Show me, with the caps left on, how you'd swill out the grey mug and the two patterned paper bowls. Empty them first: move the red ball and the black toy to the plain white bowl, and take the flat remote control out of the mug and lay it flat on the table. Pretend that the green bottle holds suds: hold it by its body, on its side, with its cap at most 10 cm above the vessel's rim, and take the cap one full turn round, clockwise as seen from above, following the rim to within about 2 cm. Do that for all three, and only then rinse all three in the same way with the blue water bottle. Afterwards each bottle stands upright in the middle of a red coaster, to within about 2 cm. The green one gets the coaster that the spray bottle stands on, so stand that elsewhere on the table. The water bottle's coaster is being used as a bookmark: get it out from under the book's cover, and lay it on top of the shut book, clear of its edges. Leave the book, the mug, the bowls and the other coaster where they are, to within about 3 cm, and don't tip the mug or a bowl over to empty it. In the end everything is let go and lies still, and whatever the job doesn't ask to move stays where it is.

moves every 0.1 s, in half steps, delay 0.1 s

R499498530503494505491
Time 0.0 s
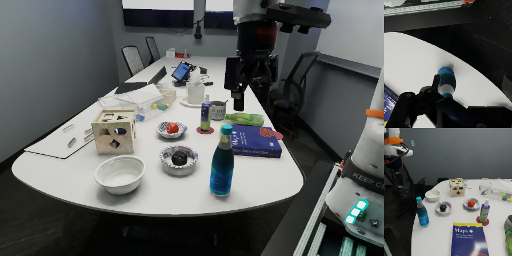C527 R533541350506599489423498436086e638447315

R500496561504488511491
R502496587506482513493
R506496576504486511500
R507498580506486511500
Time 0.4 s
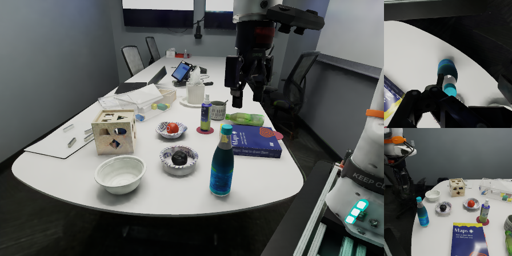C527 R532540357502600491426495433077e638447315

R506500586508484511500
R508502599510482514500
R508502576507486509500
R510504579505486509500
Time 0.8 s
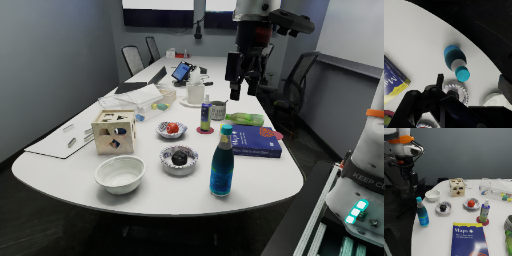C527 R532540369496600494431493428078e637447316

R507506584507484509500
R506508598508482511500
R506508578505486509500
R508510578505486509500
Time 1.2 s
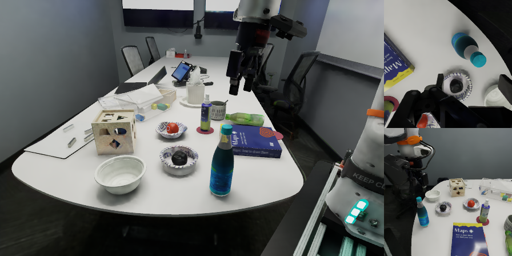C527 R533541380490599497437491423078e636446317

R507510584507484509500
R506512598509482509500
R506510578505486507500
R505512580505486507500
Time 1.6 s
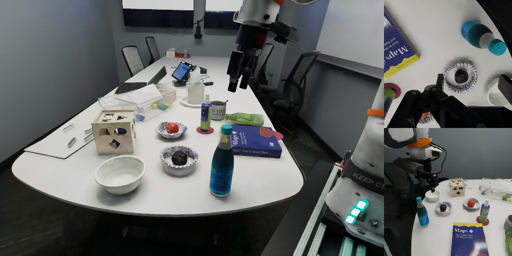C527 R533542392484599499443490419078e634444320

R504510588507484507500
R504510602507482509500
R503506584505486507500
R502508587505486507500
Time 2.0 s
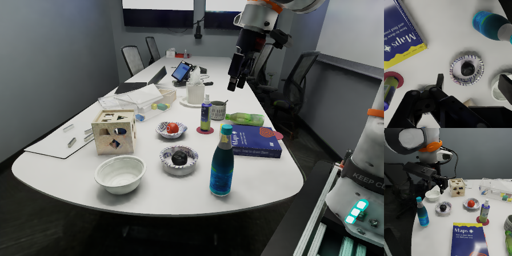C527 R534544402479598500449489415078e631442325

R499510591507484507500
R500512601507484509500
R499510581505486507500
R497512583505486509500
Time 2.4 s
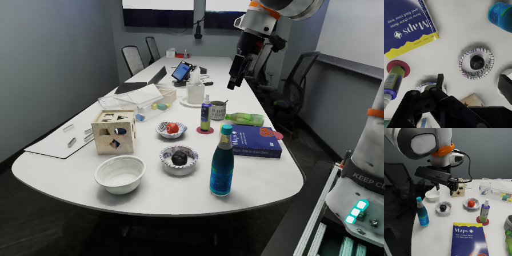C527 R536546414474597502455490411078e627440331

R490512586504484511500
R489514595504482513500
R488510577502486511500
R487514581503486509500
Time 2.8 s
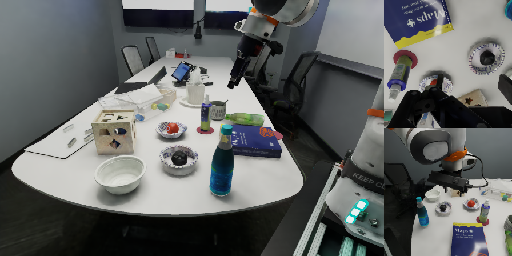C527 R537548426469595503461490408078e623439338

R484516587504484511500
R484518599506482513500
R487516581504486511500
R488520585505486509500
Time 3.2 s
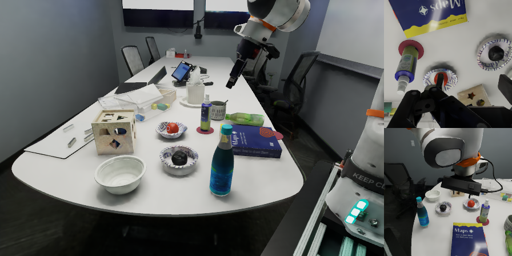C527 R537551436464593502468490406078e617438345

R486522589506484511500
R486524601508482513500
R488518585507486509500
R490524588507486507500
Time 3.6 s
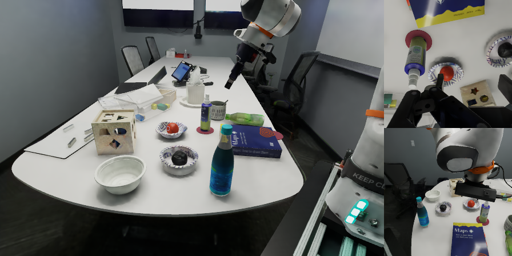C527 R536554447458591502475490404078e609438353

R486526589507484509500
R484530597506480513500
R489524579505484509500
R489530583507482509500
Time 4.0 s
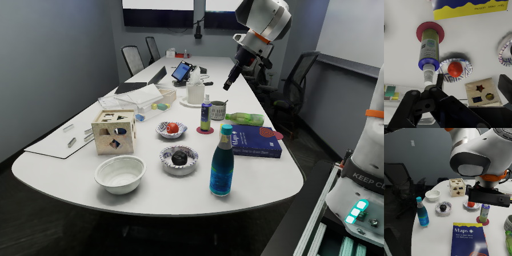C527 R536558458453588502481492402078e599440360

R488536587508480513500
R487538591508480515500
R493534580506484513500
R487536567506484511500
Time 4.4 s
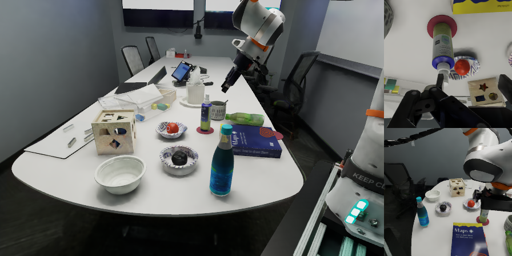C527 R535563468447585501490495401078e589444368

R481536554506484511500
R477532543506484511500
R480528537504486511500
R482522534504488511500
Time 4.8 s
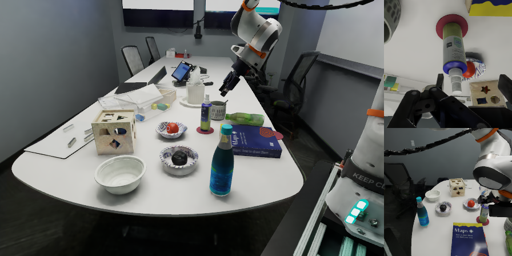C527 R534569473444583500496497400078e583449375

R485516532504490511500
R487512530504492511500
R487510528504492511500
R488510526502492511500
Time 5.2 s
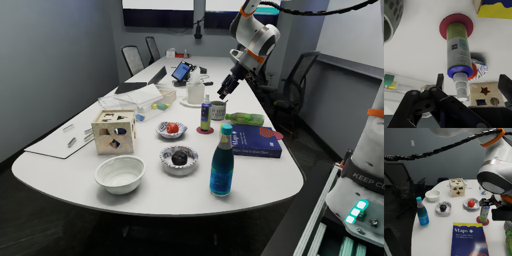C527 R533572476442581499500499400078e580452378

R488508524503492509500
R489504520503494507500
R489500518503496507500
R490496515501496506500
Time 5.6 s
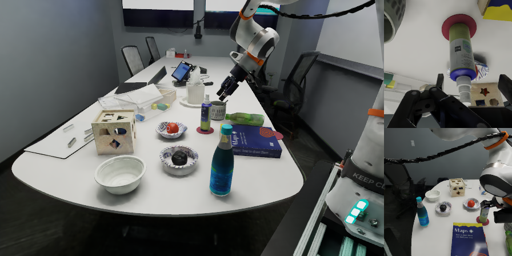C527 R533574477441581498503499400078e579454381

R490494515501498506500
R492492515501498506500
R492492513501498506500
R494494511
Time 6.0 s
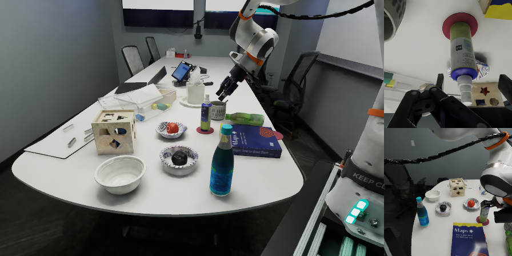C527 R532574478440580498503500400078e579454381

R497498508
R497500504
hold
hold
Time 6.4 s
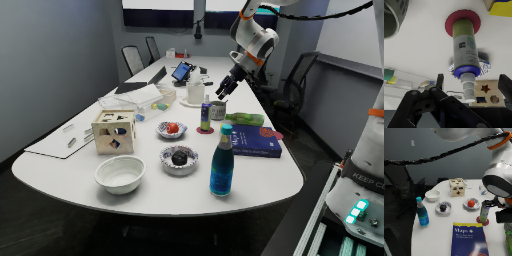C527 R532574479439579497504500400078e579455382

hold
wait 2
R483522495
R463544490
R463550490
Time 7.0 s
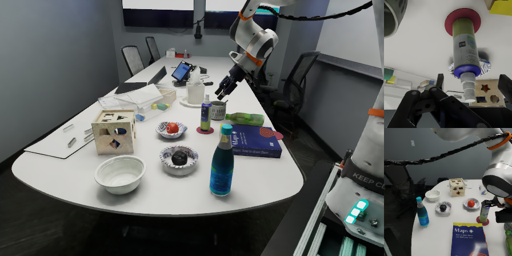C527 R530574479438578497504500400078e578456383

R462560496
R467558503
R472548508505502497500
R476542508505502497500
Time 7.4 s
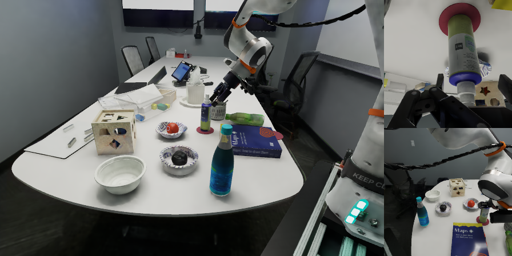C527 R524582476437578496505498400078e575459385

R480534509505502497500
R482530509505502497500
R486526510505502497500
R488522510505502497500
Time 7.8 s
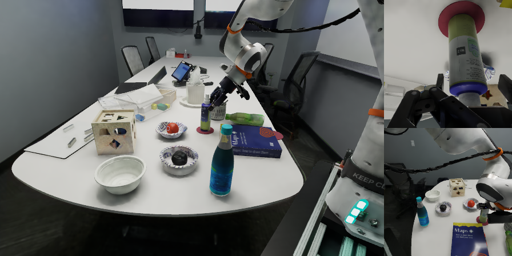C527 R520587476437578496505499400078e572462386

R494516509503502494500
R494514509503502494500
R494516509
R493518507
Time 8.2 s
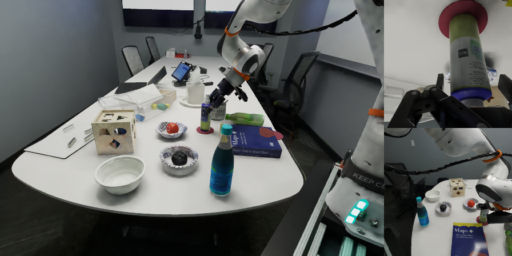C527 R519589476437578496505499400078e571463387

R493516507
R497514508
R499508508
R501506508
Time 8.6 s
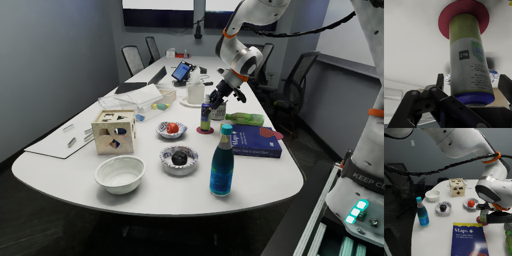C527 R517591476438578496505499400078e570464388

R503504509
R503504507
R501502504
hold
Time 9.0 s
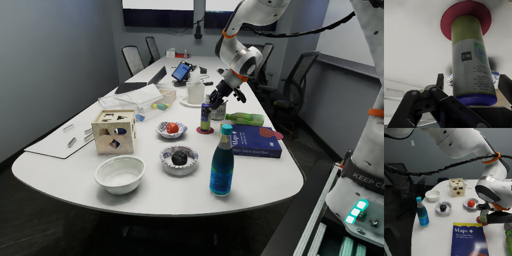C527 R518591477438579497505500400078e570465388

hold
hold
hold
hold
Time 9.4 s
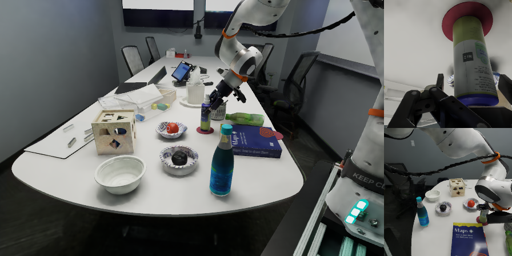C527 R518591478439579498504500400078e570465388

R500500498500500500460
R500500498500500500460
R500500498500500500460
R500500498500500500460
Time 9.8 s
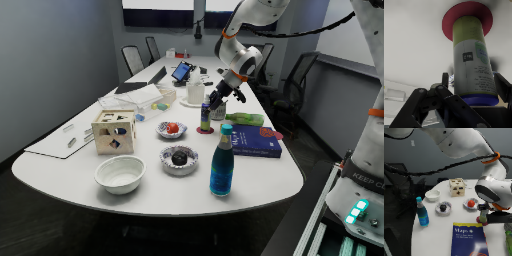C527 R518591478439579498504500400061e570465388

R500500498500500500460
R500500498500500500460
R500498498500500500460
R500498498500500500460
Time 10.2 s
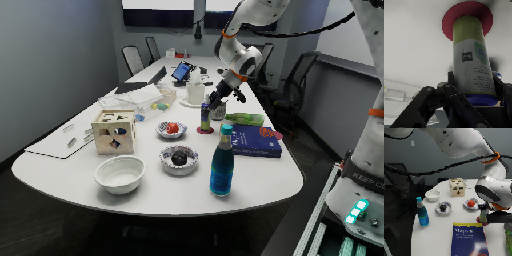C527 R517591478439579498504500400052e570465388

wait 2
R500480498
R500460498
R500430498
R502402498
R505410497
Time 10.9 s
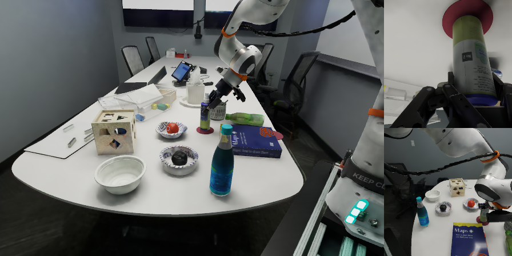C527 R517589478439579498503500400052e570464387

R507430493
R510458485
R513478484
R510486485
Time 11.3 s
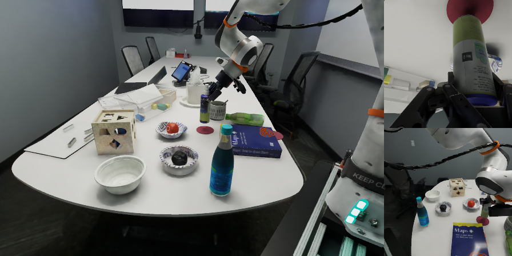C527 R517580479439579499503501400052e572460384

R504488490
R501490496
R498494500
hold
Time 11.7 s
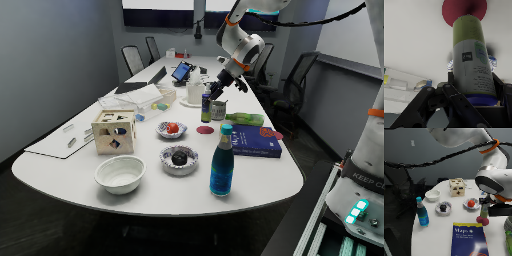C527 R518579477439579498504500400052e574458383

hold
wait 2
R510470473500494500490
R523438445500488500490
R531424424500484502490
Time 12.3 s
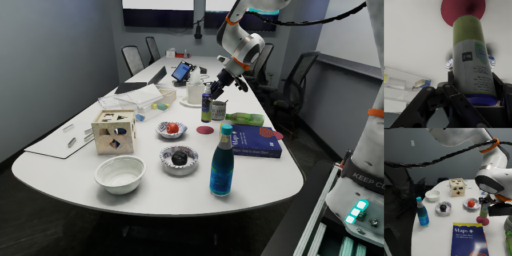C527 R518578476439579496506500400052e575457382

R534420412499484504490
R533430406499486504490
R536446402500486502490
R536458401502486502490
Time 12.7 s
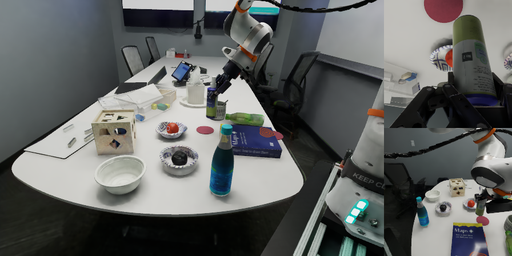C527 R523568465440579491514499401052e583449375

R534466400502486502490
R536472402502486502490
R536478404504484503490
R537482407506484503490
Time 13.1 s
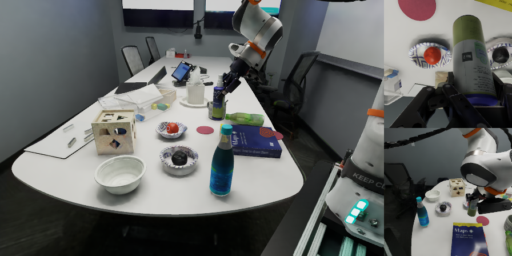C527 R529564451441579485521497402052e592443367

R537488409508484503490
R537492409508484503490
R536494413510484504490
R536500415510484504490
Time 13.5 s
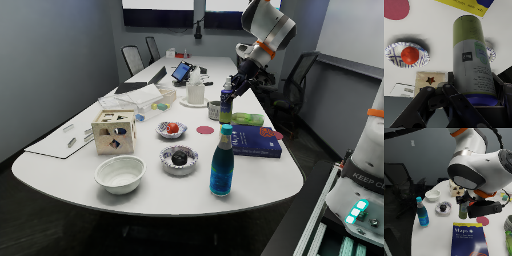C527 R535564437442579479529496404052e601440359

R536504417510484504490
R535508419510484504490
R535514421510484504490
R534520425509484506490
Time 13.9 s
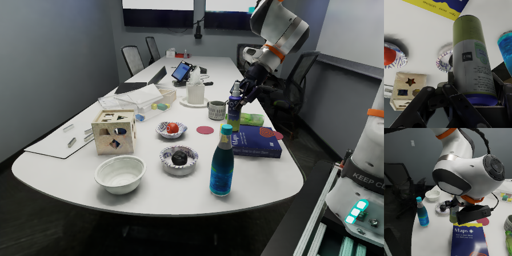C527 R540566422444579474536495407052e608438353

R536524429511484506490
R535534435512484504490
R536542441510482504490
R533548445510482504490
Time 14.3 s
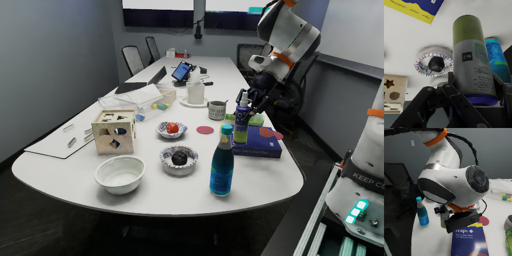C527 R545571409446578470544496410052e613438349

R526558466510484504490
R516560486510488504490
R508560503510490504490
R502552512508494501490
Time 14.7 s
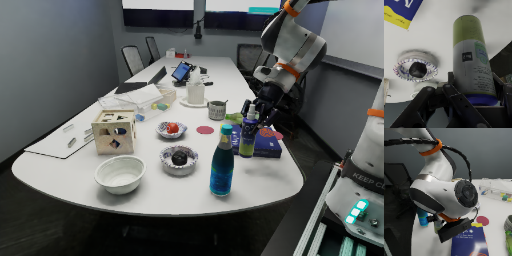C527 R549579400447578466551497414052e613438350

R499550520508496501490
R496546524508498501490
R495540530508500501490
R495536532508500499490
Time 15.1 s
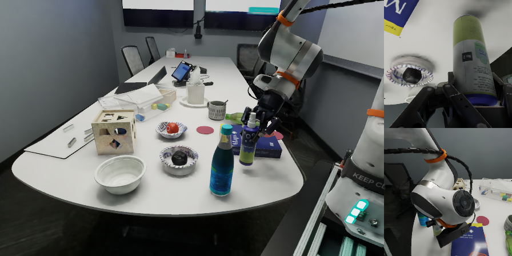C527 R550585398448578465553497415052e607438354

R495532534508500499490
R495526534508500499490
R495524534508500501490
R495526532508500501490
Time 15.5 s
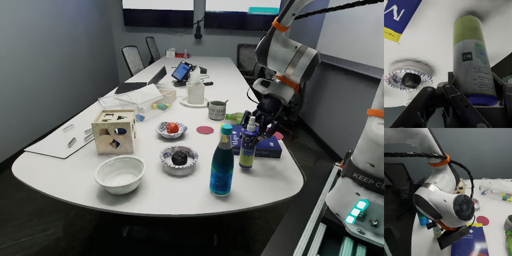C527 R550588399448578465553497415052e603439357

R493526529508500501490
R493522529508500501490
R494518527506500499490
R493514529506500499490
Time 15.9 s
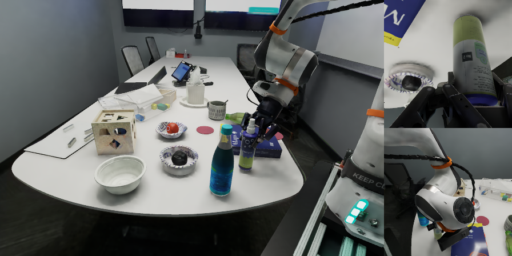C527 R550590399448578465553497415052e601440359

R492510527508500501490
R492508527508500501490
R492508527508500501490
R494510523
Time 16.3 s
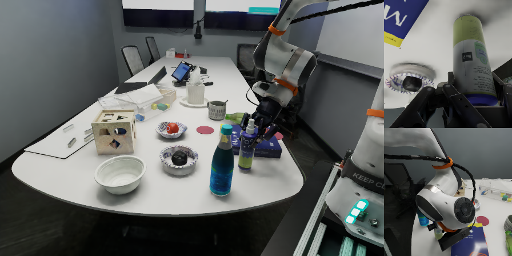C527 R549590400448578466553498415052e600440360

R497508516
R501508508
R502504502
hold
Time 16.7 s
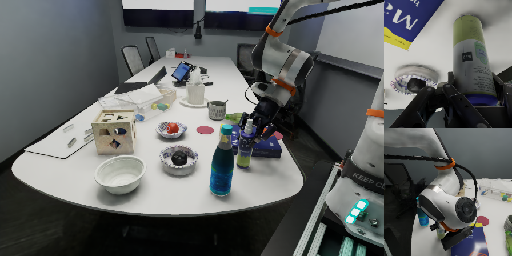C527 R549592403448579467554500416052e598440361

hold
R498496498
R498496498
R498496498
R498496498
R498496498
R498496498
R498496498
R498496498500502502535
R498496498500502502535
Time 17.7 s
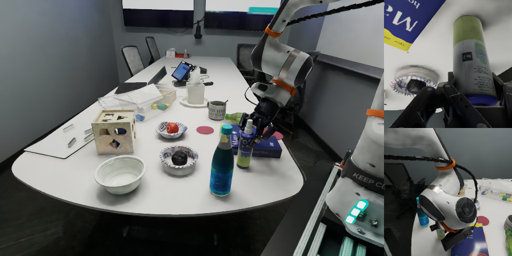C527 R549592403448579467554500416052e597441361

R500496498500500500535
R501496496500500500528
R518480503498500500520
R533462511498500498511
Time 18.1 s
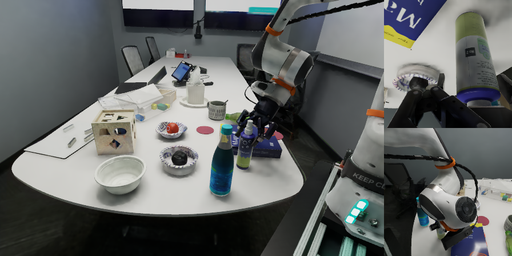C527 R548591403447579468553501415080e599440360

R547444520
R555430525
R553414521498500500500
R552404517500496498500
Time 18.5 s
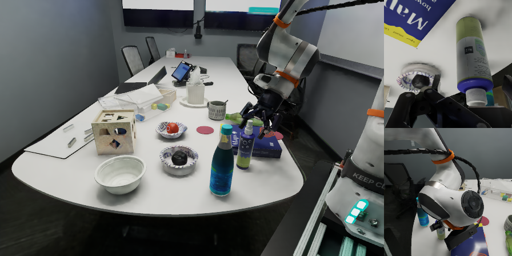C527 R553584407449580469554502416086e606439356

R529384511506488491500
R507368507512480486500
R469390501517478484500
R444418497517478482500
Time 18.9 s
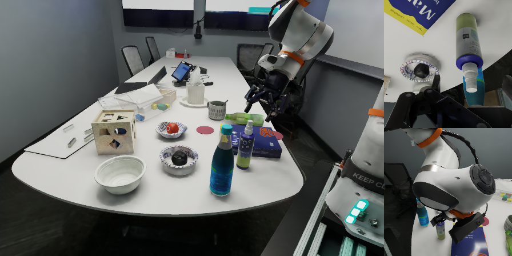C527 R556568410453583469561505421086e619438345

R434450493515478480500
R428488492512480478500
R421512497512480478500
R418528503514482476500
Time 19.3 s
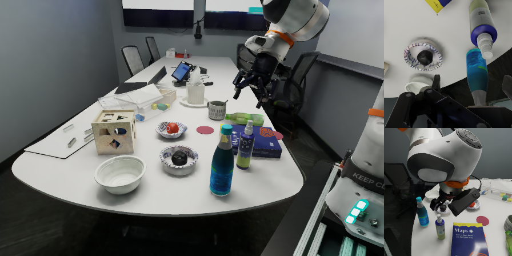C527 R544558408461588473569509429086e622439338

R444532509509486479500
R444540511507488479500
R439546512509486479500
R427552513512486478500
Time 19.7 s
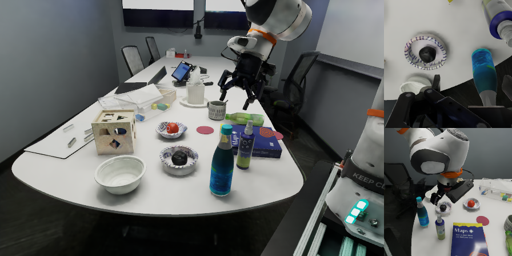C527 R533560406467592476575510435086e617438341

R442546511507488481500
R438552510507488481500
R435558512509488481500
R425562512511486480500
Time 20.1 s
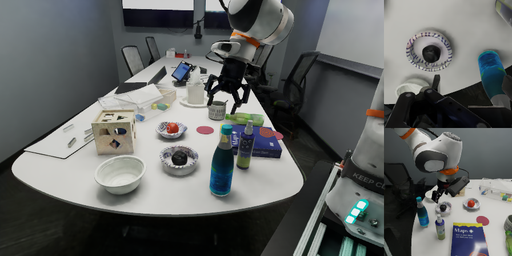C527 R523564405473594480580510441086e608437346

R442554511509490481500
R438560510509488481500
R435566512511488482500
R425572510513486480500
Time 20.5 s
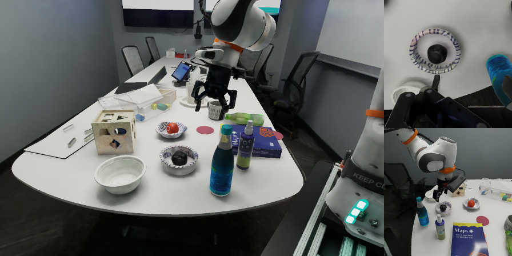C527 R514569405480597484585509447086e599438350

R442562509509490483500
R438568508509488481500
R438572510511486482500
R436574510513486482500
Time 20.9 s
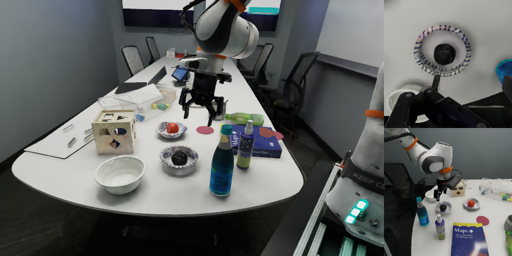C527 R505575404486598488589507454086e589441354

R444570507511488484500
R452570508511490484500
R464566512508490485500
R469560513508492485500
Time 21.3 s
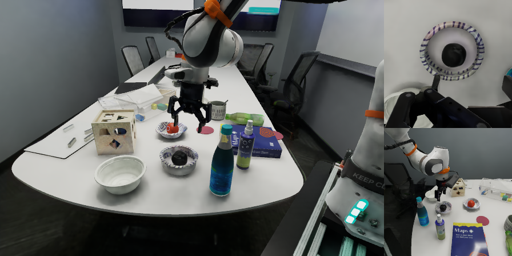C527 R497582403491599493592506461086e580444356

R476556512508492487500
R478550511508494487500
R482546509506496489500
R484544510506496489500
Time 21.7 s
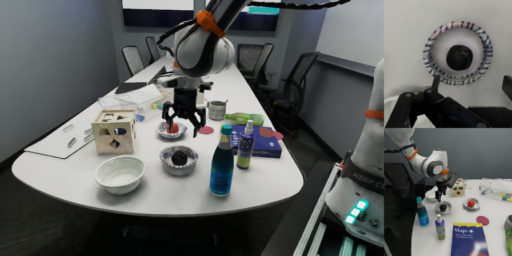C527 R494586403495600496594504465086e575446358

R486544512506496489500
R488544512506496489500
R490542513506498491500
R494536513506500491500
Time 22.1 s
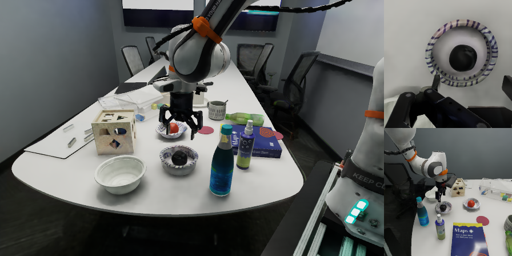C527 R492588402496600498595503468086e572448358

R498532514503500492500
R500528514503500492500
R502528514503500492500
R502528512503500492500
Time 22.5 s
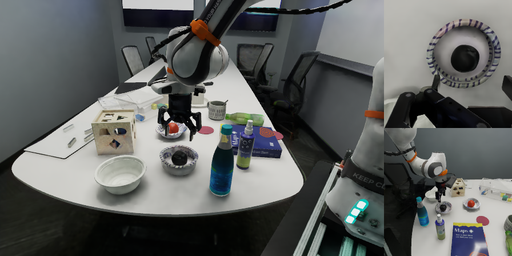C527 R491589403497600499595503469086e570449359

R500526510501502494500
R499518508
R499510506
hold
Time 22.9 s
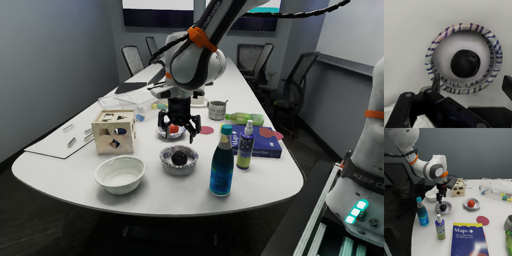C527 R491593404499600500595500468086e568450360

R502496498
R503494496
R503494496
R505494497
R505494497
R505494497
R505494497
R505494497
R505494497
R505496497
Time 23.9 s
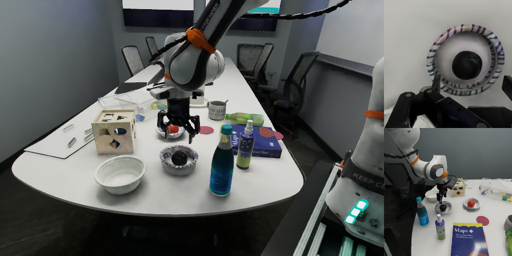C527 R491593404500600500595500468086e567451360

R505498497
R505500497
R504502499
R504502499
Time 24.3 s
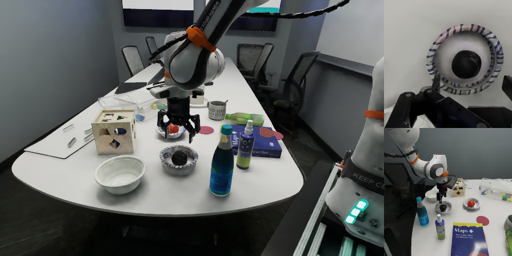C527 R491593404500600500595500468086e568450360

hold
hold
hold
hold
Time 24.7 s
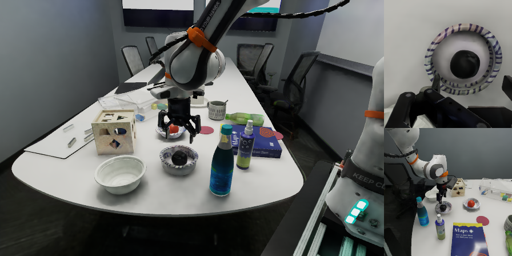C527 R491593404500600499595500468086e568450360

hold
R498530500502500500484
R498560498502498500484
R496564499502498500486
R492578501
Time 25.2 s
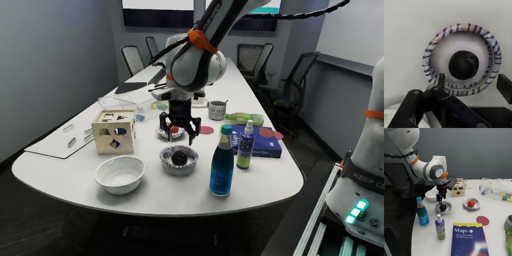C527 R492595404500600500595500468072e567451360

R488580500
R486572502
R484566501
R481556505
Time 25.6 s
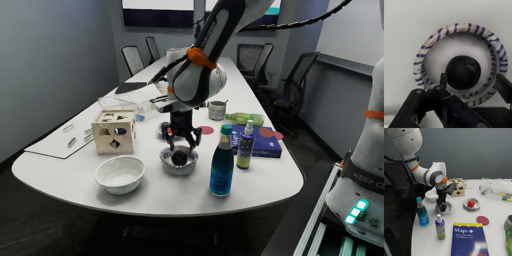C527 R494604403501600500595499469070e562455362

R479550505
R479544507
R477542506
R478534509
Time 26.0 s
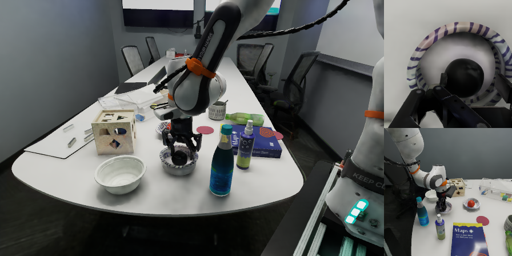C527 R494609403501600501595499469070e559457363

R479534507
R479534507
R479536507
R479534507
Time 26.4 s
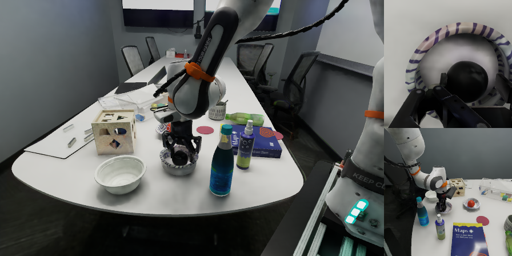C527 R494611403501600501595499469070e558458364

R479530507
R479524507
R479522505
R479520505
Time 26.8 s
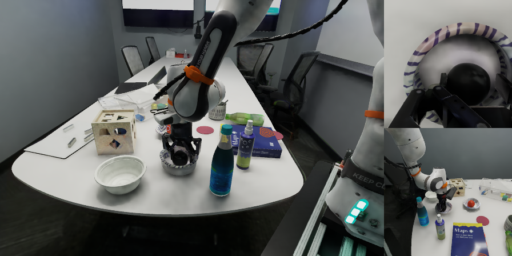C527 R494613403501600501595499469070e557460364

R483518505
R487514504
R493508503
hold
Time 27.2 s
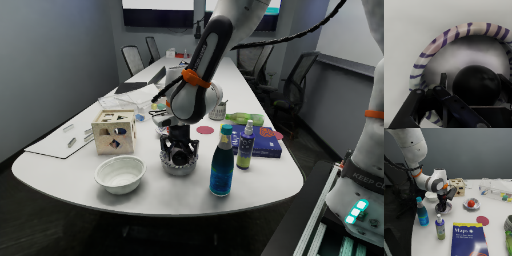C527 R491615404500600501595500469070e555462366

hold
R500496498
R503496496
R502496498
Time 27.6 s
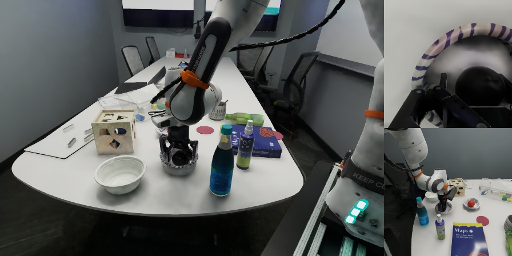C527 R491616404500600500595500469070e555462366

R502496498
R502496498
R502496498
R502496498
R504496499
R504496499500500500460
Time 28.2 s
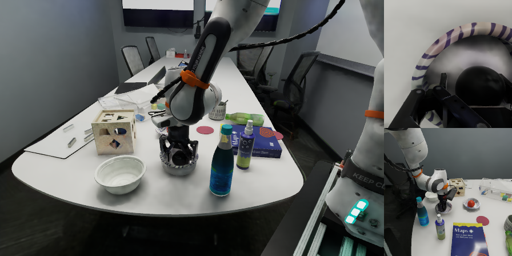C527 R491616404500600500595500469070e555462366

R502496498500500500460
R504494499500500500460
R504494499500500500460
R504496499500500500460
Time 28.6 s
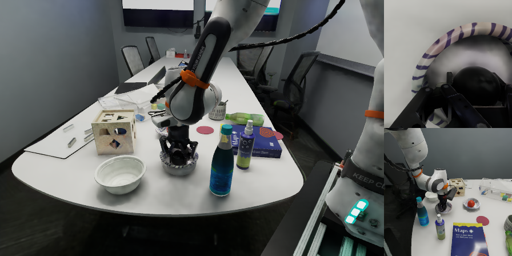C527 R491615404500600500595500469055e555462366

R505496497500500500460
R505498497500500500460
R504498499
R502484500
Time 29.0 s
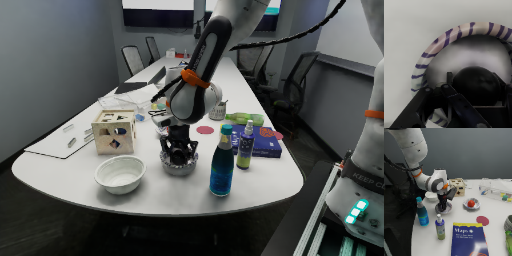C527 R491615404500600500595500469055e556462366

R500470500
R500442500
R502420498
R507402497
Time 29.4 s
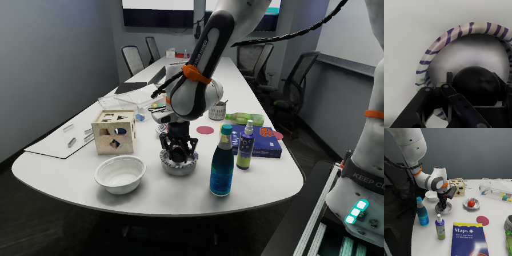C527 R490611404499600501595502469055e558459365

R511394498
R512422498
R514454500
R516484503
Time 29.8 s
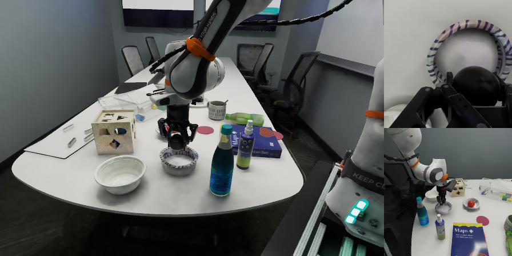C527 R490597403497600500595502469055e565453362

R514502504501500494490
R509506508
R501504506
R497502506
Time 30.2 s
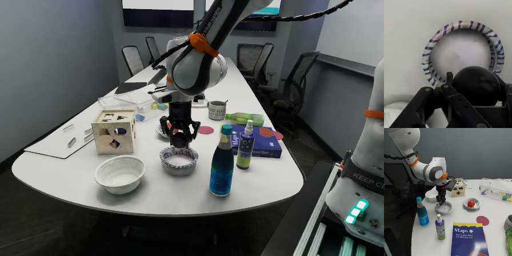C527 R492596403499600499595501470055e567451361

R493502503
R493502503
R493502503
R493502503
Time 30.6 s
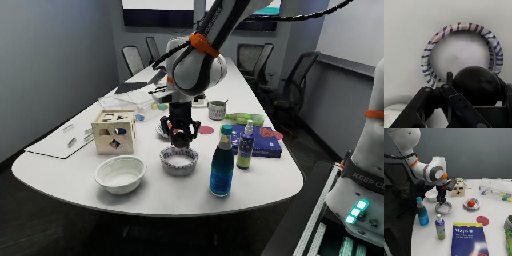C527 R492596403500600500595500469055e567451361

R493502503
R494504501
R496504501
R498504500
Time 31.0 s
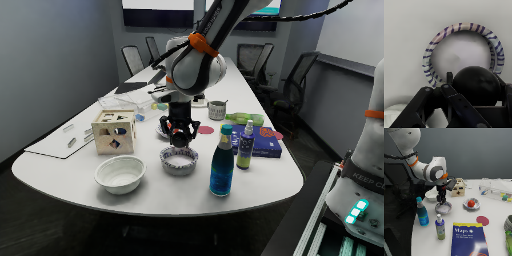C527 R492596404500600500595500469055e567451361

hold
hold
hold
hold
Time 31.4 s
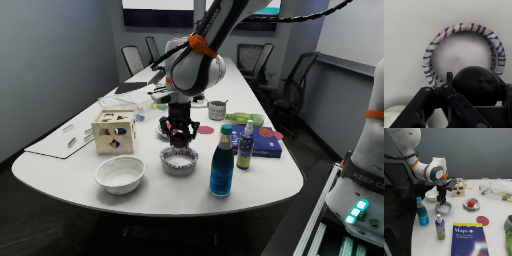C527 R491596404500600500595500469055e566452361

hold
R474496484500512500490
R449494467500524500490
R434494459500528500490
R422494453500530500490
R420494455500532498490
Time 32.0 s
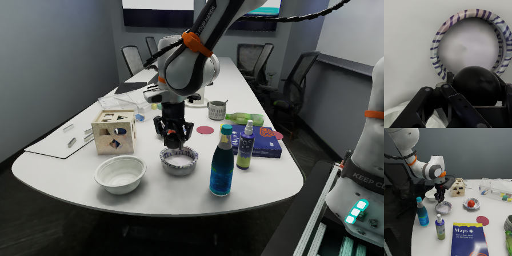C527 R485595399499600500591501459055e564452359

R418494456500534498490
R440496472500524498490
R439498474500524500490
R435498473500528500490
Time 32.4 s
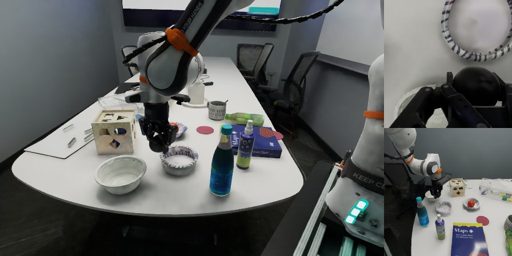C527 R474593391500600500584500446055e560455357

R425498466500532498490
R440500472500524498490
R436508469500526500490
R432514469500530500490
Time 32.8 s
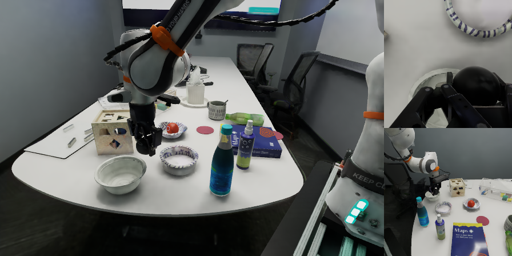C527 R465592386500600500576500435055e556458355

R428516466500532500490
R432540469500538500490
R438560472498540500490
R453564480498536500490
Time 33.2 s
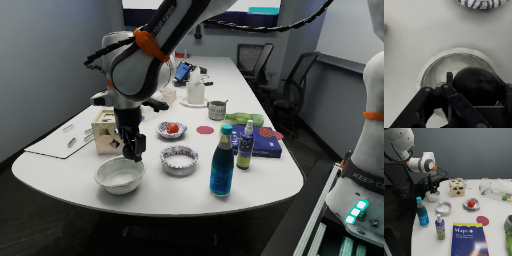C527 R456594380500600501564501423055e550462353

R467570491498524500490
R478564500498514502490
R483556503498508502490
R485548504497506504490
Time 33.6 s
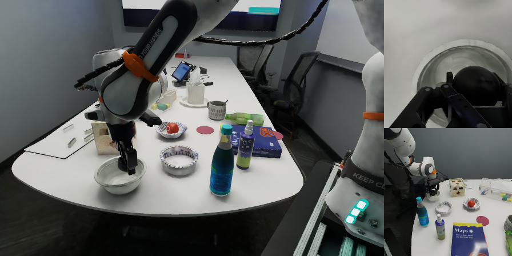C527 R453604378502600501555500417055e544469352

R485540504497504506490
R486532502497504506490
R486528502497502506490
R488522502497502506490
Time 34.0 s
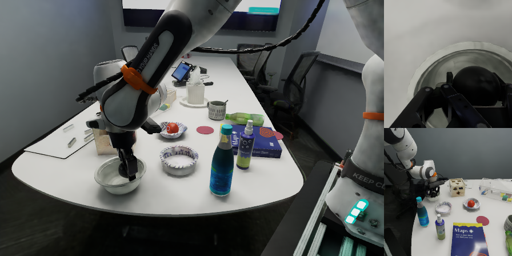C527 R452610379502600501555500416055e542473353

R488520500497502506490
R488520500497502506490
R488522500497502506490
R488518500497502506490
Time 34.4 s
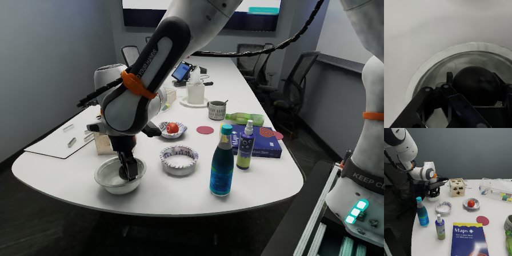C527 R452612379502600502555500416055e541474353

R488512500497502506490
R488508500497502506490
R488504500497504506490
R490504498497504506490
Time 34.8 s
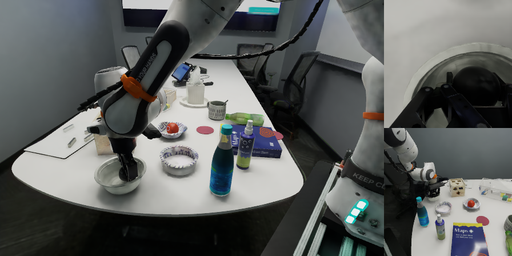C527 R452613379502600502555500416055e540475353

R490506498495502505490
R494506499
R496504499
hold
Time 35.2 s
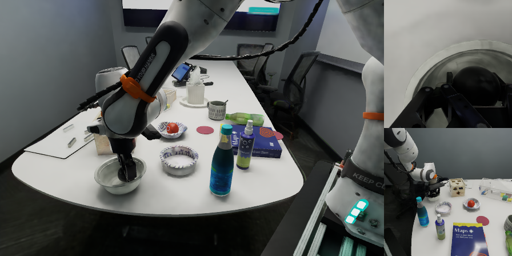C527 R451614379501600501553500415055e540476353

hold
hold
hold
hold
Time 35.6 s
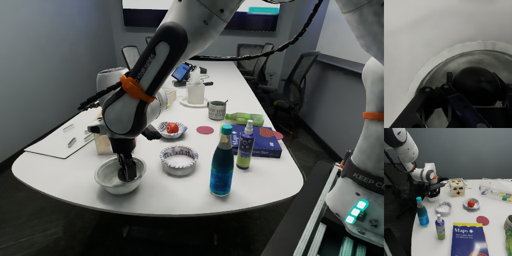C527 R451614379500600500553500416055e540476353

hold
hold
hold
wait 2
R502500500502502498514
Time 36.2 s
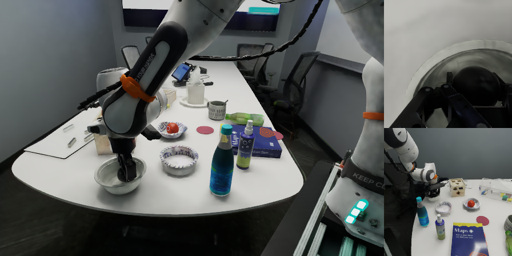C527 R451614379500600500554500416055e540476354

R502498500502502498511
R502498500502502498511
R502498502502502498506
R502472500
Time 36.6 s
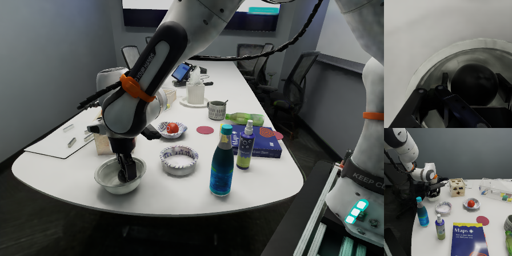C527 R450614379500600500554500416066e540476353

R504446501
R504418501
R508398499
R515396508501514496500
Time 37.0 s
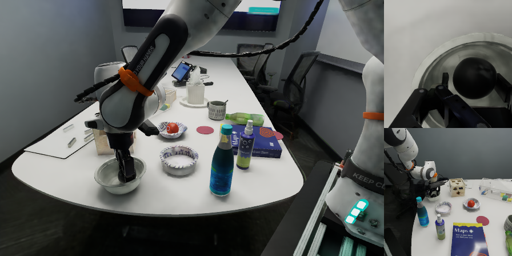C527 R449609379499600499554500416066e541474353

R523402518503528496500
R534418542503542496500
R541432557503550494500
R549448571501552494500
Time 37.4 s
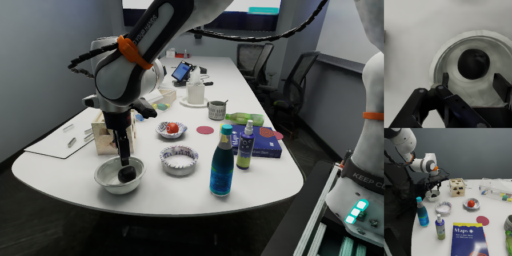C527 R448595383499600500542500409066e546468353

R550458577499552496500
R545470560499542496500
R545474562498540498500
R544476564498542498500
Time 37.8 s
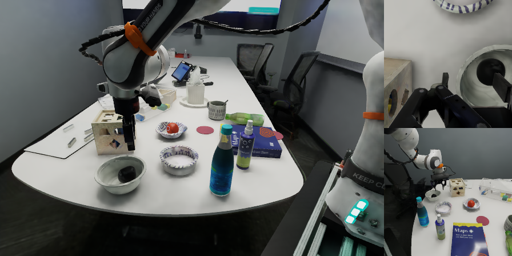C527 R453590395500600501521501402066e548465355

R539478557498538498500
R542478564496540497500
R541478569496542497500
R536480565496538497500
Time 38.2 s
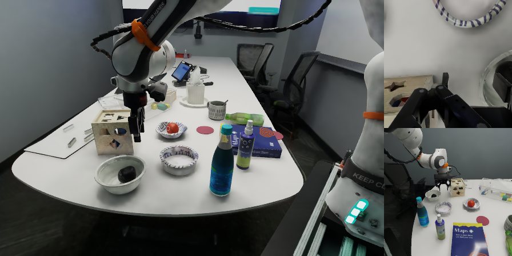C527 R457588405500600500502500400066e549465358

R535480572498538498500
R535482574498540498500
R531484570498538498500
R531488574497540495500
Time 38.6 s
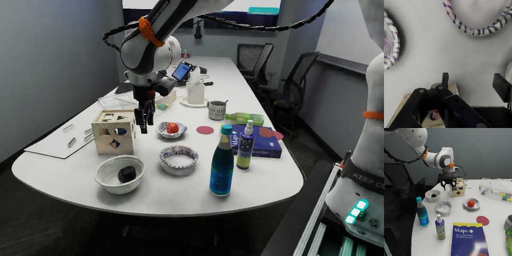C527 R462586417500600500484500401066e551464361

R530492580497542495500
R524498575498540498500
R523504581498540498500
R525508585499542496500
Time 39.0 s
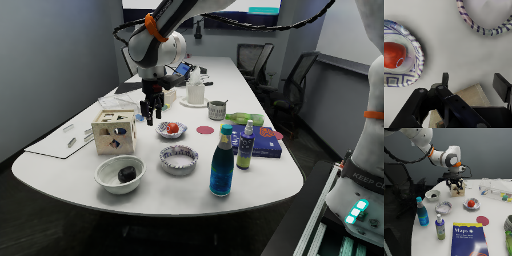C527 R466584429500600499465499406066e551465365

R522508576499538496500
R521508582499540496500
R523510585498542498500
R520508576498538498500
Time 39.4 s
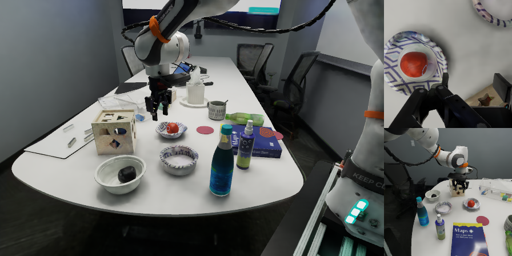C527 R470585441501600499448499414066e551468369

R521512580498542498500
R521514580499544496500
R517514570499538496500
R516516565499536496500
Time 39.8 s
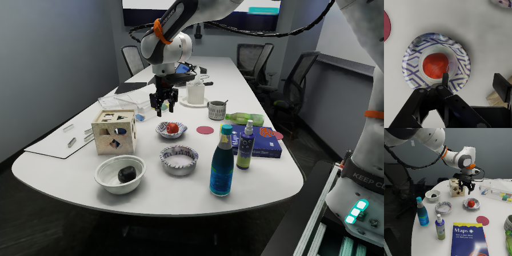C527 R474586452501600498433499426066e550472374

R513518557498534498500
R512516553498532498500
R511514544498530498500
R509510534499522496500
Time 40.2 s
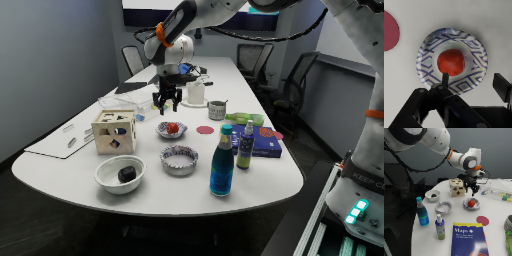C527 R476588460500600498422499437066e549476378

R506512525499522496500
R505512521499522496500
R505514519498522498500
R507516521498522498500
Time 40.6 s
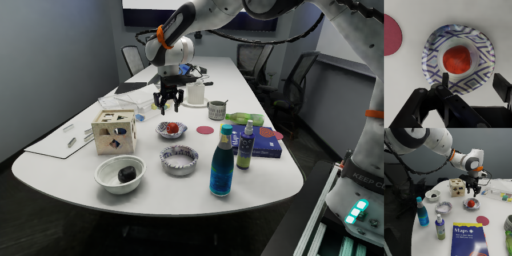C527 R477590463501600498417499444066e548479380

R511516522498522498500
R511516522498522498500
R509512518498518498500
R506508513500512498500
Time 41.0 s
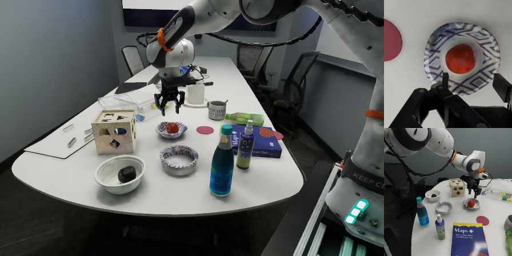C527 R478592465500600497412499452066e548481381

R505504509500508498500
R503500509500506498500
R503500509500506498500
R503500507500506498500
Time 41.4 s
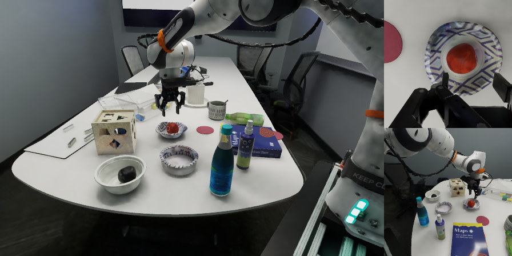C527 R478592466500600497411499454066e548482381

R505502505
R504502503
hold
hold
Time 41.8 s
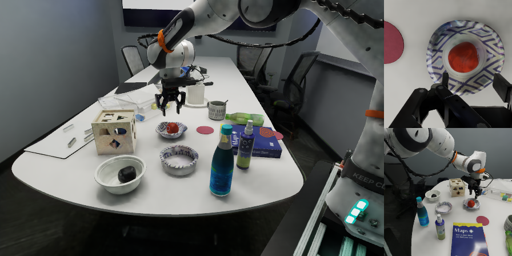C527 R479592466501600497410500456066e548482382

hold
hold
hold
R505528493502500500505
R513556484504500501505
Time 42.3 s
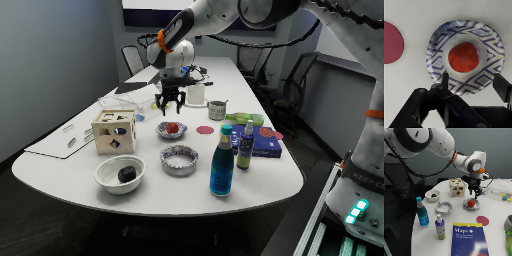C527 R478593466501600497410500456066e547483382

R513558484
R511568484506500503500
R506564487506500503500
R504552488
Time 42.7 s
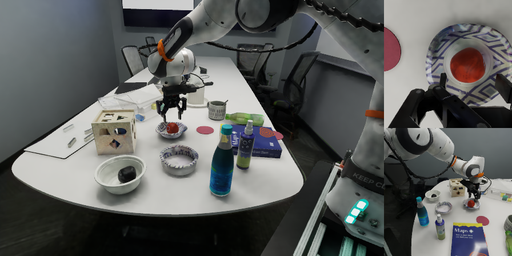C527 R480601465502600498410501456071e546485381

R502546490
R501538492
R499534494
R499528494
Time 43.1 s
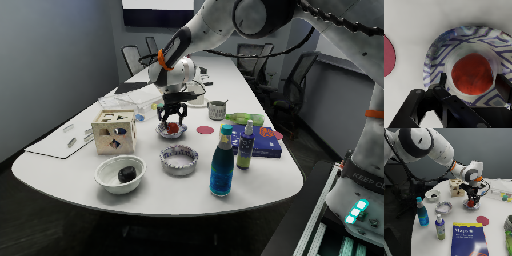C527 R481608465503600499410502457071e545488382

R497526493
R497518495
R497516495
R496516497501498506500
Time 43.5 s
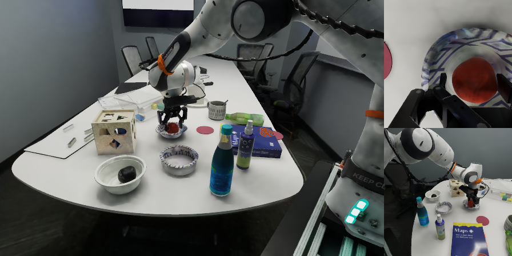C527 R481611464503600499410502457071e544489382

R494520497501498506500
R496518497
R496514497
R496508499
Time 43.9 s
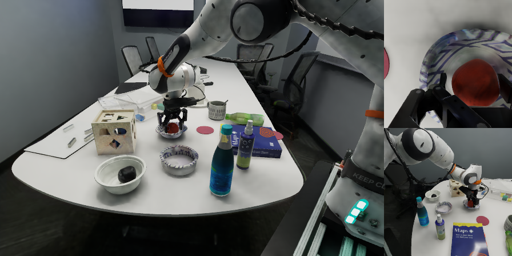C527 R481613464503600500410502457071e544490382

R496504499
R494502499501498506500
hold
hold
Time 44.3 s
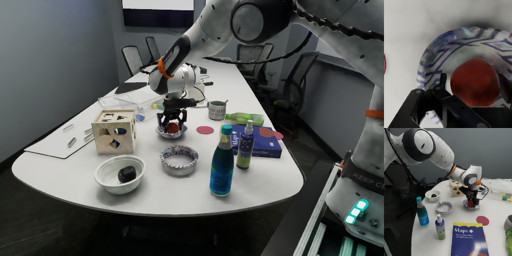C527 R480614464501600500410501457071e544491383

R505500495
R505496495
R505494495
R503492494
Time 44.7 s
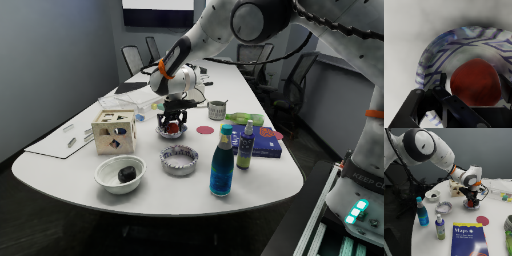C527 R480615464500600500410500456071e544491383

R503492496
R503494496
R502496498
hold
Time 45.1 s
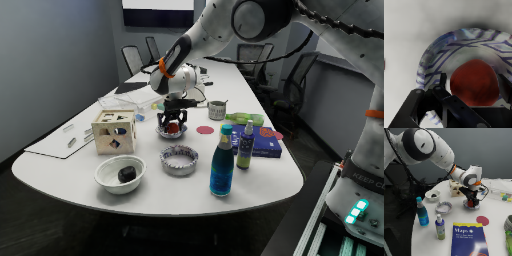C527 R480614464500600500410500456071e544490383

hold
hold
hold
R500502502500500498460
R500502502500500498460
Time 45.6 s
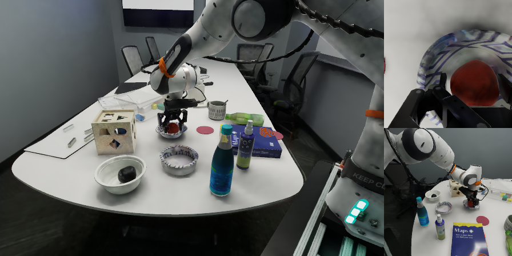C527 R480614464500600500410500456070e545489383

R500500502500500498460
R500500502500500498460
R500500502500500498460
R500500500500500498460
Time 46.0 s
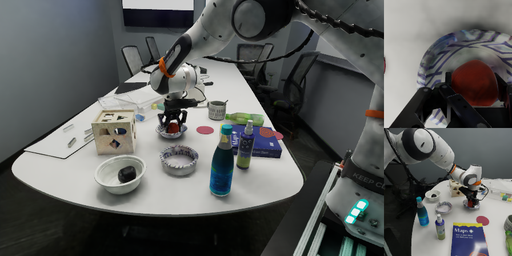C527 R481614464500600500410500456058e545489383

hold
hold
R500486500
R500472500
R500442500
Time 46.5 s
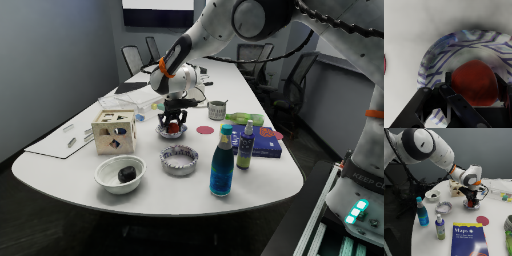C527 R481614464500600500411500455058e545489383

R500416502
R502398500
R504390499
R507422495
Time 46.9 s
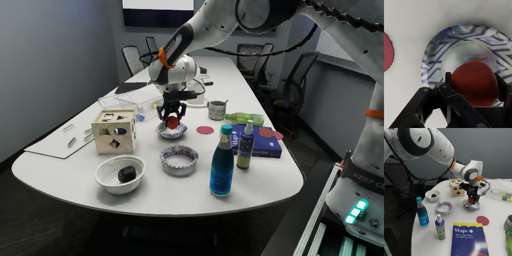C527 R479603465500600500411500454058e546485382

R509456493
R511486492
R513502492
R513504494
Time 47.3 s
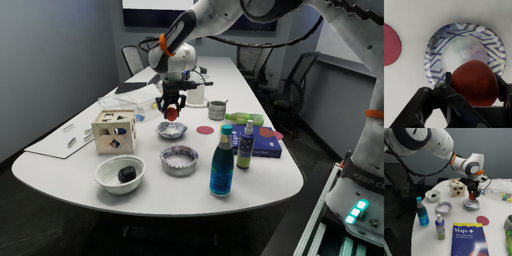C527 R479595465500600500411499454058e548480381

R509500495
R507498497
R504496499
R502496498
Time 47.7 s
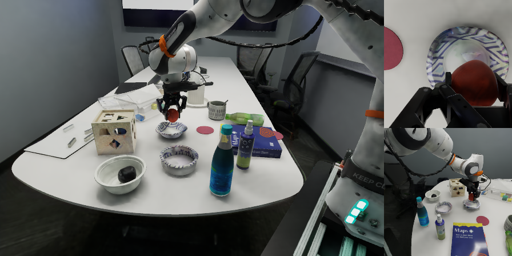C527 R480596464501600500410501456058e548480380

R500496500
hold
hold
hold
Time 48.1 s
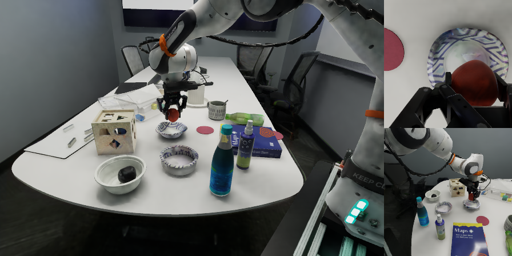C527 R481595464501600500410501456058e548479380

hold
hold
hold
hold
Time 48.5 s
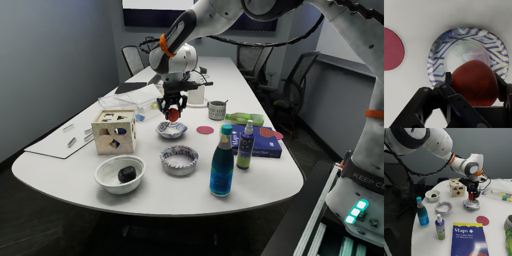C527 R481595464501600500410501456058e548479379

R486472473500514500490
R474444445500530500490
R468432422500538500490
R468430410498538500490
R476440409496536499490
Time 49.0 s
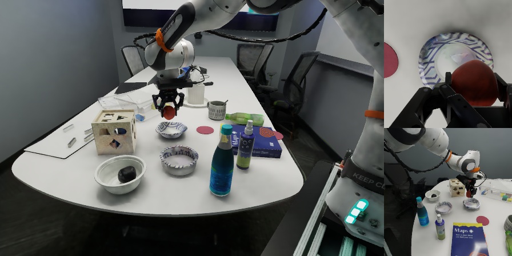C527 R475590458500600502405500469058e548476375

R484452412496536497490
R485462415496536497490
R485466415496534497490
R482472412496534497490
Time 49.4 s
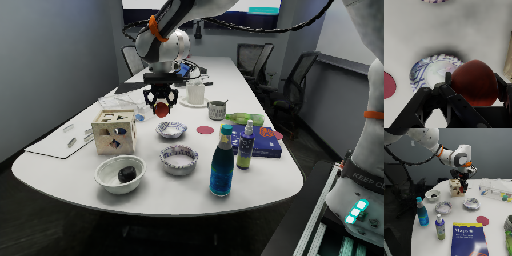C527 R470582445499600502401499486058e549469367

R478474409496534497490
R478476411496534497490
R476480411496536497490
R476484411496536497490
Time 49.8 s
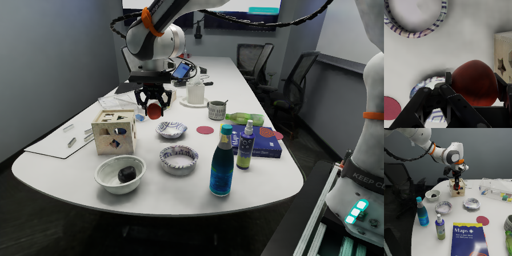C527 R465579431499600501400499504058e549466360

R476486411496536497490
R474490411496534497490
R474494413498534498490
R473496415498534498490
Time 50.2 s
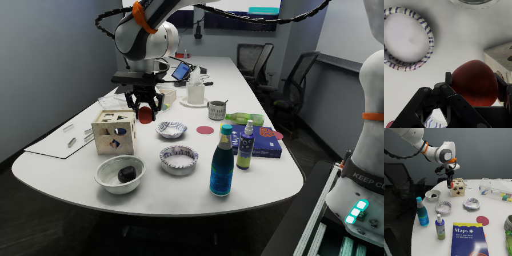C527 R459578417499600501402499522058e549464354

R471500414498536498490
R469502416498536498490
R469504418498536498490
R468510420498536500490
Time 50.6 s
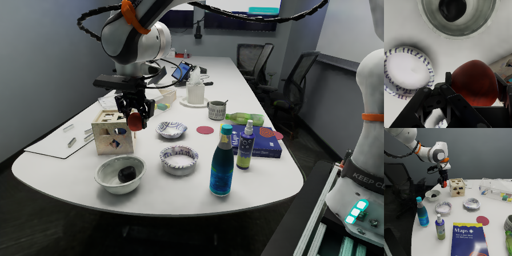C527 R454578403500600500408500539058e549463349

R466516420498536500490
R465520426500534500490
R461528427500536500490
R459536429500538500490
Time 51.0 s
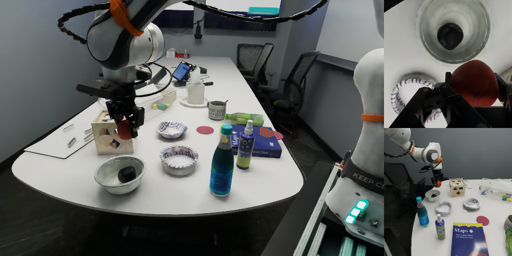C527 R450580390501600500416500554058e548464344

R460538437500536502490
R457546438498538502490
R453554438498542502490
R457546455498536502490
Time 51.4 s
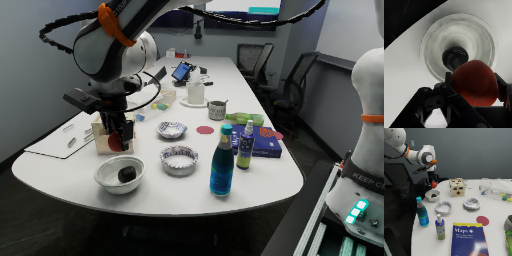C527 R447584379501600501427500569058e546466339

R457558465498536502490
R460568473498540502490
R464556484498532502490
R469560493500520502490
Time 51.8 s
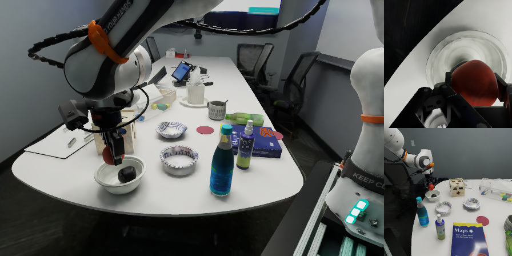C527 R445592373501600501441500581058e543470336

R470556497497510504490
R472554498497506504490
R474550498
R472546496
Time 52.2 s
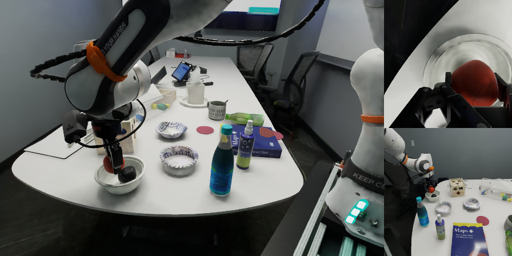C527 R444599373501600502446499584058e540474335

R473540494
R473534494493502503490
R473528494493502503490
R474530496493502503490
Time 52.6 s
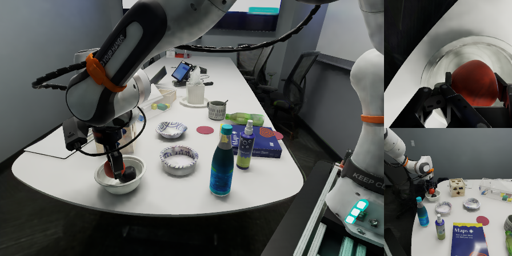C527 R444602373501600502446499584058e539476334

R474532496493502503490
R474534496493502503490
R474528496493502503490
R474522498493502503490
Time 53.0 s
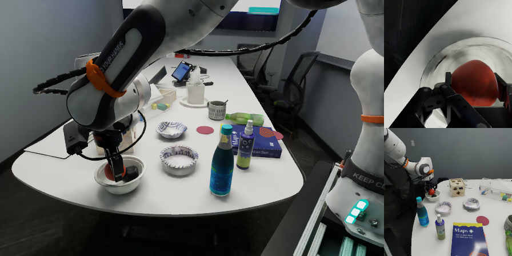C527 R444605373502600503446499584058e538477334

R474518498493502503490
R474514496493502503490
R474514496493502503490
R474514496493502503490
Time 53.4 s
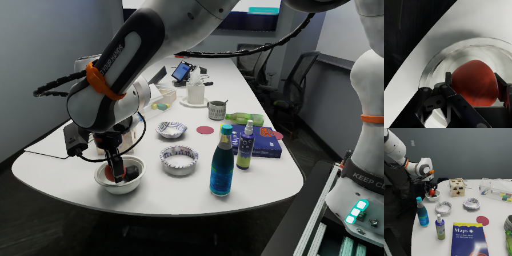C527 R444606373501600503446499584058e537478334

R478514498493500503490
R486510500
R492504499
hold
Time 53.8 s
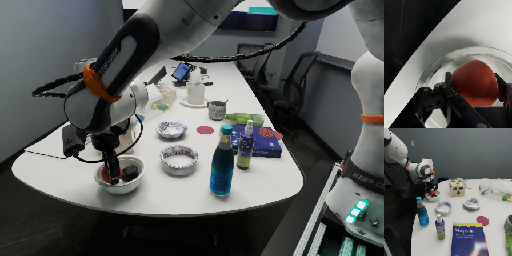C527 R441608373500600500448500585058e536480335

R501496496
R505496497
R507496497
R506498499
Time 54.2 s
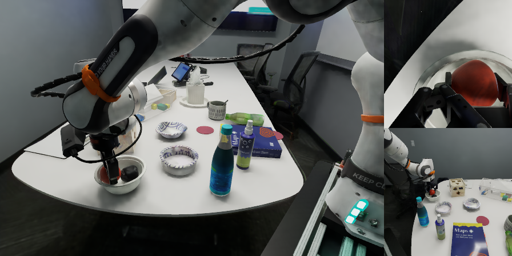C527 R440608372500600500446500584058e536481336

R506496499
R504496499
R504496501
R504496501
R504496501
R504496501500500500514
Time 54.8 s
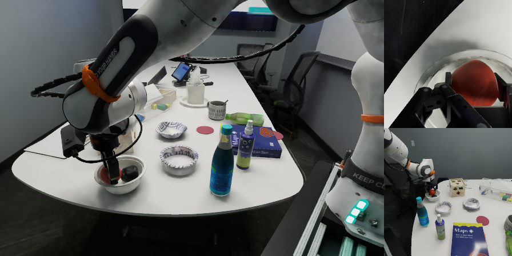C527 R440608372500600500446500584058e536481336

R504496501500500500510
R504496501500500500510
R504496501500500500505
R504470501
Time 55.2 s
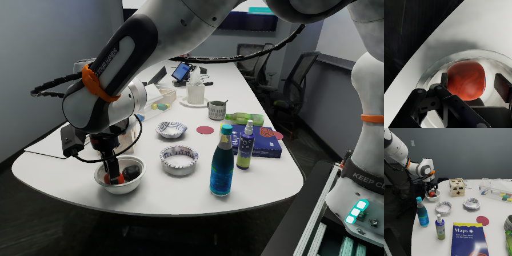C527 R440608372500600500446500584068e536481336

R506444501
R506422501
R508408499
R527404521505510497500
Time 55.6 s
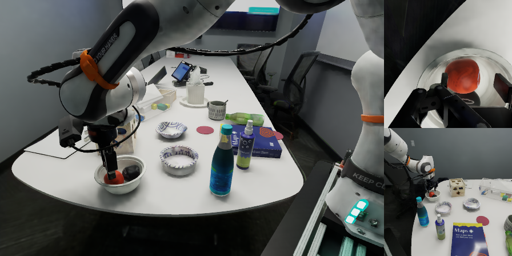C527 R439600372499600498447501585068e538477336

R546404542505520497500
R563426561507524497500
R572446570507524497500
R576464571505524495500
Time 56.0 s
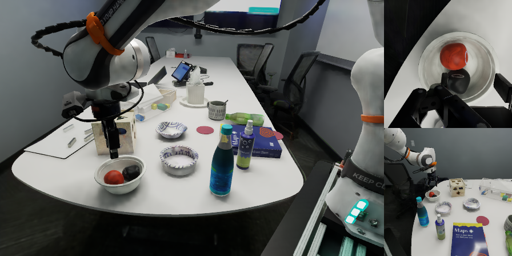C527 R443586379498600497452502588068e543469338

R557480548505518495500
R555484549505516497500
R554484555507516497500
R560480566507518497500
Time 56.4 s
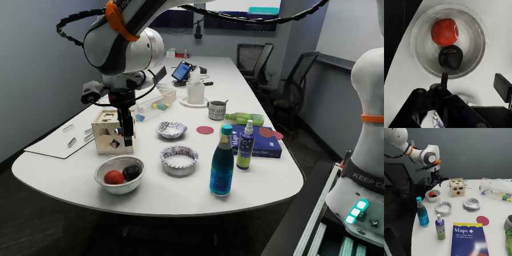C527 R452583388499600497459503591068e547464340

R548482554506516499500
R547482558506516499500
R549482561506516499500
R555482572506516499500
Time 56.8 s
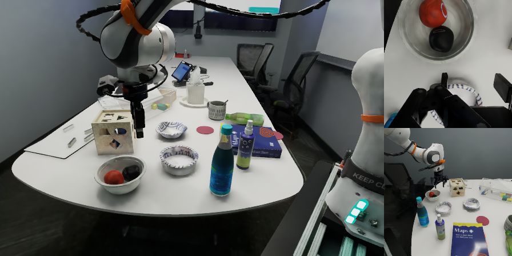C527 R459580397500600497466503594068e550461343

R543486558506514499500
R545486560506514499500
R549484563506514499500
R555484572506514499500
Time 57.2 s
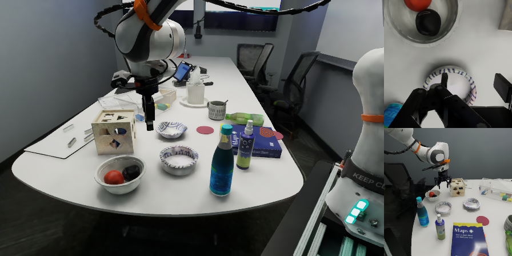C527 R466578406500600497472503596068e553459346

R543486558506512499500
R545486560506510499500
R549486563506510499500
R555486572506512499500
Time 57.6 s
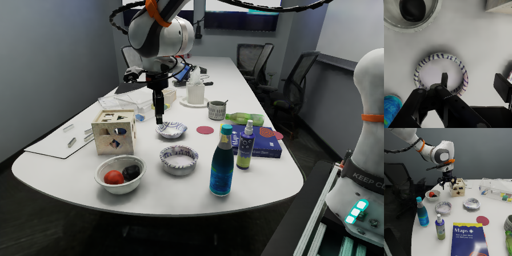C527 R473576415500600497479503598068e555457349

R545488558506508499500
R547488562506508499500
R548486565506508499500
R553486573506510499500
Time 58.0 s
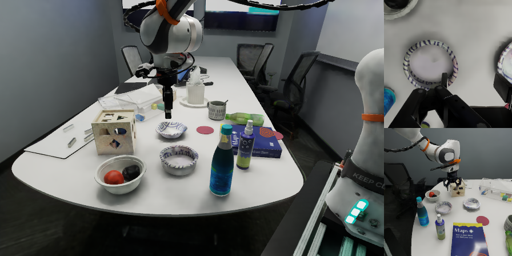C527 R480575424500600497485503599068e557456352

R543488560506508499500
R545488562504508499500
R548488565504508499500
R555488572505510497500
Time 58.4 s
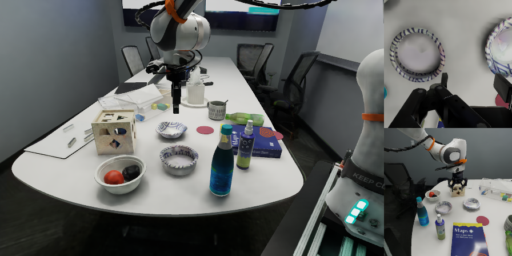C527 R487574433499600498490502599068e559455355

R543490558505508497500
R545488560505508497500
R544488564505508497500
R551486573503510496500
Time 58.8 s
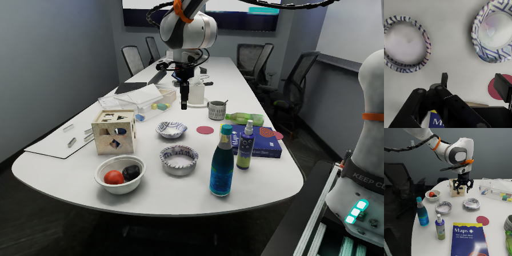C527 R495573442499600498496502600068e560455358

R539488561502508498500
R540486567502508498500
R539486571504510499500
R544488578504510499500
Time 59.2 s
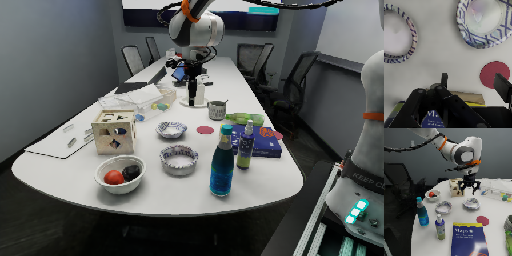C527 R503572451499600498501502600068e562455361

R532490564505508497500
R534494568503508496500
R535496574503510496500
R541498586503512496500
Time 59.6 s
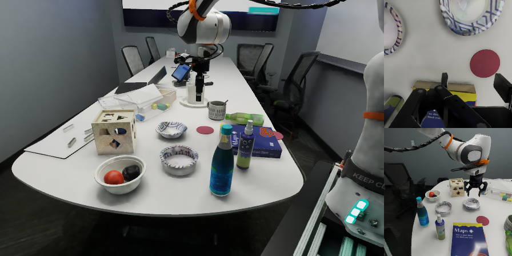C527 R510570459499600498506502600068e563455365

R531500574503510496500
R532502578505510497500
R531504582505510497500
R538504589505512495500
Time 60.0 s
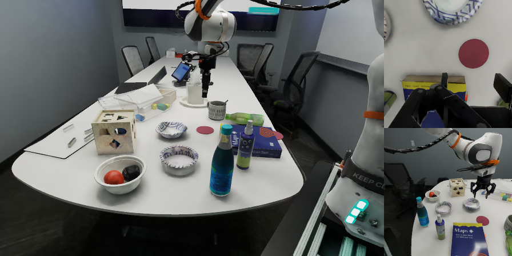C527 R517568468498600498512502599068e564456369

R530506576503510494500
R532506578503510494500
R533508582503510494500
R540508592503512494500
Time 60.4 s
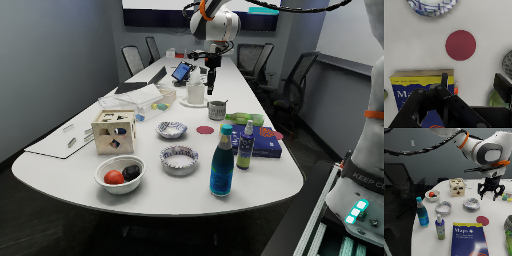C527 R524568477498600498517502598068e564459373

R530508578503510496500
R532510580503510496500
R533510584503512496500
R540510592503512494500
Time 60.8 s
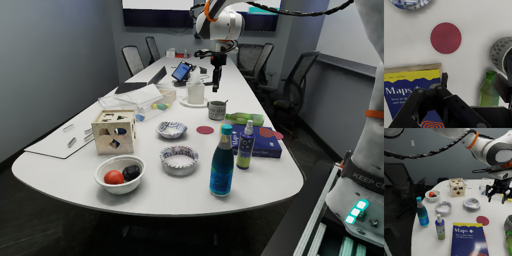C527 R532567487498600498523502597068e564462379

R528512577503510494500
R530516580503510494500
R529518582503512496500
R533518586503514496500
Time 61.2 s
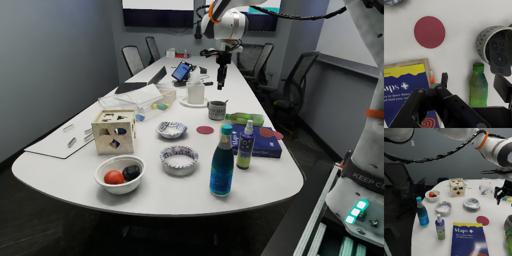C527 R539567496499600499529502596068e564466385

R528518577501512496500
R523522571501514496500
R514526561501514496500
R509528556503514496500
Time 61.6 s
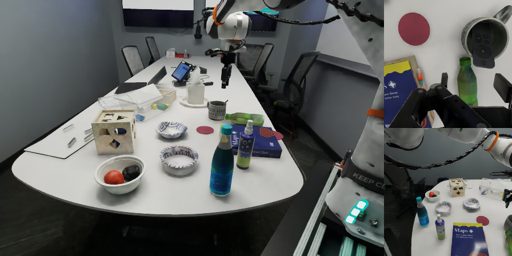C527 R545568505498600498534502594068e565471391

R504528549503514494500
R503524545503514494500
R500522538501512496500
R498520536501512496500
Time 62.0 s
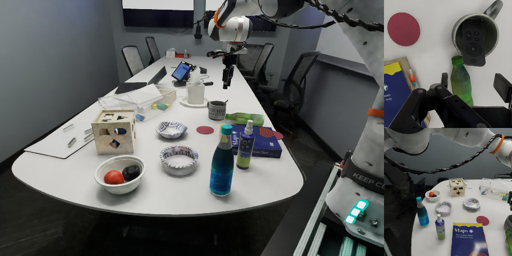C527 R548570509499600499538502592068e566474394

R500520536503512496500
R500520536503512496500
R499520532503512496500
R496518528501510496500
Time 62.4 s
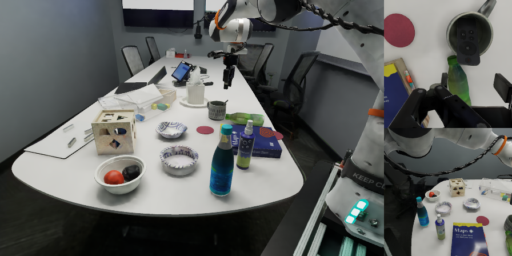C527 R550571512499600499541502591068e566476396

R492516523501508496500
R491514521503506496500
R489514520502506498500
R489514518502506498500
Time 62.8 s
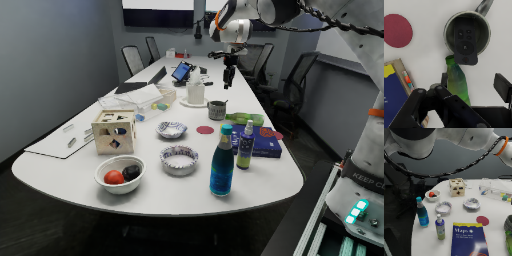C527 R550571513499600498542502591068e567477398

R489514518502506498500
R491514517503504496500
R496510514
R498506510
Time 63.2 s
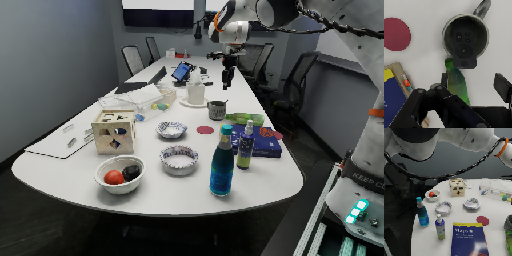C527 R549572514500600499544501590068e566479398

R501500506
R502496502
R502494498
R503496496
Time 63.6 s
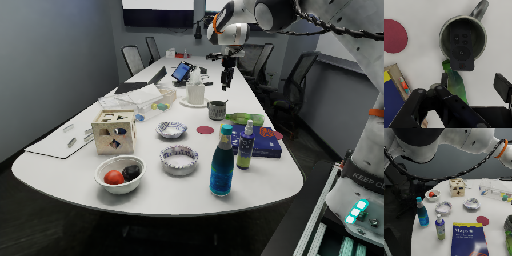C527 R549573515501600500544500590068e566481399

R501498496
R501498496
R501498496
R501498496
R501498496
R501498496
R501528492500502500500
R502556490
R502558490
R503566494
R502566498
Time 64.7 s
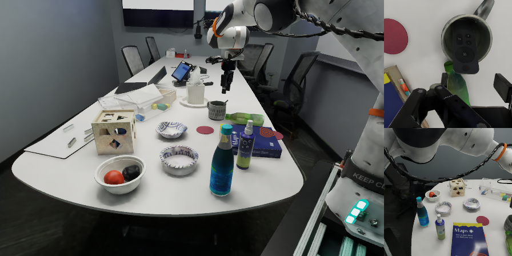C527 R549578514501600499545501589068e566481399

R502558502
R501554504
R501548506
R501542506
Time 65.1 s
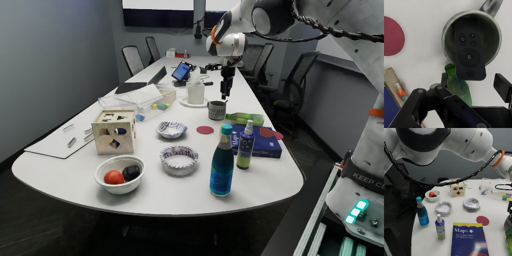C527 R549586513502600499545500590068e565484400

R501536506
R501532506
R499532508
R499532508
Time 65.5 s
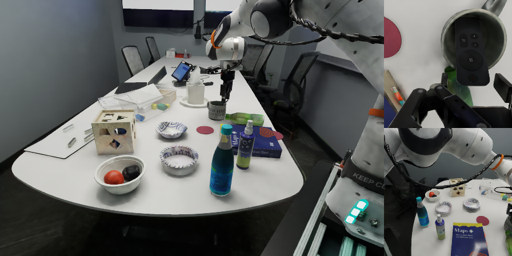C527 R549590513502600499545500589068e564485401

R501532508
R501526508
R501520508
R499516508
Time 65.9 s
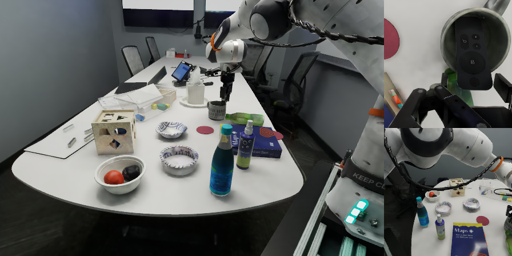C527 R549592513502600499545500589068e564487401

R499512508
R499512506
R501508504
R502504502
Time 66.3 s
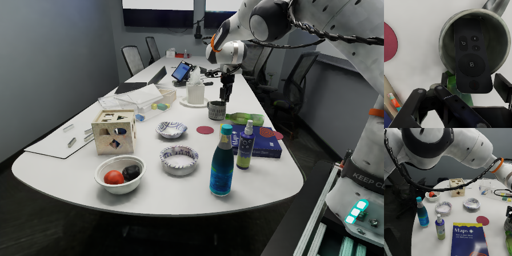C527 R549594513501600499546500589068e564487402

hold
hold
hold
hold
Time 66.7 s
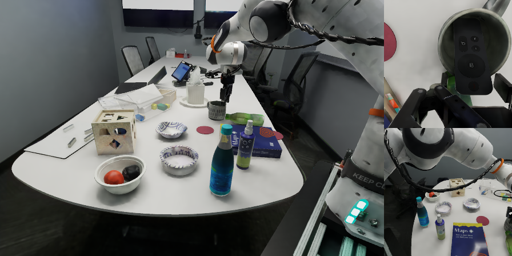C527 R549594514500600500545500589068e564488402

R500498500500500500460
R500498500500500500460
R500498500500500500460
R500498500500500500460
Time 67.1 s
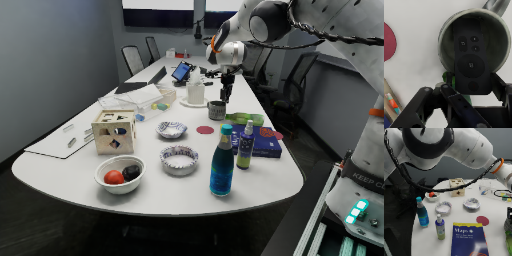C527 R549594514500600500545500589053e564488402

R500500498500502500460
R500500498500502500460
R500500498500502500460
hold
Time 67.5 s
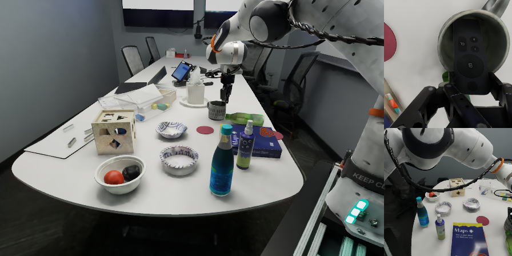C527 R549594514500600500545500589049e564487402

R505484497
R507468495
R511440492
R516414488
R519388481
R523374473
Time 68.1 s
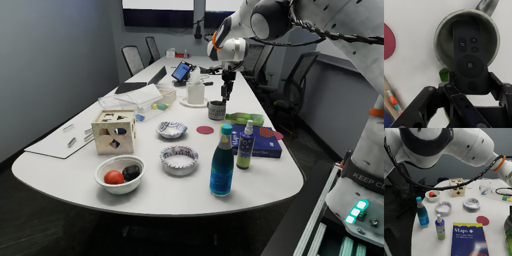C527 R550588516500600501546499589049e565485401

R526368466
R526370462
R522408463494498497490
R516446466495498495490
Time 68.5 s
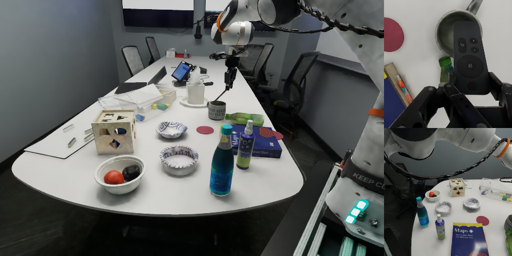C527 R553571515498600502546499589049e568477398

R513478470495498495490
R512496474495498493490
R510498475495498493490
R509494479497498493490
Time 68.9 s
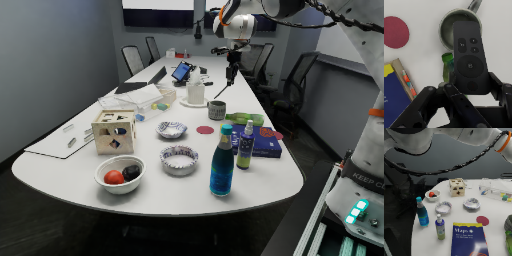C527 R554567514498600501546500589049e569474396

R507490483
R504488486
R503490492
R503494496
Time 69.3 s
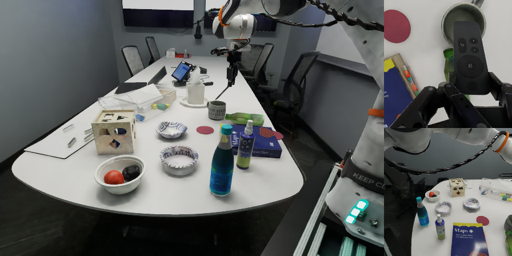C527 R554566511500600500544500590049e568473395

hold
hold
hold
R498502502
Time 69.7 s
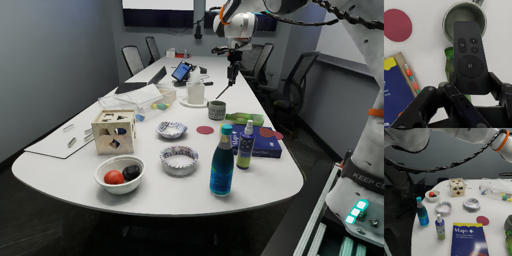C527 R555566511500600500545500589049e569472395

R497502504
R497502504
R497502504
R499502504
R499502504
R499502504
R518502527508500513490
R539504549514500527490
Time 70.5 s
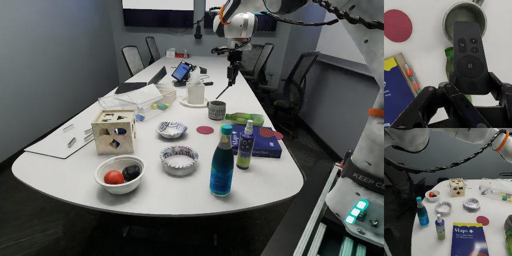C527 R555566511500600500545500589049e569472395

R539504549514500527490
R546514552515498533490
R542522555516498537490
R534526552516496537490
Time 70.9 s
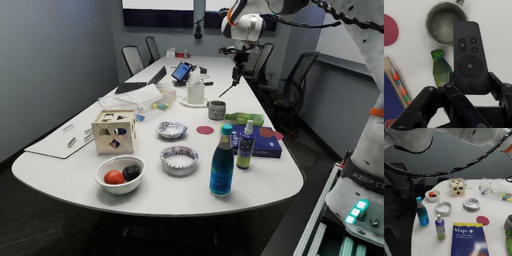C527 R562567518491599506547499588049e573472398

R536536552518496539490
R537546557520496538490
R535554556520496538490
R535568556521498536490
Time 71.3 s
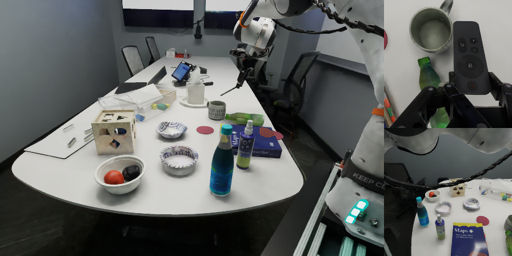C527 R568572525473596513547501588049e580474403

R533578556521498534490
R532584556521498534490
R526590553521498532490
R522592552523500532490
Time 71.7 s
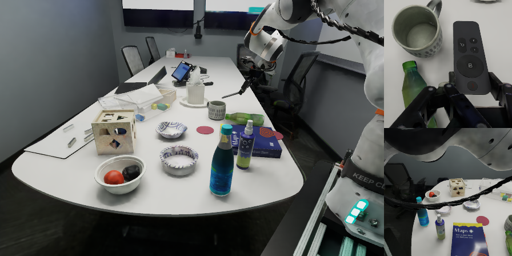C527 R574583530458589519546503589049e587479408

R520594550523500532490
R513570543519500523490
R512568538517502519490
R506562537518502517490
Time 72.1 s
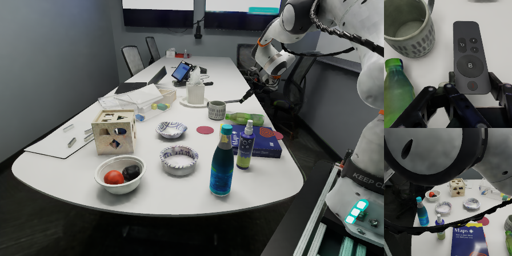C527 R576596533446581525546503589049e594486414

R502562535518502515490
R505556531514502512490
R508552528511502508490
R510544528509502506490
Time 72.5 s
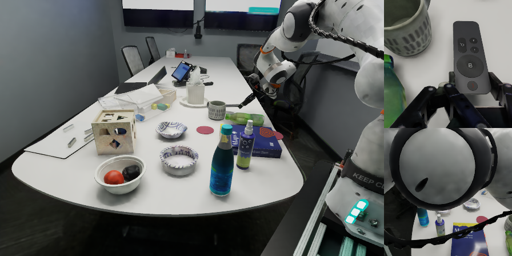C527 R576604534441576528545503589049e597492417

R508536528510502504490
R508532528510504504490
R508530526510504504490
R510524524510504504490
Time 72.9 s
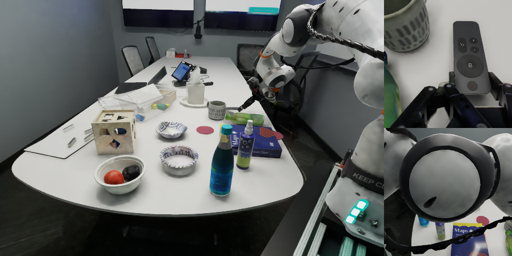C527 R576609534440575528545503589049e597495418

R510524524508504503490
R512526524508504503490
R511526522508504503490
R511524522508504503490
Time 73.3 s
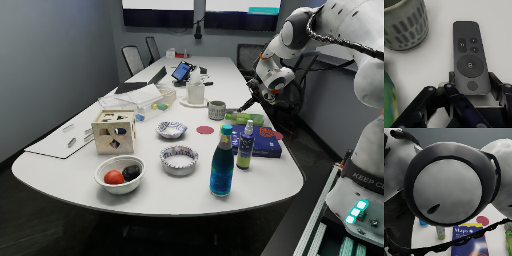C527 R575611534440575528545503589049e598497419

R511518522508502501490
R511514522510502502490
R511512522508502501490
R511512520508504501490
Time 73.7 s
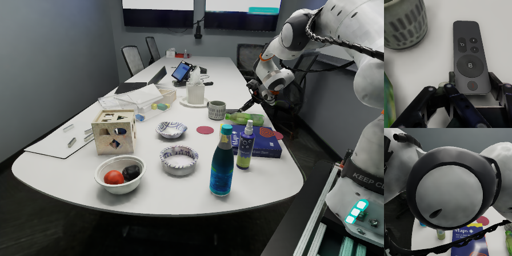C527 R575612535440575528545503589049e598498419

R511512520508504501490
R510512516506504503490
R508510511
R505506507
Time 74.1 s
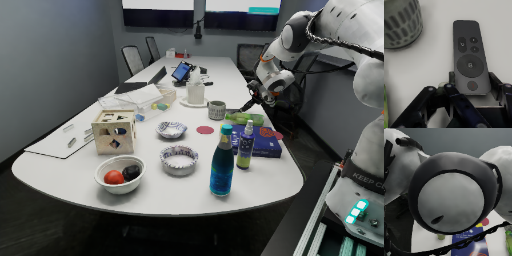C527 R576613536440574531546501589049e598500419

R501502504
hold
hold
R498498498
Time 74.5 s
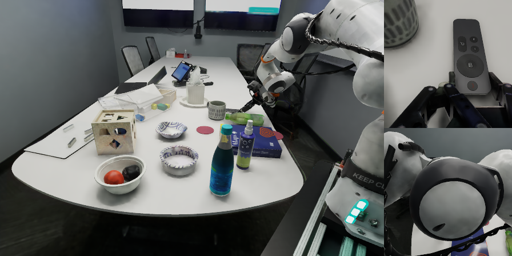C527 R577614537440573532547500588049e599501420

R498498498
hold
R498498498
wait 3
R499498496500500498522
R499498496500500498522
R499498496500500500522
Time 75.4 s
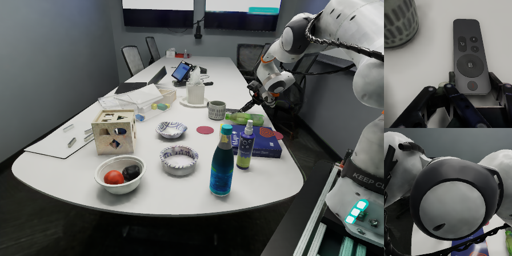C527 R577614537440573532547500588052e599501420

R501498496500500500516
R511472492500500500508
R520446487
R529426480499498496500
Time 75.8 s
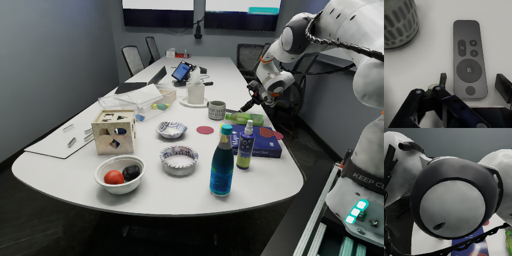C527 R577613538440573532547500588071e599500419

R535412473495498493500
R527418458489494480500
R519430444481490467500
R503442430476488458500
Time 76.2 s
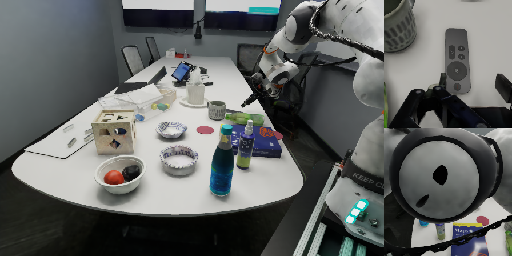C527 R582601538444576533546496589071e598492417

R493450420473488451500
R490458413474490449500
R492464410474492449500
R495468406476492449500
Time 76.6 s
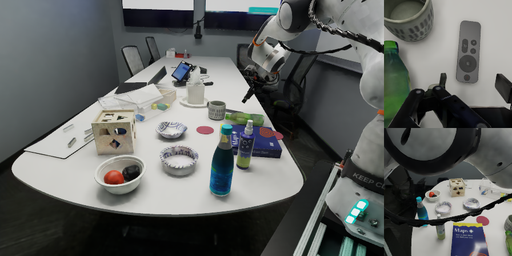C527 R579593531462590521539495592071e589483411

R497472404476492449500
R497476404476492449500
R495478404476492449500
R495482406476492448500
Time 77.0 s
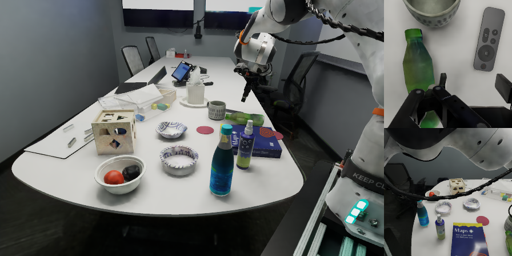C527 R576589520486598511532494595071e578478404

R498486411477494452500
R503490430482496463500
R510494441483498467500
R517496448485498467500
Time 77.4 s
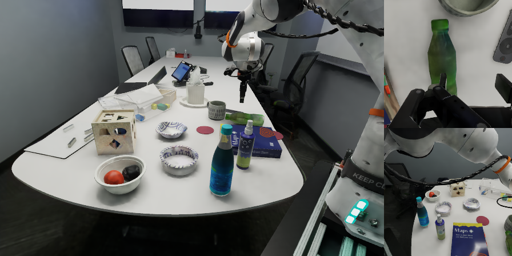C527 R571588510507600503526495596071e569476398

R519498455485498469500
R516502462486498471500
R517508468488498472500
R520512475489498470500
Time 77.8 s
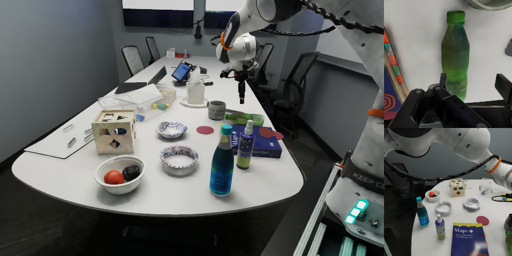C527 R571587504518598498523498597071e565476395

R519514481489498468500
R519512485489498468500
R518510491490498472500
R519504497493498479500
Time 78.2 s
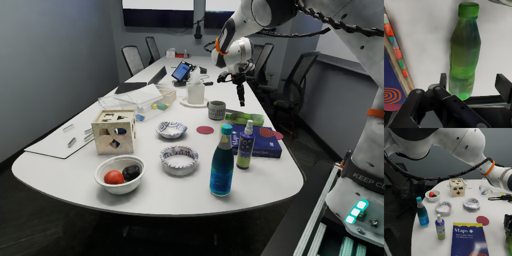C527 R571590501529596494521499598071e562479394

R518500501495500483500
R520496503496502487500
R518492503496502489500
R518492503496502489500
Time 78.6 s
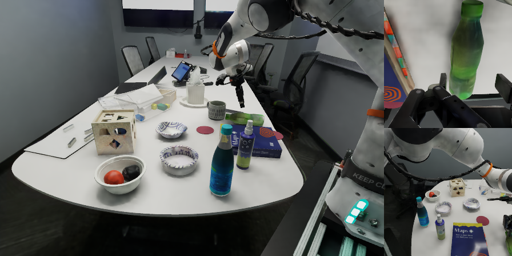C527 R571591500533594494520499598071e560481394

R516494501496502489500
R514498502497502491500
R508500503
R506502503
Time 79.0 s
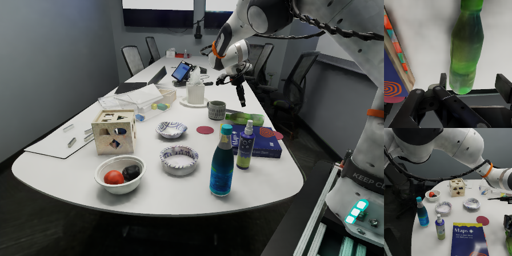C527 R573590500536593492521500598071e560482395

hold
hold
hold
hold
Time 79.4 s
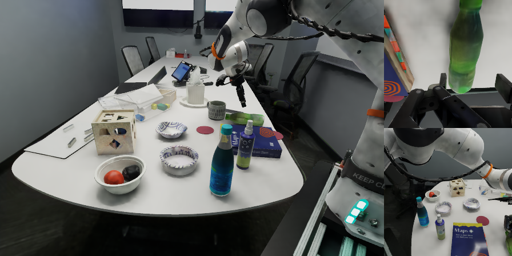C527 R573590501538592492521500598071e559483395

hold
hold
R496500497
R496500497
R501530496500498502516
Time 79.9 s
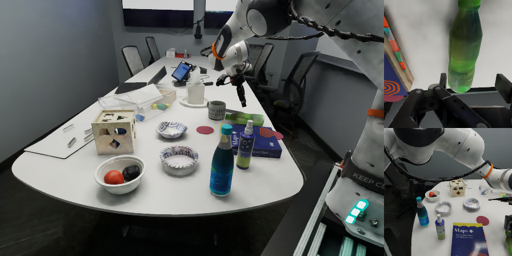C527 R573590501538592492521500598071e559483396

R507558495500498502516
R509566495500498502513
R512580498
R512580500
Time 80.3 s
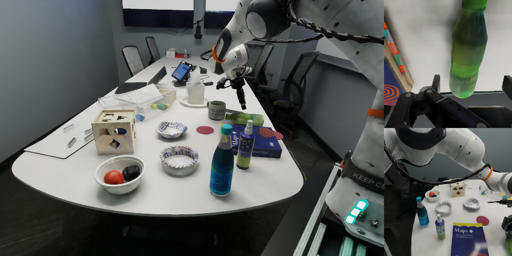C527 R574595500538592491521501598086e559485397

R508568499
R506560501503500505500
R502550500503500507500
R500544500503500507500
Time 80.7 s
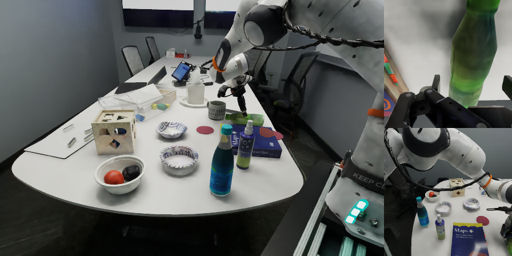C527 R577604500539591491520501598086e559489399

R498540502503500507500
R498536502505500507500
R495528503505500507500
R496526501503500507500
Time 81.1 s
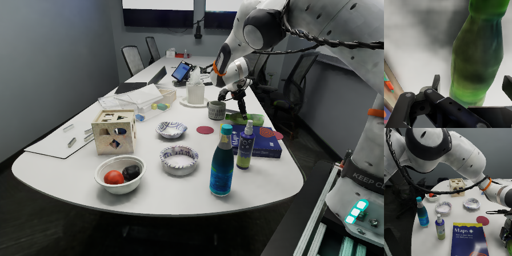C527 R578608500539591491520501598086e559491400

R496528499503502507500
R498530502503502507500
R498528502503500507500
R497524504503500507500
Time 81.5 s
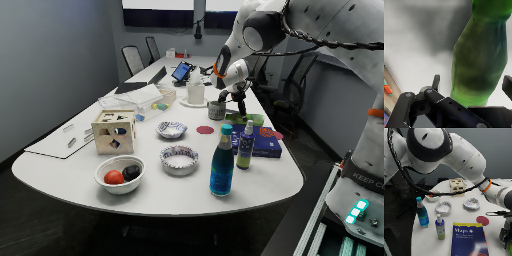C527 R578611499539592490520502598086e559492400

R493518503505500507500
R493514505505500507500
R493512503503500507500
R494512501503500507500
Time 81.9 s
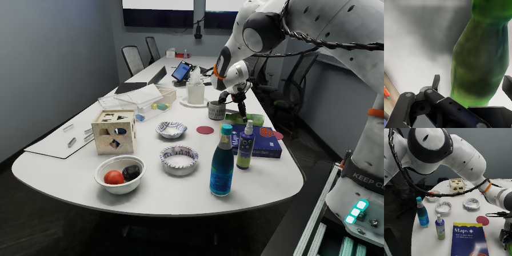C527 R578612499539592491520501598086e559493401

R496512501
R498508500
R500504498
hold
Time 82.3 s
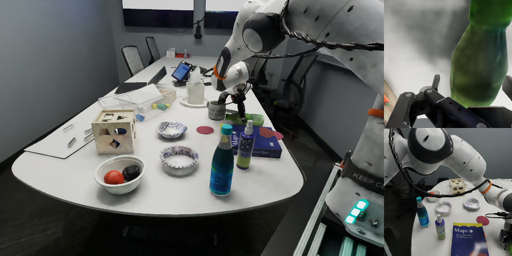C527 R577613500537593492521500598086e559493401

hold
hold
hold
hold
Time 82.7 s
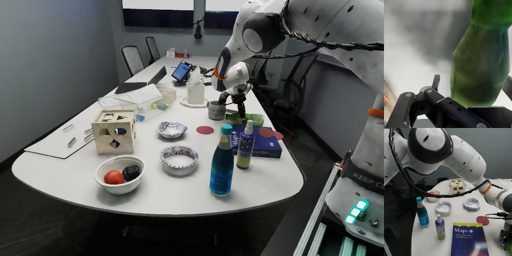C527 R577614500537593492520500598086e559493401

R500496500500500500460
R500496500500500500460
R500496500500500500460
R500496498500500500460
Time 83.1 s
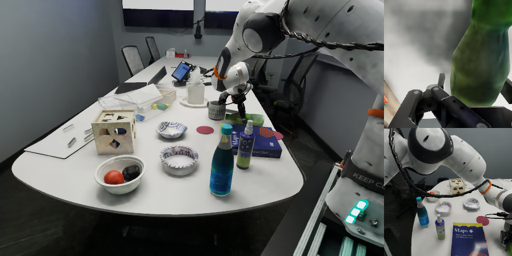C527 R577614500537593492520500598070e559493401

R500496500500500500460
R500496498500500500460
R500496498500500500460
R500496498500500500460
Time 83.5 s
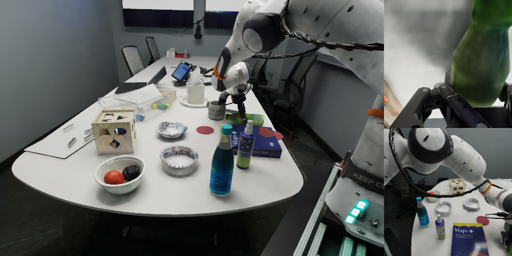C527 R577613500536593492520500598060e559493401

R500496498
R500496498
R500482498
R500470498
R500442498
R500420498
R503402494
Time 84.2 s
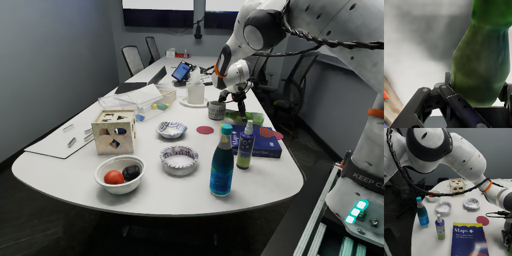C527 R577610501535593493520500598059e560491400

R504394488
R506420487497500495490
R506452485497500493490
R508478485497500493490
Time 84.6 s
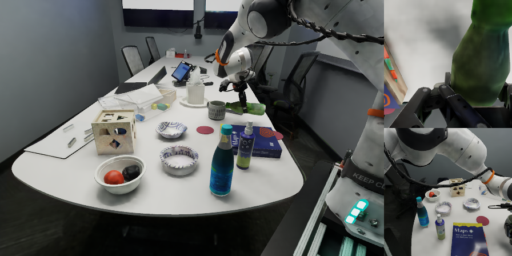C527 R576597501533594493521500598059e561484397

R510492487495500491490
R512494490497500491490
R509492493497500491490
R507492497499500492490
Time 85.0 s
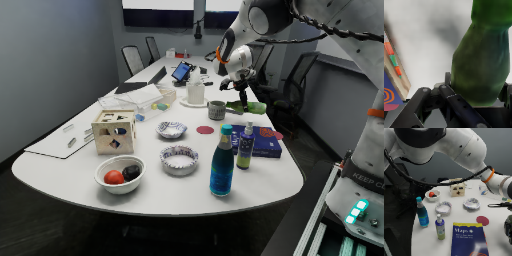C527 R577596500534594492520501598059e561482397

R504494499
R502496502
hold
hold
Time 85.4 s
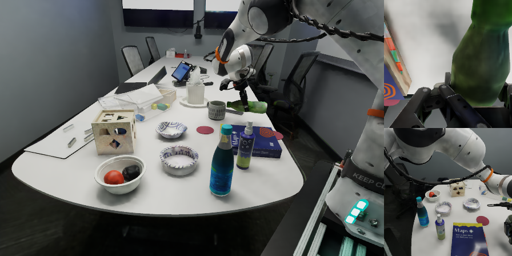C527 R577595499536593492520501598059e560482396

R501502504
R499502504
R499502504
R499502504
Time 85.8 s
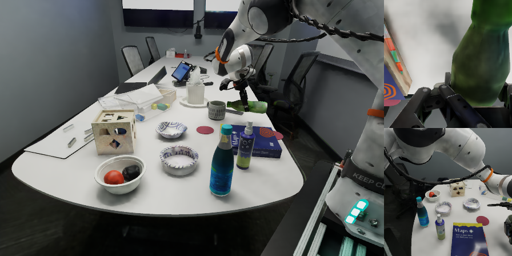C527 R577595499537593492521500598059e560482396

R499502504
R499502504
R499502504
R491466507515500496490
R480428509530500491490
R466402511542498489490
R454394497548498490490
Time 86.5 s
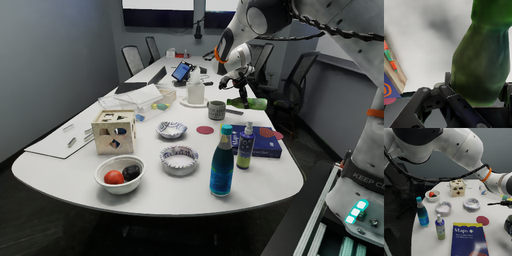C527 R577590503541591500521491597059e558481393

R445418487548498494490
R444446483548500494490
R445496487545500495490
R448536494543500495490
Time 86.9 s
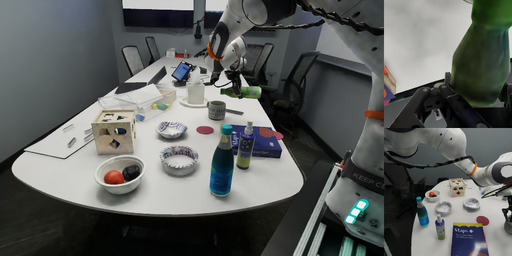C527 R567577505547585523518465592059e551477380

R452540508531498495490
R456530523519498495490
R462514545511498498490
R462498563506500499490
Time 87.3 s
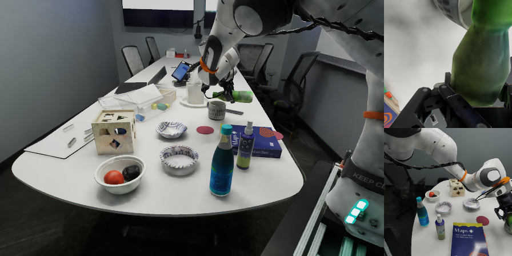C527 R558582504550580534517452586059e544481375

R472496574
R479500580
R495508584
R507514584
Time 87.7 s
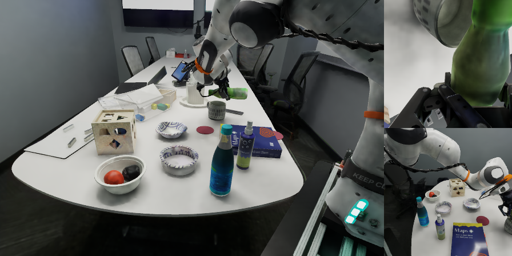C527 R553580513551578537516449585059e544487380

R522516578
R533514574497498506490
R543514560495496505490
R551512549495496505490
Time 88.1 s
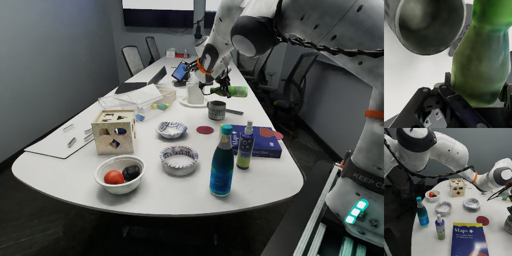C527 R558581523552577537517448584059e547492388

R556510529495496507490
R558510517495494507490
R555510499497494508490
R556510481496494510490
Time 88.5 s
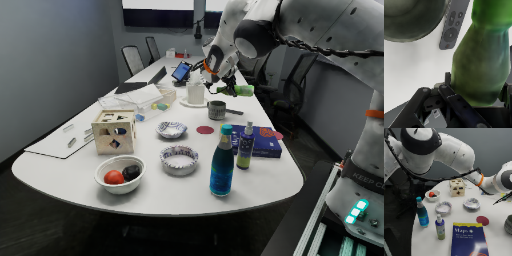C527 R568581528553577536518449584059e550493392

R551508458496494510490
R546502441496494510490
R533496422496494510490
R519494410494494509490
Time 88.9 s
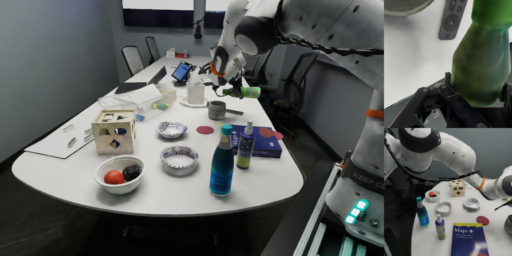C527 R576583526553576537517448584059e550491391

R502494401494494509490
R490496401494494509490
R475496407494494509490
R463498413496494510490
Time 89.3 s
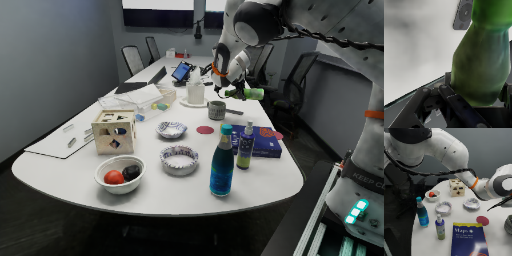C527 R576582515553577536517449584059e547485383

R453498428498496510490
R445498440499498508490
R462498457499498508490
R464498472499500508490
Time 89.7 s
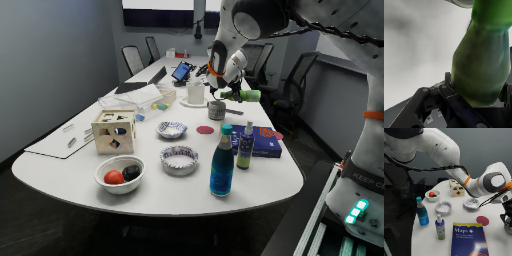C527 R568582507552577537515449585059e544482376

R471496481497502508490
R470496485497502506490
R475496490497502506490
R474498496497500506490
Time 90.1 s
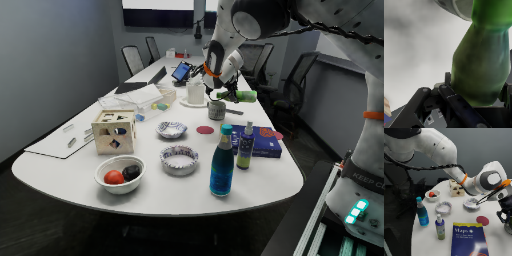C527 R563582505551577537516449585059e543482374

R478500500497500506490
R479502503497500506490
R479504505497500506490
R479506507
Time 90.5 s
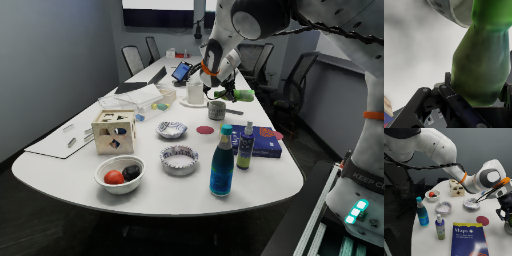C527 R560581505551578537515449585059e543482374

R480508509
R482510511
R488510510
R495512507
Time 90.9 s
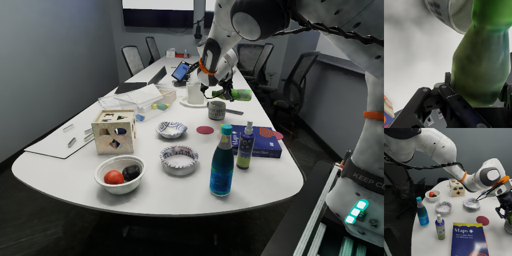C527 R557580506550578537515449585059e543482374

R497512506
R499512504
R497510504
R497510504
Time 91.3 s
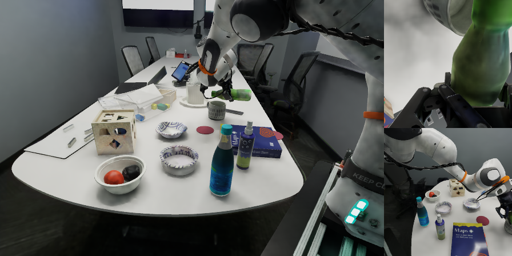C527 R557581506551578537515449585059e543483375

R498508502
R498506502
hold
R496500497
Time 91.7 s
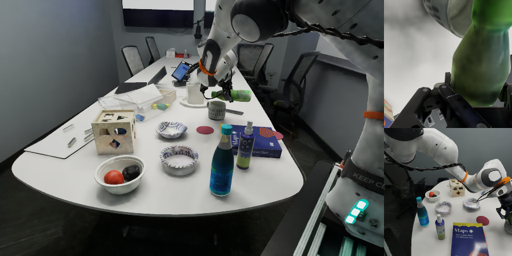C527 R557582507550578537516450585059e543483376

R497498495
R497498495
R497498495
R499498494
R499498496
R501500494
R501500494
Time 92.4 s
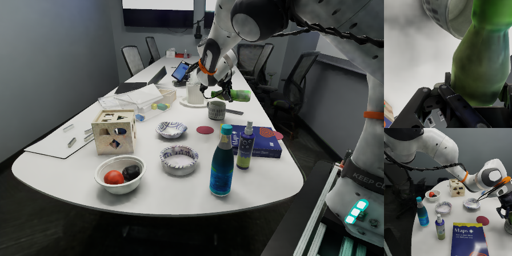C527 R557582507549579537517450585059e544483376

R503502494
R503502494
R503502494
R482504475500488498490
R459508455501476496490
R449506449501470496490
R441506438501464494490
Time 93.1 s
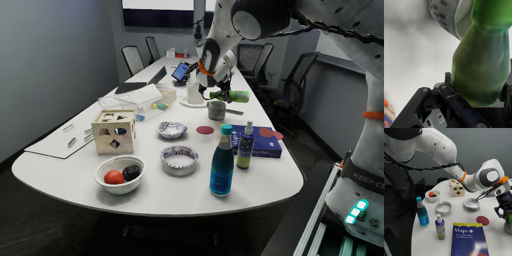C527 R553583505547579538513450586059e543482374

R441502436501460492490
R449500439502462490490
R449498439504460490490
R449494439504460490490
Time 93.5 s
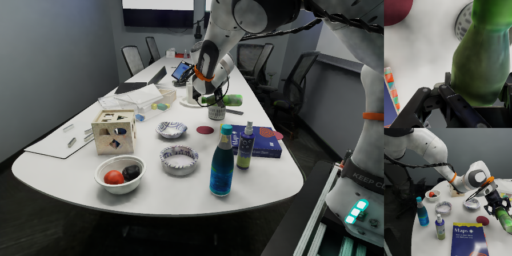C527 R542586495541579545498451587059e541479365

R451492441504460490490
R449492441504460490490
R447492441506460491490
R448490443506460491490
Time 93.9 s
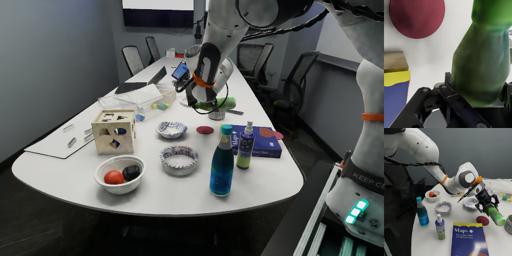C527 R532587485534578553482451585059e540477356

R446490443506460491490
R444488442504458490490
R448488447503460492490
R446484447505462493490
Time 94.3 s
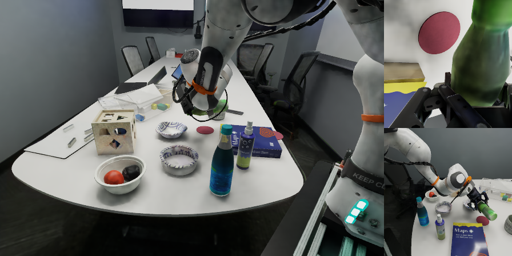C527 R521589475526577559465451580059e539476348

R444482446505462493490
R451482452505466493490
R444482459505476493490
R437480465505484495490
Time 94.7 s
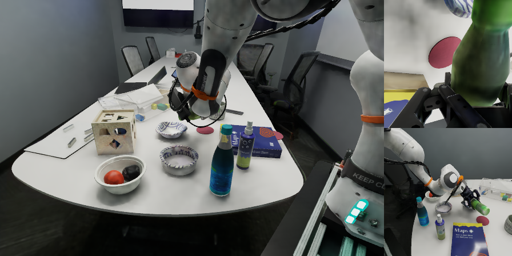C527 R512590466518576562453451573059e539475341

R449480480505490495490
R438480496505494495490
R426480508505496497490
R433484515505498497490
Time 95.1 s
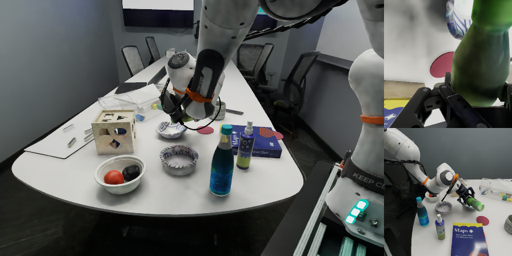C527 R503589460515576563449452571059e539475338

R426490531507498497490
R423496548507500497490
R437500553507500497490
R438504571507500497490
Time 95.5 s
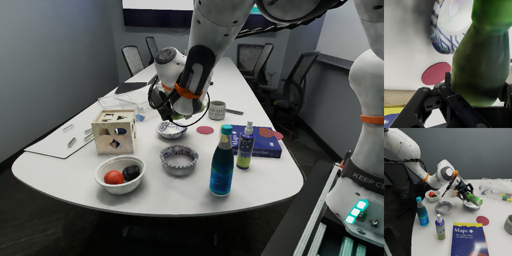C527 R493586461515577563448452571059e538476339

R440508583507500497490
R449508575507500495490
R458510586505498495490
R464512596505496493490
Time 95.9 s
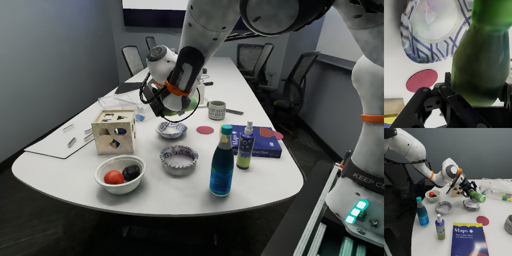C527 R486586469515576563450451571059e536480346

R472512583505496493490
R487512591505496495490
R499514595503496494490
R499516579503496494490
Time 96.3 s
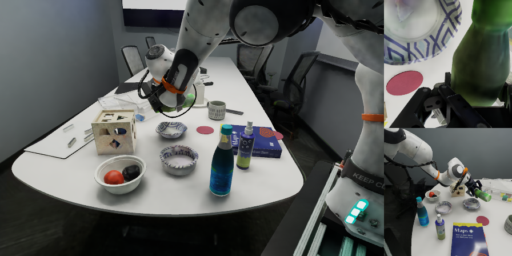C527 R484585480515576563450450571059e535485354

R516516579503496494490
R530516578503496494490
R525518561503496494490
R539518557503494494490
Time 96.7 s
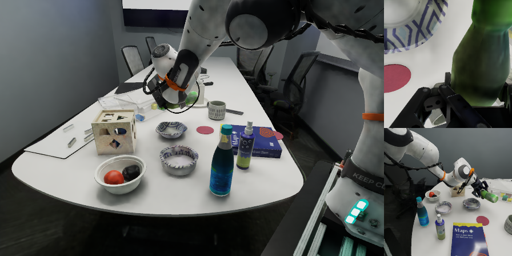C527 R488585490516576563451451572059e536487361

R550516553503492494490
R542518541503492496490
R559518526503492496490
R571516511503494496490
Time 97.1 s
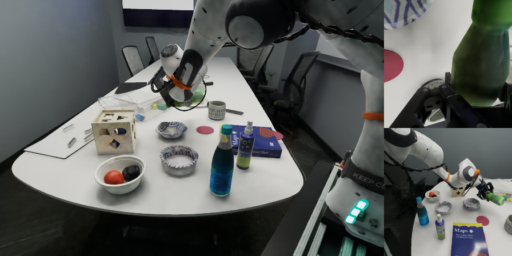C527 R496585497517575563450451572059e537487365

R561514502502494498490
R570506483502494498490
R576498468502494498490
R566494466501494496490
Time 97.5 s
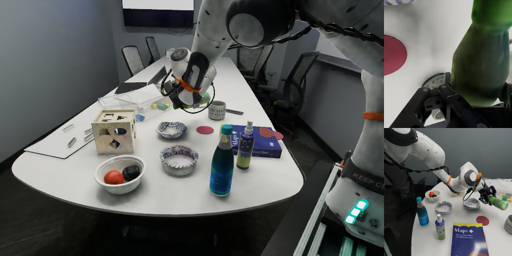C527 R505588498516575564450450571059e538485365

R563494447501494496490
R559492433501494496490
R548492439503494496490
R540492425503494496490
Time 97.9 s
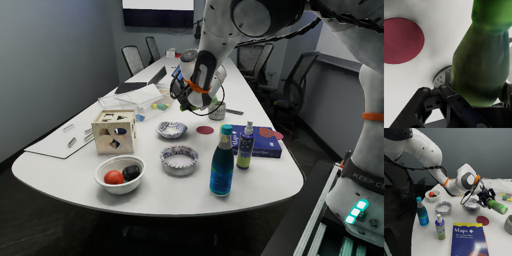C527 R513588492517575564450451571059e539481361

R532490416503494496490
R526488429
R510486423
R499486421
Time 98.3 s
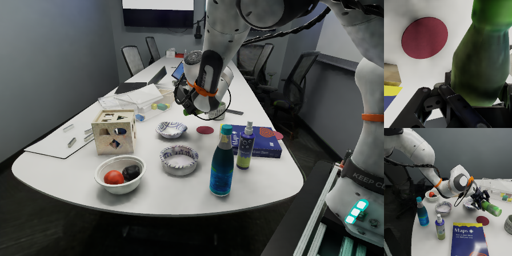C527 R517589481517576563448453571059e539477353

R496484437
R483484441
R476484449
R472482457
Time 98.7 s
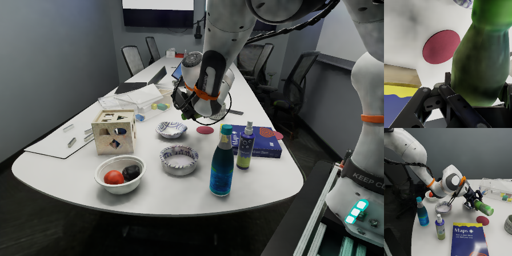C527 R514589470516576563447453570059e539476344

R482482473
R482482483
R483482491
R482482497
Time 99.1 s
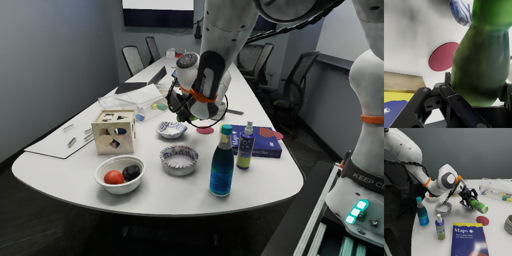C527 R510589464515576563447452570059e539475339

R480482499506502499490
R477480502506502499490
R479480505506502499490
R479482507506502499490
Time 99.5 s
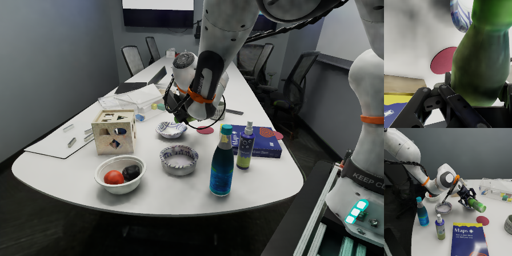C527 R507589462515576563447453570059e539475337

R479482507506502499490
R481484507506502499490
R487484508506502499490
R490486511506502499490
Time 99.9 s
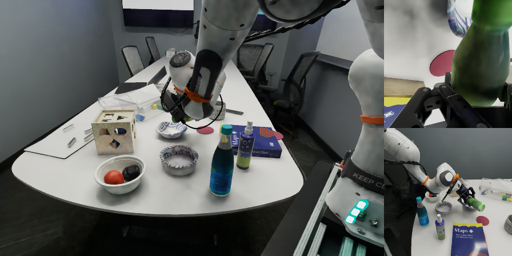C527 R505589461515577562447453571059e539475337

R494486511508502499490
R496486514508502499490
R496486514508502499490
R496488514506502499490
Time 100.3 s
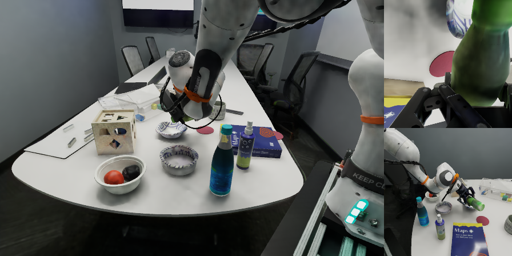C527 R504588461515576563448452571059e539475336

R498492512507500497490
R498496510
R501500506
hold
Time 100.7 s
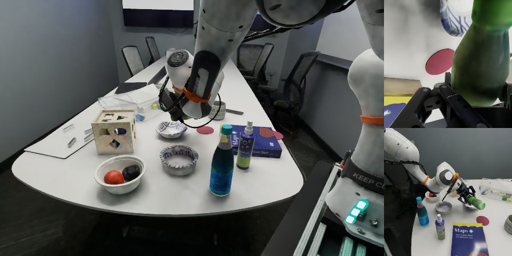C527 R504587462516575565448451570059e538477335

hold
hold
hold
hold
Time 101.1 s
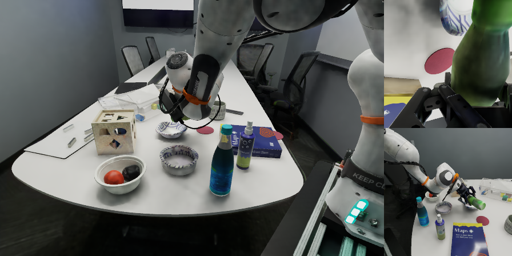C527 R504587462517574565447451569059e538478335

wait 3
R509504483485498494490
R519508469472496483490
R526512454459492475490
R525512445450490474490
R525510443446488473490
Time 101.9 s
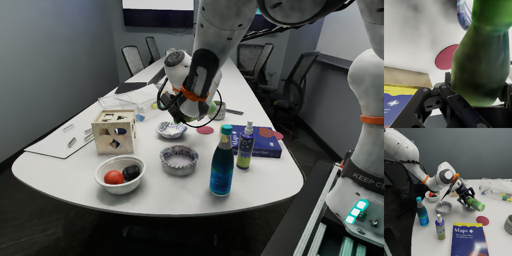C527 R508589459524578558444463574059e539475336

R527506446446488473490
R529504446446486473490
R529504446448486473490
R531504446450486474490
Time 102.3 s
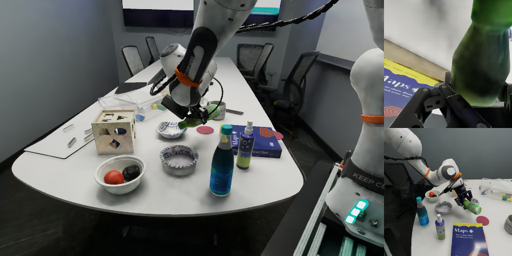C527 R513591450535586538438491578059e543469343

R531504446450486472490
R531504446450486472490
R531502446450486472490
R533502447450488472490
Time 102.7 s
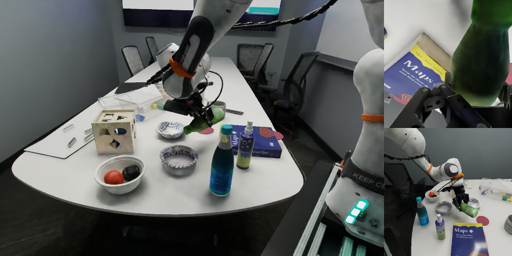C527 R519593442547586519436519574059e545467349

R533500449450488472490
R536500443459490477490
R537502437466492482490
R531504424478494488490
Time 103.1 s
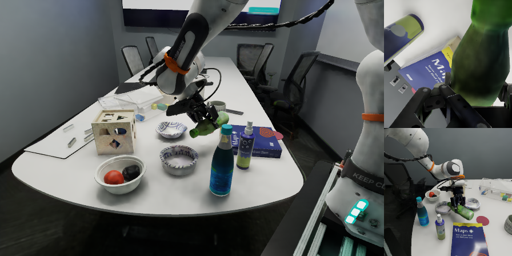C527 R525593433558581503437543565059e545468353

R523502410487496494490
R517500422490496498490
R504494414494498501490
R491490407
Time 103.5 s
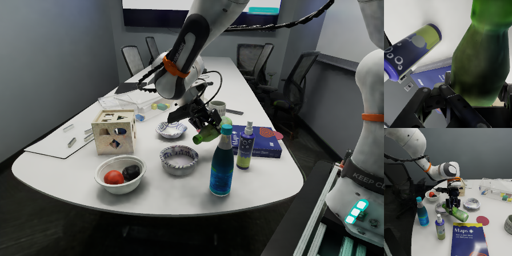C527 R527594423562578499438550560059e546467351

R490490421
R474490421
R462492423
R465494438
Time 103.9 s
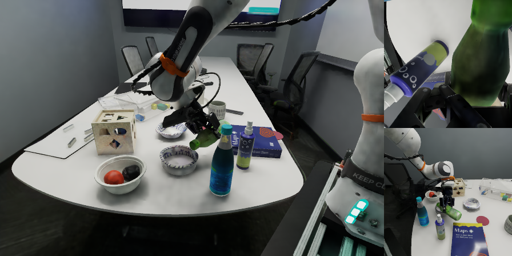C527 R523594413561579499437550559059e547465347

R449492451
R433492463
R439492476
R430498495
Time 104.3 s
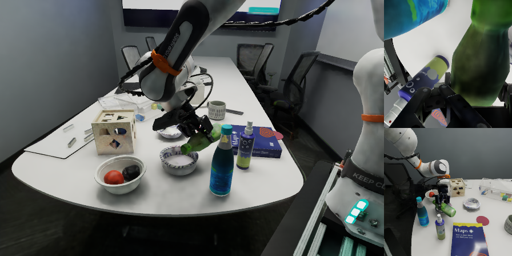C527 R515593405560580498436549559059e547465346

R423504510
R435508516
R432512534
R431514550501502494490
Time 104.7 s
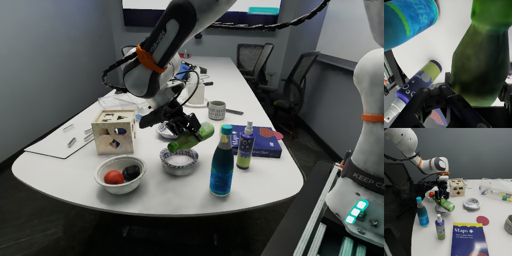C527 R505591405559580498436549559059e544469346

R442514547
R447514562
R454514574
R463512565
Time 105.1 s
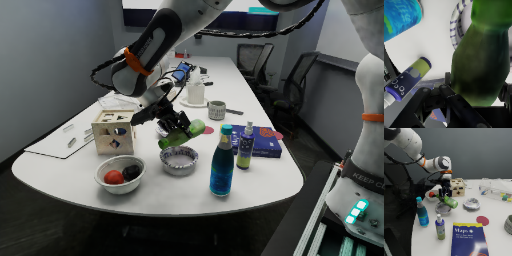C527 R497591411560580499437548560059e539476350

R476512575
R487512583
R491512569
R508512574
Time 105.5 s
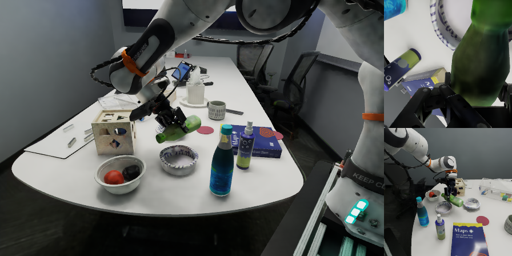C527 R494592422561580499437548561059e536483356

R522510578
R524508565
R543506562
R557504560
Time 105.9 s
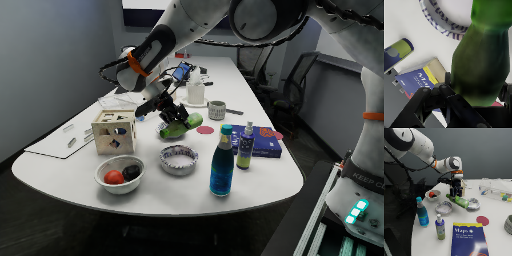C527 R497592431560580497438549561059e536486361

R553504551
R570506542
R586504530
R578500519
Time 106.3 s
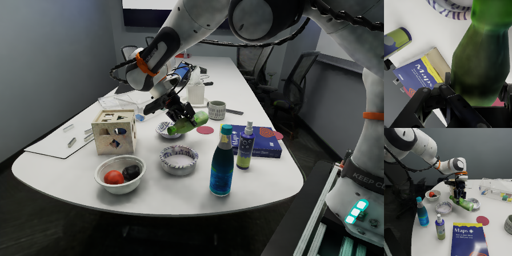C527 R504593438561579497439550561059e537485364

R585494498
R590490480
R579488474
R578488458498494502490
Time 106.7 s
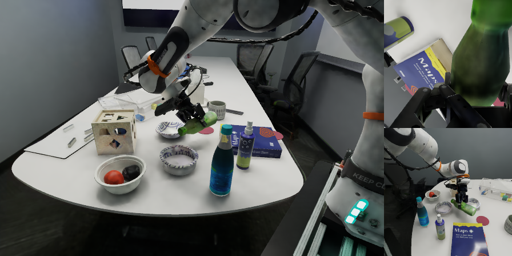C527 R514594440562579497439550562059e540480363

R569490448498494502490
R565490446500494502490
R551490458500494500490
R541490460
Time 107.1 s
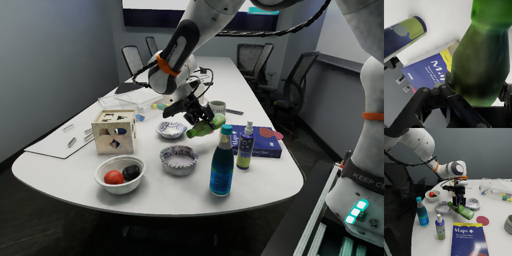C527 R522594434561579496439551560059e543473360

R532490465
R527492468
R525492472504496501490
R522492475506496501490
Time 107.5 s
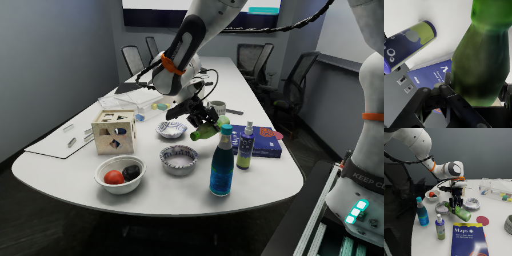C527 R525594428561579495438552559059e545470357

R522490477506498501490
R522490479
R521490481
R519492485
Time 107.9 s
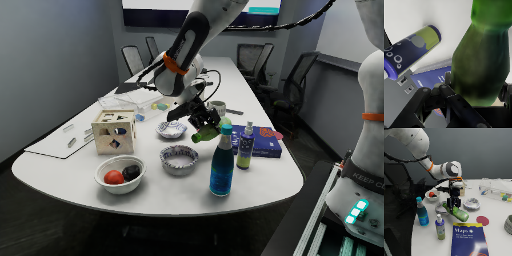C527 R526594425561579495438551560059e546467356

R518492491
R515492496
R514492498
R512492500
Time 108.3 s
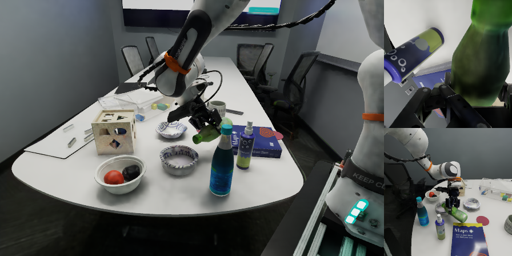C527 R527594423561579495438551560059e547466355

R512492502504496499490
R510492500
R506494499
R502498498
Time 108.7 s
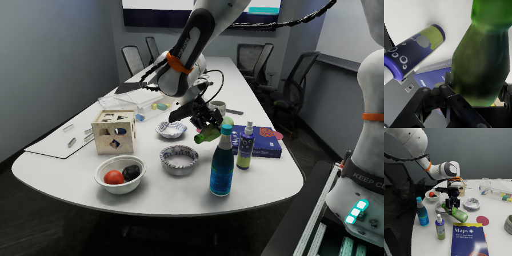C527 R528593423562579497438551560059e548465355

hold
hold
hold
hold
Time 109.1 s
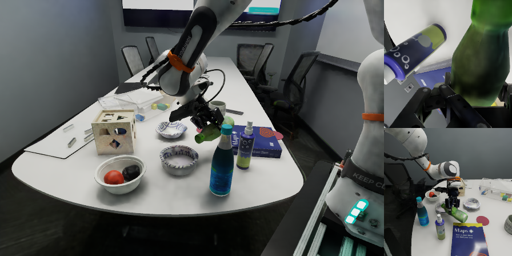C527 R528593423561579498438550560059e549464355

R496488514496506514490
R492476527492514527490
R492462539488520539490
R491452545482524548490
R490448549478524551490
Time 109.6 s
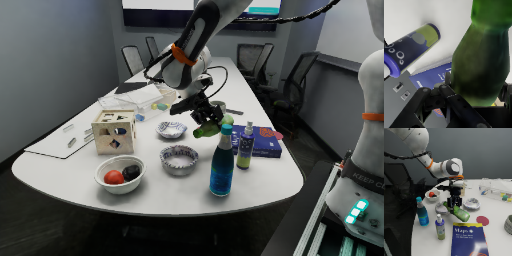C527 R527590428553585494436544563059e553461357

R488450547477524553490
R484454548479522553490
R480458547482520552490
R476462549482520552490
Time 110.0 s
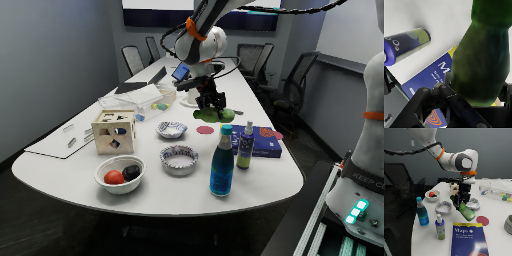C527 R527582436530594481436534568059e562456364

R473464552482520552490
R470464558482520552490
R467464564483520552490
R467464568483520552490
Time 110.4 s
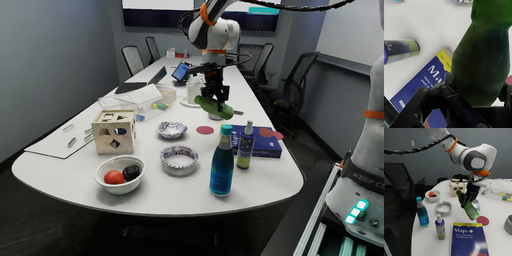C527 R526577444504596472437524574059e569453369

R465464565484518550490
R465466567482518550490
R464470571482518550490
R466480575483518552490
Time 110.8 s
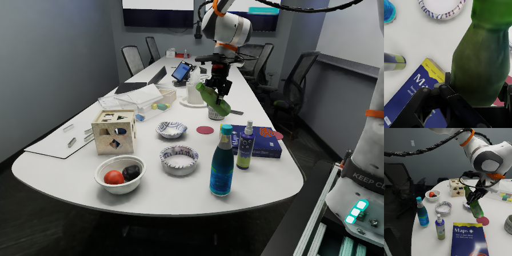C527 R524572453478592467442515580059e573454375

R467490580484518550490
R467502580484518550490
R467510580484518550490
R467520578486518550490
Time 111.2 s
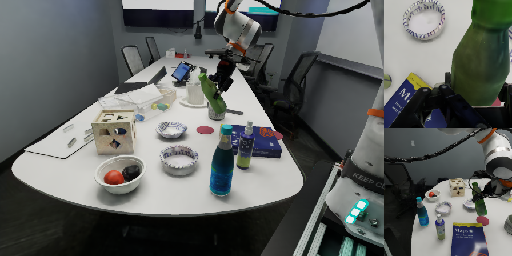C527 R522568461453581464449508586059e576457382

R469528576486518550490
R472538571486518550490
R473546567488520551490
R476556559487520553490
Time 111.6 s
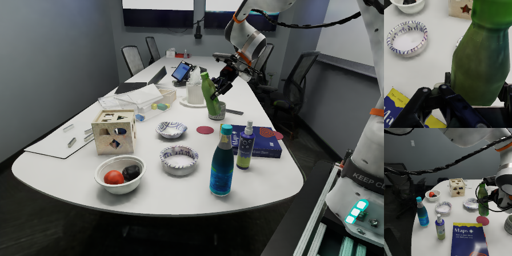C527 R519571469433565465458504591059e577463392

R480562551487520553490
R483568542490518547490
R486568536492516539490
R487554532495512530490
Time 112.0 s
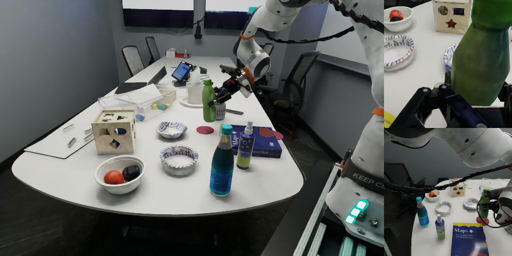C527 R518580472417547469467503594059e579471401

R485544530498506522490
R485534530501504516490
R487528530502502512490
R489526529502502512490
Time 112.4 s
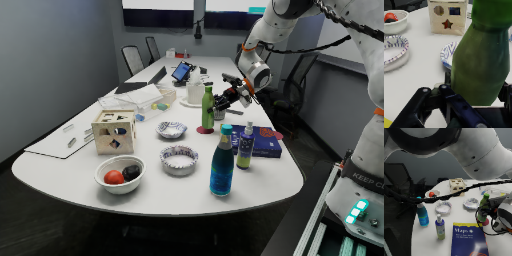C527 R517587473414541471469503595059e580477405

R492526527502504511490
R494522527502504511490
R496522528502504511490
R496524528502504511490
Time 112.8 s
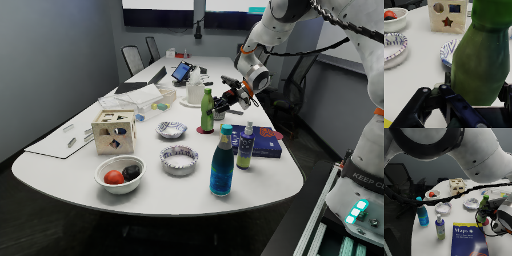C527 R517589473414541470469503595059e579479406

R494526527502504511490
R494522527502504511490
R494518527502504511490
R494512527502504511490
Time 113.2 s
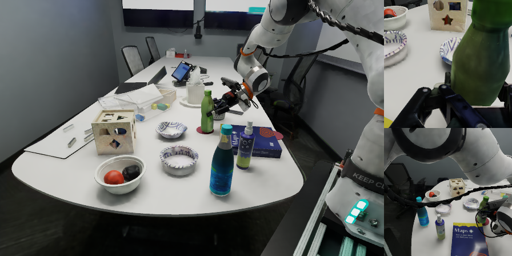C527 R517591473414541470469503595059e579481407

R494510527502504511490
R496508522501504508490
R500506512501502506490
R499506508
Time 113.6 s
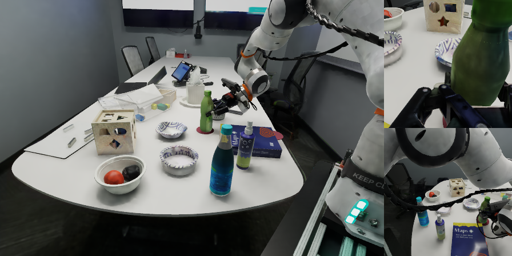C527 R516592475412538472470501595059e580483408

R497506504
R497506504
R498506502
R500506502
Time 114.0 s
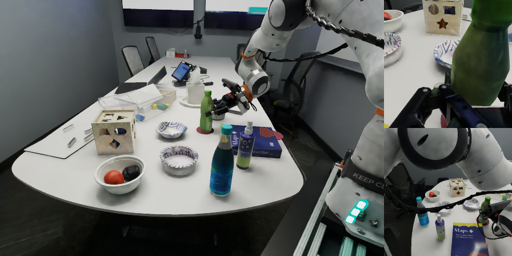C527 R516592476411536472470500595059e580484409

R500506502
R500506502
R500506502
R502506502
R502506502
R502506502
R502506502
R502506502
R502506500500500498527
R502504502500500498527
R502504502500500498527
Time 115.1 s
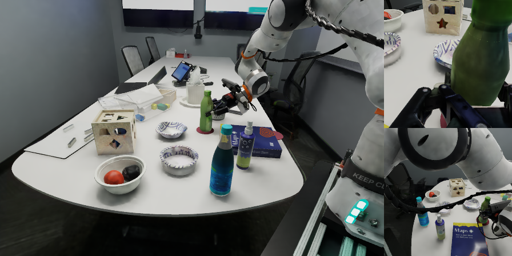C527 R516592476411537472470500595062e580484409

R501500496498498500521
R523484498498498502513
R546472503
R569460511
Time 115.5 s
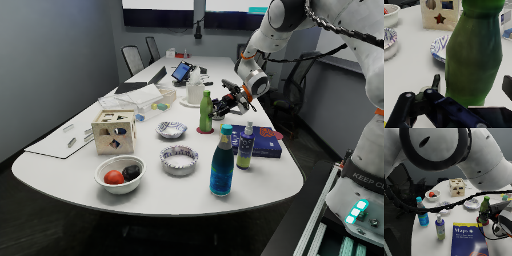C527 R517594478412539474471499596086e581485410

R583450513495496503500
R592444509490496500500
R592444505486498496500
R596450495474500488500
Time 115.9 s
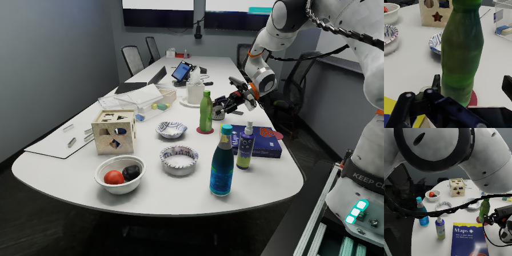C527 R528591483411539475473499596086e584484411

R599456488463504480500
R574464482466502484500
R575470476464504482500
R582478471462504482500
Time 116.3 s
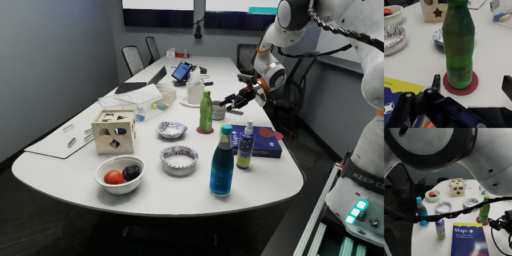C527 R540589484414543474476511597086e588483411

R576480468464504482500
R586480467462504482500
R593482464460506481500
R587482465462504482500
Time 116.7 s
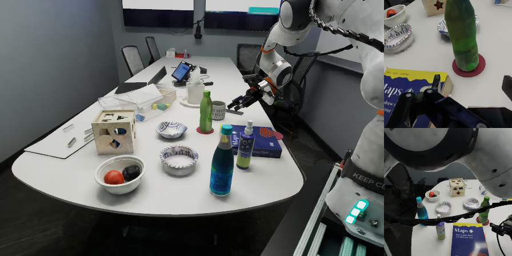C527 R551590483417548471482526595086e590482411

R591486464462506482500
R593490462460506481500
R587492461462506482500
R590496460462506482500
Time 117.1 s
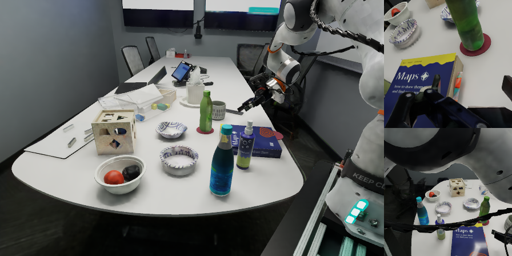C527 R564591480420551468490541591086e593482412

R594500458461506479500
R588500459462504482500
R590502458460506481500
R594504458459506479500
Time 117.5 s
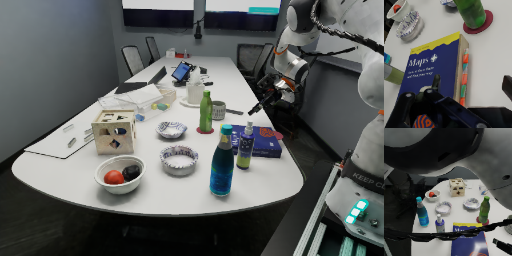C527 R576593477424554464498554584086e596483413

R588504459460506481500
R590506458460506481500
R592506456459506479500
R584504459462506482500
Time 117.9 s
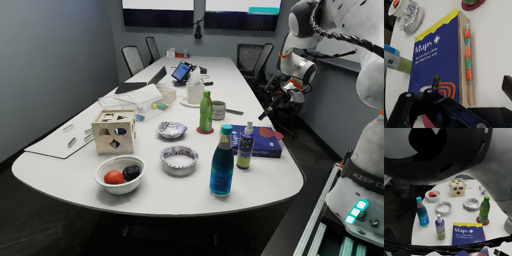C527 R588597473428556459508565576086e599486415

R584504457460506481500
R584504455459508479500
R576502458460506481500
R568500456462506482500
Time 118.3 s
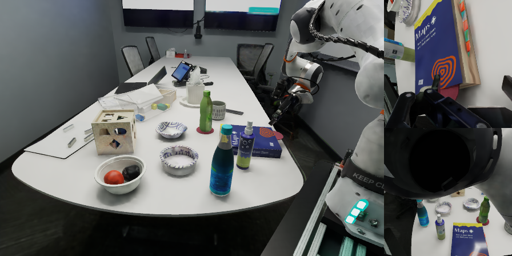C527 R599600468432557454518574565086e602489416

R559498459464506484500
R551496462468504485500
R546492465470504487500
R537488470475504490500
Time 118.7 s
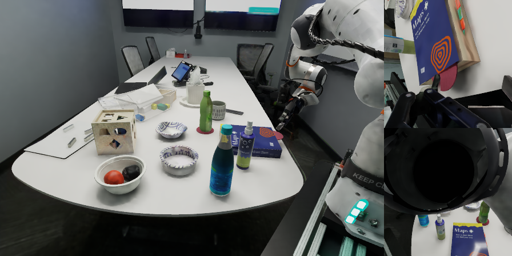C527 R607604465435557450527579555086e604493418

R529486470475504492500
R524484467475504492500
R522484467473504490500
R520484467473504490500
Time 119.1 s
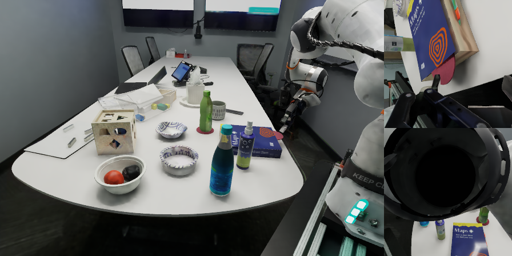C527 R609605462437556447532581548086e604494418

R520484467473504490500
R517482468475502492500
R517480472481502493500
R514478476485500495500
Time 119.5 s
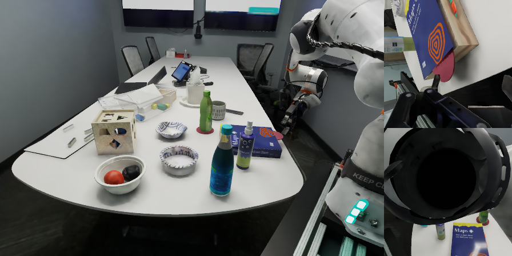C527 R610606460438555445537583542086e604496419

R513476480486500498500
R513476480488500498500
R511476482488500498500
R511476482488498498500
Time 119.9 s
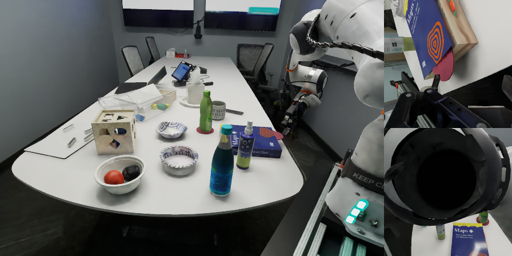C527 R611606460438555444538583540086e604496419

R508478485490498498500
R506484491494500499500
R503490496
R500494498
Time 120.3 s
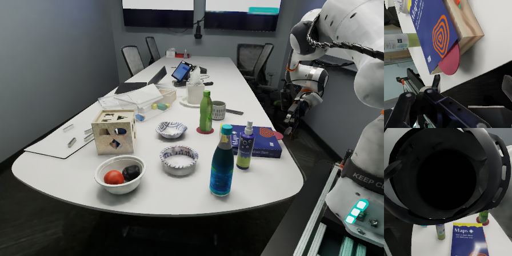C527 R612604457439553441538585537086e604496419

hold
hold
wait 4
R481502483502500502460
R467506468502500502460
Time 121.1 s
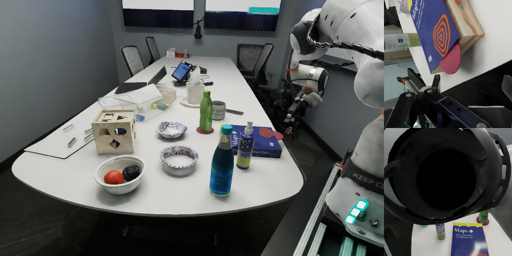C527 R612604457439553441538585536085e604495419

R458510459502500502460
R454514458502500500465
R457516463504500501475
R463514468506500501484
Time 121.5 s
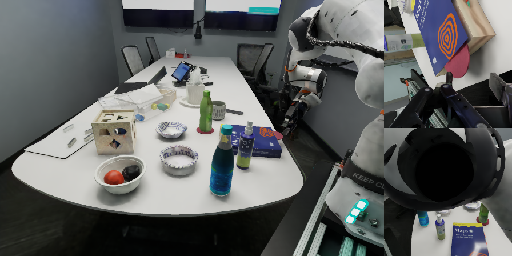C527 R608604453439551440538586534051e602493418

R470514473506500501493
R477512478508500501500
R479510480508500501500
R481510483508500501500
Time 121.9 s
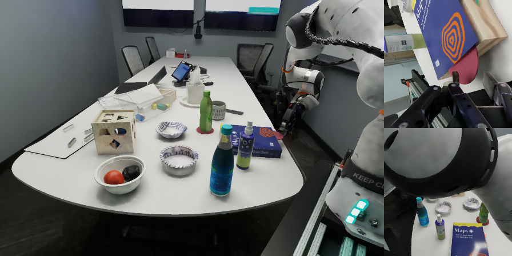C527 R604605450439551439538586534040e599491417

R479512482508500501500
R479512482508500501500
R482512487508500501500
R487510492508500501500
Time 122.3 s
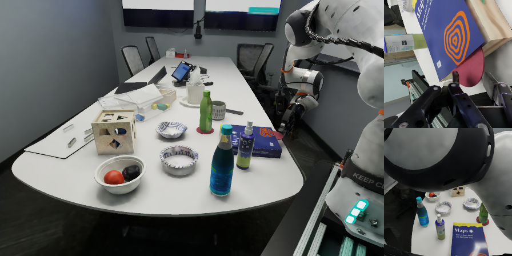C527 R602605448439551439538586534040e598490416

R491510494508502501500
R492510497508502501500
R492510497508502501500
R492510499508500501500
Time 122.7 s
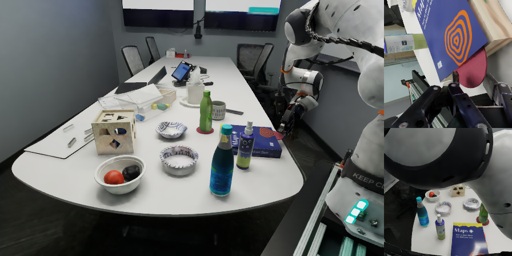C527 R602605447439551439539586534040e597489416

R490508498508500503500
R492506501
R494502501
hold
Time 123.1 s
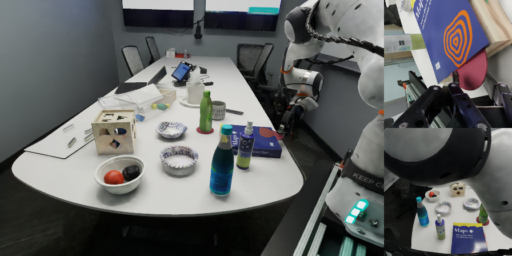C527 R601606446439552441538585537040e596488415

hold
hold
hold
hold
R502500500498500500460
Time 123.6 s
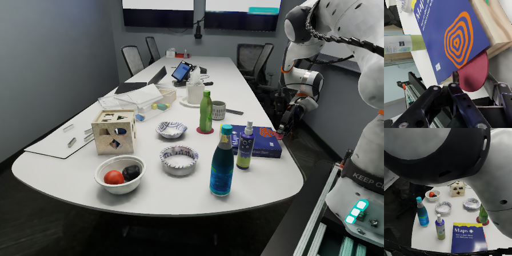C527 R601606447438553441537585537040e596488415

R502498500498500500460
R502496500498500500462
R502494500498500500472
R502492500498500500480
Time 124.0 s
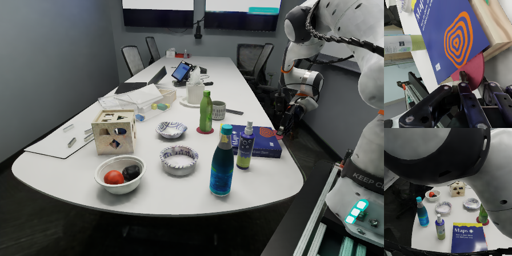C527 R600606447438552441537585537017e596488415

R504498501500500498484
R506498499499500496486
R506492499499500496487
R508484499499500496488
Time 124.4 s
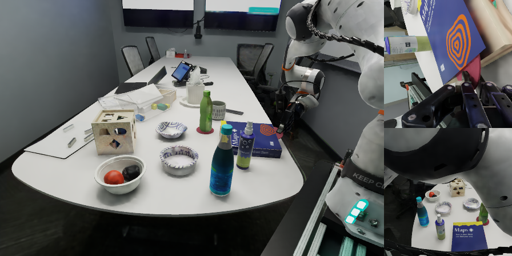C527 R600603447437551442536586537011e597486414

R508478499499498494489
R510476502499498492491
R514474502500498490493
R536478502500498490495
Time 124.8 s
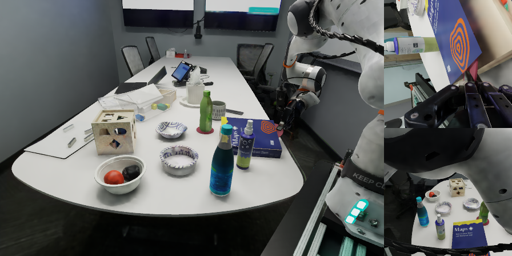C527 R599599447436550442534586537004e597483413

R554478492497498491495
R567480488495498493495
R569482487495498495495
R563482486
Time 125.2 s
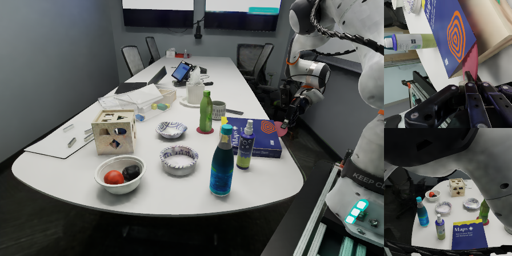C527 R605597447437553443538585538004e598482413

R546484489
R538482490496496499495
R534482491496494501495
R534480493496494501495
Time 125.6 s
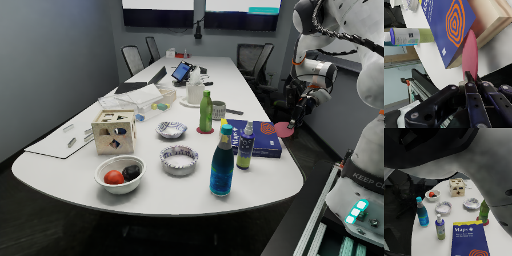C527 R611596446437554444539584537004e601482413

R534480493496494501495
R534482493494494501495
R534482493494494501495
R534482493494494501495
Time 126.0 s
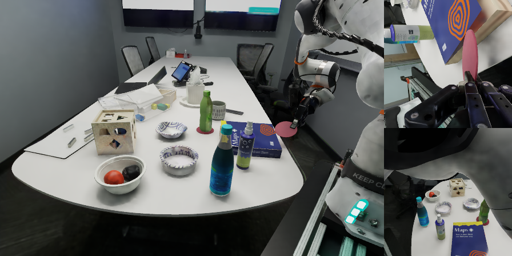C527 R614596446437554444539584537004e602482413

R529484495494494499495
R523486496496494499495
R519488497496494499495
R515488496494492501495
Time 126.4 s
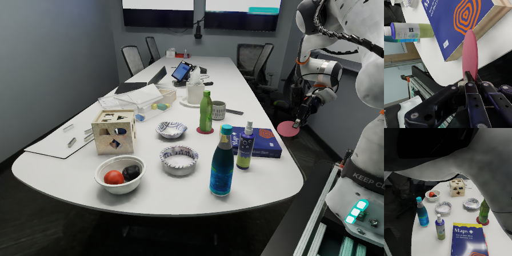C527 R616595446437554444539584537004e603481413

R515488496494492501495
R515488496494494501495
R512492498496494499495
R510498500
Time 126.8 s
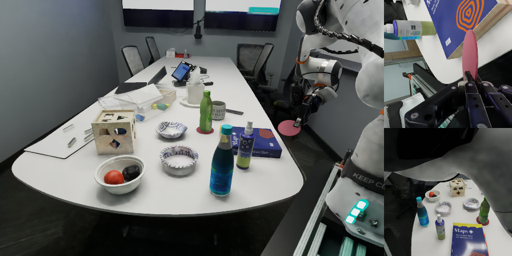C527 R616594445438553443538585537004e603482413

R506502499
R502506498
R500508498
R500506498
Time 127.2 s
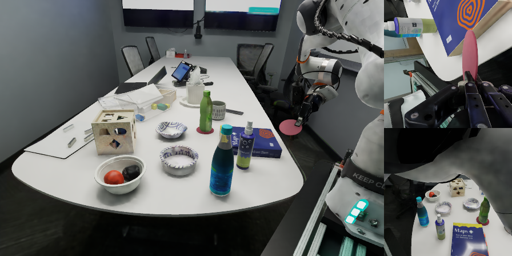C527 R617593445439553441538585537004e604482413

hold
hold
hold
hold
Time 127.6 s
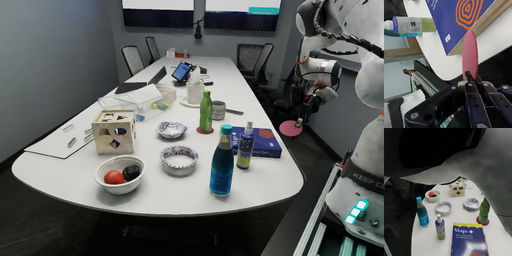C527 R618594445439553441538585536004e603483414

R472488499502492500495
R444480497504482499495
R420472495507476497495
R404464493507472495495
R398458490509472495495
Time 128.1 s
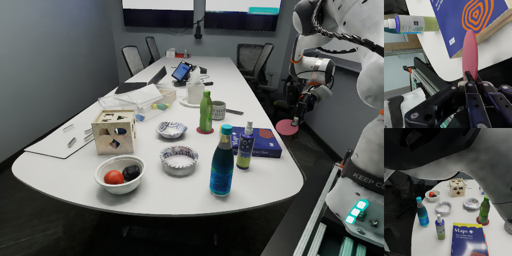C527 R611592445444553437534585540004e600481413

R403456486509474493495
R406458483509476493495
R408460483509478493495
R408462481509480493495
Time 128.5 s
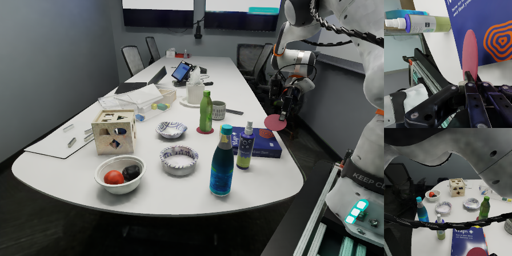C527 R597586445456555429527583548004e590477408

R406466483509480493495
R404472480509480491495
R404476480511478492495
R410500481511474492495
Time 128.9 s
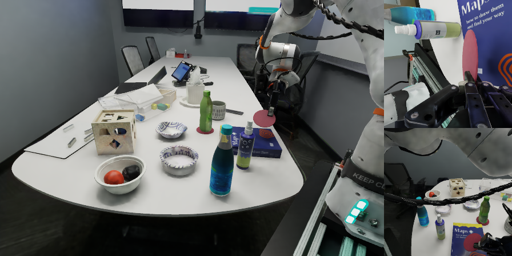C527 R584581445467558426521581554004e584472403

R422520483511474492495
R436534484509476491495
R459530487507486493495
R479534493505494495495
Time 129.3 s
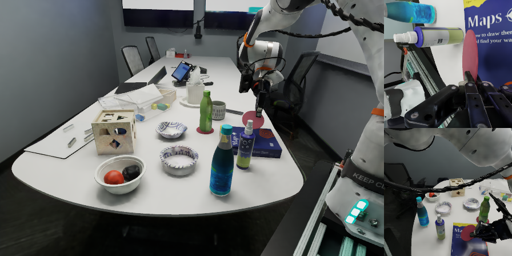C527 R572583443479562424514579560004e579471400

R494538497505498495495
R500542498505500495495
R500542498
R497538495
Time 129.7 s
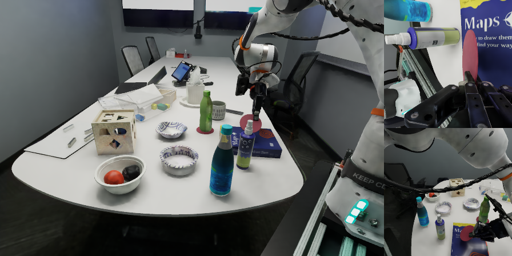C527 R571587443482563424513578562004e577472400

R497532495
R494528497
R494528499
R494528499
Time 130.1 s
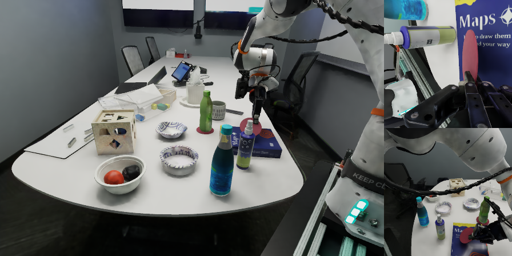C527 R571590442483563424514577562004e576474401

R494524499
R492520501
R492514501
R491512503
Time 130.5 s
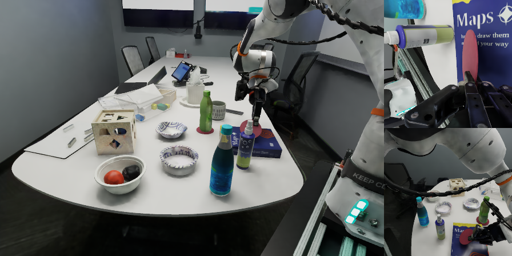C527 R571592442484563424514577562004e576475401

R491510503
R491510503
R492508501
R492506499
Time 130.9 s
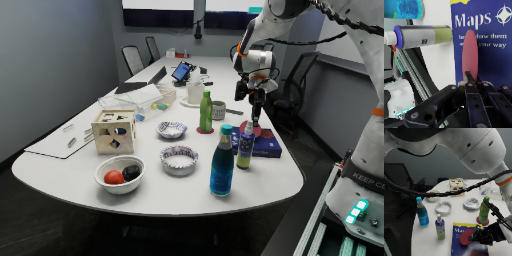C527 R571593443484564425514577563004e576475401

R494504497
R497502495
R497500495
R498498498
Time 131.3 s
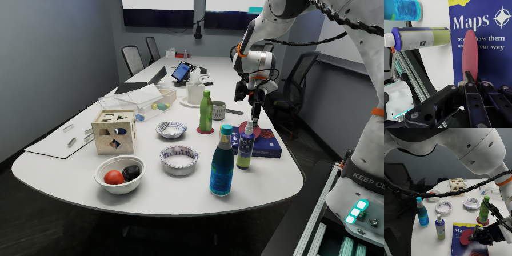C527 R570594443483564425514577563004e576475401

hold
R498496500
R500496500
R500496500
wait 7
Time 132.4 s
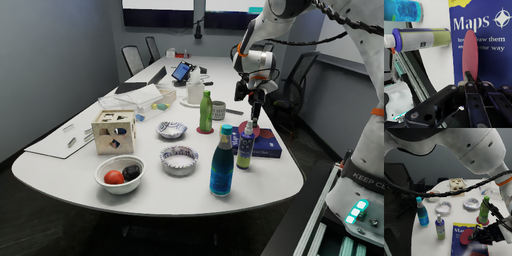C527 R570594443482564426514576563004e576475401

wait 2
R500500498500500500540
R500500500500500500540
R500500500500500500540
R500500500500500500540
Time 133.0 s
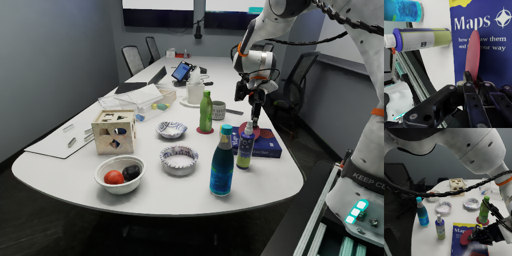C527 R570594442482564425514577563012e576474401

R500500500500500500540
R500500500500500500540
R500500502500500500540
R502500502500500500540
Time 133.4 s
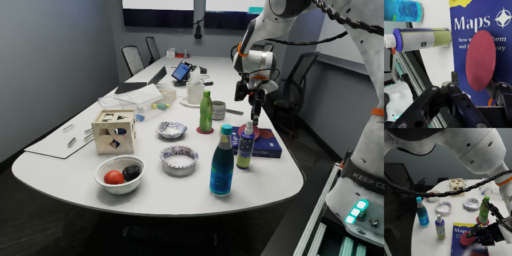C527 R570594442482564425514577563047e576474401

R506492527500500500535
R512484551500500500526
R515478569497494506518
R516474578494488511509
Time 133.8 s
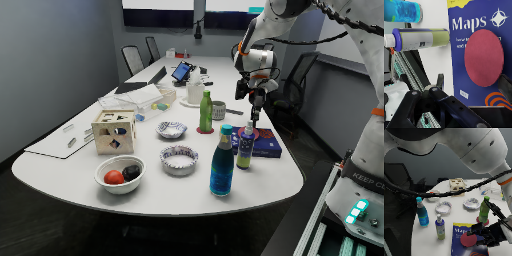C527 R571592445481565427514576564081e577475402

R503474559491476521500
R492478537488466526500
R475478506487460530500
R464476484487456532500
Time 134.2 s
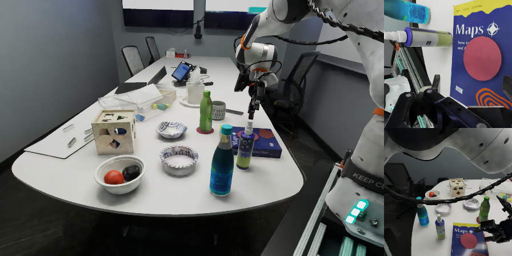C527 R570585453478562424499577563086e581478406

R455472466487454532500
R450468456486454534500
R450468447488456535500
R451466441489458533500
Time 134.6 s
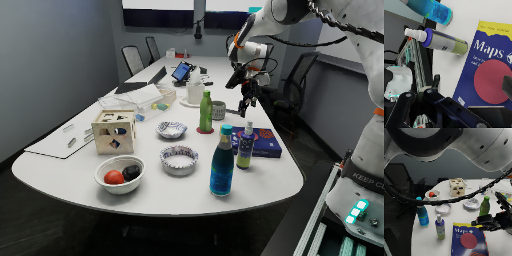C527 R561581447483554418472577557086e580479406

R467472454492468523500
R466470448492470523500
R464470437492468525500
R473476443493472521500
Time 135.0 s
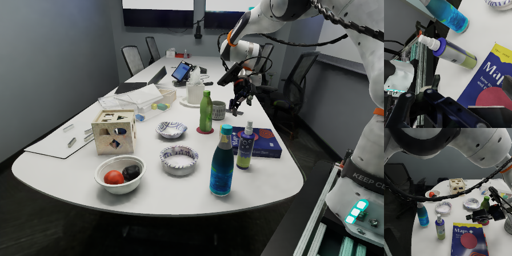C527 R553577441487549414452573549086e578478405

R470476436493470521500
R465476429492468525500
R474480437493472519500
R470480432493470521500
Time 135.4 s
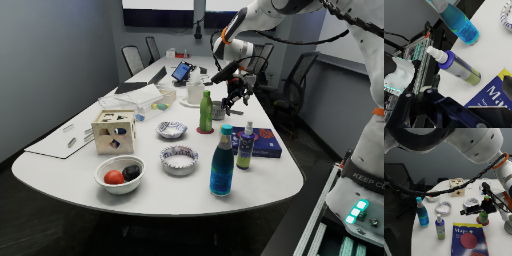C527 R546573433491545411436566540086e577475402

R467480428492468525500
R473484439493472521500
R472486433493470521500
R469488428492468523500
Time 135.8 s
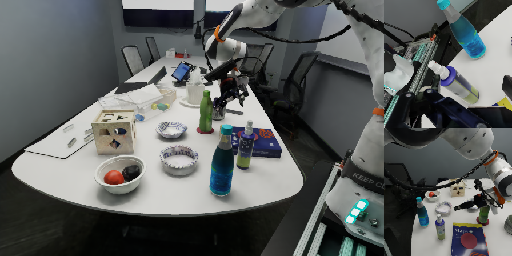C527 R538570424496542409423557529086e575472399

R477490440493472519500
R474494435495470521500
R471498430494468525500
R479500442495474521500
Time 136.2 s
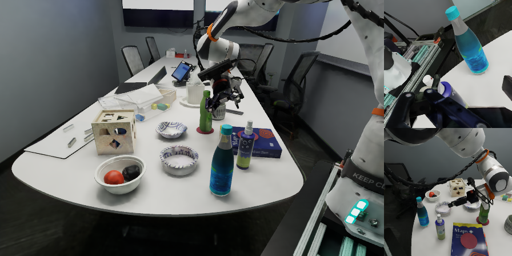C527 R532568415503539408413547517086e572471396

R476508437496470524500
R472514435496468526500
R480514448499474520500
R479524444498472522500
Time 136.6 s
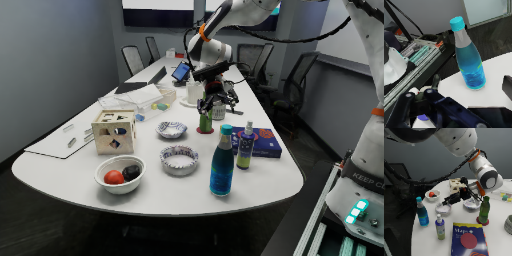C527 R526568405509536407406534504086e570470394

R477530440498468528500
R487528453499474520500
R491536456499474520500
R494542461497474520500
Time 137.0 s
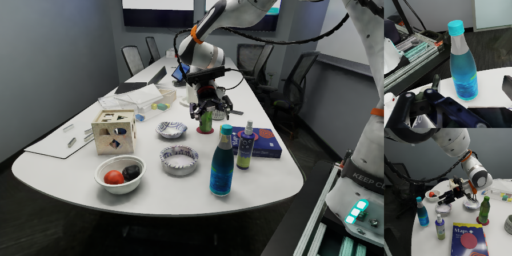C527 R521570397515536408403521492086e568470392

R496546465496474522500
R500540476498480514500
R505544485498482512500
R508546491498482510500
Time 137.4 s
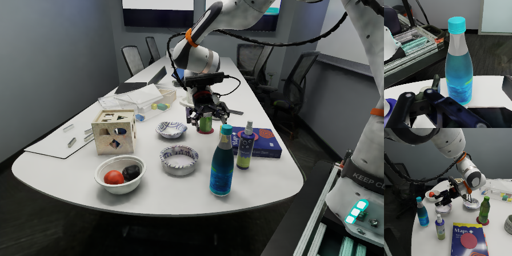C527 R519573391520536409402510483086e566470391

R509546493499484508500
R507544493499484506500
R507542493499486506500
R505540493499486506500
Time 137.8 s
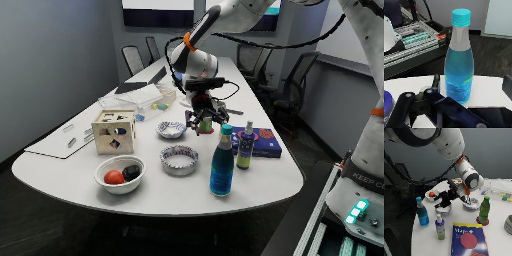C527 R519577390522537410403504478086e565472391

R505540493499486506500
R507540493499486506500
R507534497500488502500
R508528499500490500500
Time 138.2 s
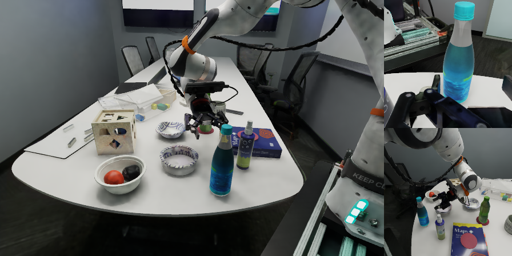C527 R519580389524537410403499474086e564473391

R508524501500492498500
R508522503501492496500
R506522503501494496500
R506522503501494496500
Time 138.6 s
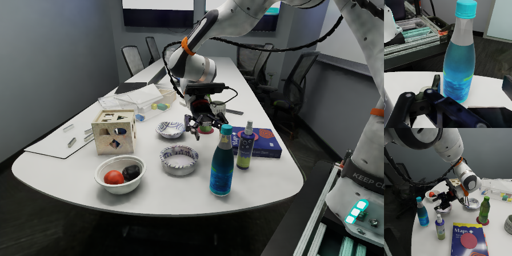C527 R519580388525537410404498473086e564473392

R504520503500494498500
R501514504
R499508506
R499502508
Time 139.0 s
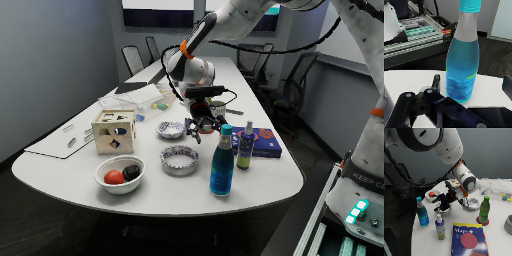C527 R520583388527537411404499471086e562475392

R499498508
R501496504
R502494500
R502494498
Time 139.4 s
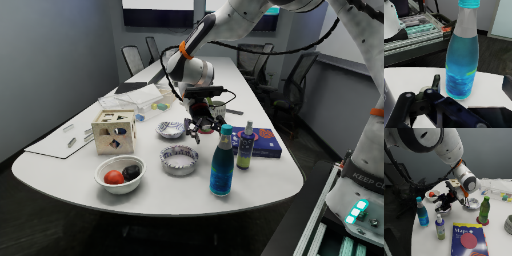C527 R519584389527538411404499470086e562475392

R503494496
R503494496
R502496498
hold
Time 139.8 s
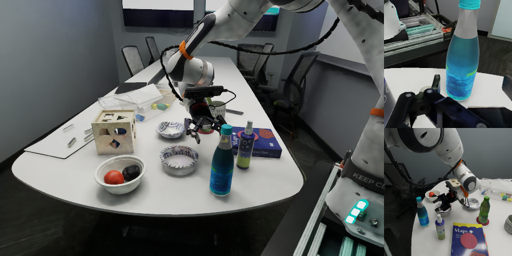C527 R520583389528537411405500470086e562475392

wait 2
R508510473
R519522446
R522526441
R523530431
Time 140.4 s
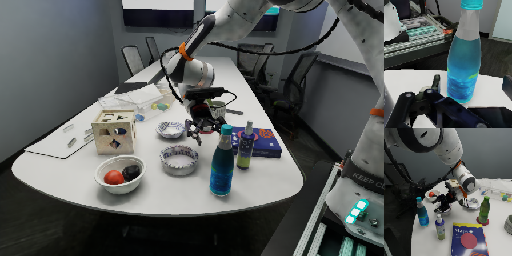C527 R521585386529536411405500469086e561475392

R521524431
R516516438504506503500
R511510443506506503500
R508506449506508503500
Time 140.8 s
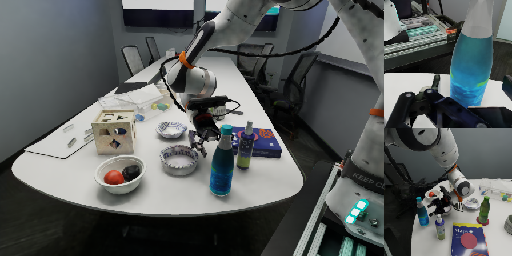C527 R525589378531535411405501467086e560474390

R506504452503508505500
R503502456503508505500
R502502462503508505500
R499500469503508505500
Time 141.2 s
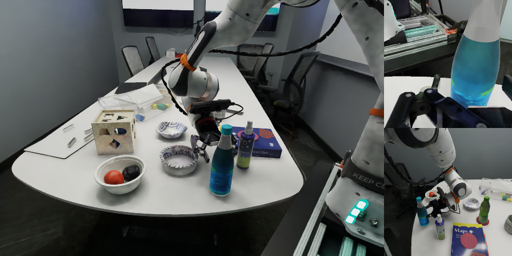C527 R526591374531535412405501468086e561473388

R499500469504508503500
R497500469504506503500
R497502467504506503500
R497502467503506505500
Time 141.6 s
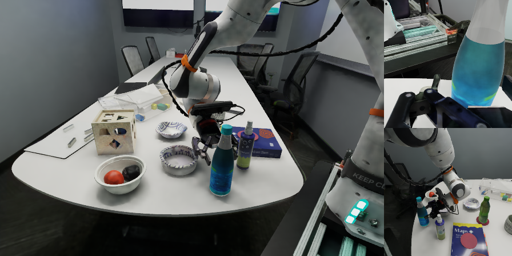C527 R527592372531535412405501468086e561472388

R496500473503508505500
R496498477503508505500
R495496483504508503500
R492494485504508503500
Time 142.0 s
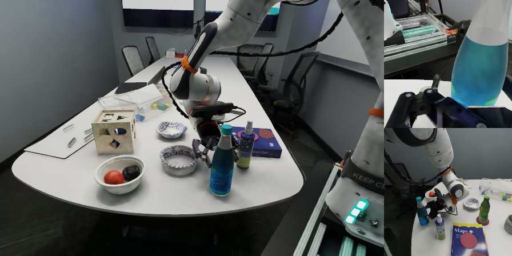C527 R528592370531535412405501468086e561471387

R492494485504508503500
R492494485504508503500
R496494485504506503500
R498494489
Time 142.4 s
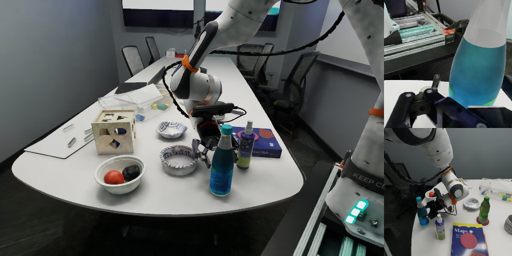C527 R527592369529536411405500469086e561470387

R499496494
hold
hold
R499502504
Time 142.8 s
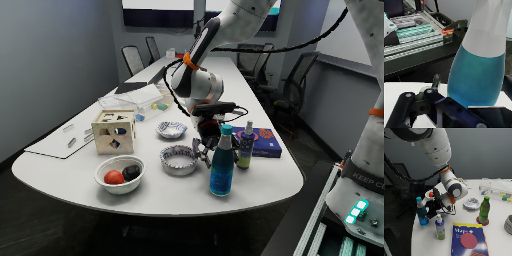C527 R527591367527538412405499470086e562468385

R499502504
R498504502
hold
hold
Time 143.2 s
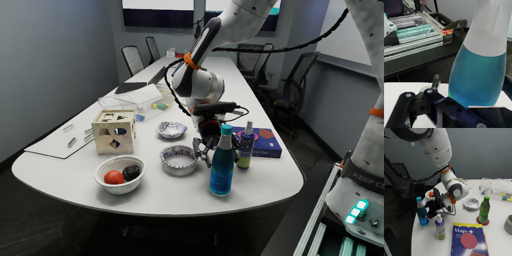C527 R527591368527538411404499471086e563468386

hold
R498504502
R500504502
R500504502
R500504502498498500460
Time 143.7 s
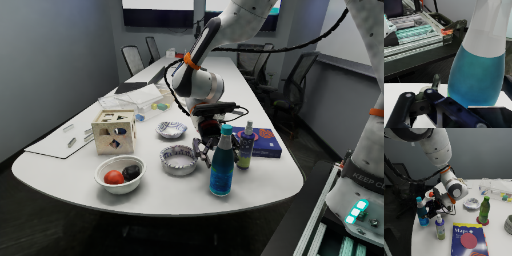C527 R527591368527538411404500471086e563468386

R499502504498498500460
R497502504498498500460
R497500504500498500460
R500498502500498500460
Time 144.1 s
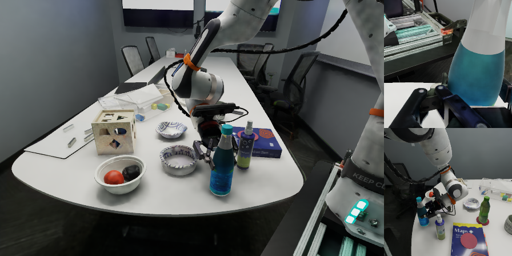C527 R527592368527537411404500471066e562469386

R500498502500498500460
R500498502500498500460
hold
R502468500
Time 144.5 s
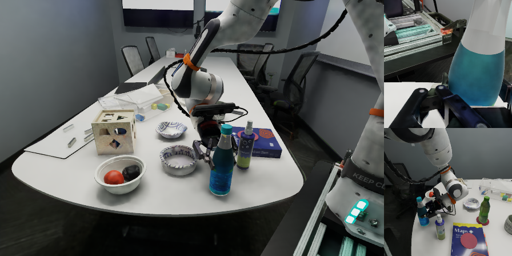C527 R526592368527537411404500471065e562469386

R504440501
R504420499495494503490
R506406499494488509490
R508420499491478519490
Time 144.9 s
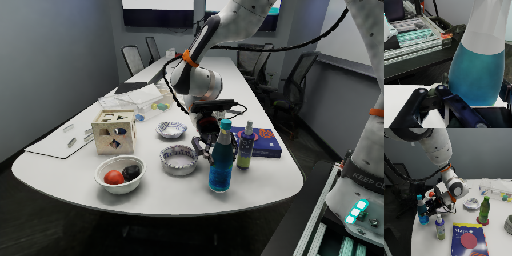C527 R526587368528536411405498470065e563468385

R511440498487470528490
R512462498482466534490
R511476496478464535490
R509486497476462535490
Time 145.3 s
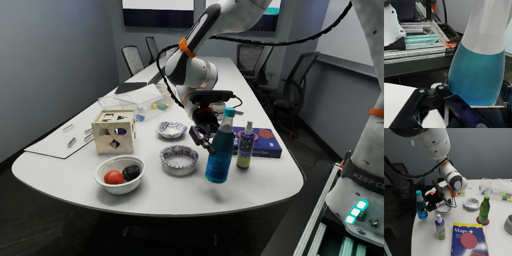C527 R525579368536534413411485458065e564466384

R504492499476462537490
R502500500474460536490
R500502502474460536490
R500504502474460536490
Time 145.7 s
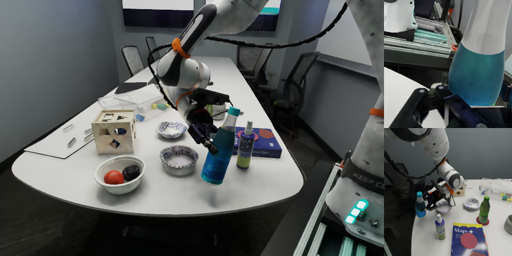C527 R525579367546533417424466444065e561468384

R498504502474462534490
R498504502474462534490
R498504502474460534490
R496504501474460536490
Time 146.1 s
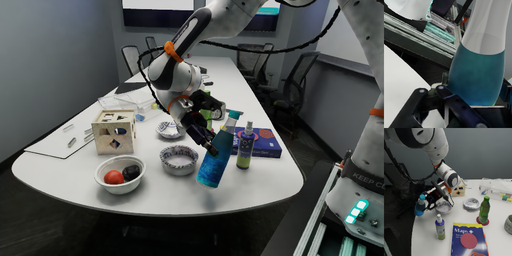C527 R524581366555533423443448436065e559472385

R496506499474460536490
R496506499474460536490
R496506499474458534490
R494508499474458534490
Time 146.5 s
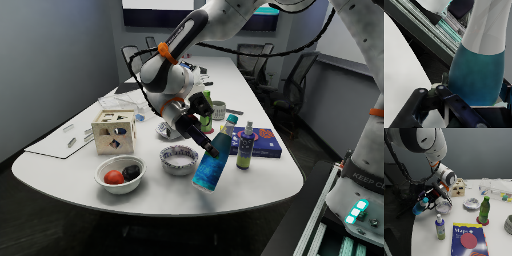C527 R522582365563535431466433435065e557474385

R494508499476458535490
R492510497476458537490
R492512497476458537490
R490514496476460537490
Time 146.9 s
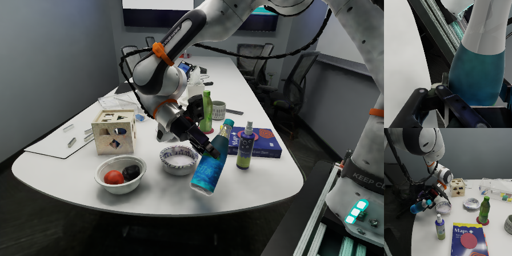C527 R521584365570539440490422439065e555475385

R490516498476460537490
R494512499483470528490
R498508500489480518490
R502504500494488511490
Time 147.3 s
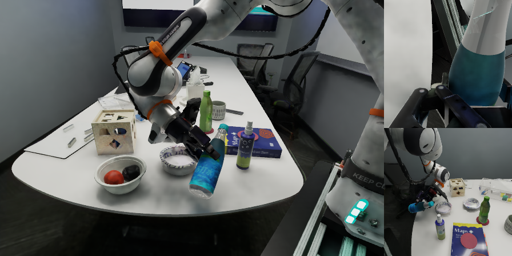C527 R519586364573544447511416446065e554475384

R504502503495492507490
R504502501497494506490
R504502501497494506490
R504502501497494504490
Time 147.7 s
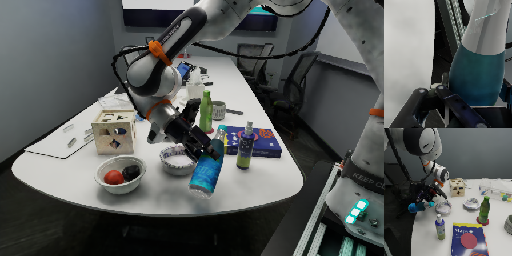C527 R519586365573544448515416448065e554475384

R504500499
R504498499
R504498499
R504498501
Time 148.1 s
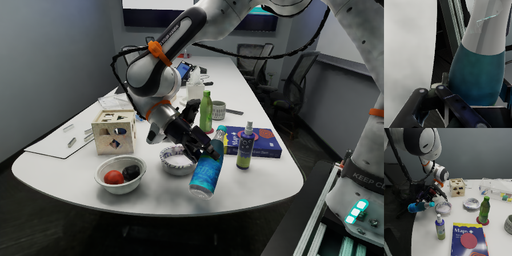C527 R519586364573545449517415450065e554475383

R504498501
R504498501
R504498503
R504498503
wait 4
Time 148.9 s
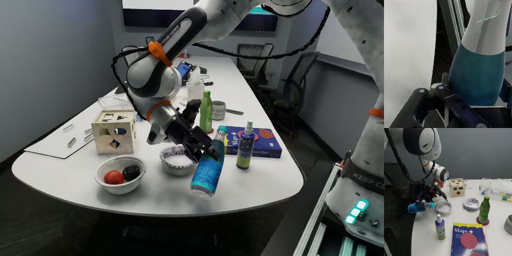C527 R520586365574545449517415450065e554475383

hold
hold
hold
hold
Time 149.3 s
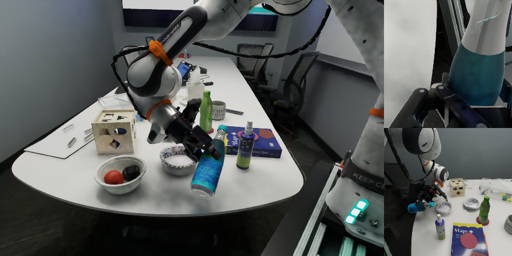C527 R520586365574545449517415449065e554474383

hold
R496504497494490511490
R493508495489480520490
R491510494483470528490
R489510490483464532490
R487510490480462533490
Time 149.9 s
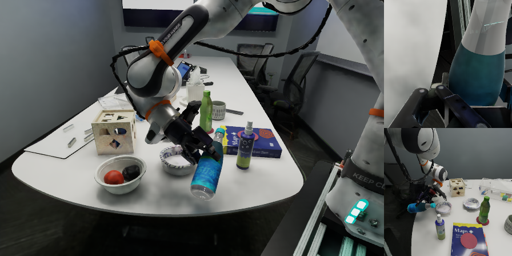C527 R519588365573549454530415457065e555473382

R487508490480462533490
R489508492478464533490
R489508492478464533490
R489508494478464533490
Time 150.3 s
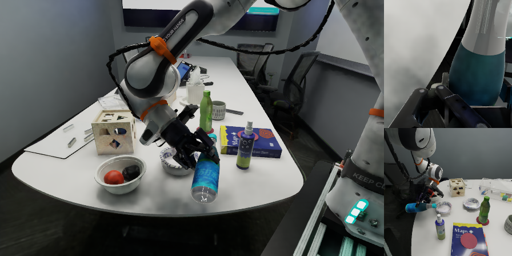C527 R517590363573558463551418473065e555471380

R489506494478464535490
R489506494478464535490
R489504494478464535490
R489502494478464535490
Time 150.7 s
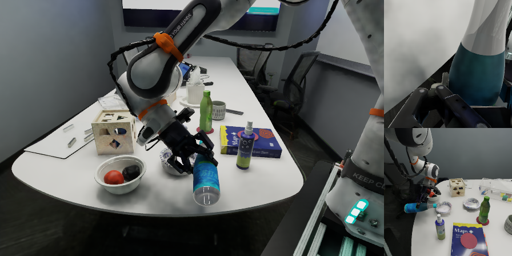C527 R514592362568566470568427493065e558467379

R489500494478464535490
R489498492478464535490
R487496492478464535490
R468494487484472526490
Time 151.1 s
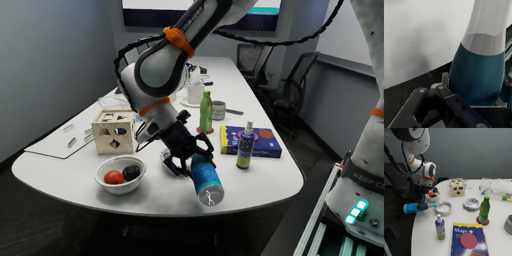C527 R512594361561575474579440515065e561464378

R446494481487482518490
R421494485492490511490
R400496492495496507490
R408500495495498503490
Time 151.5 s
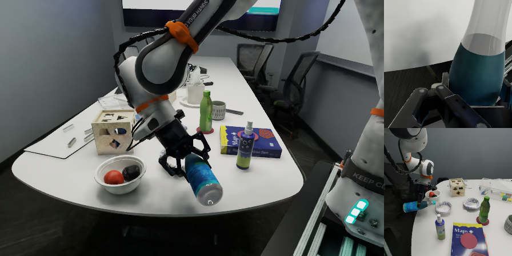C527 R507593360556579477582449526065e562463377

R409504512494500499490
R410508530495502495490
R424510532495504495490
R428510547495504495490
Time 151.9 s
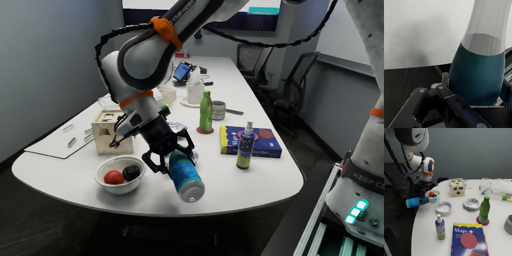C527 R496592361555581478583451527065e557467378

R432510560493504495490
R443508552495502495490
R453508563495502495490
R466508573495502495490
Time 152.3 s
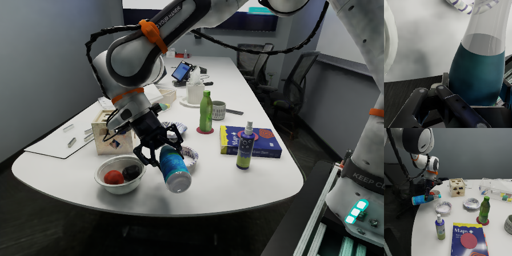C527 R489592370555581478583451527065e553473380

R474508561495502495490
R489508567494502497490
R502508573494502497490
R507508560494502497490
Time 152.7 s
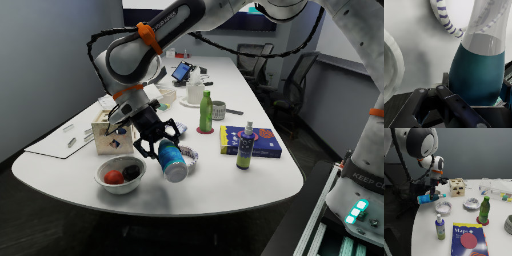C527 R487592380555580478583451527065e552476382

R525506561494504497490
R541506559494504497490
R539504547494504497490
R559502538494502497490
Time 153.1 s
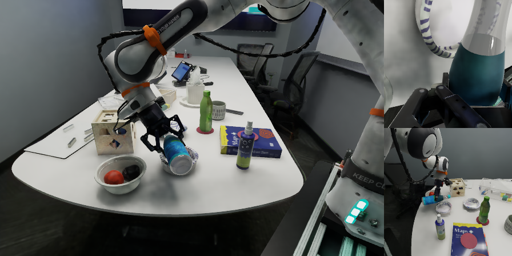C527 R491593389555580477583451527065e554476385

R574500528
R566496519
R574496506
R582494493
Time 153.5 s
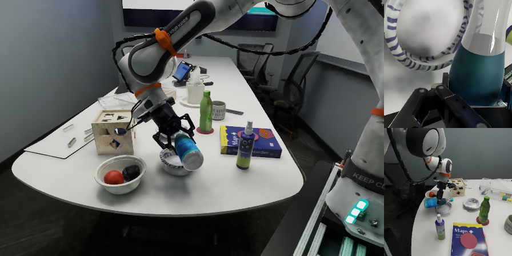C527 R500594394557579475582450528065e559474387

R571494487
R572492469
R572492453
R556492452
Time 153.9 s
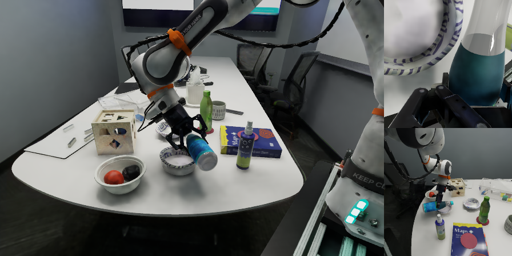C527 R511594393557578477581449528065e564467386

R551490435
R543490422497506504490
R532490430497506504490
R519490420500508502490
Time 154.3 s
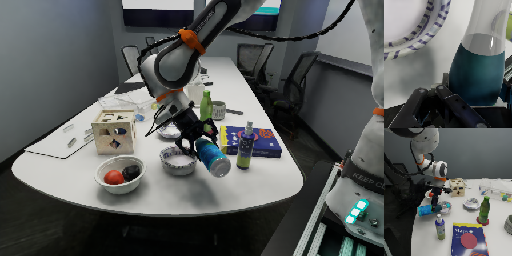C527 R518594385558579477581449530065e568461382

R506490412500508502490
R498490423500510502490
R483492418500508502490
R467492416500508502490
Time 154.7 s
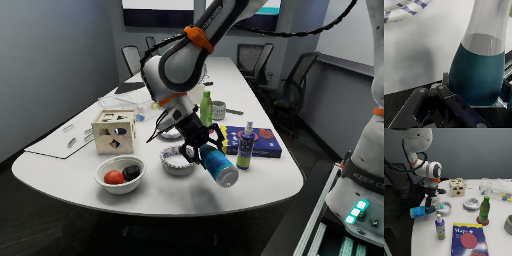C527 R521594375557579477581450531065e569458379

R465492428500508500490
R450492431500508500490
R441494440500510500490
R434496445498510500490
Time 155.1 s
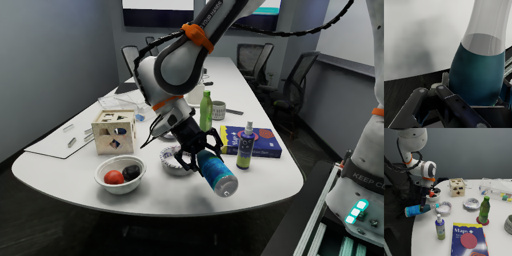C527 R518593366557579479581450531065e567458376

R440498456496510499490
R441500464496512499490
R446500471494512497490
R445500475494512497490
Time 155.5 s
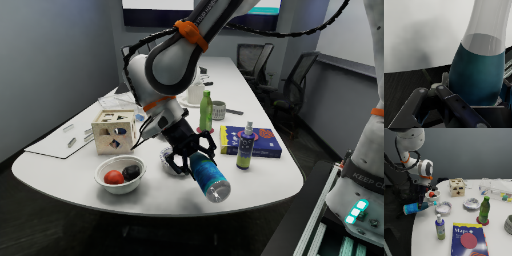C527 R512593362556580480582451530065e565459375

R449500476494510497490
R455498479495510495490
R459498479495510495490
R460498481495510493490
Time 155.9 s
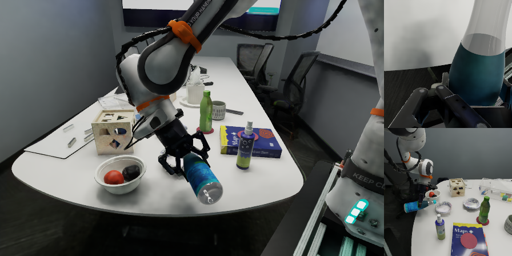C527 R507593361555581479583452529065e563461376

R460498481495508493490
R464498482495508493490
R470500483497508495490
R476500486497508495490
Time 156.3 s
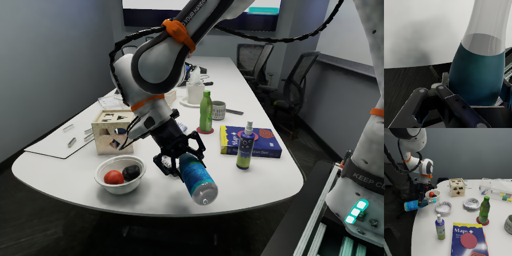C527 R505593360555581478582452530065e561462376

R482500489497508493490
R481500491497508493490
R481500491497508493490
R481500491497508495490
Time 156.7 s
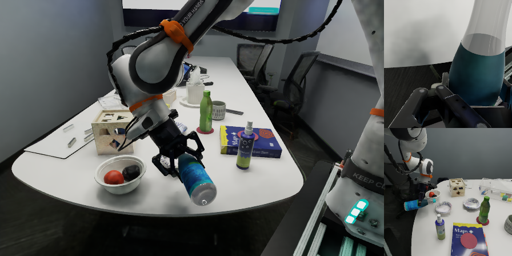C527 R504593359556580478582451529065e560463377

R487500492496506497490
R493500493
R497496493
R499494496
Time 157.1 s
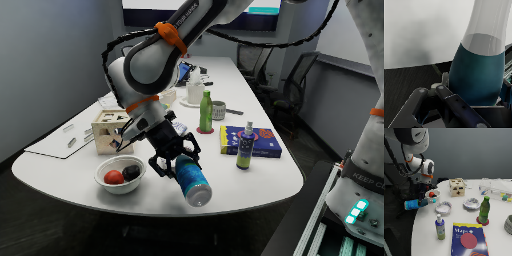C527 R502594359556579475582450527065e558466378

R501494496
R502496498
R504496499
R504498501
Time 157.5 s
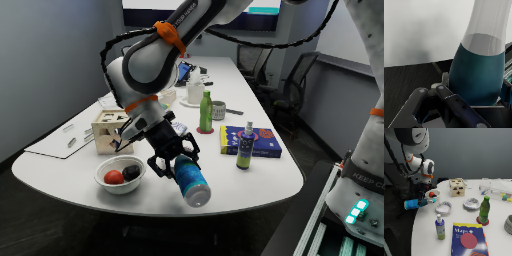C527 R501593358556579475582450527065e558466378

R506498503
R506498503
R506498503
R506498503
R494486527499500506490
R483472552498500512490
R474462575495500517490
R474466563495498515490
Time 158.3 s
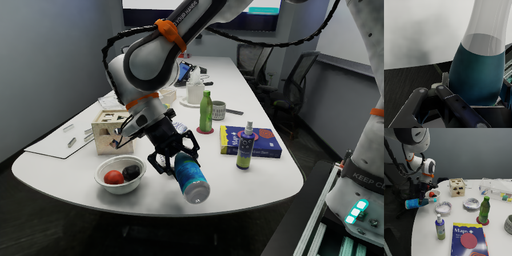C527 R501592362555580474583451526065e560465379

R469470566493498517490
R465476567493496519490
R458478574493496521490
R464484559493496517490
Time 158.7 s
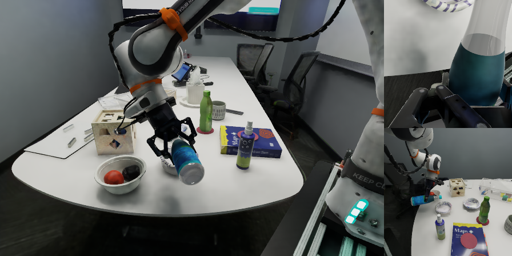C527 R497587372549583473587458526065e564463380

R461490565493496517490
R458494570493496519490
R452496581493496521490
R459500566493496517490
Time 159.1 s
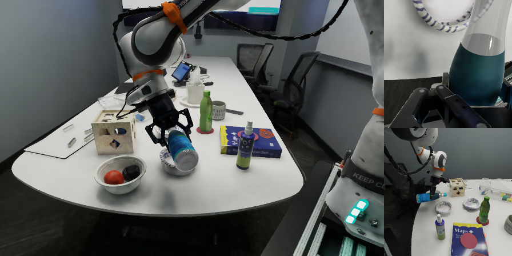C527 R493584382543586471590465527065e566463383

R456508570491496517490
R452516573491496517490
R446520584491496519490
R454522570491498517490
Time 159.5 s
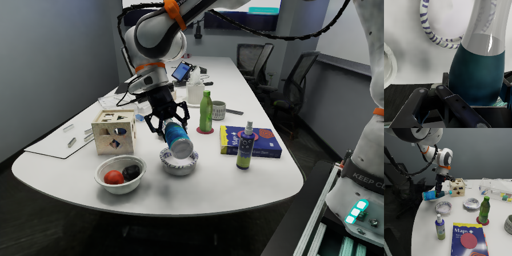C527 R489582392537588470592471528065e567464385

R454526574491498517490
R451528579491496519490
R445530588493496521490
R452530571493496517490
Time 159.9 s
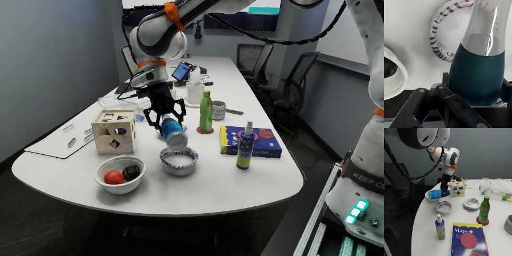C527 R485582402530589467594479528065e566468389

R453536576493498517490
R451542579493496519490
R447546591493496521490
R454542574495496517490
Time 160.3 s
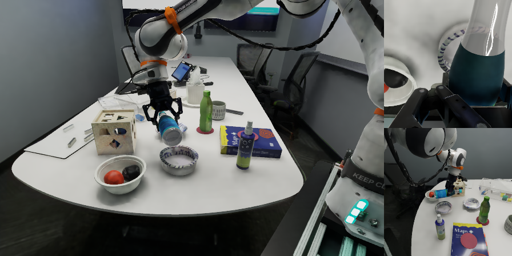C527 R481584412524591465595486528065e566473394

R453548576495498517490
R453554578495496519490
R450560585495496521490
R456552598495496515490
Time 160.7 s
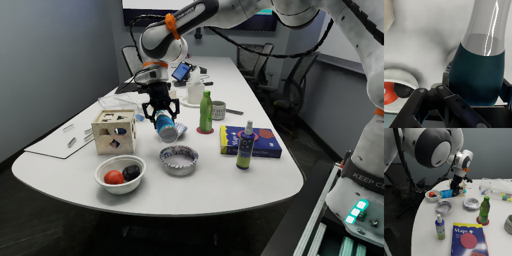C527 R476588422517591463596494528065e564480398

R460544607496498512490
R470534586499496506490
R486528587
R500526587502494500490
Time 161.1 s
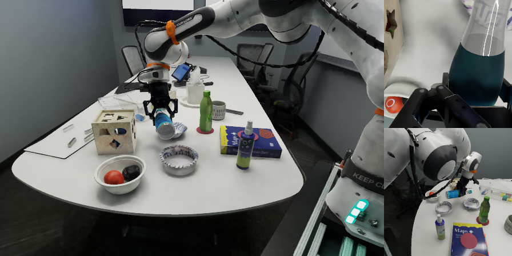C527 R473591435511591460596500527065e563490402

R504524576502494500490
R522526576504494501490
R540528577504494499490
R538528563504494499490
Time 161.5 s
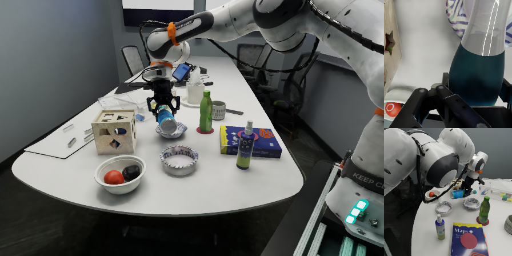C527 R475591444510591460596501527065e562495404

R556524556502494498490
R571524548502494498490
R565522537502492498490
R580522519504492499490
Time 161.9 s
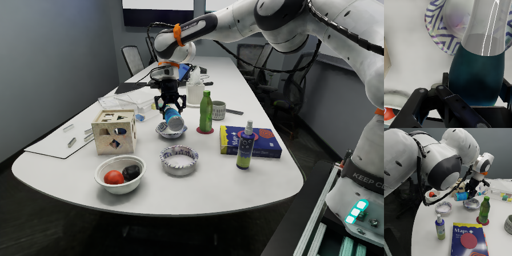C527 R482592452510591459596502526065e565496406

R590516504504492499490
R578512496507492497490
R583508477506492499490
R583506461506492499490e574418496
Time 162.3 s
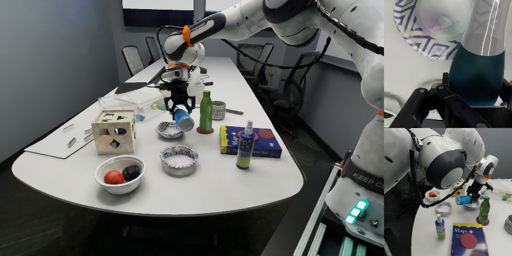C527 R492593454510591459596501526065e571490408

R569506459504492499490e565430496
R570508444504492499490
R565510434506496499490
R552510442508496499490
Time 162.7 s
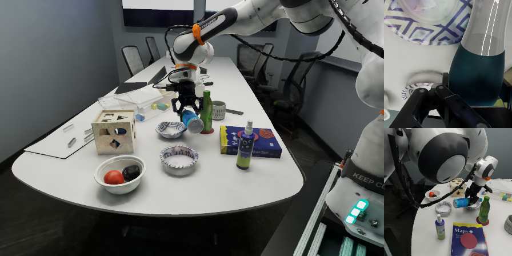C527 R501593447510590458596502528065e579482407

R542508430509496497490
R531506420509498497490
R521504431508498499490
R506504426506498499490
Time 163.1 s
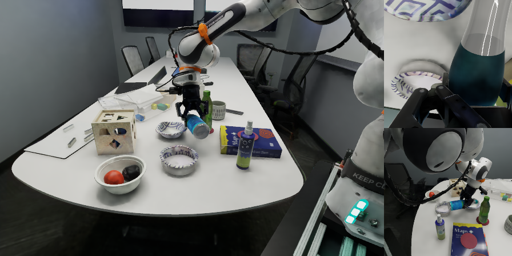C527 R505594437512590459596501529065e584474404

R492502422
R488502437
R471502439
R455502442
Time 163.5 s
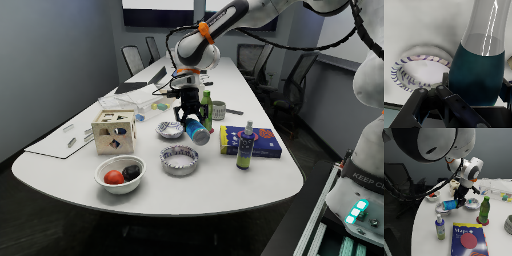C527 R504594426513590459595500530065e584470401

R457504455
R439504462
R426504472
R432506483
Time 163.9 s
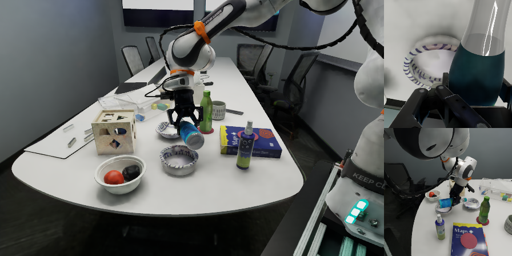C527 R498593419513591460595499530065e581469400

R417508499
R407512511
R420516518
R419520536
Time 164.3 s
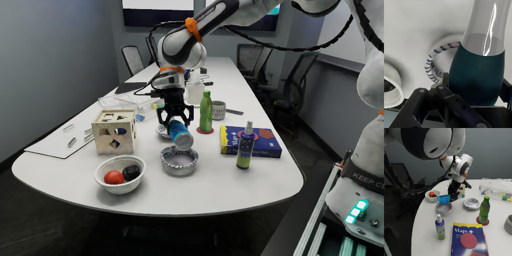C527 R488591416512592462595500530065e576472399

R417524549
R431524552
R437526563
R446528568
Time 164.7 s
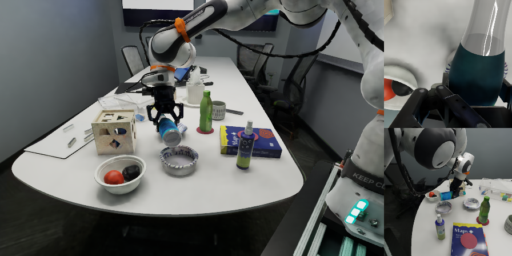C527 R478590420511591460596501529065e570478401

R454528574
R464528559
R473528554
R482528550504496499490
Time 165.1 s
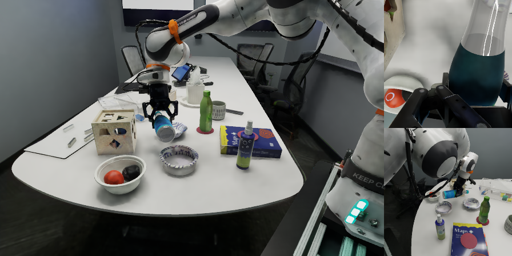C527 R473591427511591460596501527065e566486402

R486526550504494499490
R490526547504494499490
R491526543504492499490
R492526539504492499490
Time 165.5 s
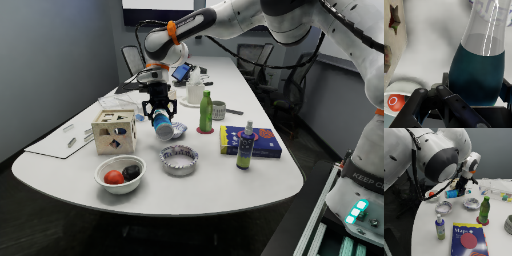C527 R472591432510591459596501527065e564490403

R492526537504492499490
R492526537504494499490
R493526533504494499490
R494526527504494499490
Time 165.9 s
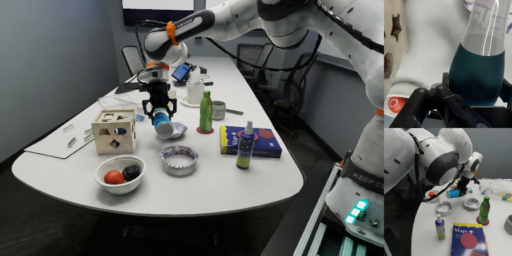C527 R472591435510591459596501527065e563493403

R495526521504492499490
R495526519504492499490
R497526518504492499490
R495522515504494499490
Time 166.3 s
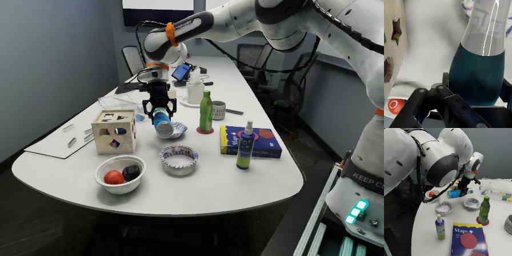C527 R471592437511591460596501528065e561495403

R496514512
R497504508
R499498506
R501494504
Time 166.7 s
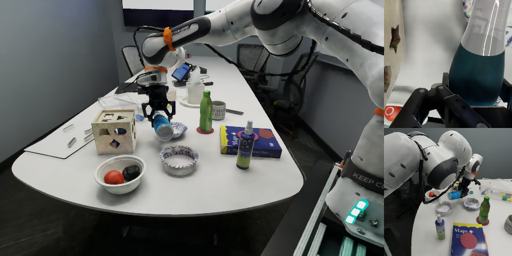C527 R471595438512591461595500530065e559498403

R502496500
hold
R503500496
R503500496
R503500496
R503500496
R503500496
R503500496
R509486518501516504490
R514472537505532509490
R519458558506546511490
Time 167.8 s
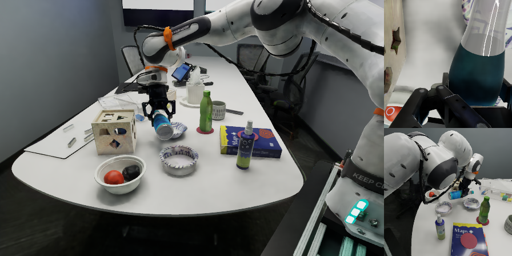C527 R470594440511592462596500528065e560497403

R526446563506554515490
R528442563506558515490
R527442559506558515490
R526446555506558513490
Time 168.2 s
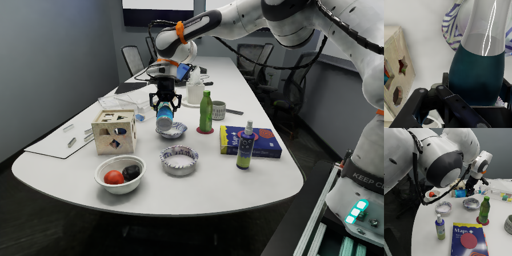C527 R474589453495594465600507505065e568491406

R524450554506558515490
R523452556506558515490
R525454559506560515490
R526456563506560515490
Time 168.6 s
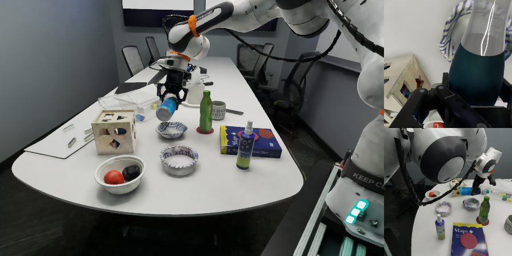C527 R477583464480594473597514479065e577483407

R528458565506560515490
R530460568506560515490
R529462570506560515490
R531464572506560513490
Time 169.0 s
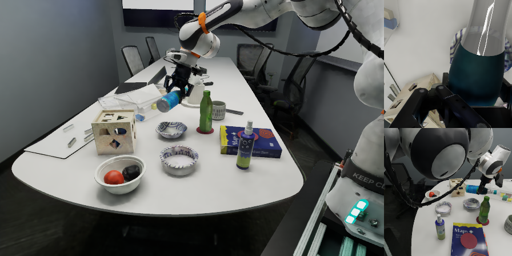C527 R480578477467593484586523455065e583479407

R533466574506558513490
R523472548504544511490
R521474544502540511490
R520476542502540511490
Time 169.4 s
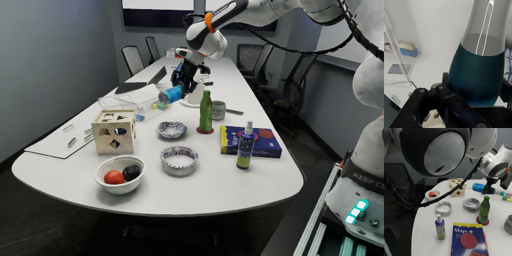C527 R484575488459591496572530437065e586476407

R519478544503540509490
R517482531503532507490
R516482527501528506490
R513482522501526506490
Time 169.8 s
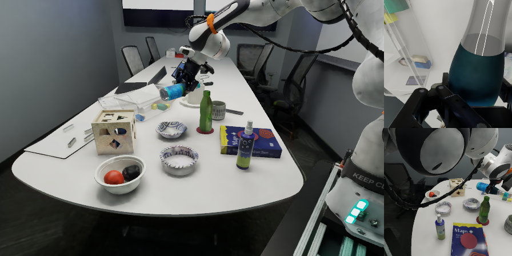C527 R486573494456590504562533429065e587475406

R513482522501524506490
R511484520501524506490
R511486518501522506490
R510486516501522506490
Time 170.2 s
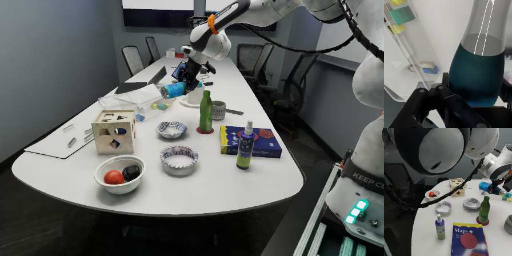C527 R487572498454589508555535424065e587475406

R510486516501520506490
R510486514501520504490
R509486509501516504490
R506486503501514504490
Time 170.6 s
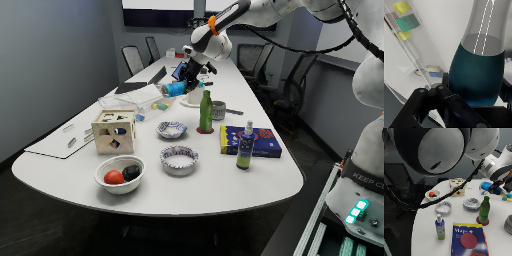C527 R488572501453588511550537422065e587475406

R504486501500512502490
R504488499500510502490
R504488499500510502490
R505488497500510502490
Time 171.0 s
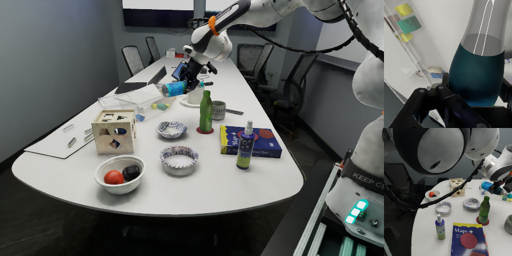C527 R488572501453587512549537421065e587475406

R503490496500508502490
R503492496
R502496498
hold
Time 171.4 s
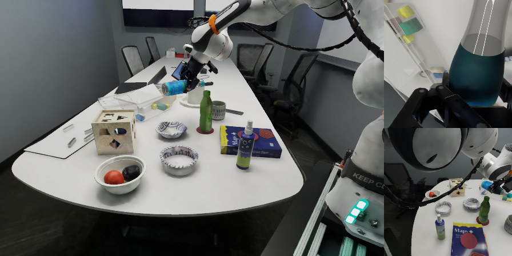C527 R489570501453587514545537419065e587473405

hold
hold
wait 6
R503500529503514505490
R509498554505530509490
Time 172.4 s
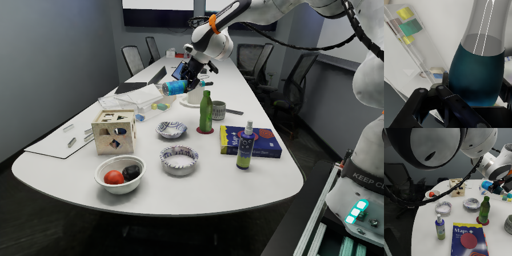C527 R489570501453587515544538419065e587473405

R516500574506542511490
R519502582506548513490
R519506584508550513490
R515510583508550515490
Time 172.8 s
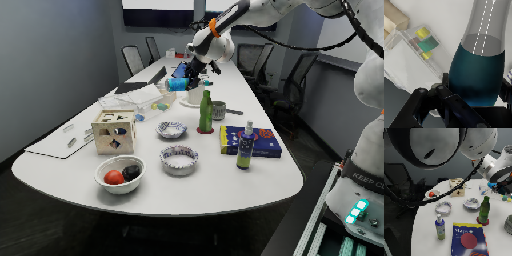C527 R493569511453584528525543413065e586474405

R513516583508550515490
R509520582508550515490
R509526582508550515490
R505530580508550515490
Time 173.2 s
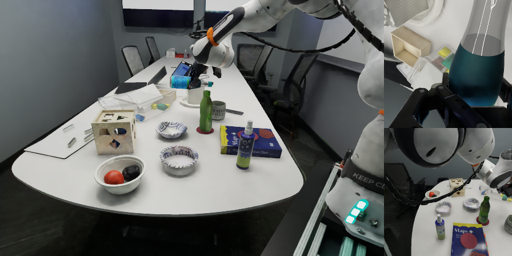C527 R498570522457579544498547412065e581477405

R506530578506540513490
R508530578506532511490
R520524576505518507490
R535518574503510505490
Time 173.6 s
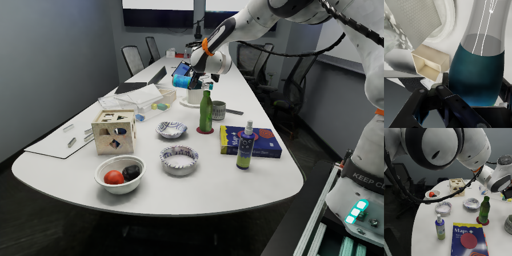C527 R500572531463575554478549416065e575482405

R551516563
R562514553
R568514531
R567514513
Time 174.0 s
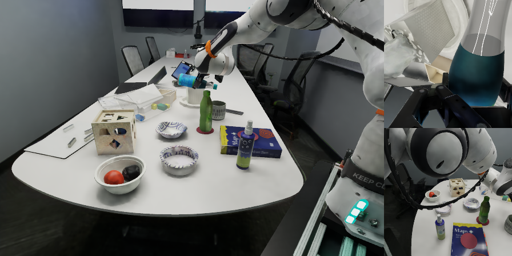C527 R508573539465574557473550418065e577485408

R561514486
R559514463498494500490
R549510437498494500490
R539504419496494499490
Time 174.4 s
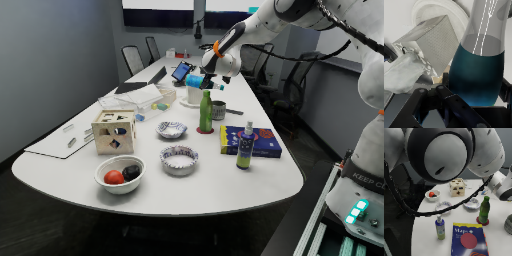C527 R518574540464573558471550419065e583483410

R525500407496494497490
R512498399496492497490
R496498398496492497490
R484498400496494497490
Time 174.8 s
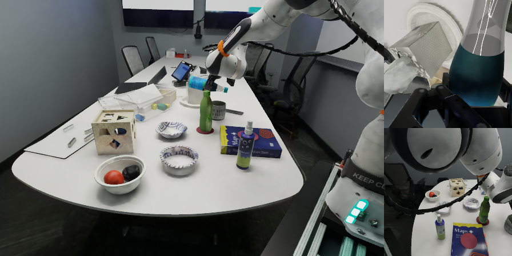C527 R521575531464573558471550418065e586477407

R467498414498494498490
R454498424498494498490
R442498442
R438500460
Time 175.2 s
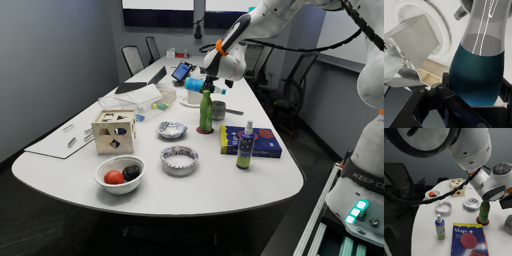C527 R516574520462574556473550417065e584471402

R436500484
R433500501
R435502526
R436506546
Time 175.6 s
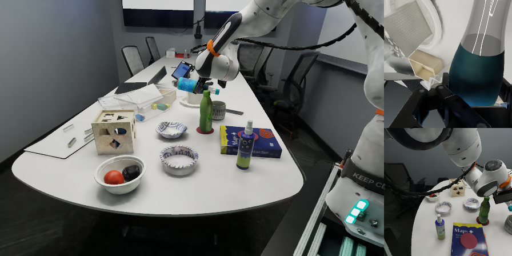C527 R506573516463573557474550418065e577471399

R447514566
R457520580
R471524566
R483526566
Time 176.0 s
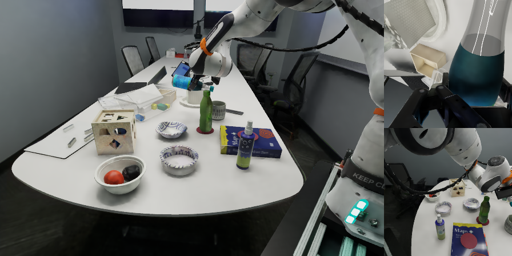C527 R500571523463574556474550417065e572476400

R490526561
R492522560
R494520548
R500520540
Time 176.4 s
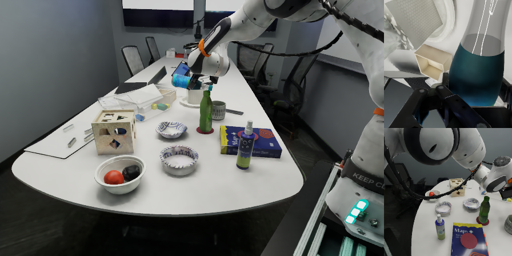C527 R499572530463573557473550418065e571481403

R504522535
R509522532
R509522530
R509520530
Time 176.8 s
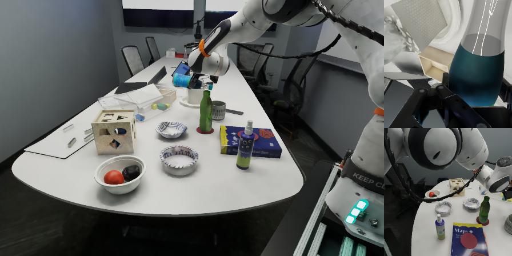C527 R500572533463573557472550418065e571484405

R508520528
R506520527498494498490
R503520521498494498490
R499520516498494498490
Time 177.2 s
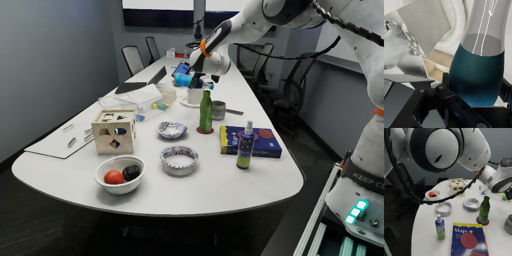C527 R502572536464573558471550418065e572485406

R496522512498494498490e515524519
R496520510496494497490e515522519
R498520510496494497490
R500520510
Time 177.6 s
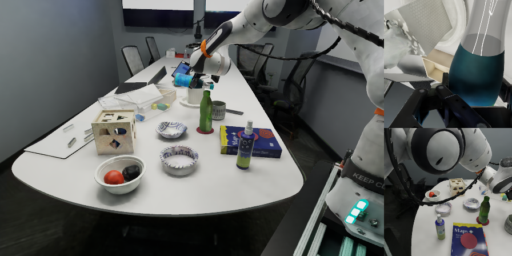C527 R502572536464573557473550418065e573486406

R500516510
R497512508
R495506503
R494502501
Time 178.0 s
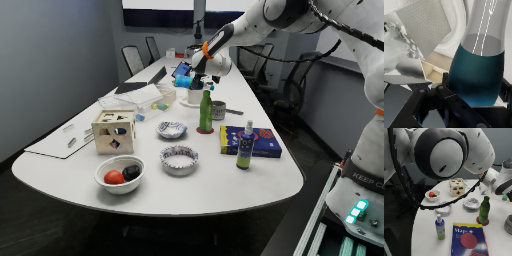C527 R503574538463574556474550417065e574488408

R494498497
R498498498
hold
hold
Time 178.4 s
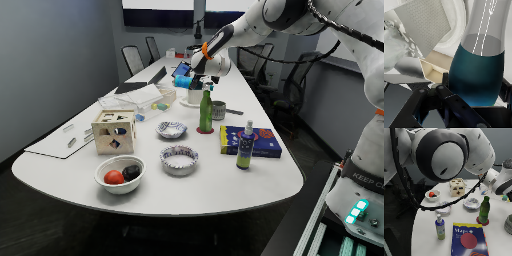C527 R502574538463574556474549417065e574488408

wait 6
R518460477496502487490
R531420456490504472490
R547386433486506461490
R557362408483508457490
R552396419487506469490
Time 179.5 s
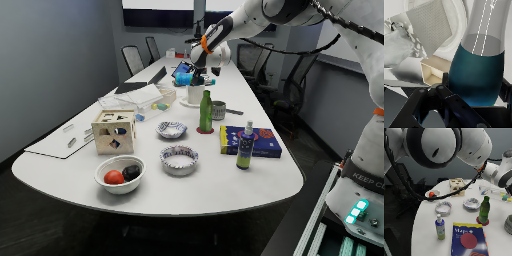C527 R504566535474581553480549415065e572482403

R566412407485508467490
R577428399484508463490
R579442397484506463490
R570444396485506465490
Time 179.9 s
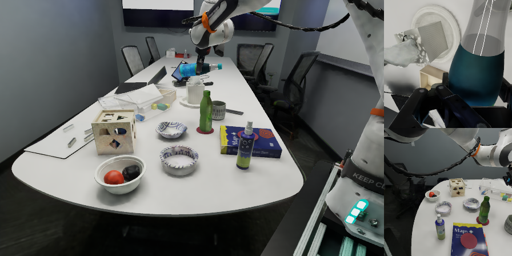C527 R512551525491587548487546412065e571468392

R565450399487504469490
R549468421489502478490
R549474421491502480490
R552478417490502476490
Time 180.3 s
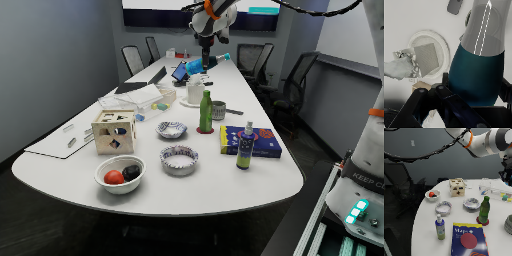C527 R520543513506590543491543410065e572459384

R557476408488504474490
R541480422491502480490
R541482420491502480490
R548486415489500478490
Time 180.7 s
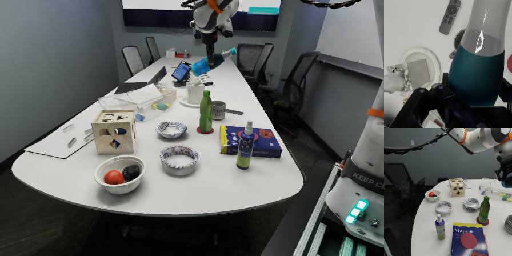C527 R527540504519590538495540408065e574455378

R556488406488502474490
R543490420489500480490
R544494418489500480490
R548498415489500478490
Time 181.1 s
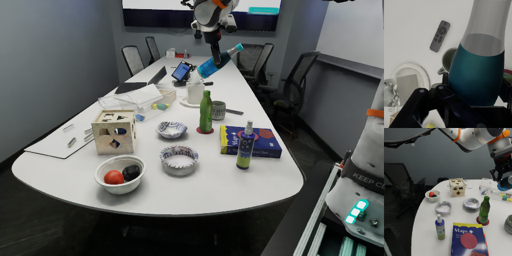C527 R534538494532589533498536407065e576451374

R554500405488500474490
R541502422491500480490
R539506419489500480490
R546510416489500478490
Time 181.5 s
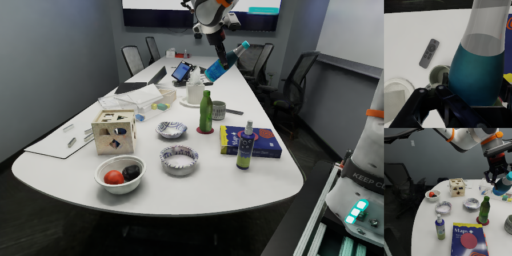C527 R542538485544585529500531405065e578449370

R553514407488500474490
R541512424489500482490
R539518421489500480490
R544522418487500478490
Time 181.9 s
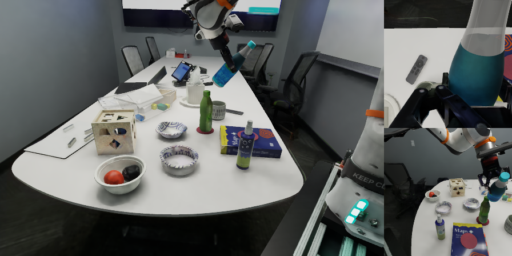C527 R549539475555580523502527404065e579447367

R549526411486500473490
R534522427489498480490
R532528428489498480490
R536532425487498478490
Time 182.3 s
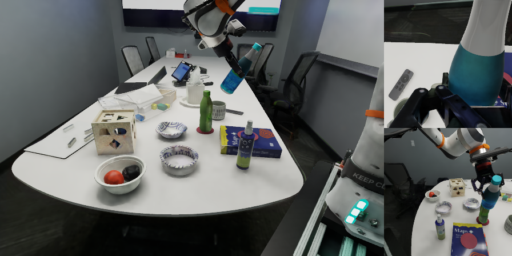C527 R555543466565574518503521402065e579447366

R542540418486500473490
R542550418485500469490
R539560421485500467490
R535564431485500467490
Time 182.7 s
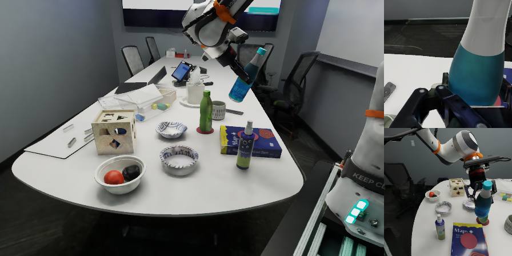C527 R562548456575565513504515401065e577447365

R530574440485500465490
R527582448484502463490
R521578457485502465490
R513580468487502468490
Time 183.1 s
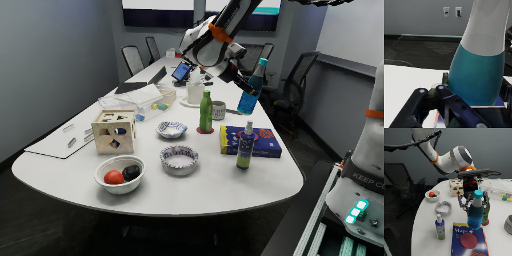C527 R568558447585552508504508400065e570452367

R506576477488502472490
R498568486490502476490
R492550489491502482490
R489544490493502491490
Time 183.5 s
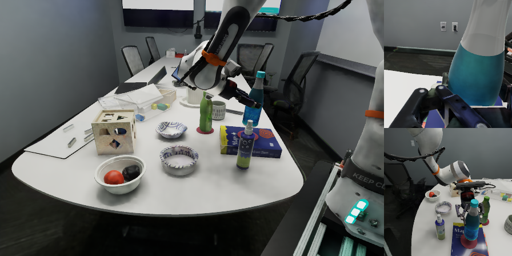C527 R571569445591540506505503400065e561459371

R487538490495502495490
R488534488494504499490
R490532488494504501490
R490532486494504501490
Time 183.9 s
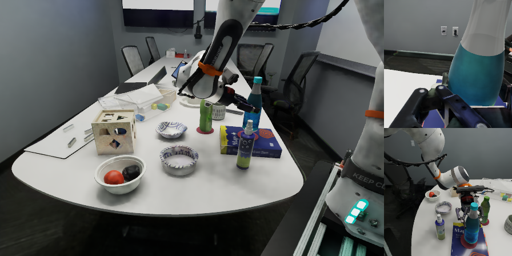C527 R570573445593536506506502400065e557464373

R490530484495504503490
R490532484495504503490
R490536484495504505490
R490538486495504505490
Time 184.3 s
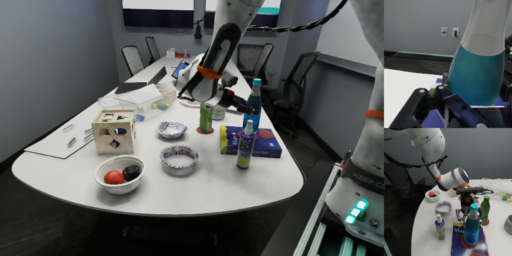C527 R570575445593535506506502400065e556466374

R490534486493504505490
R490528486493504505490
R490524484493506505490
R490522484495506505490
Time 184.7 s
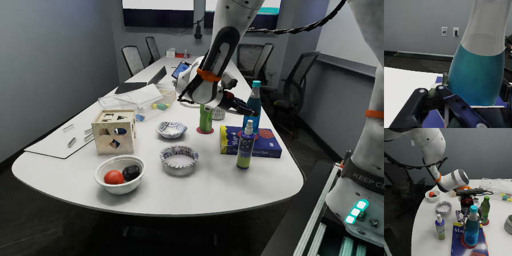C527 R570577445594535507506502400065e555467374

R490520484495506505490
R492520485495504505490
R494516489495504505490
R495512493495502503490
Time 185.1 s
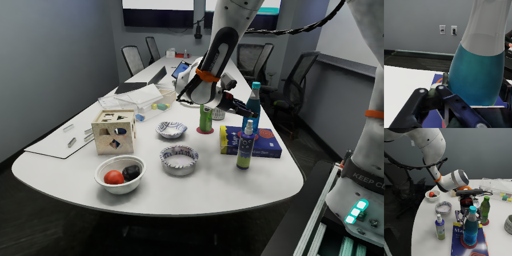C527 R569579444593536505505502400065e554467374

R498506498
hold
hold
hold
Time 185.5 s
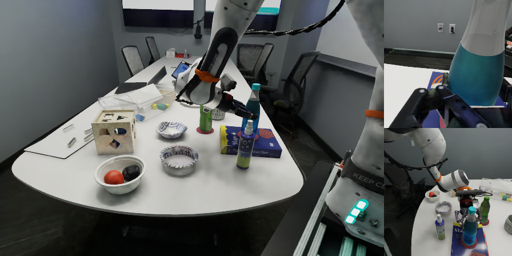C527 R569579443593537504504501400065e554467375

hold
hold
hold
hold
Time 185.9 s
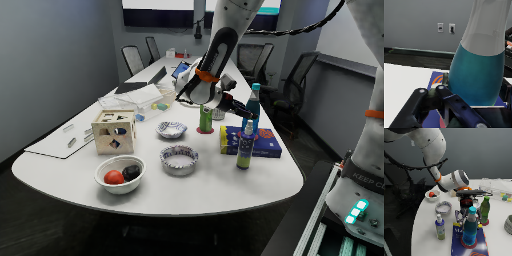C527 R569579444593537503504500400065e554467375

R498502500500500500521
R498502500500500500521
R498502500500500500521
R500500500500500500516
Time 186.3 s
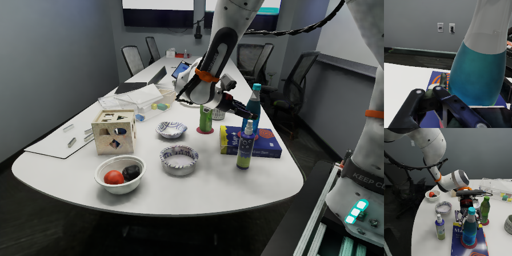C527 R569580444593537503504500400075e554468375

R480490501500500500507
R460482500
R441472499
R432464495
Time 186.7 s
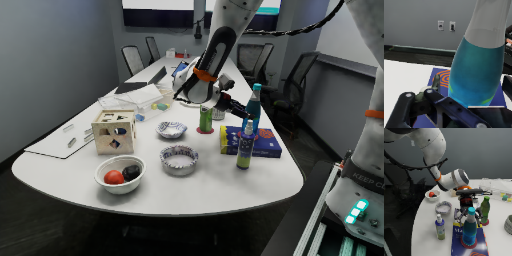C527 R566579444592539504504500400086e554468375

R430462495
R428462494
R440432494501500494500
R452404496501500494500
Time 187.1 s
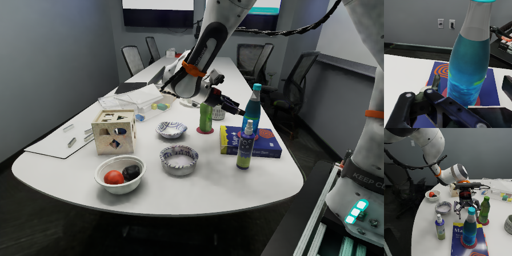C527 R555575443592540504504500400086e553469374

R462378498
R468362495
R481390495
R493426495
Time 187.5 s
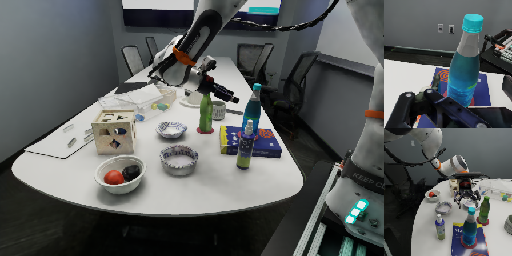C527 R548561443592539503504499400086e553468372

R503458496
R509478495503498494500
R509482495503498492500
R509484497503498494500
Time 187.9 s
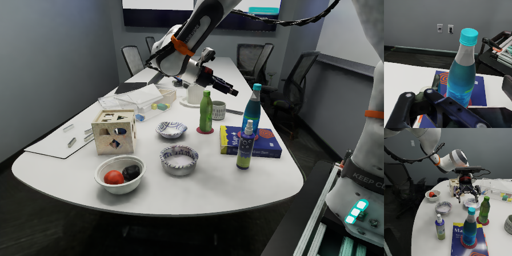C527 R547555443592540502503499400086e554465371

R506488499
R506492501
R506494501
R506496501
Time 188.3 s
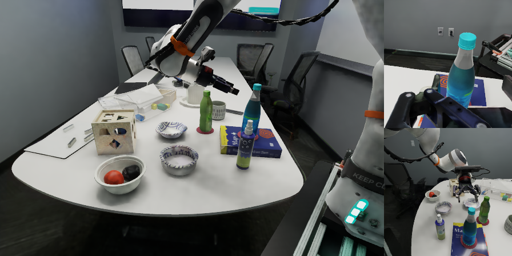C527 R547554443593537503504500400086e554465370

R504498501
hold
hold
hold
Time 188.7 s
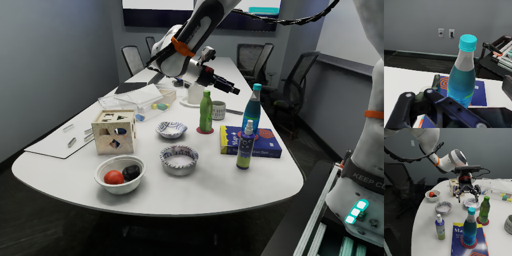C527 R548554443593537504504500400086e554465370

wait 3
R498504502
R498504502
R498504502
R498504502
hold
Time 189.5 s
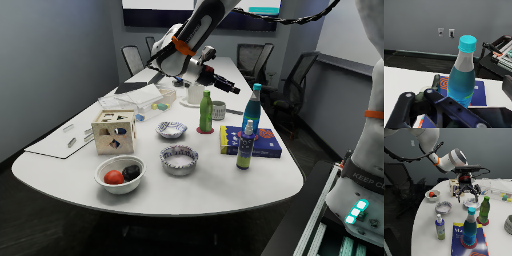C527 R548553443593537504504500400086e554464369

hold
hold
hold
hold
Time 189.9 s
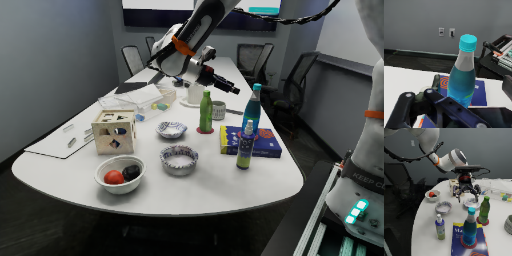C527 R548554443593538504504500400086e554464369

hold
hold
hold
hold
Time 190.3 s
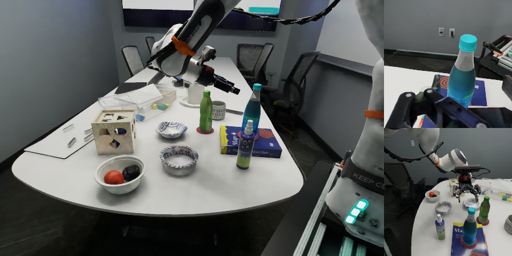C527 R548554443593538504504500400086e554464369

done
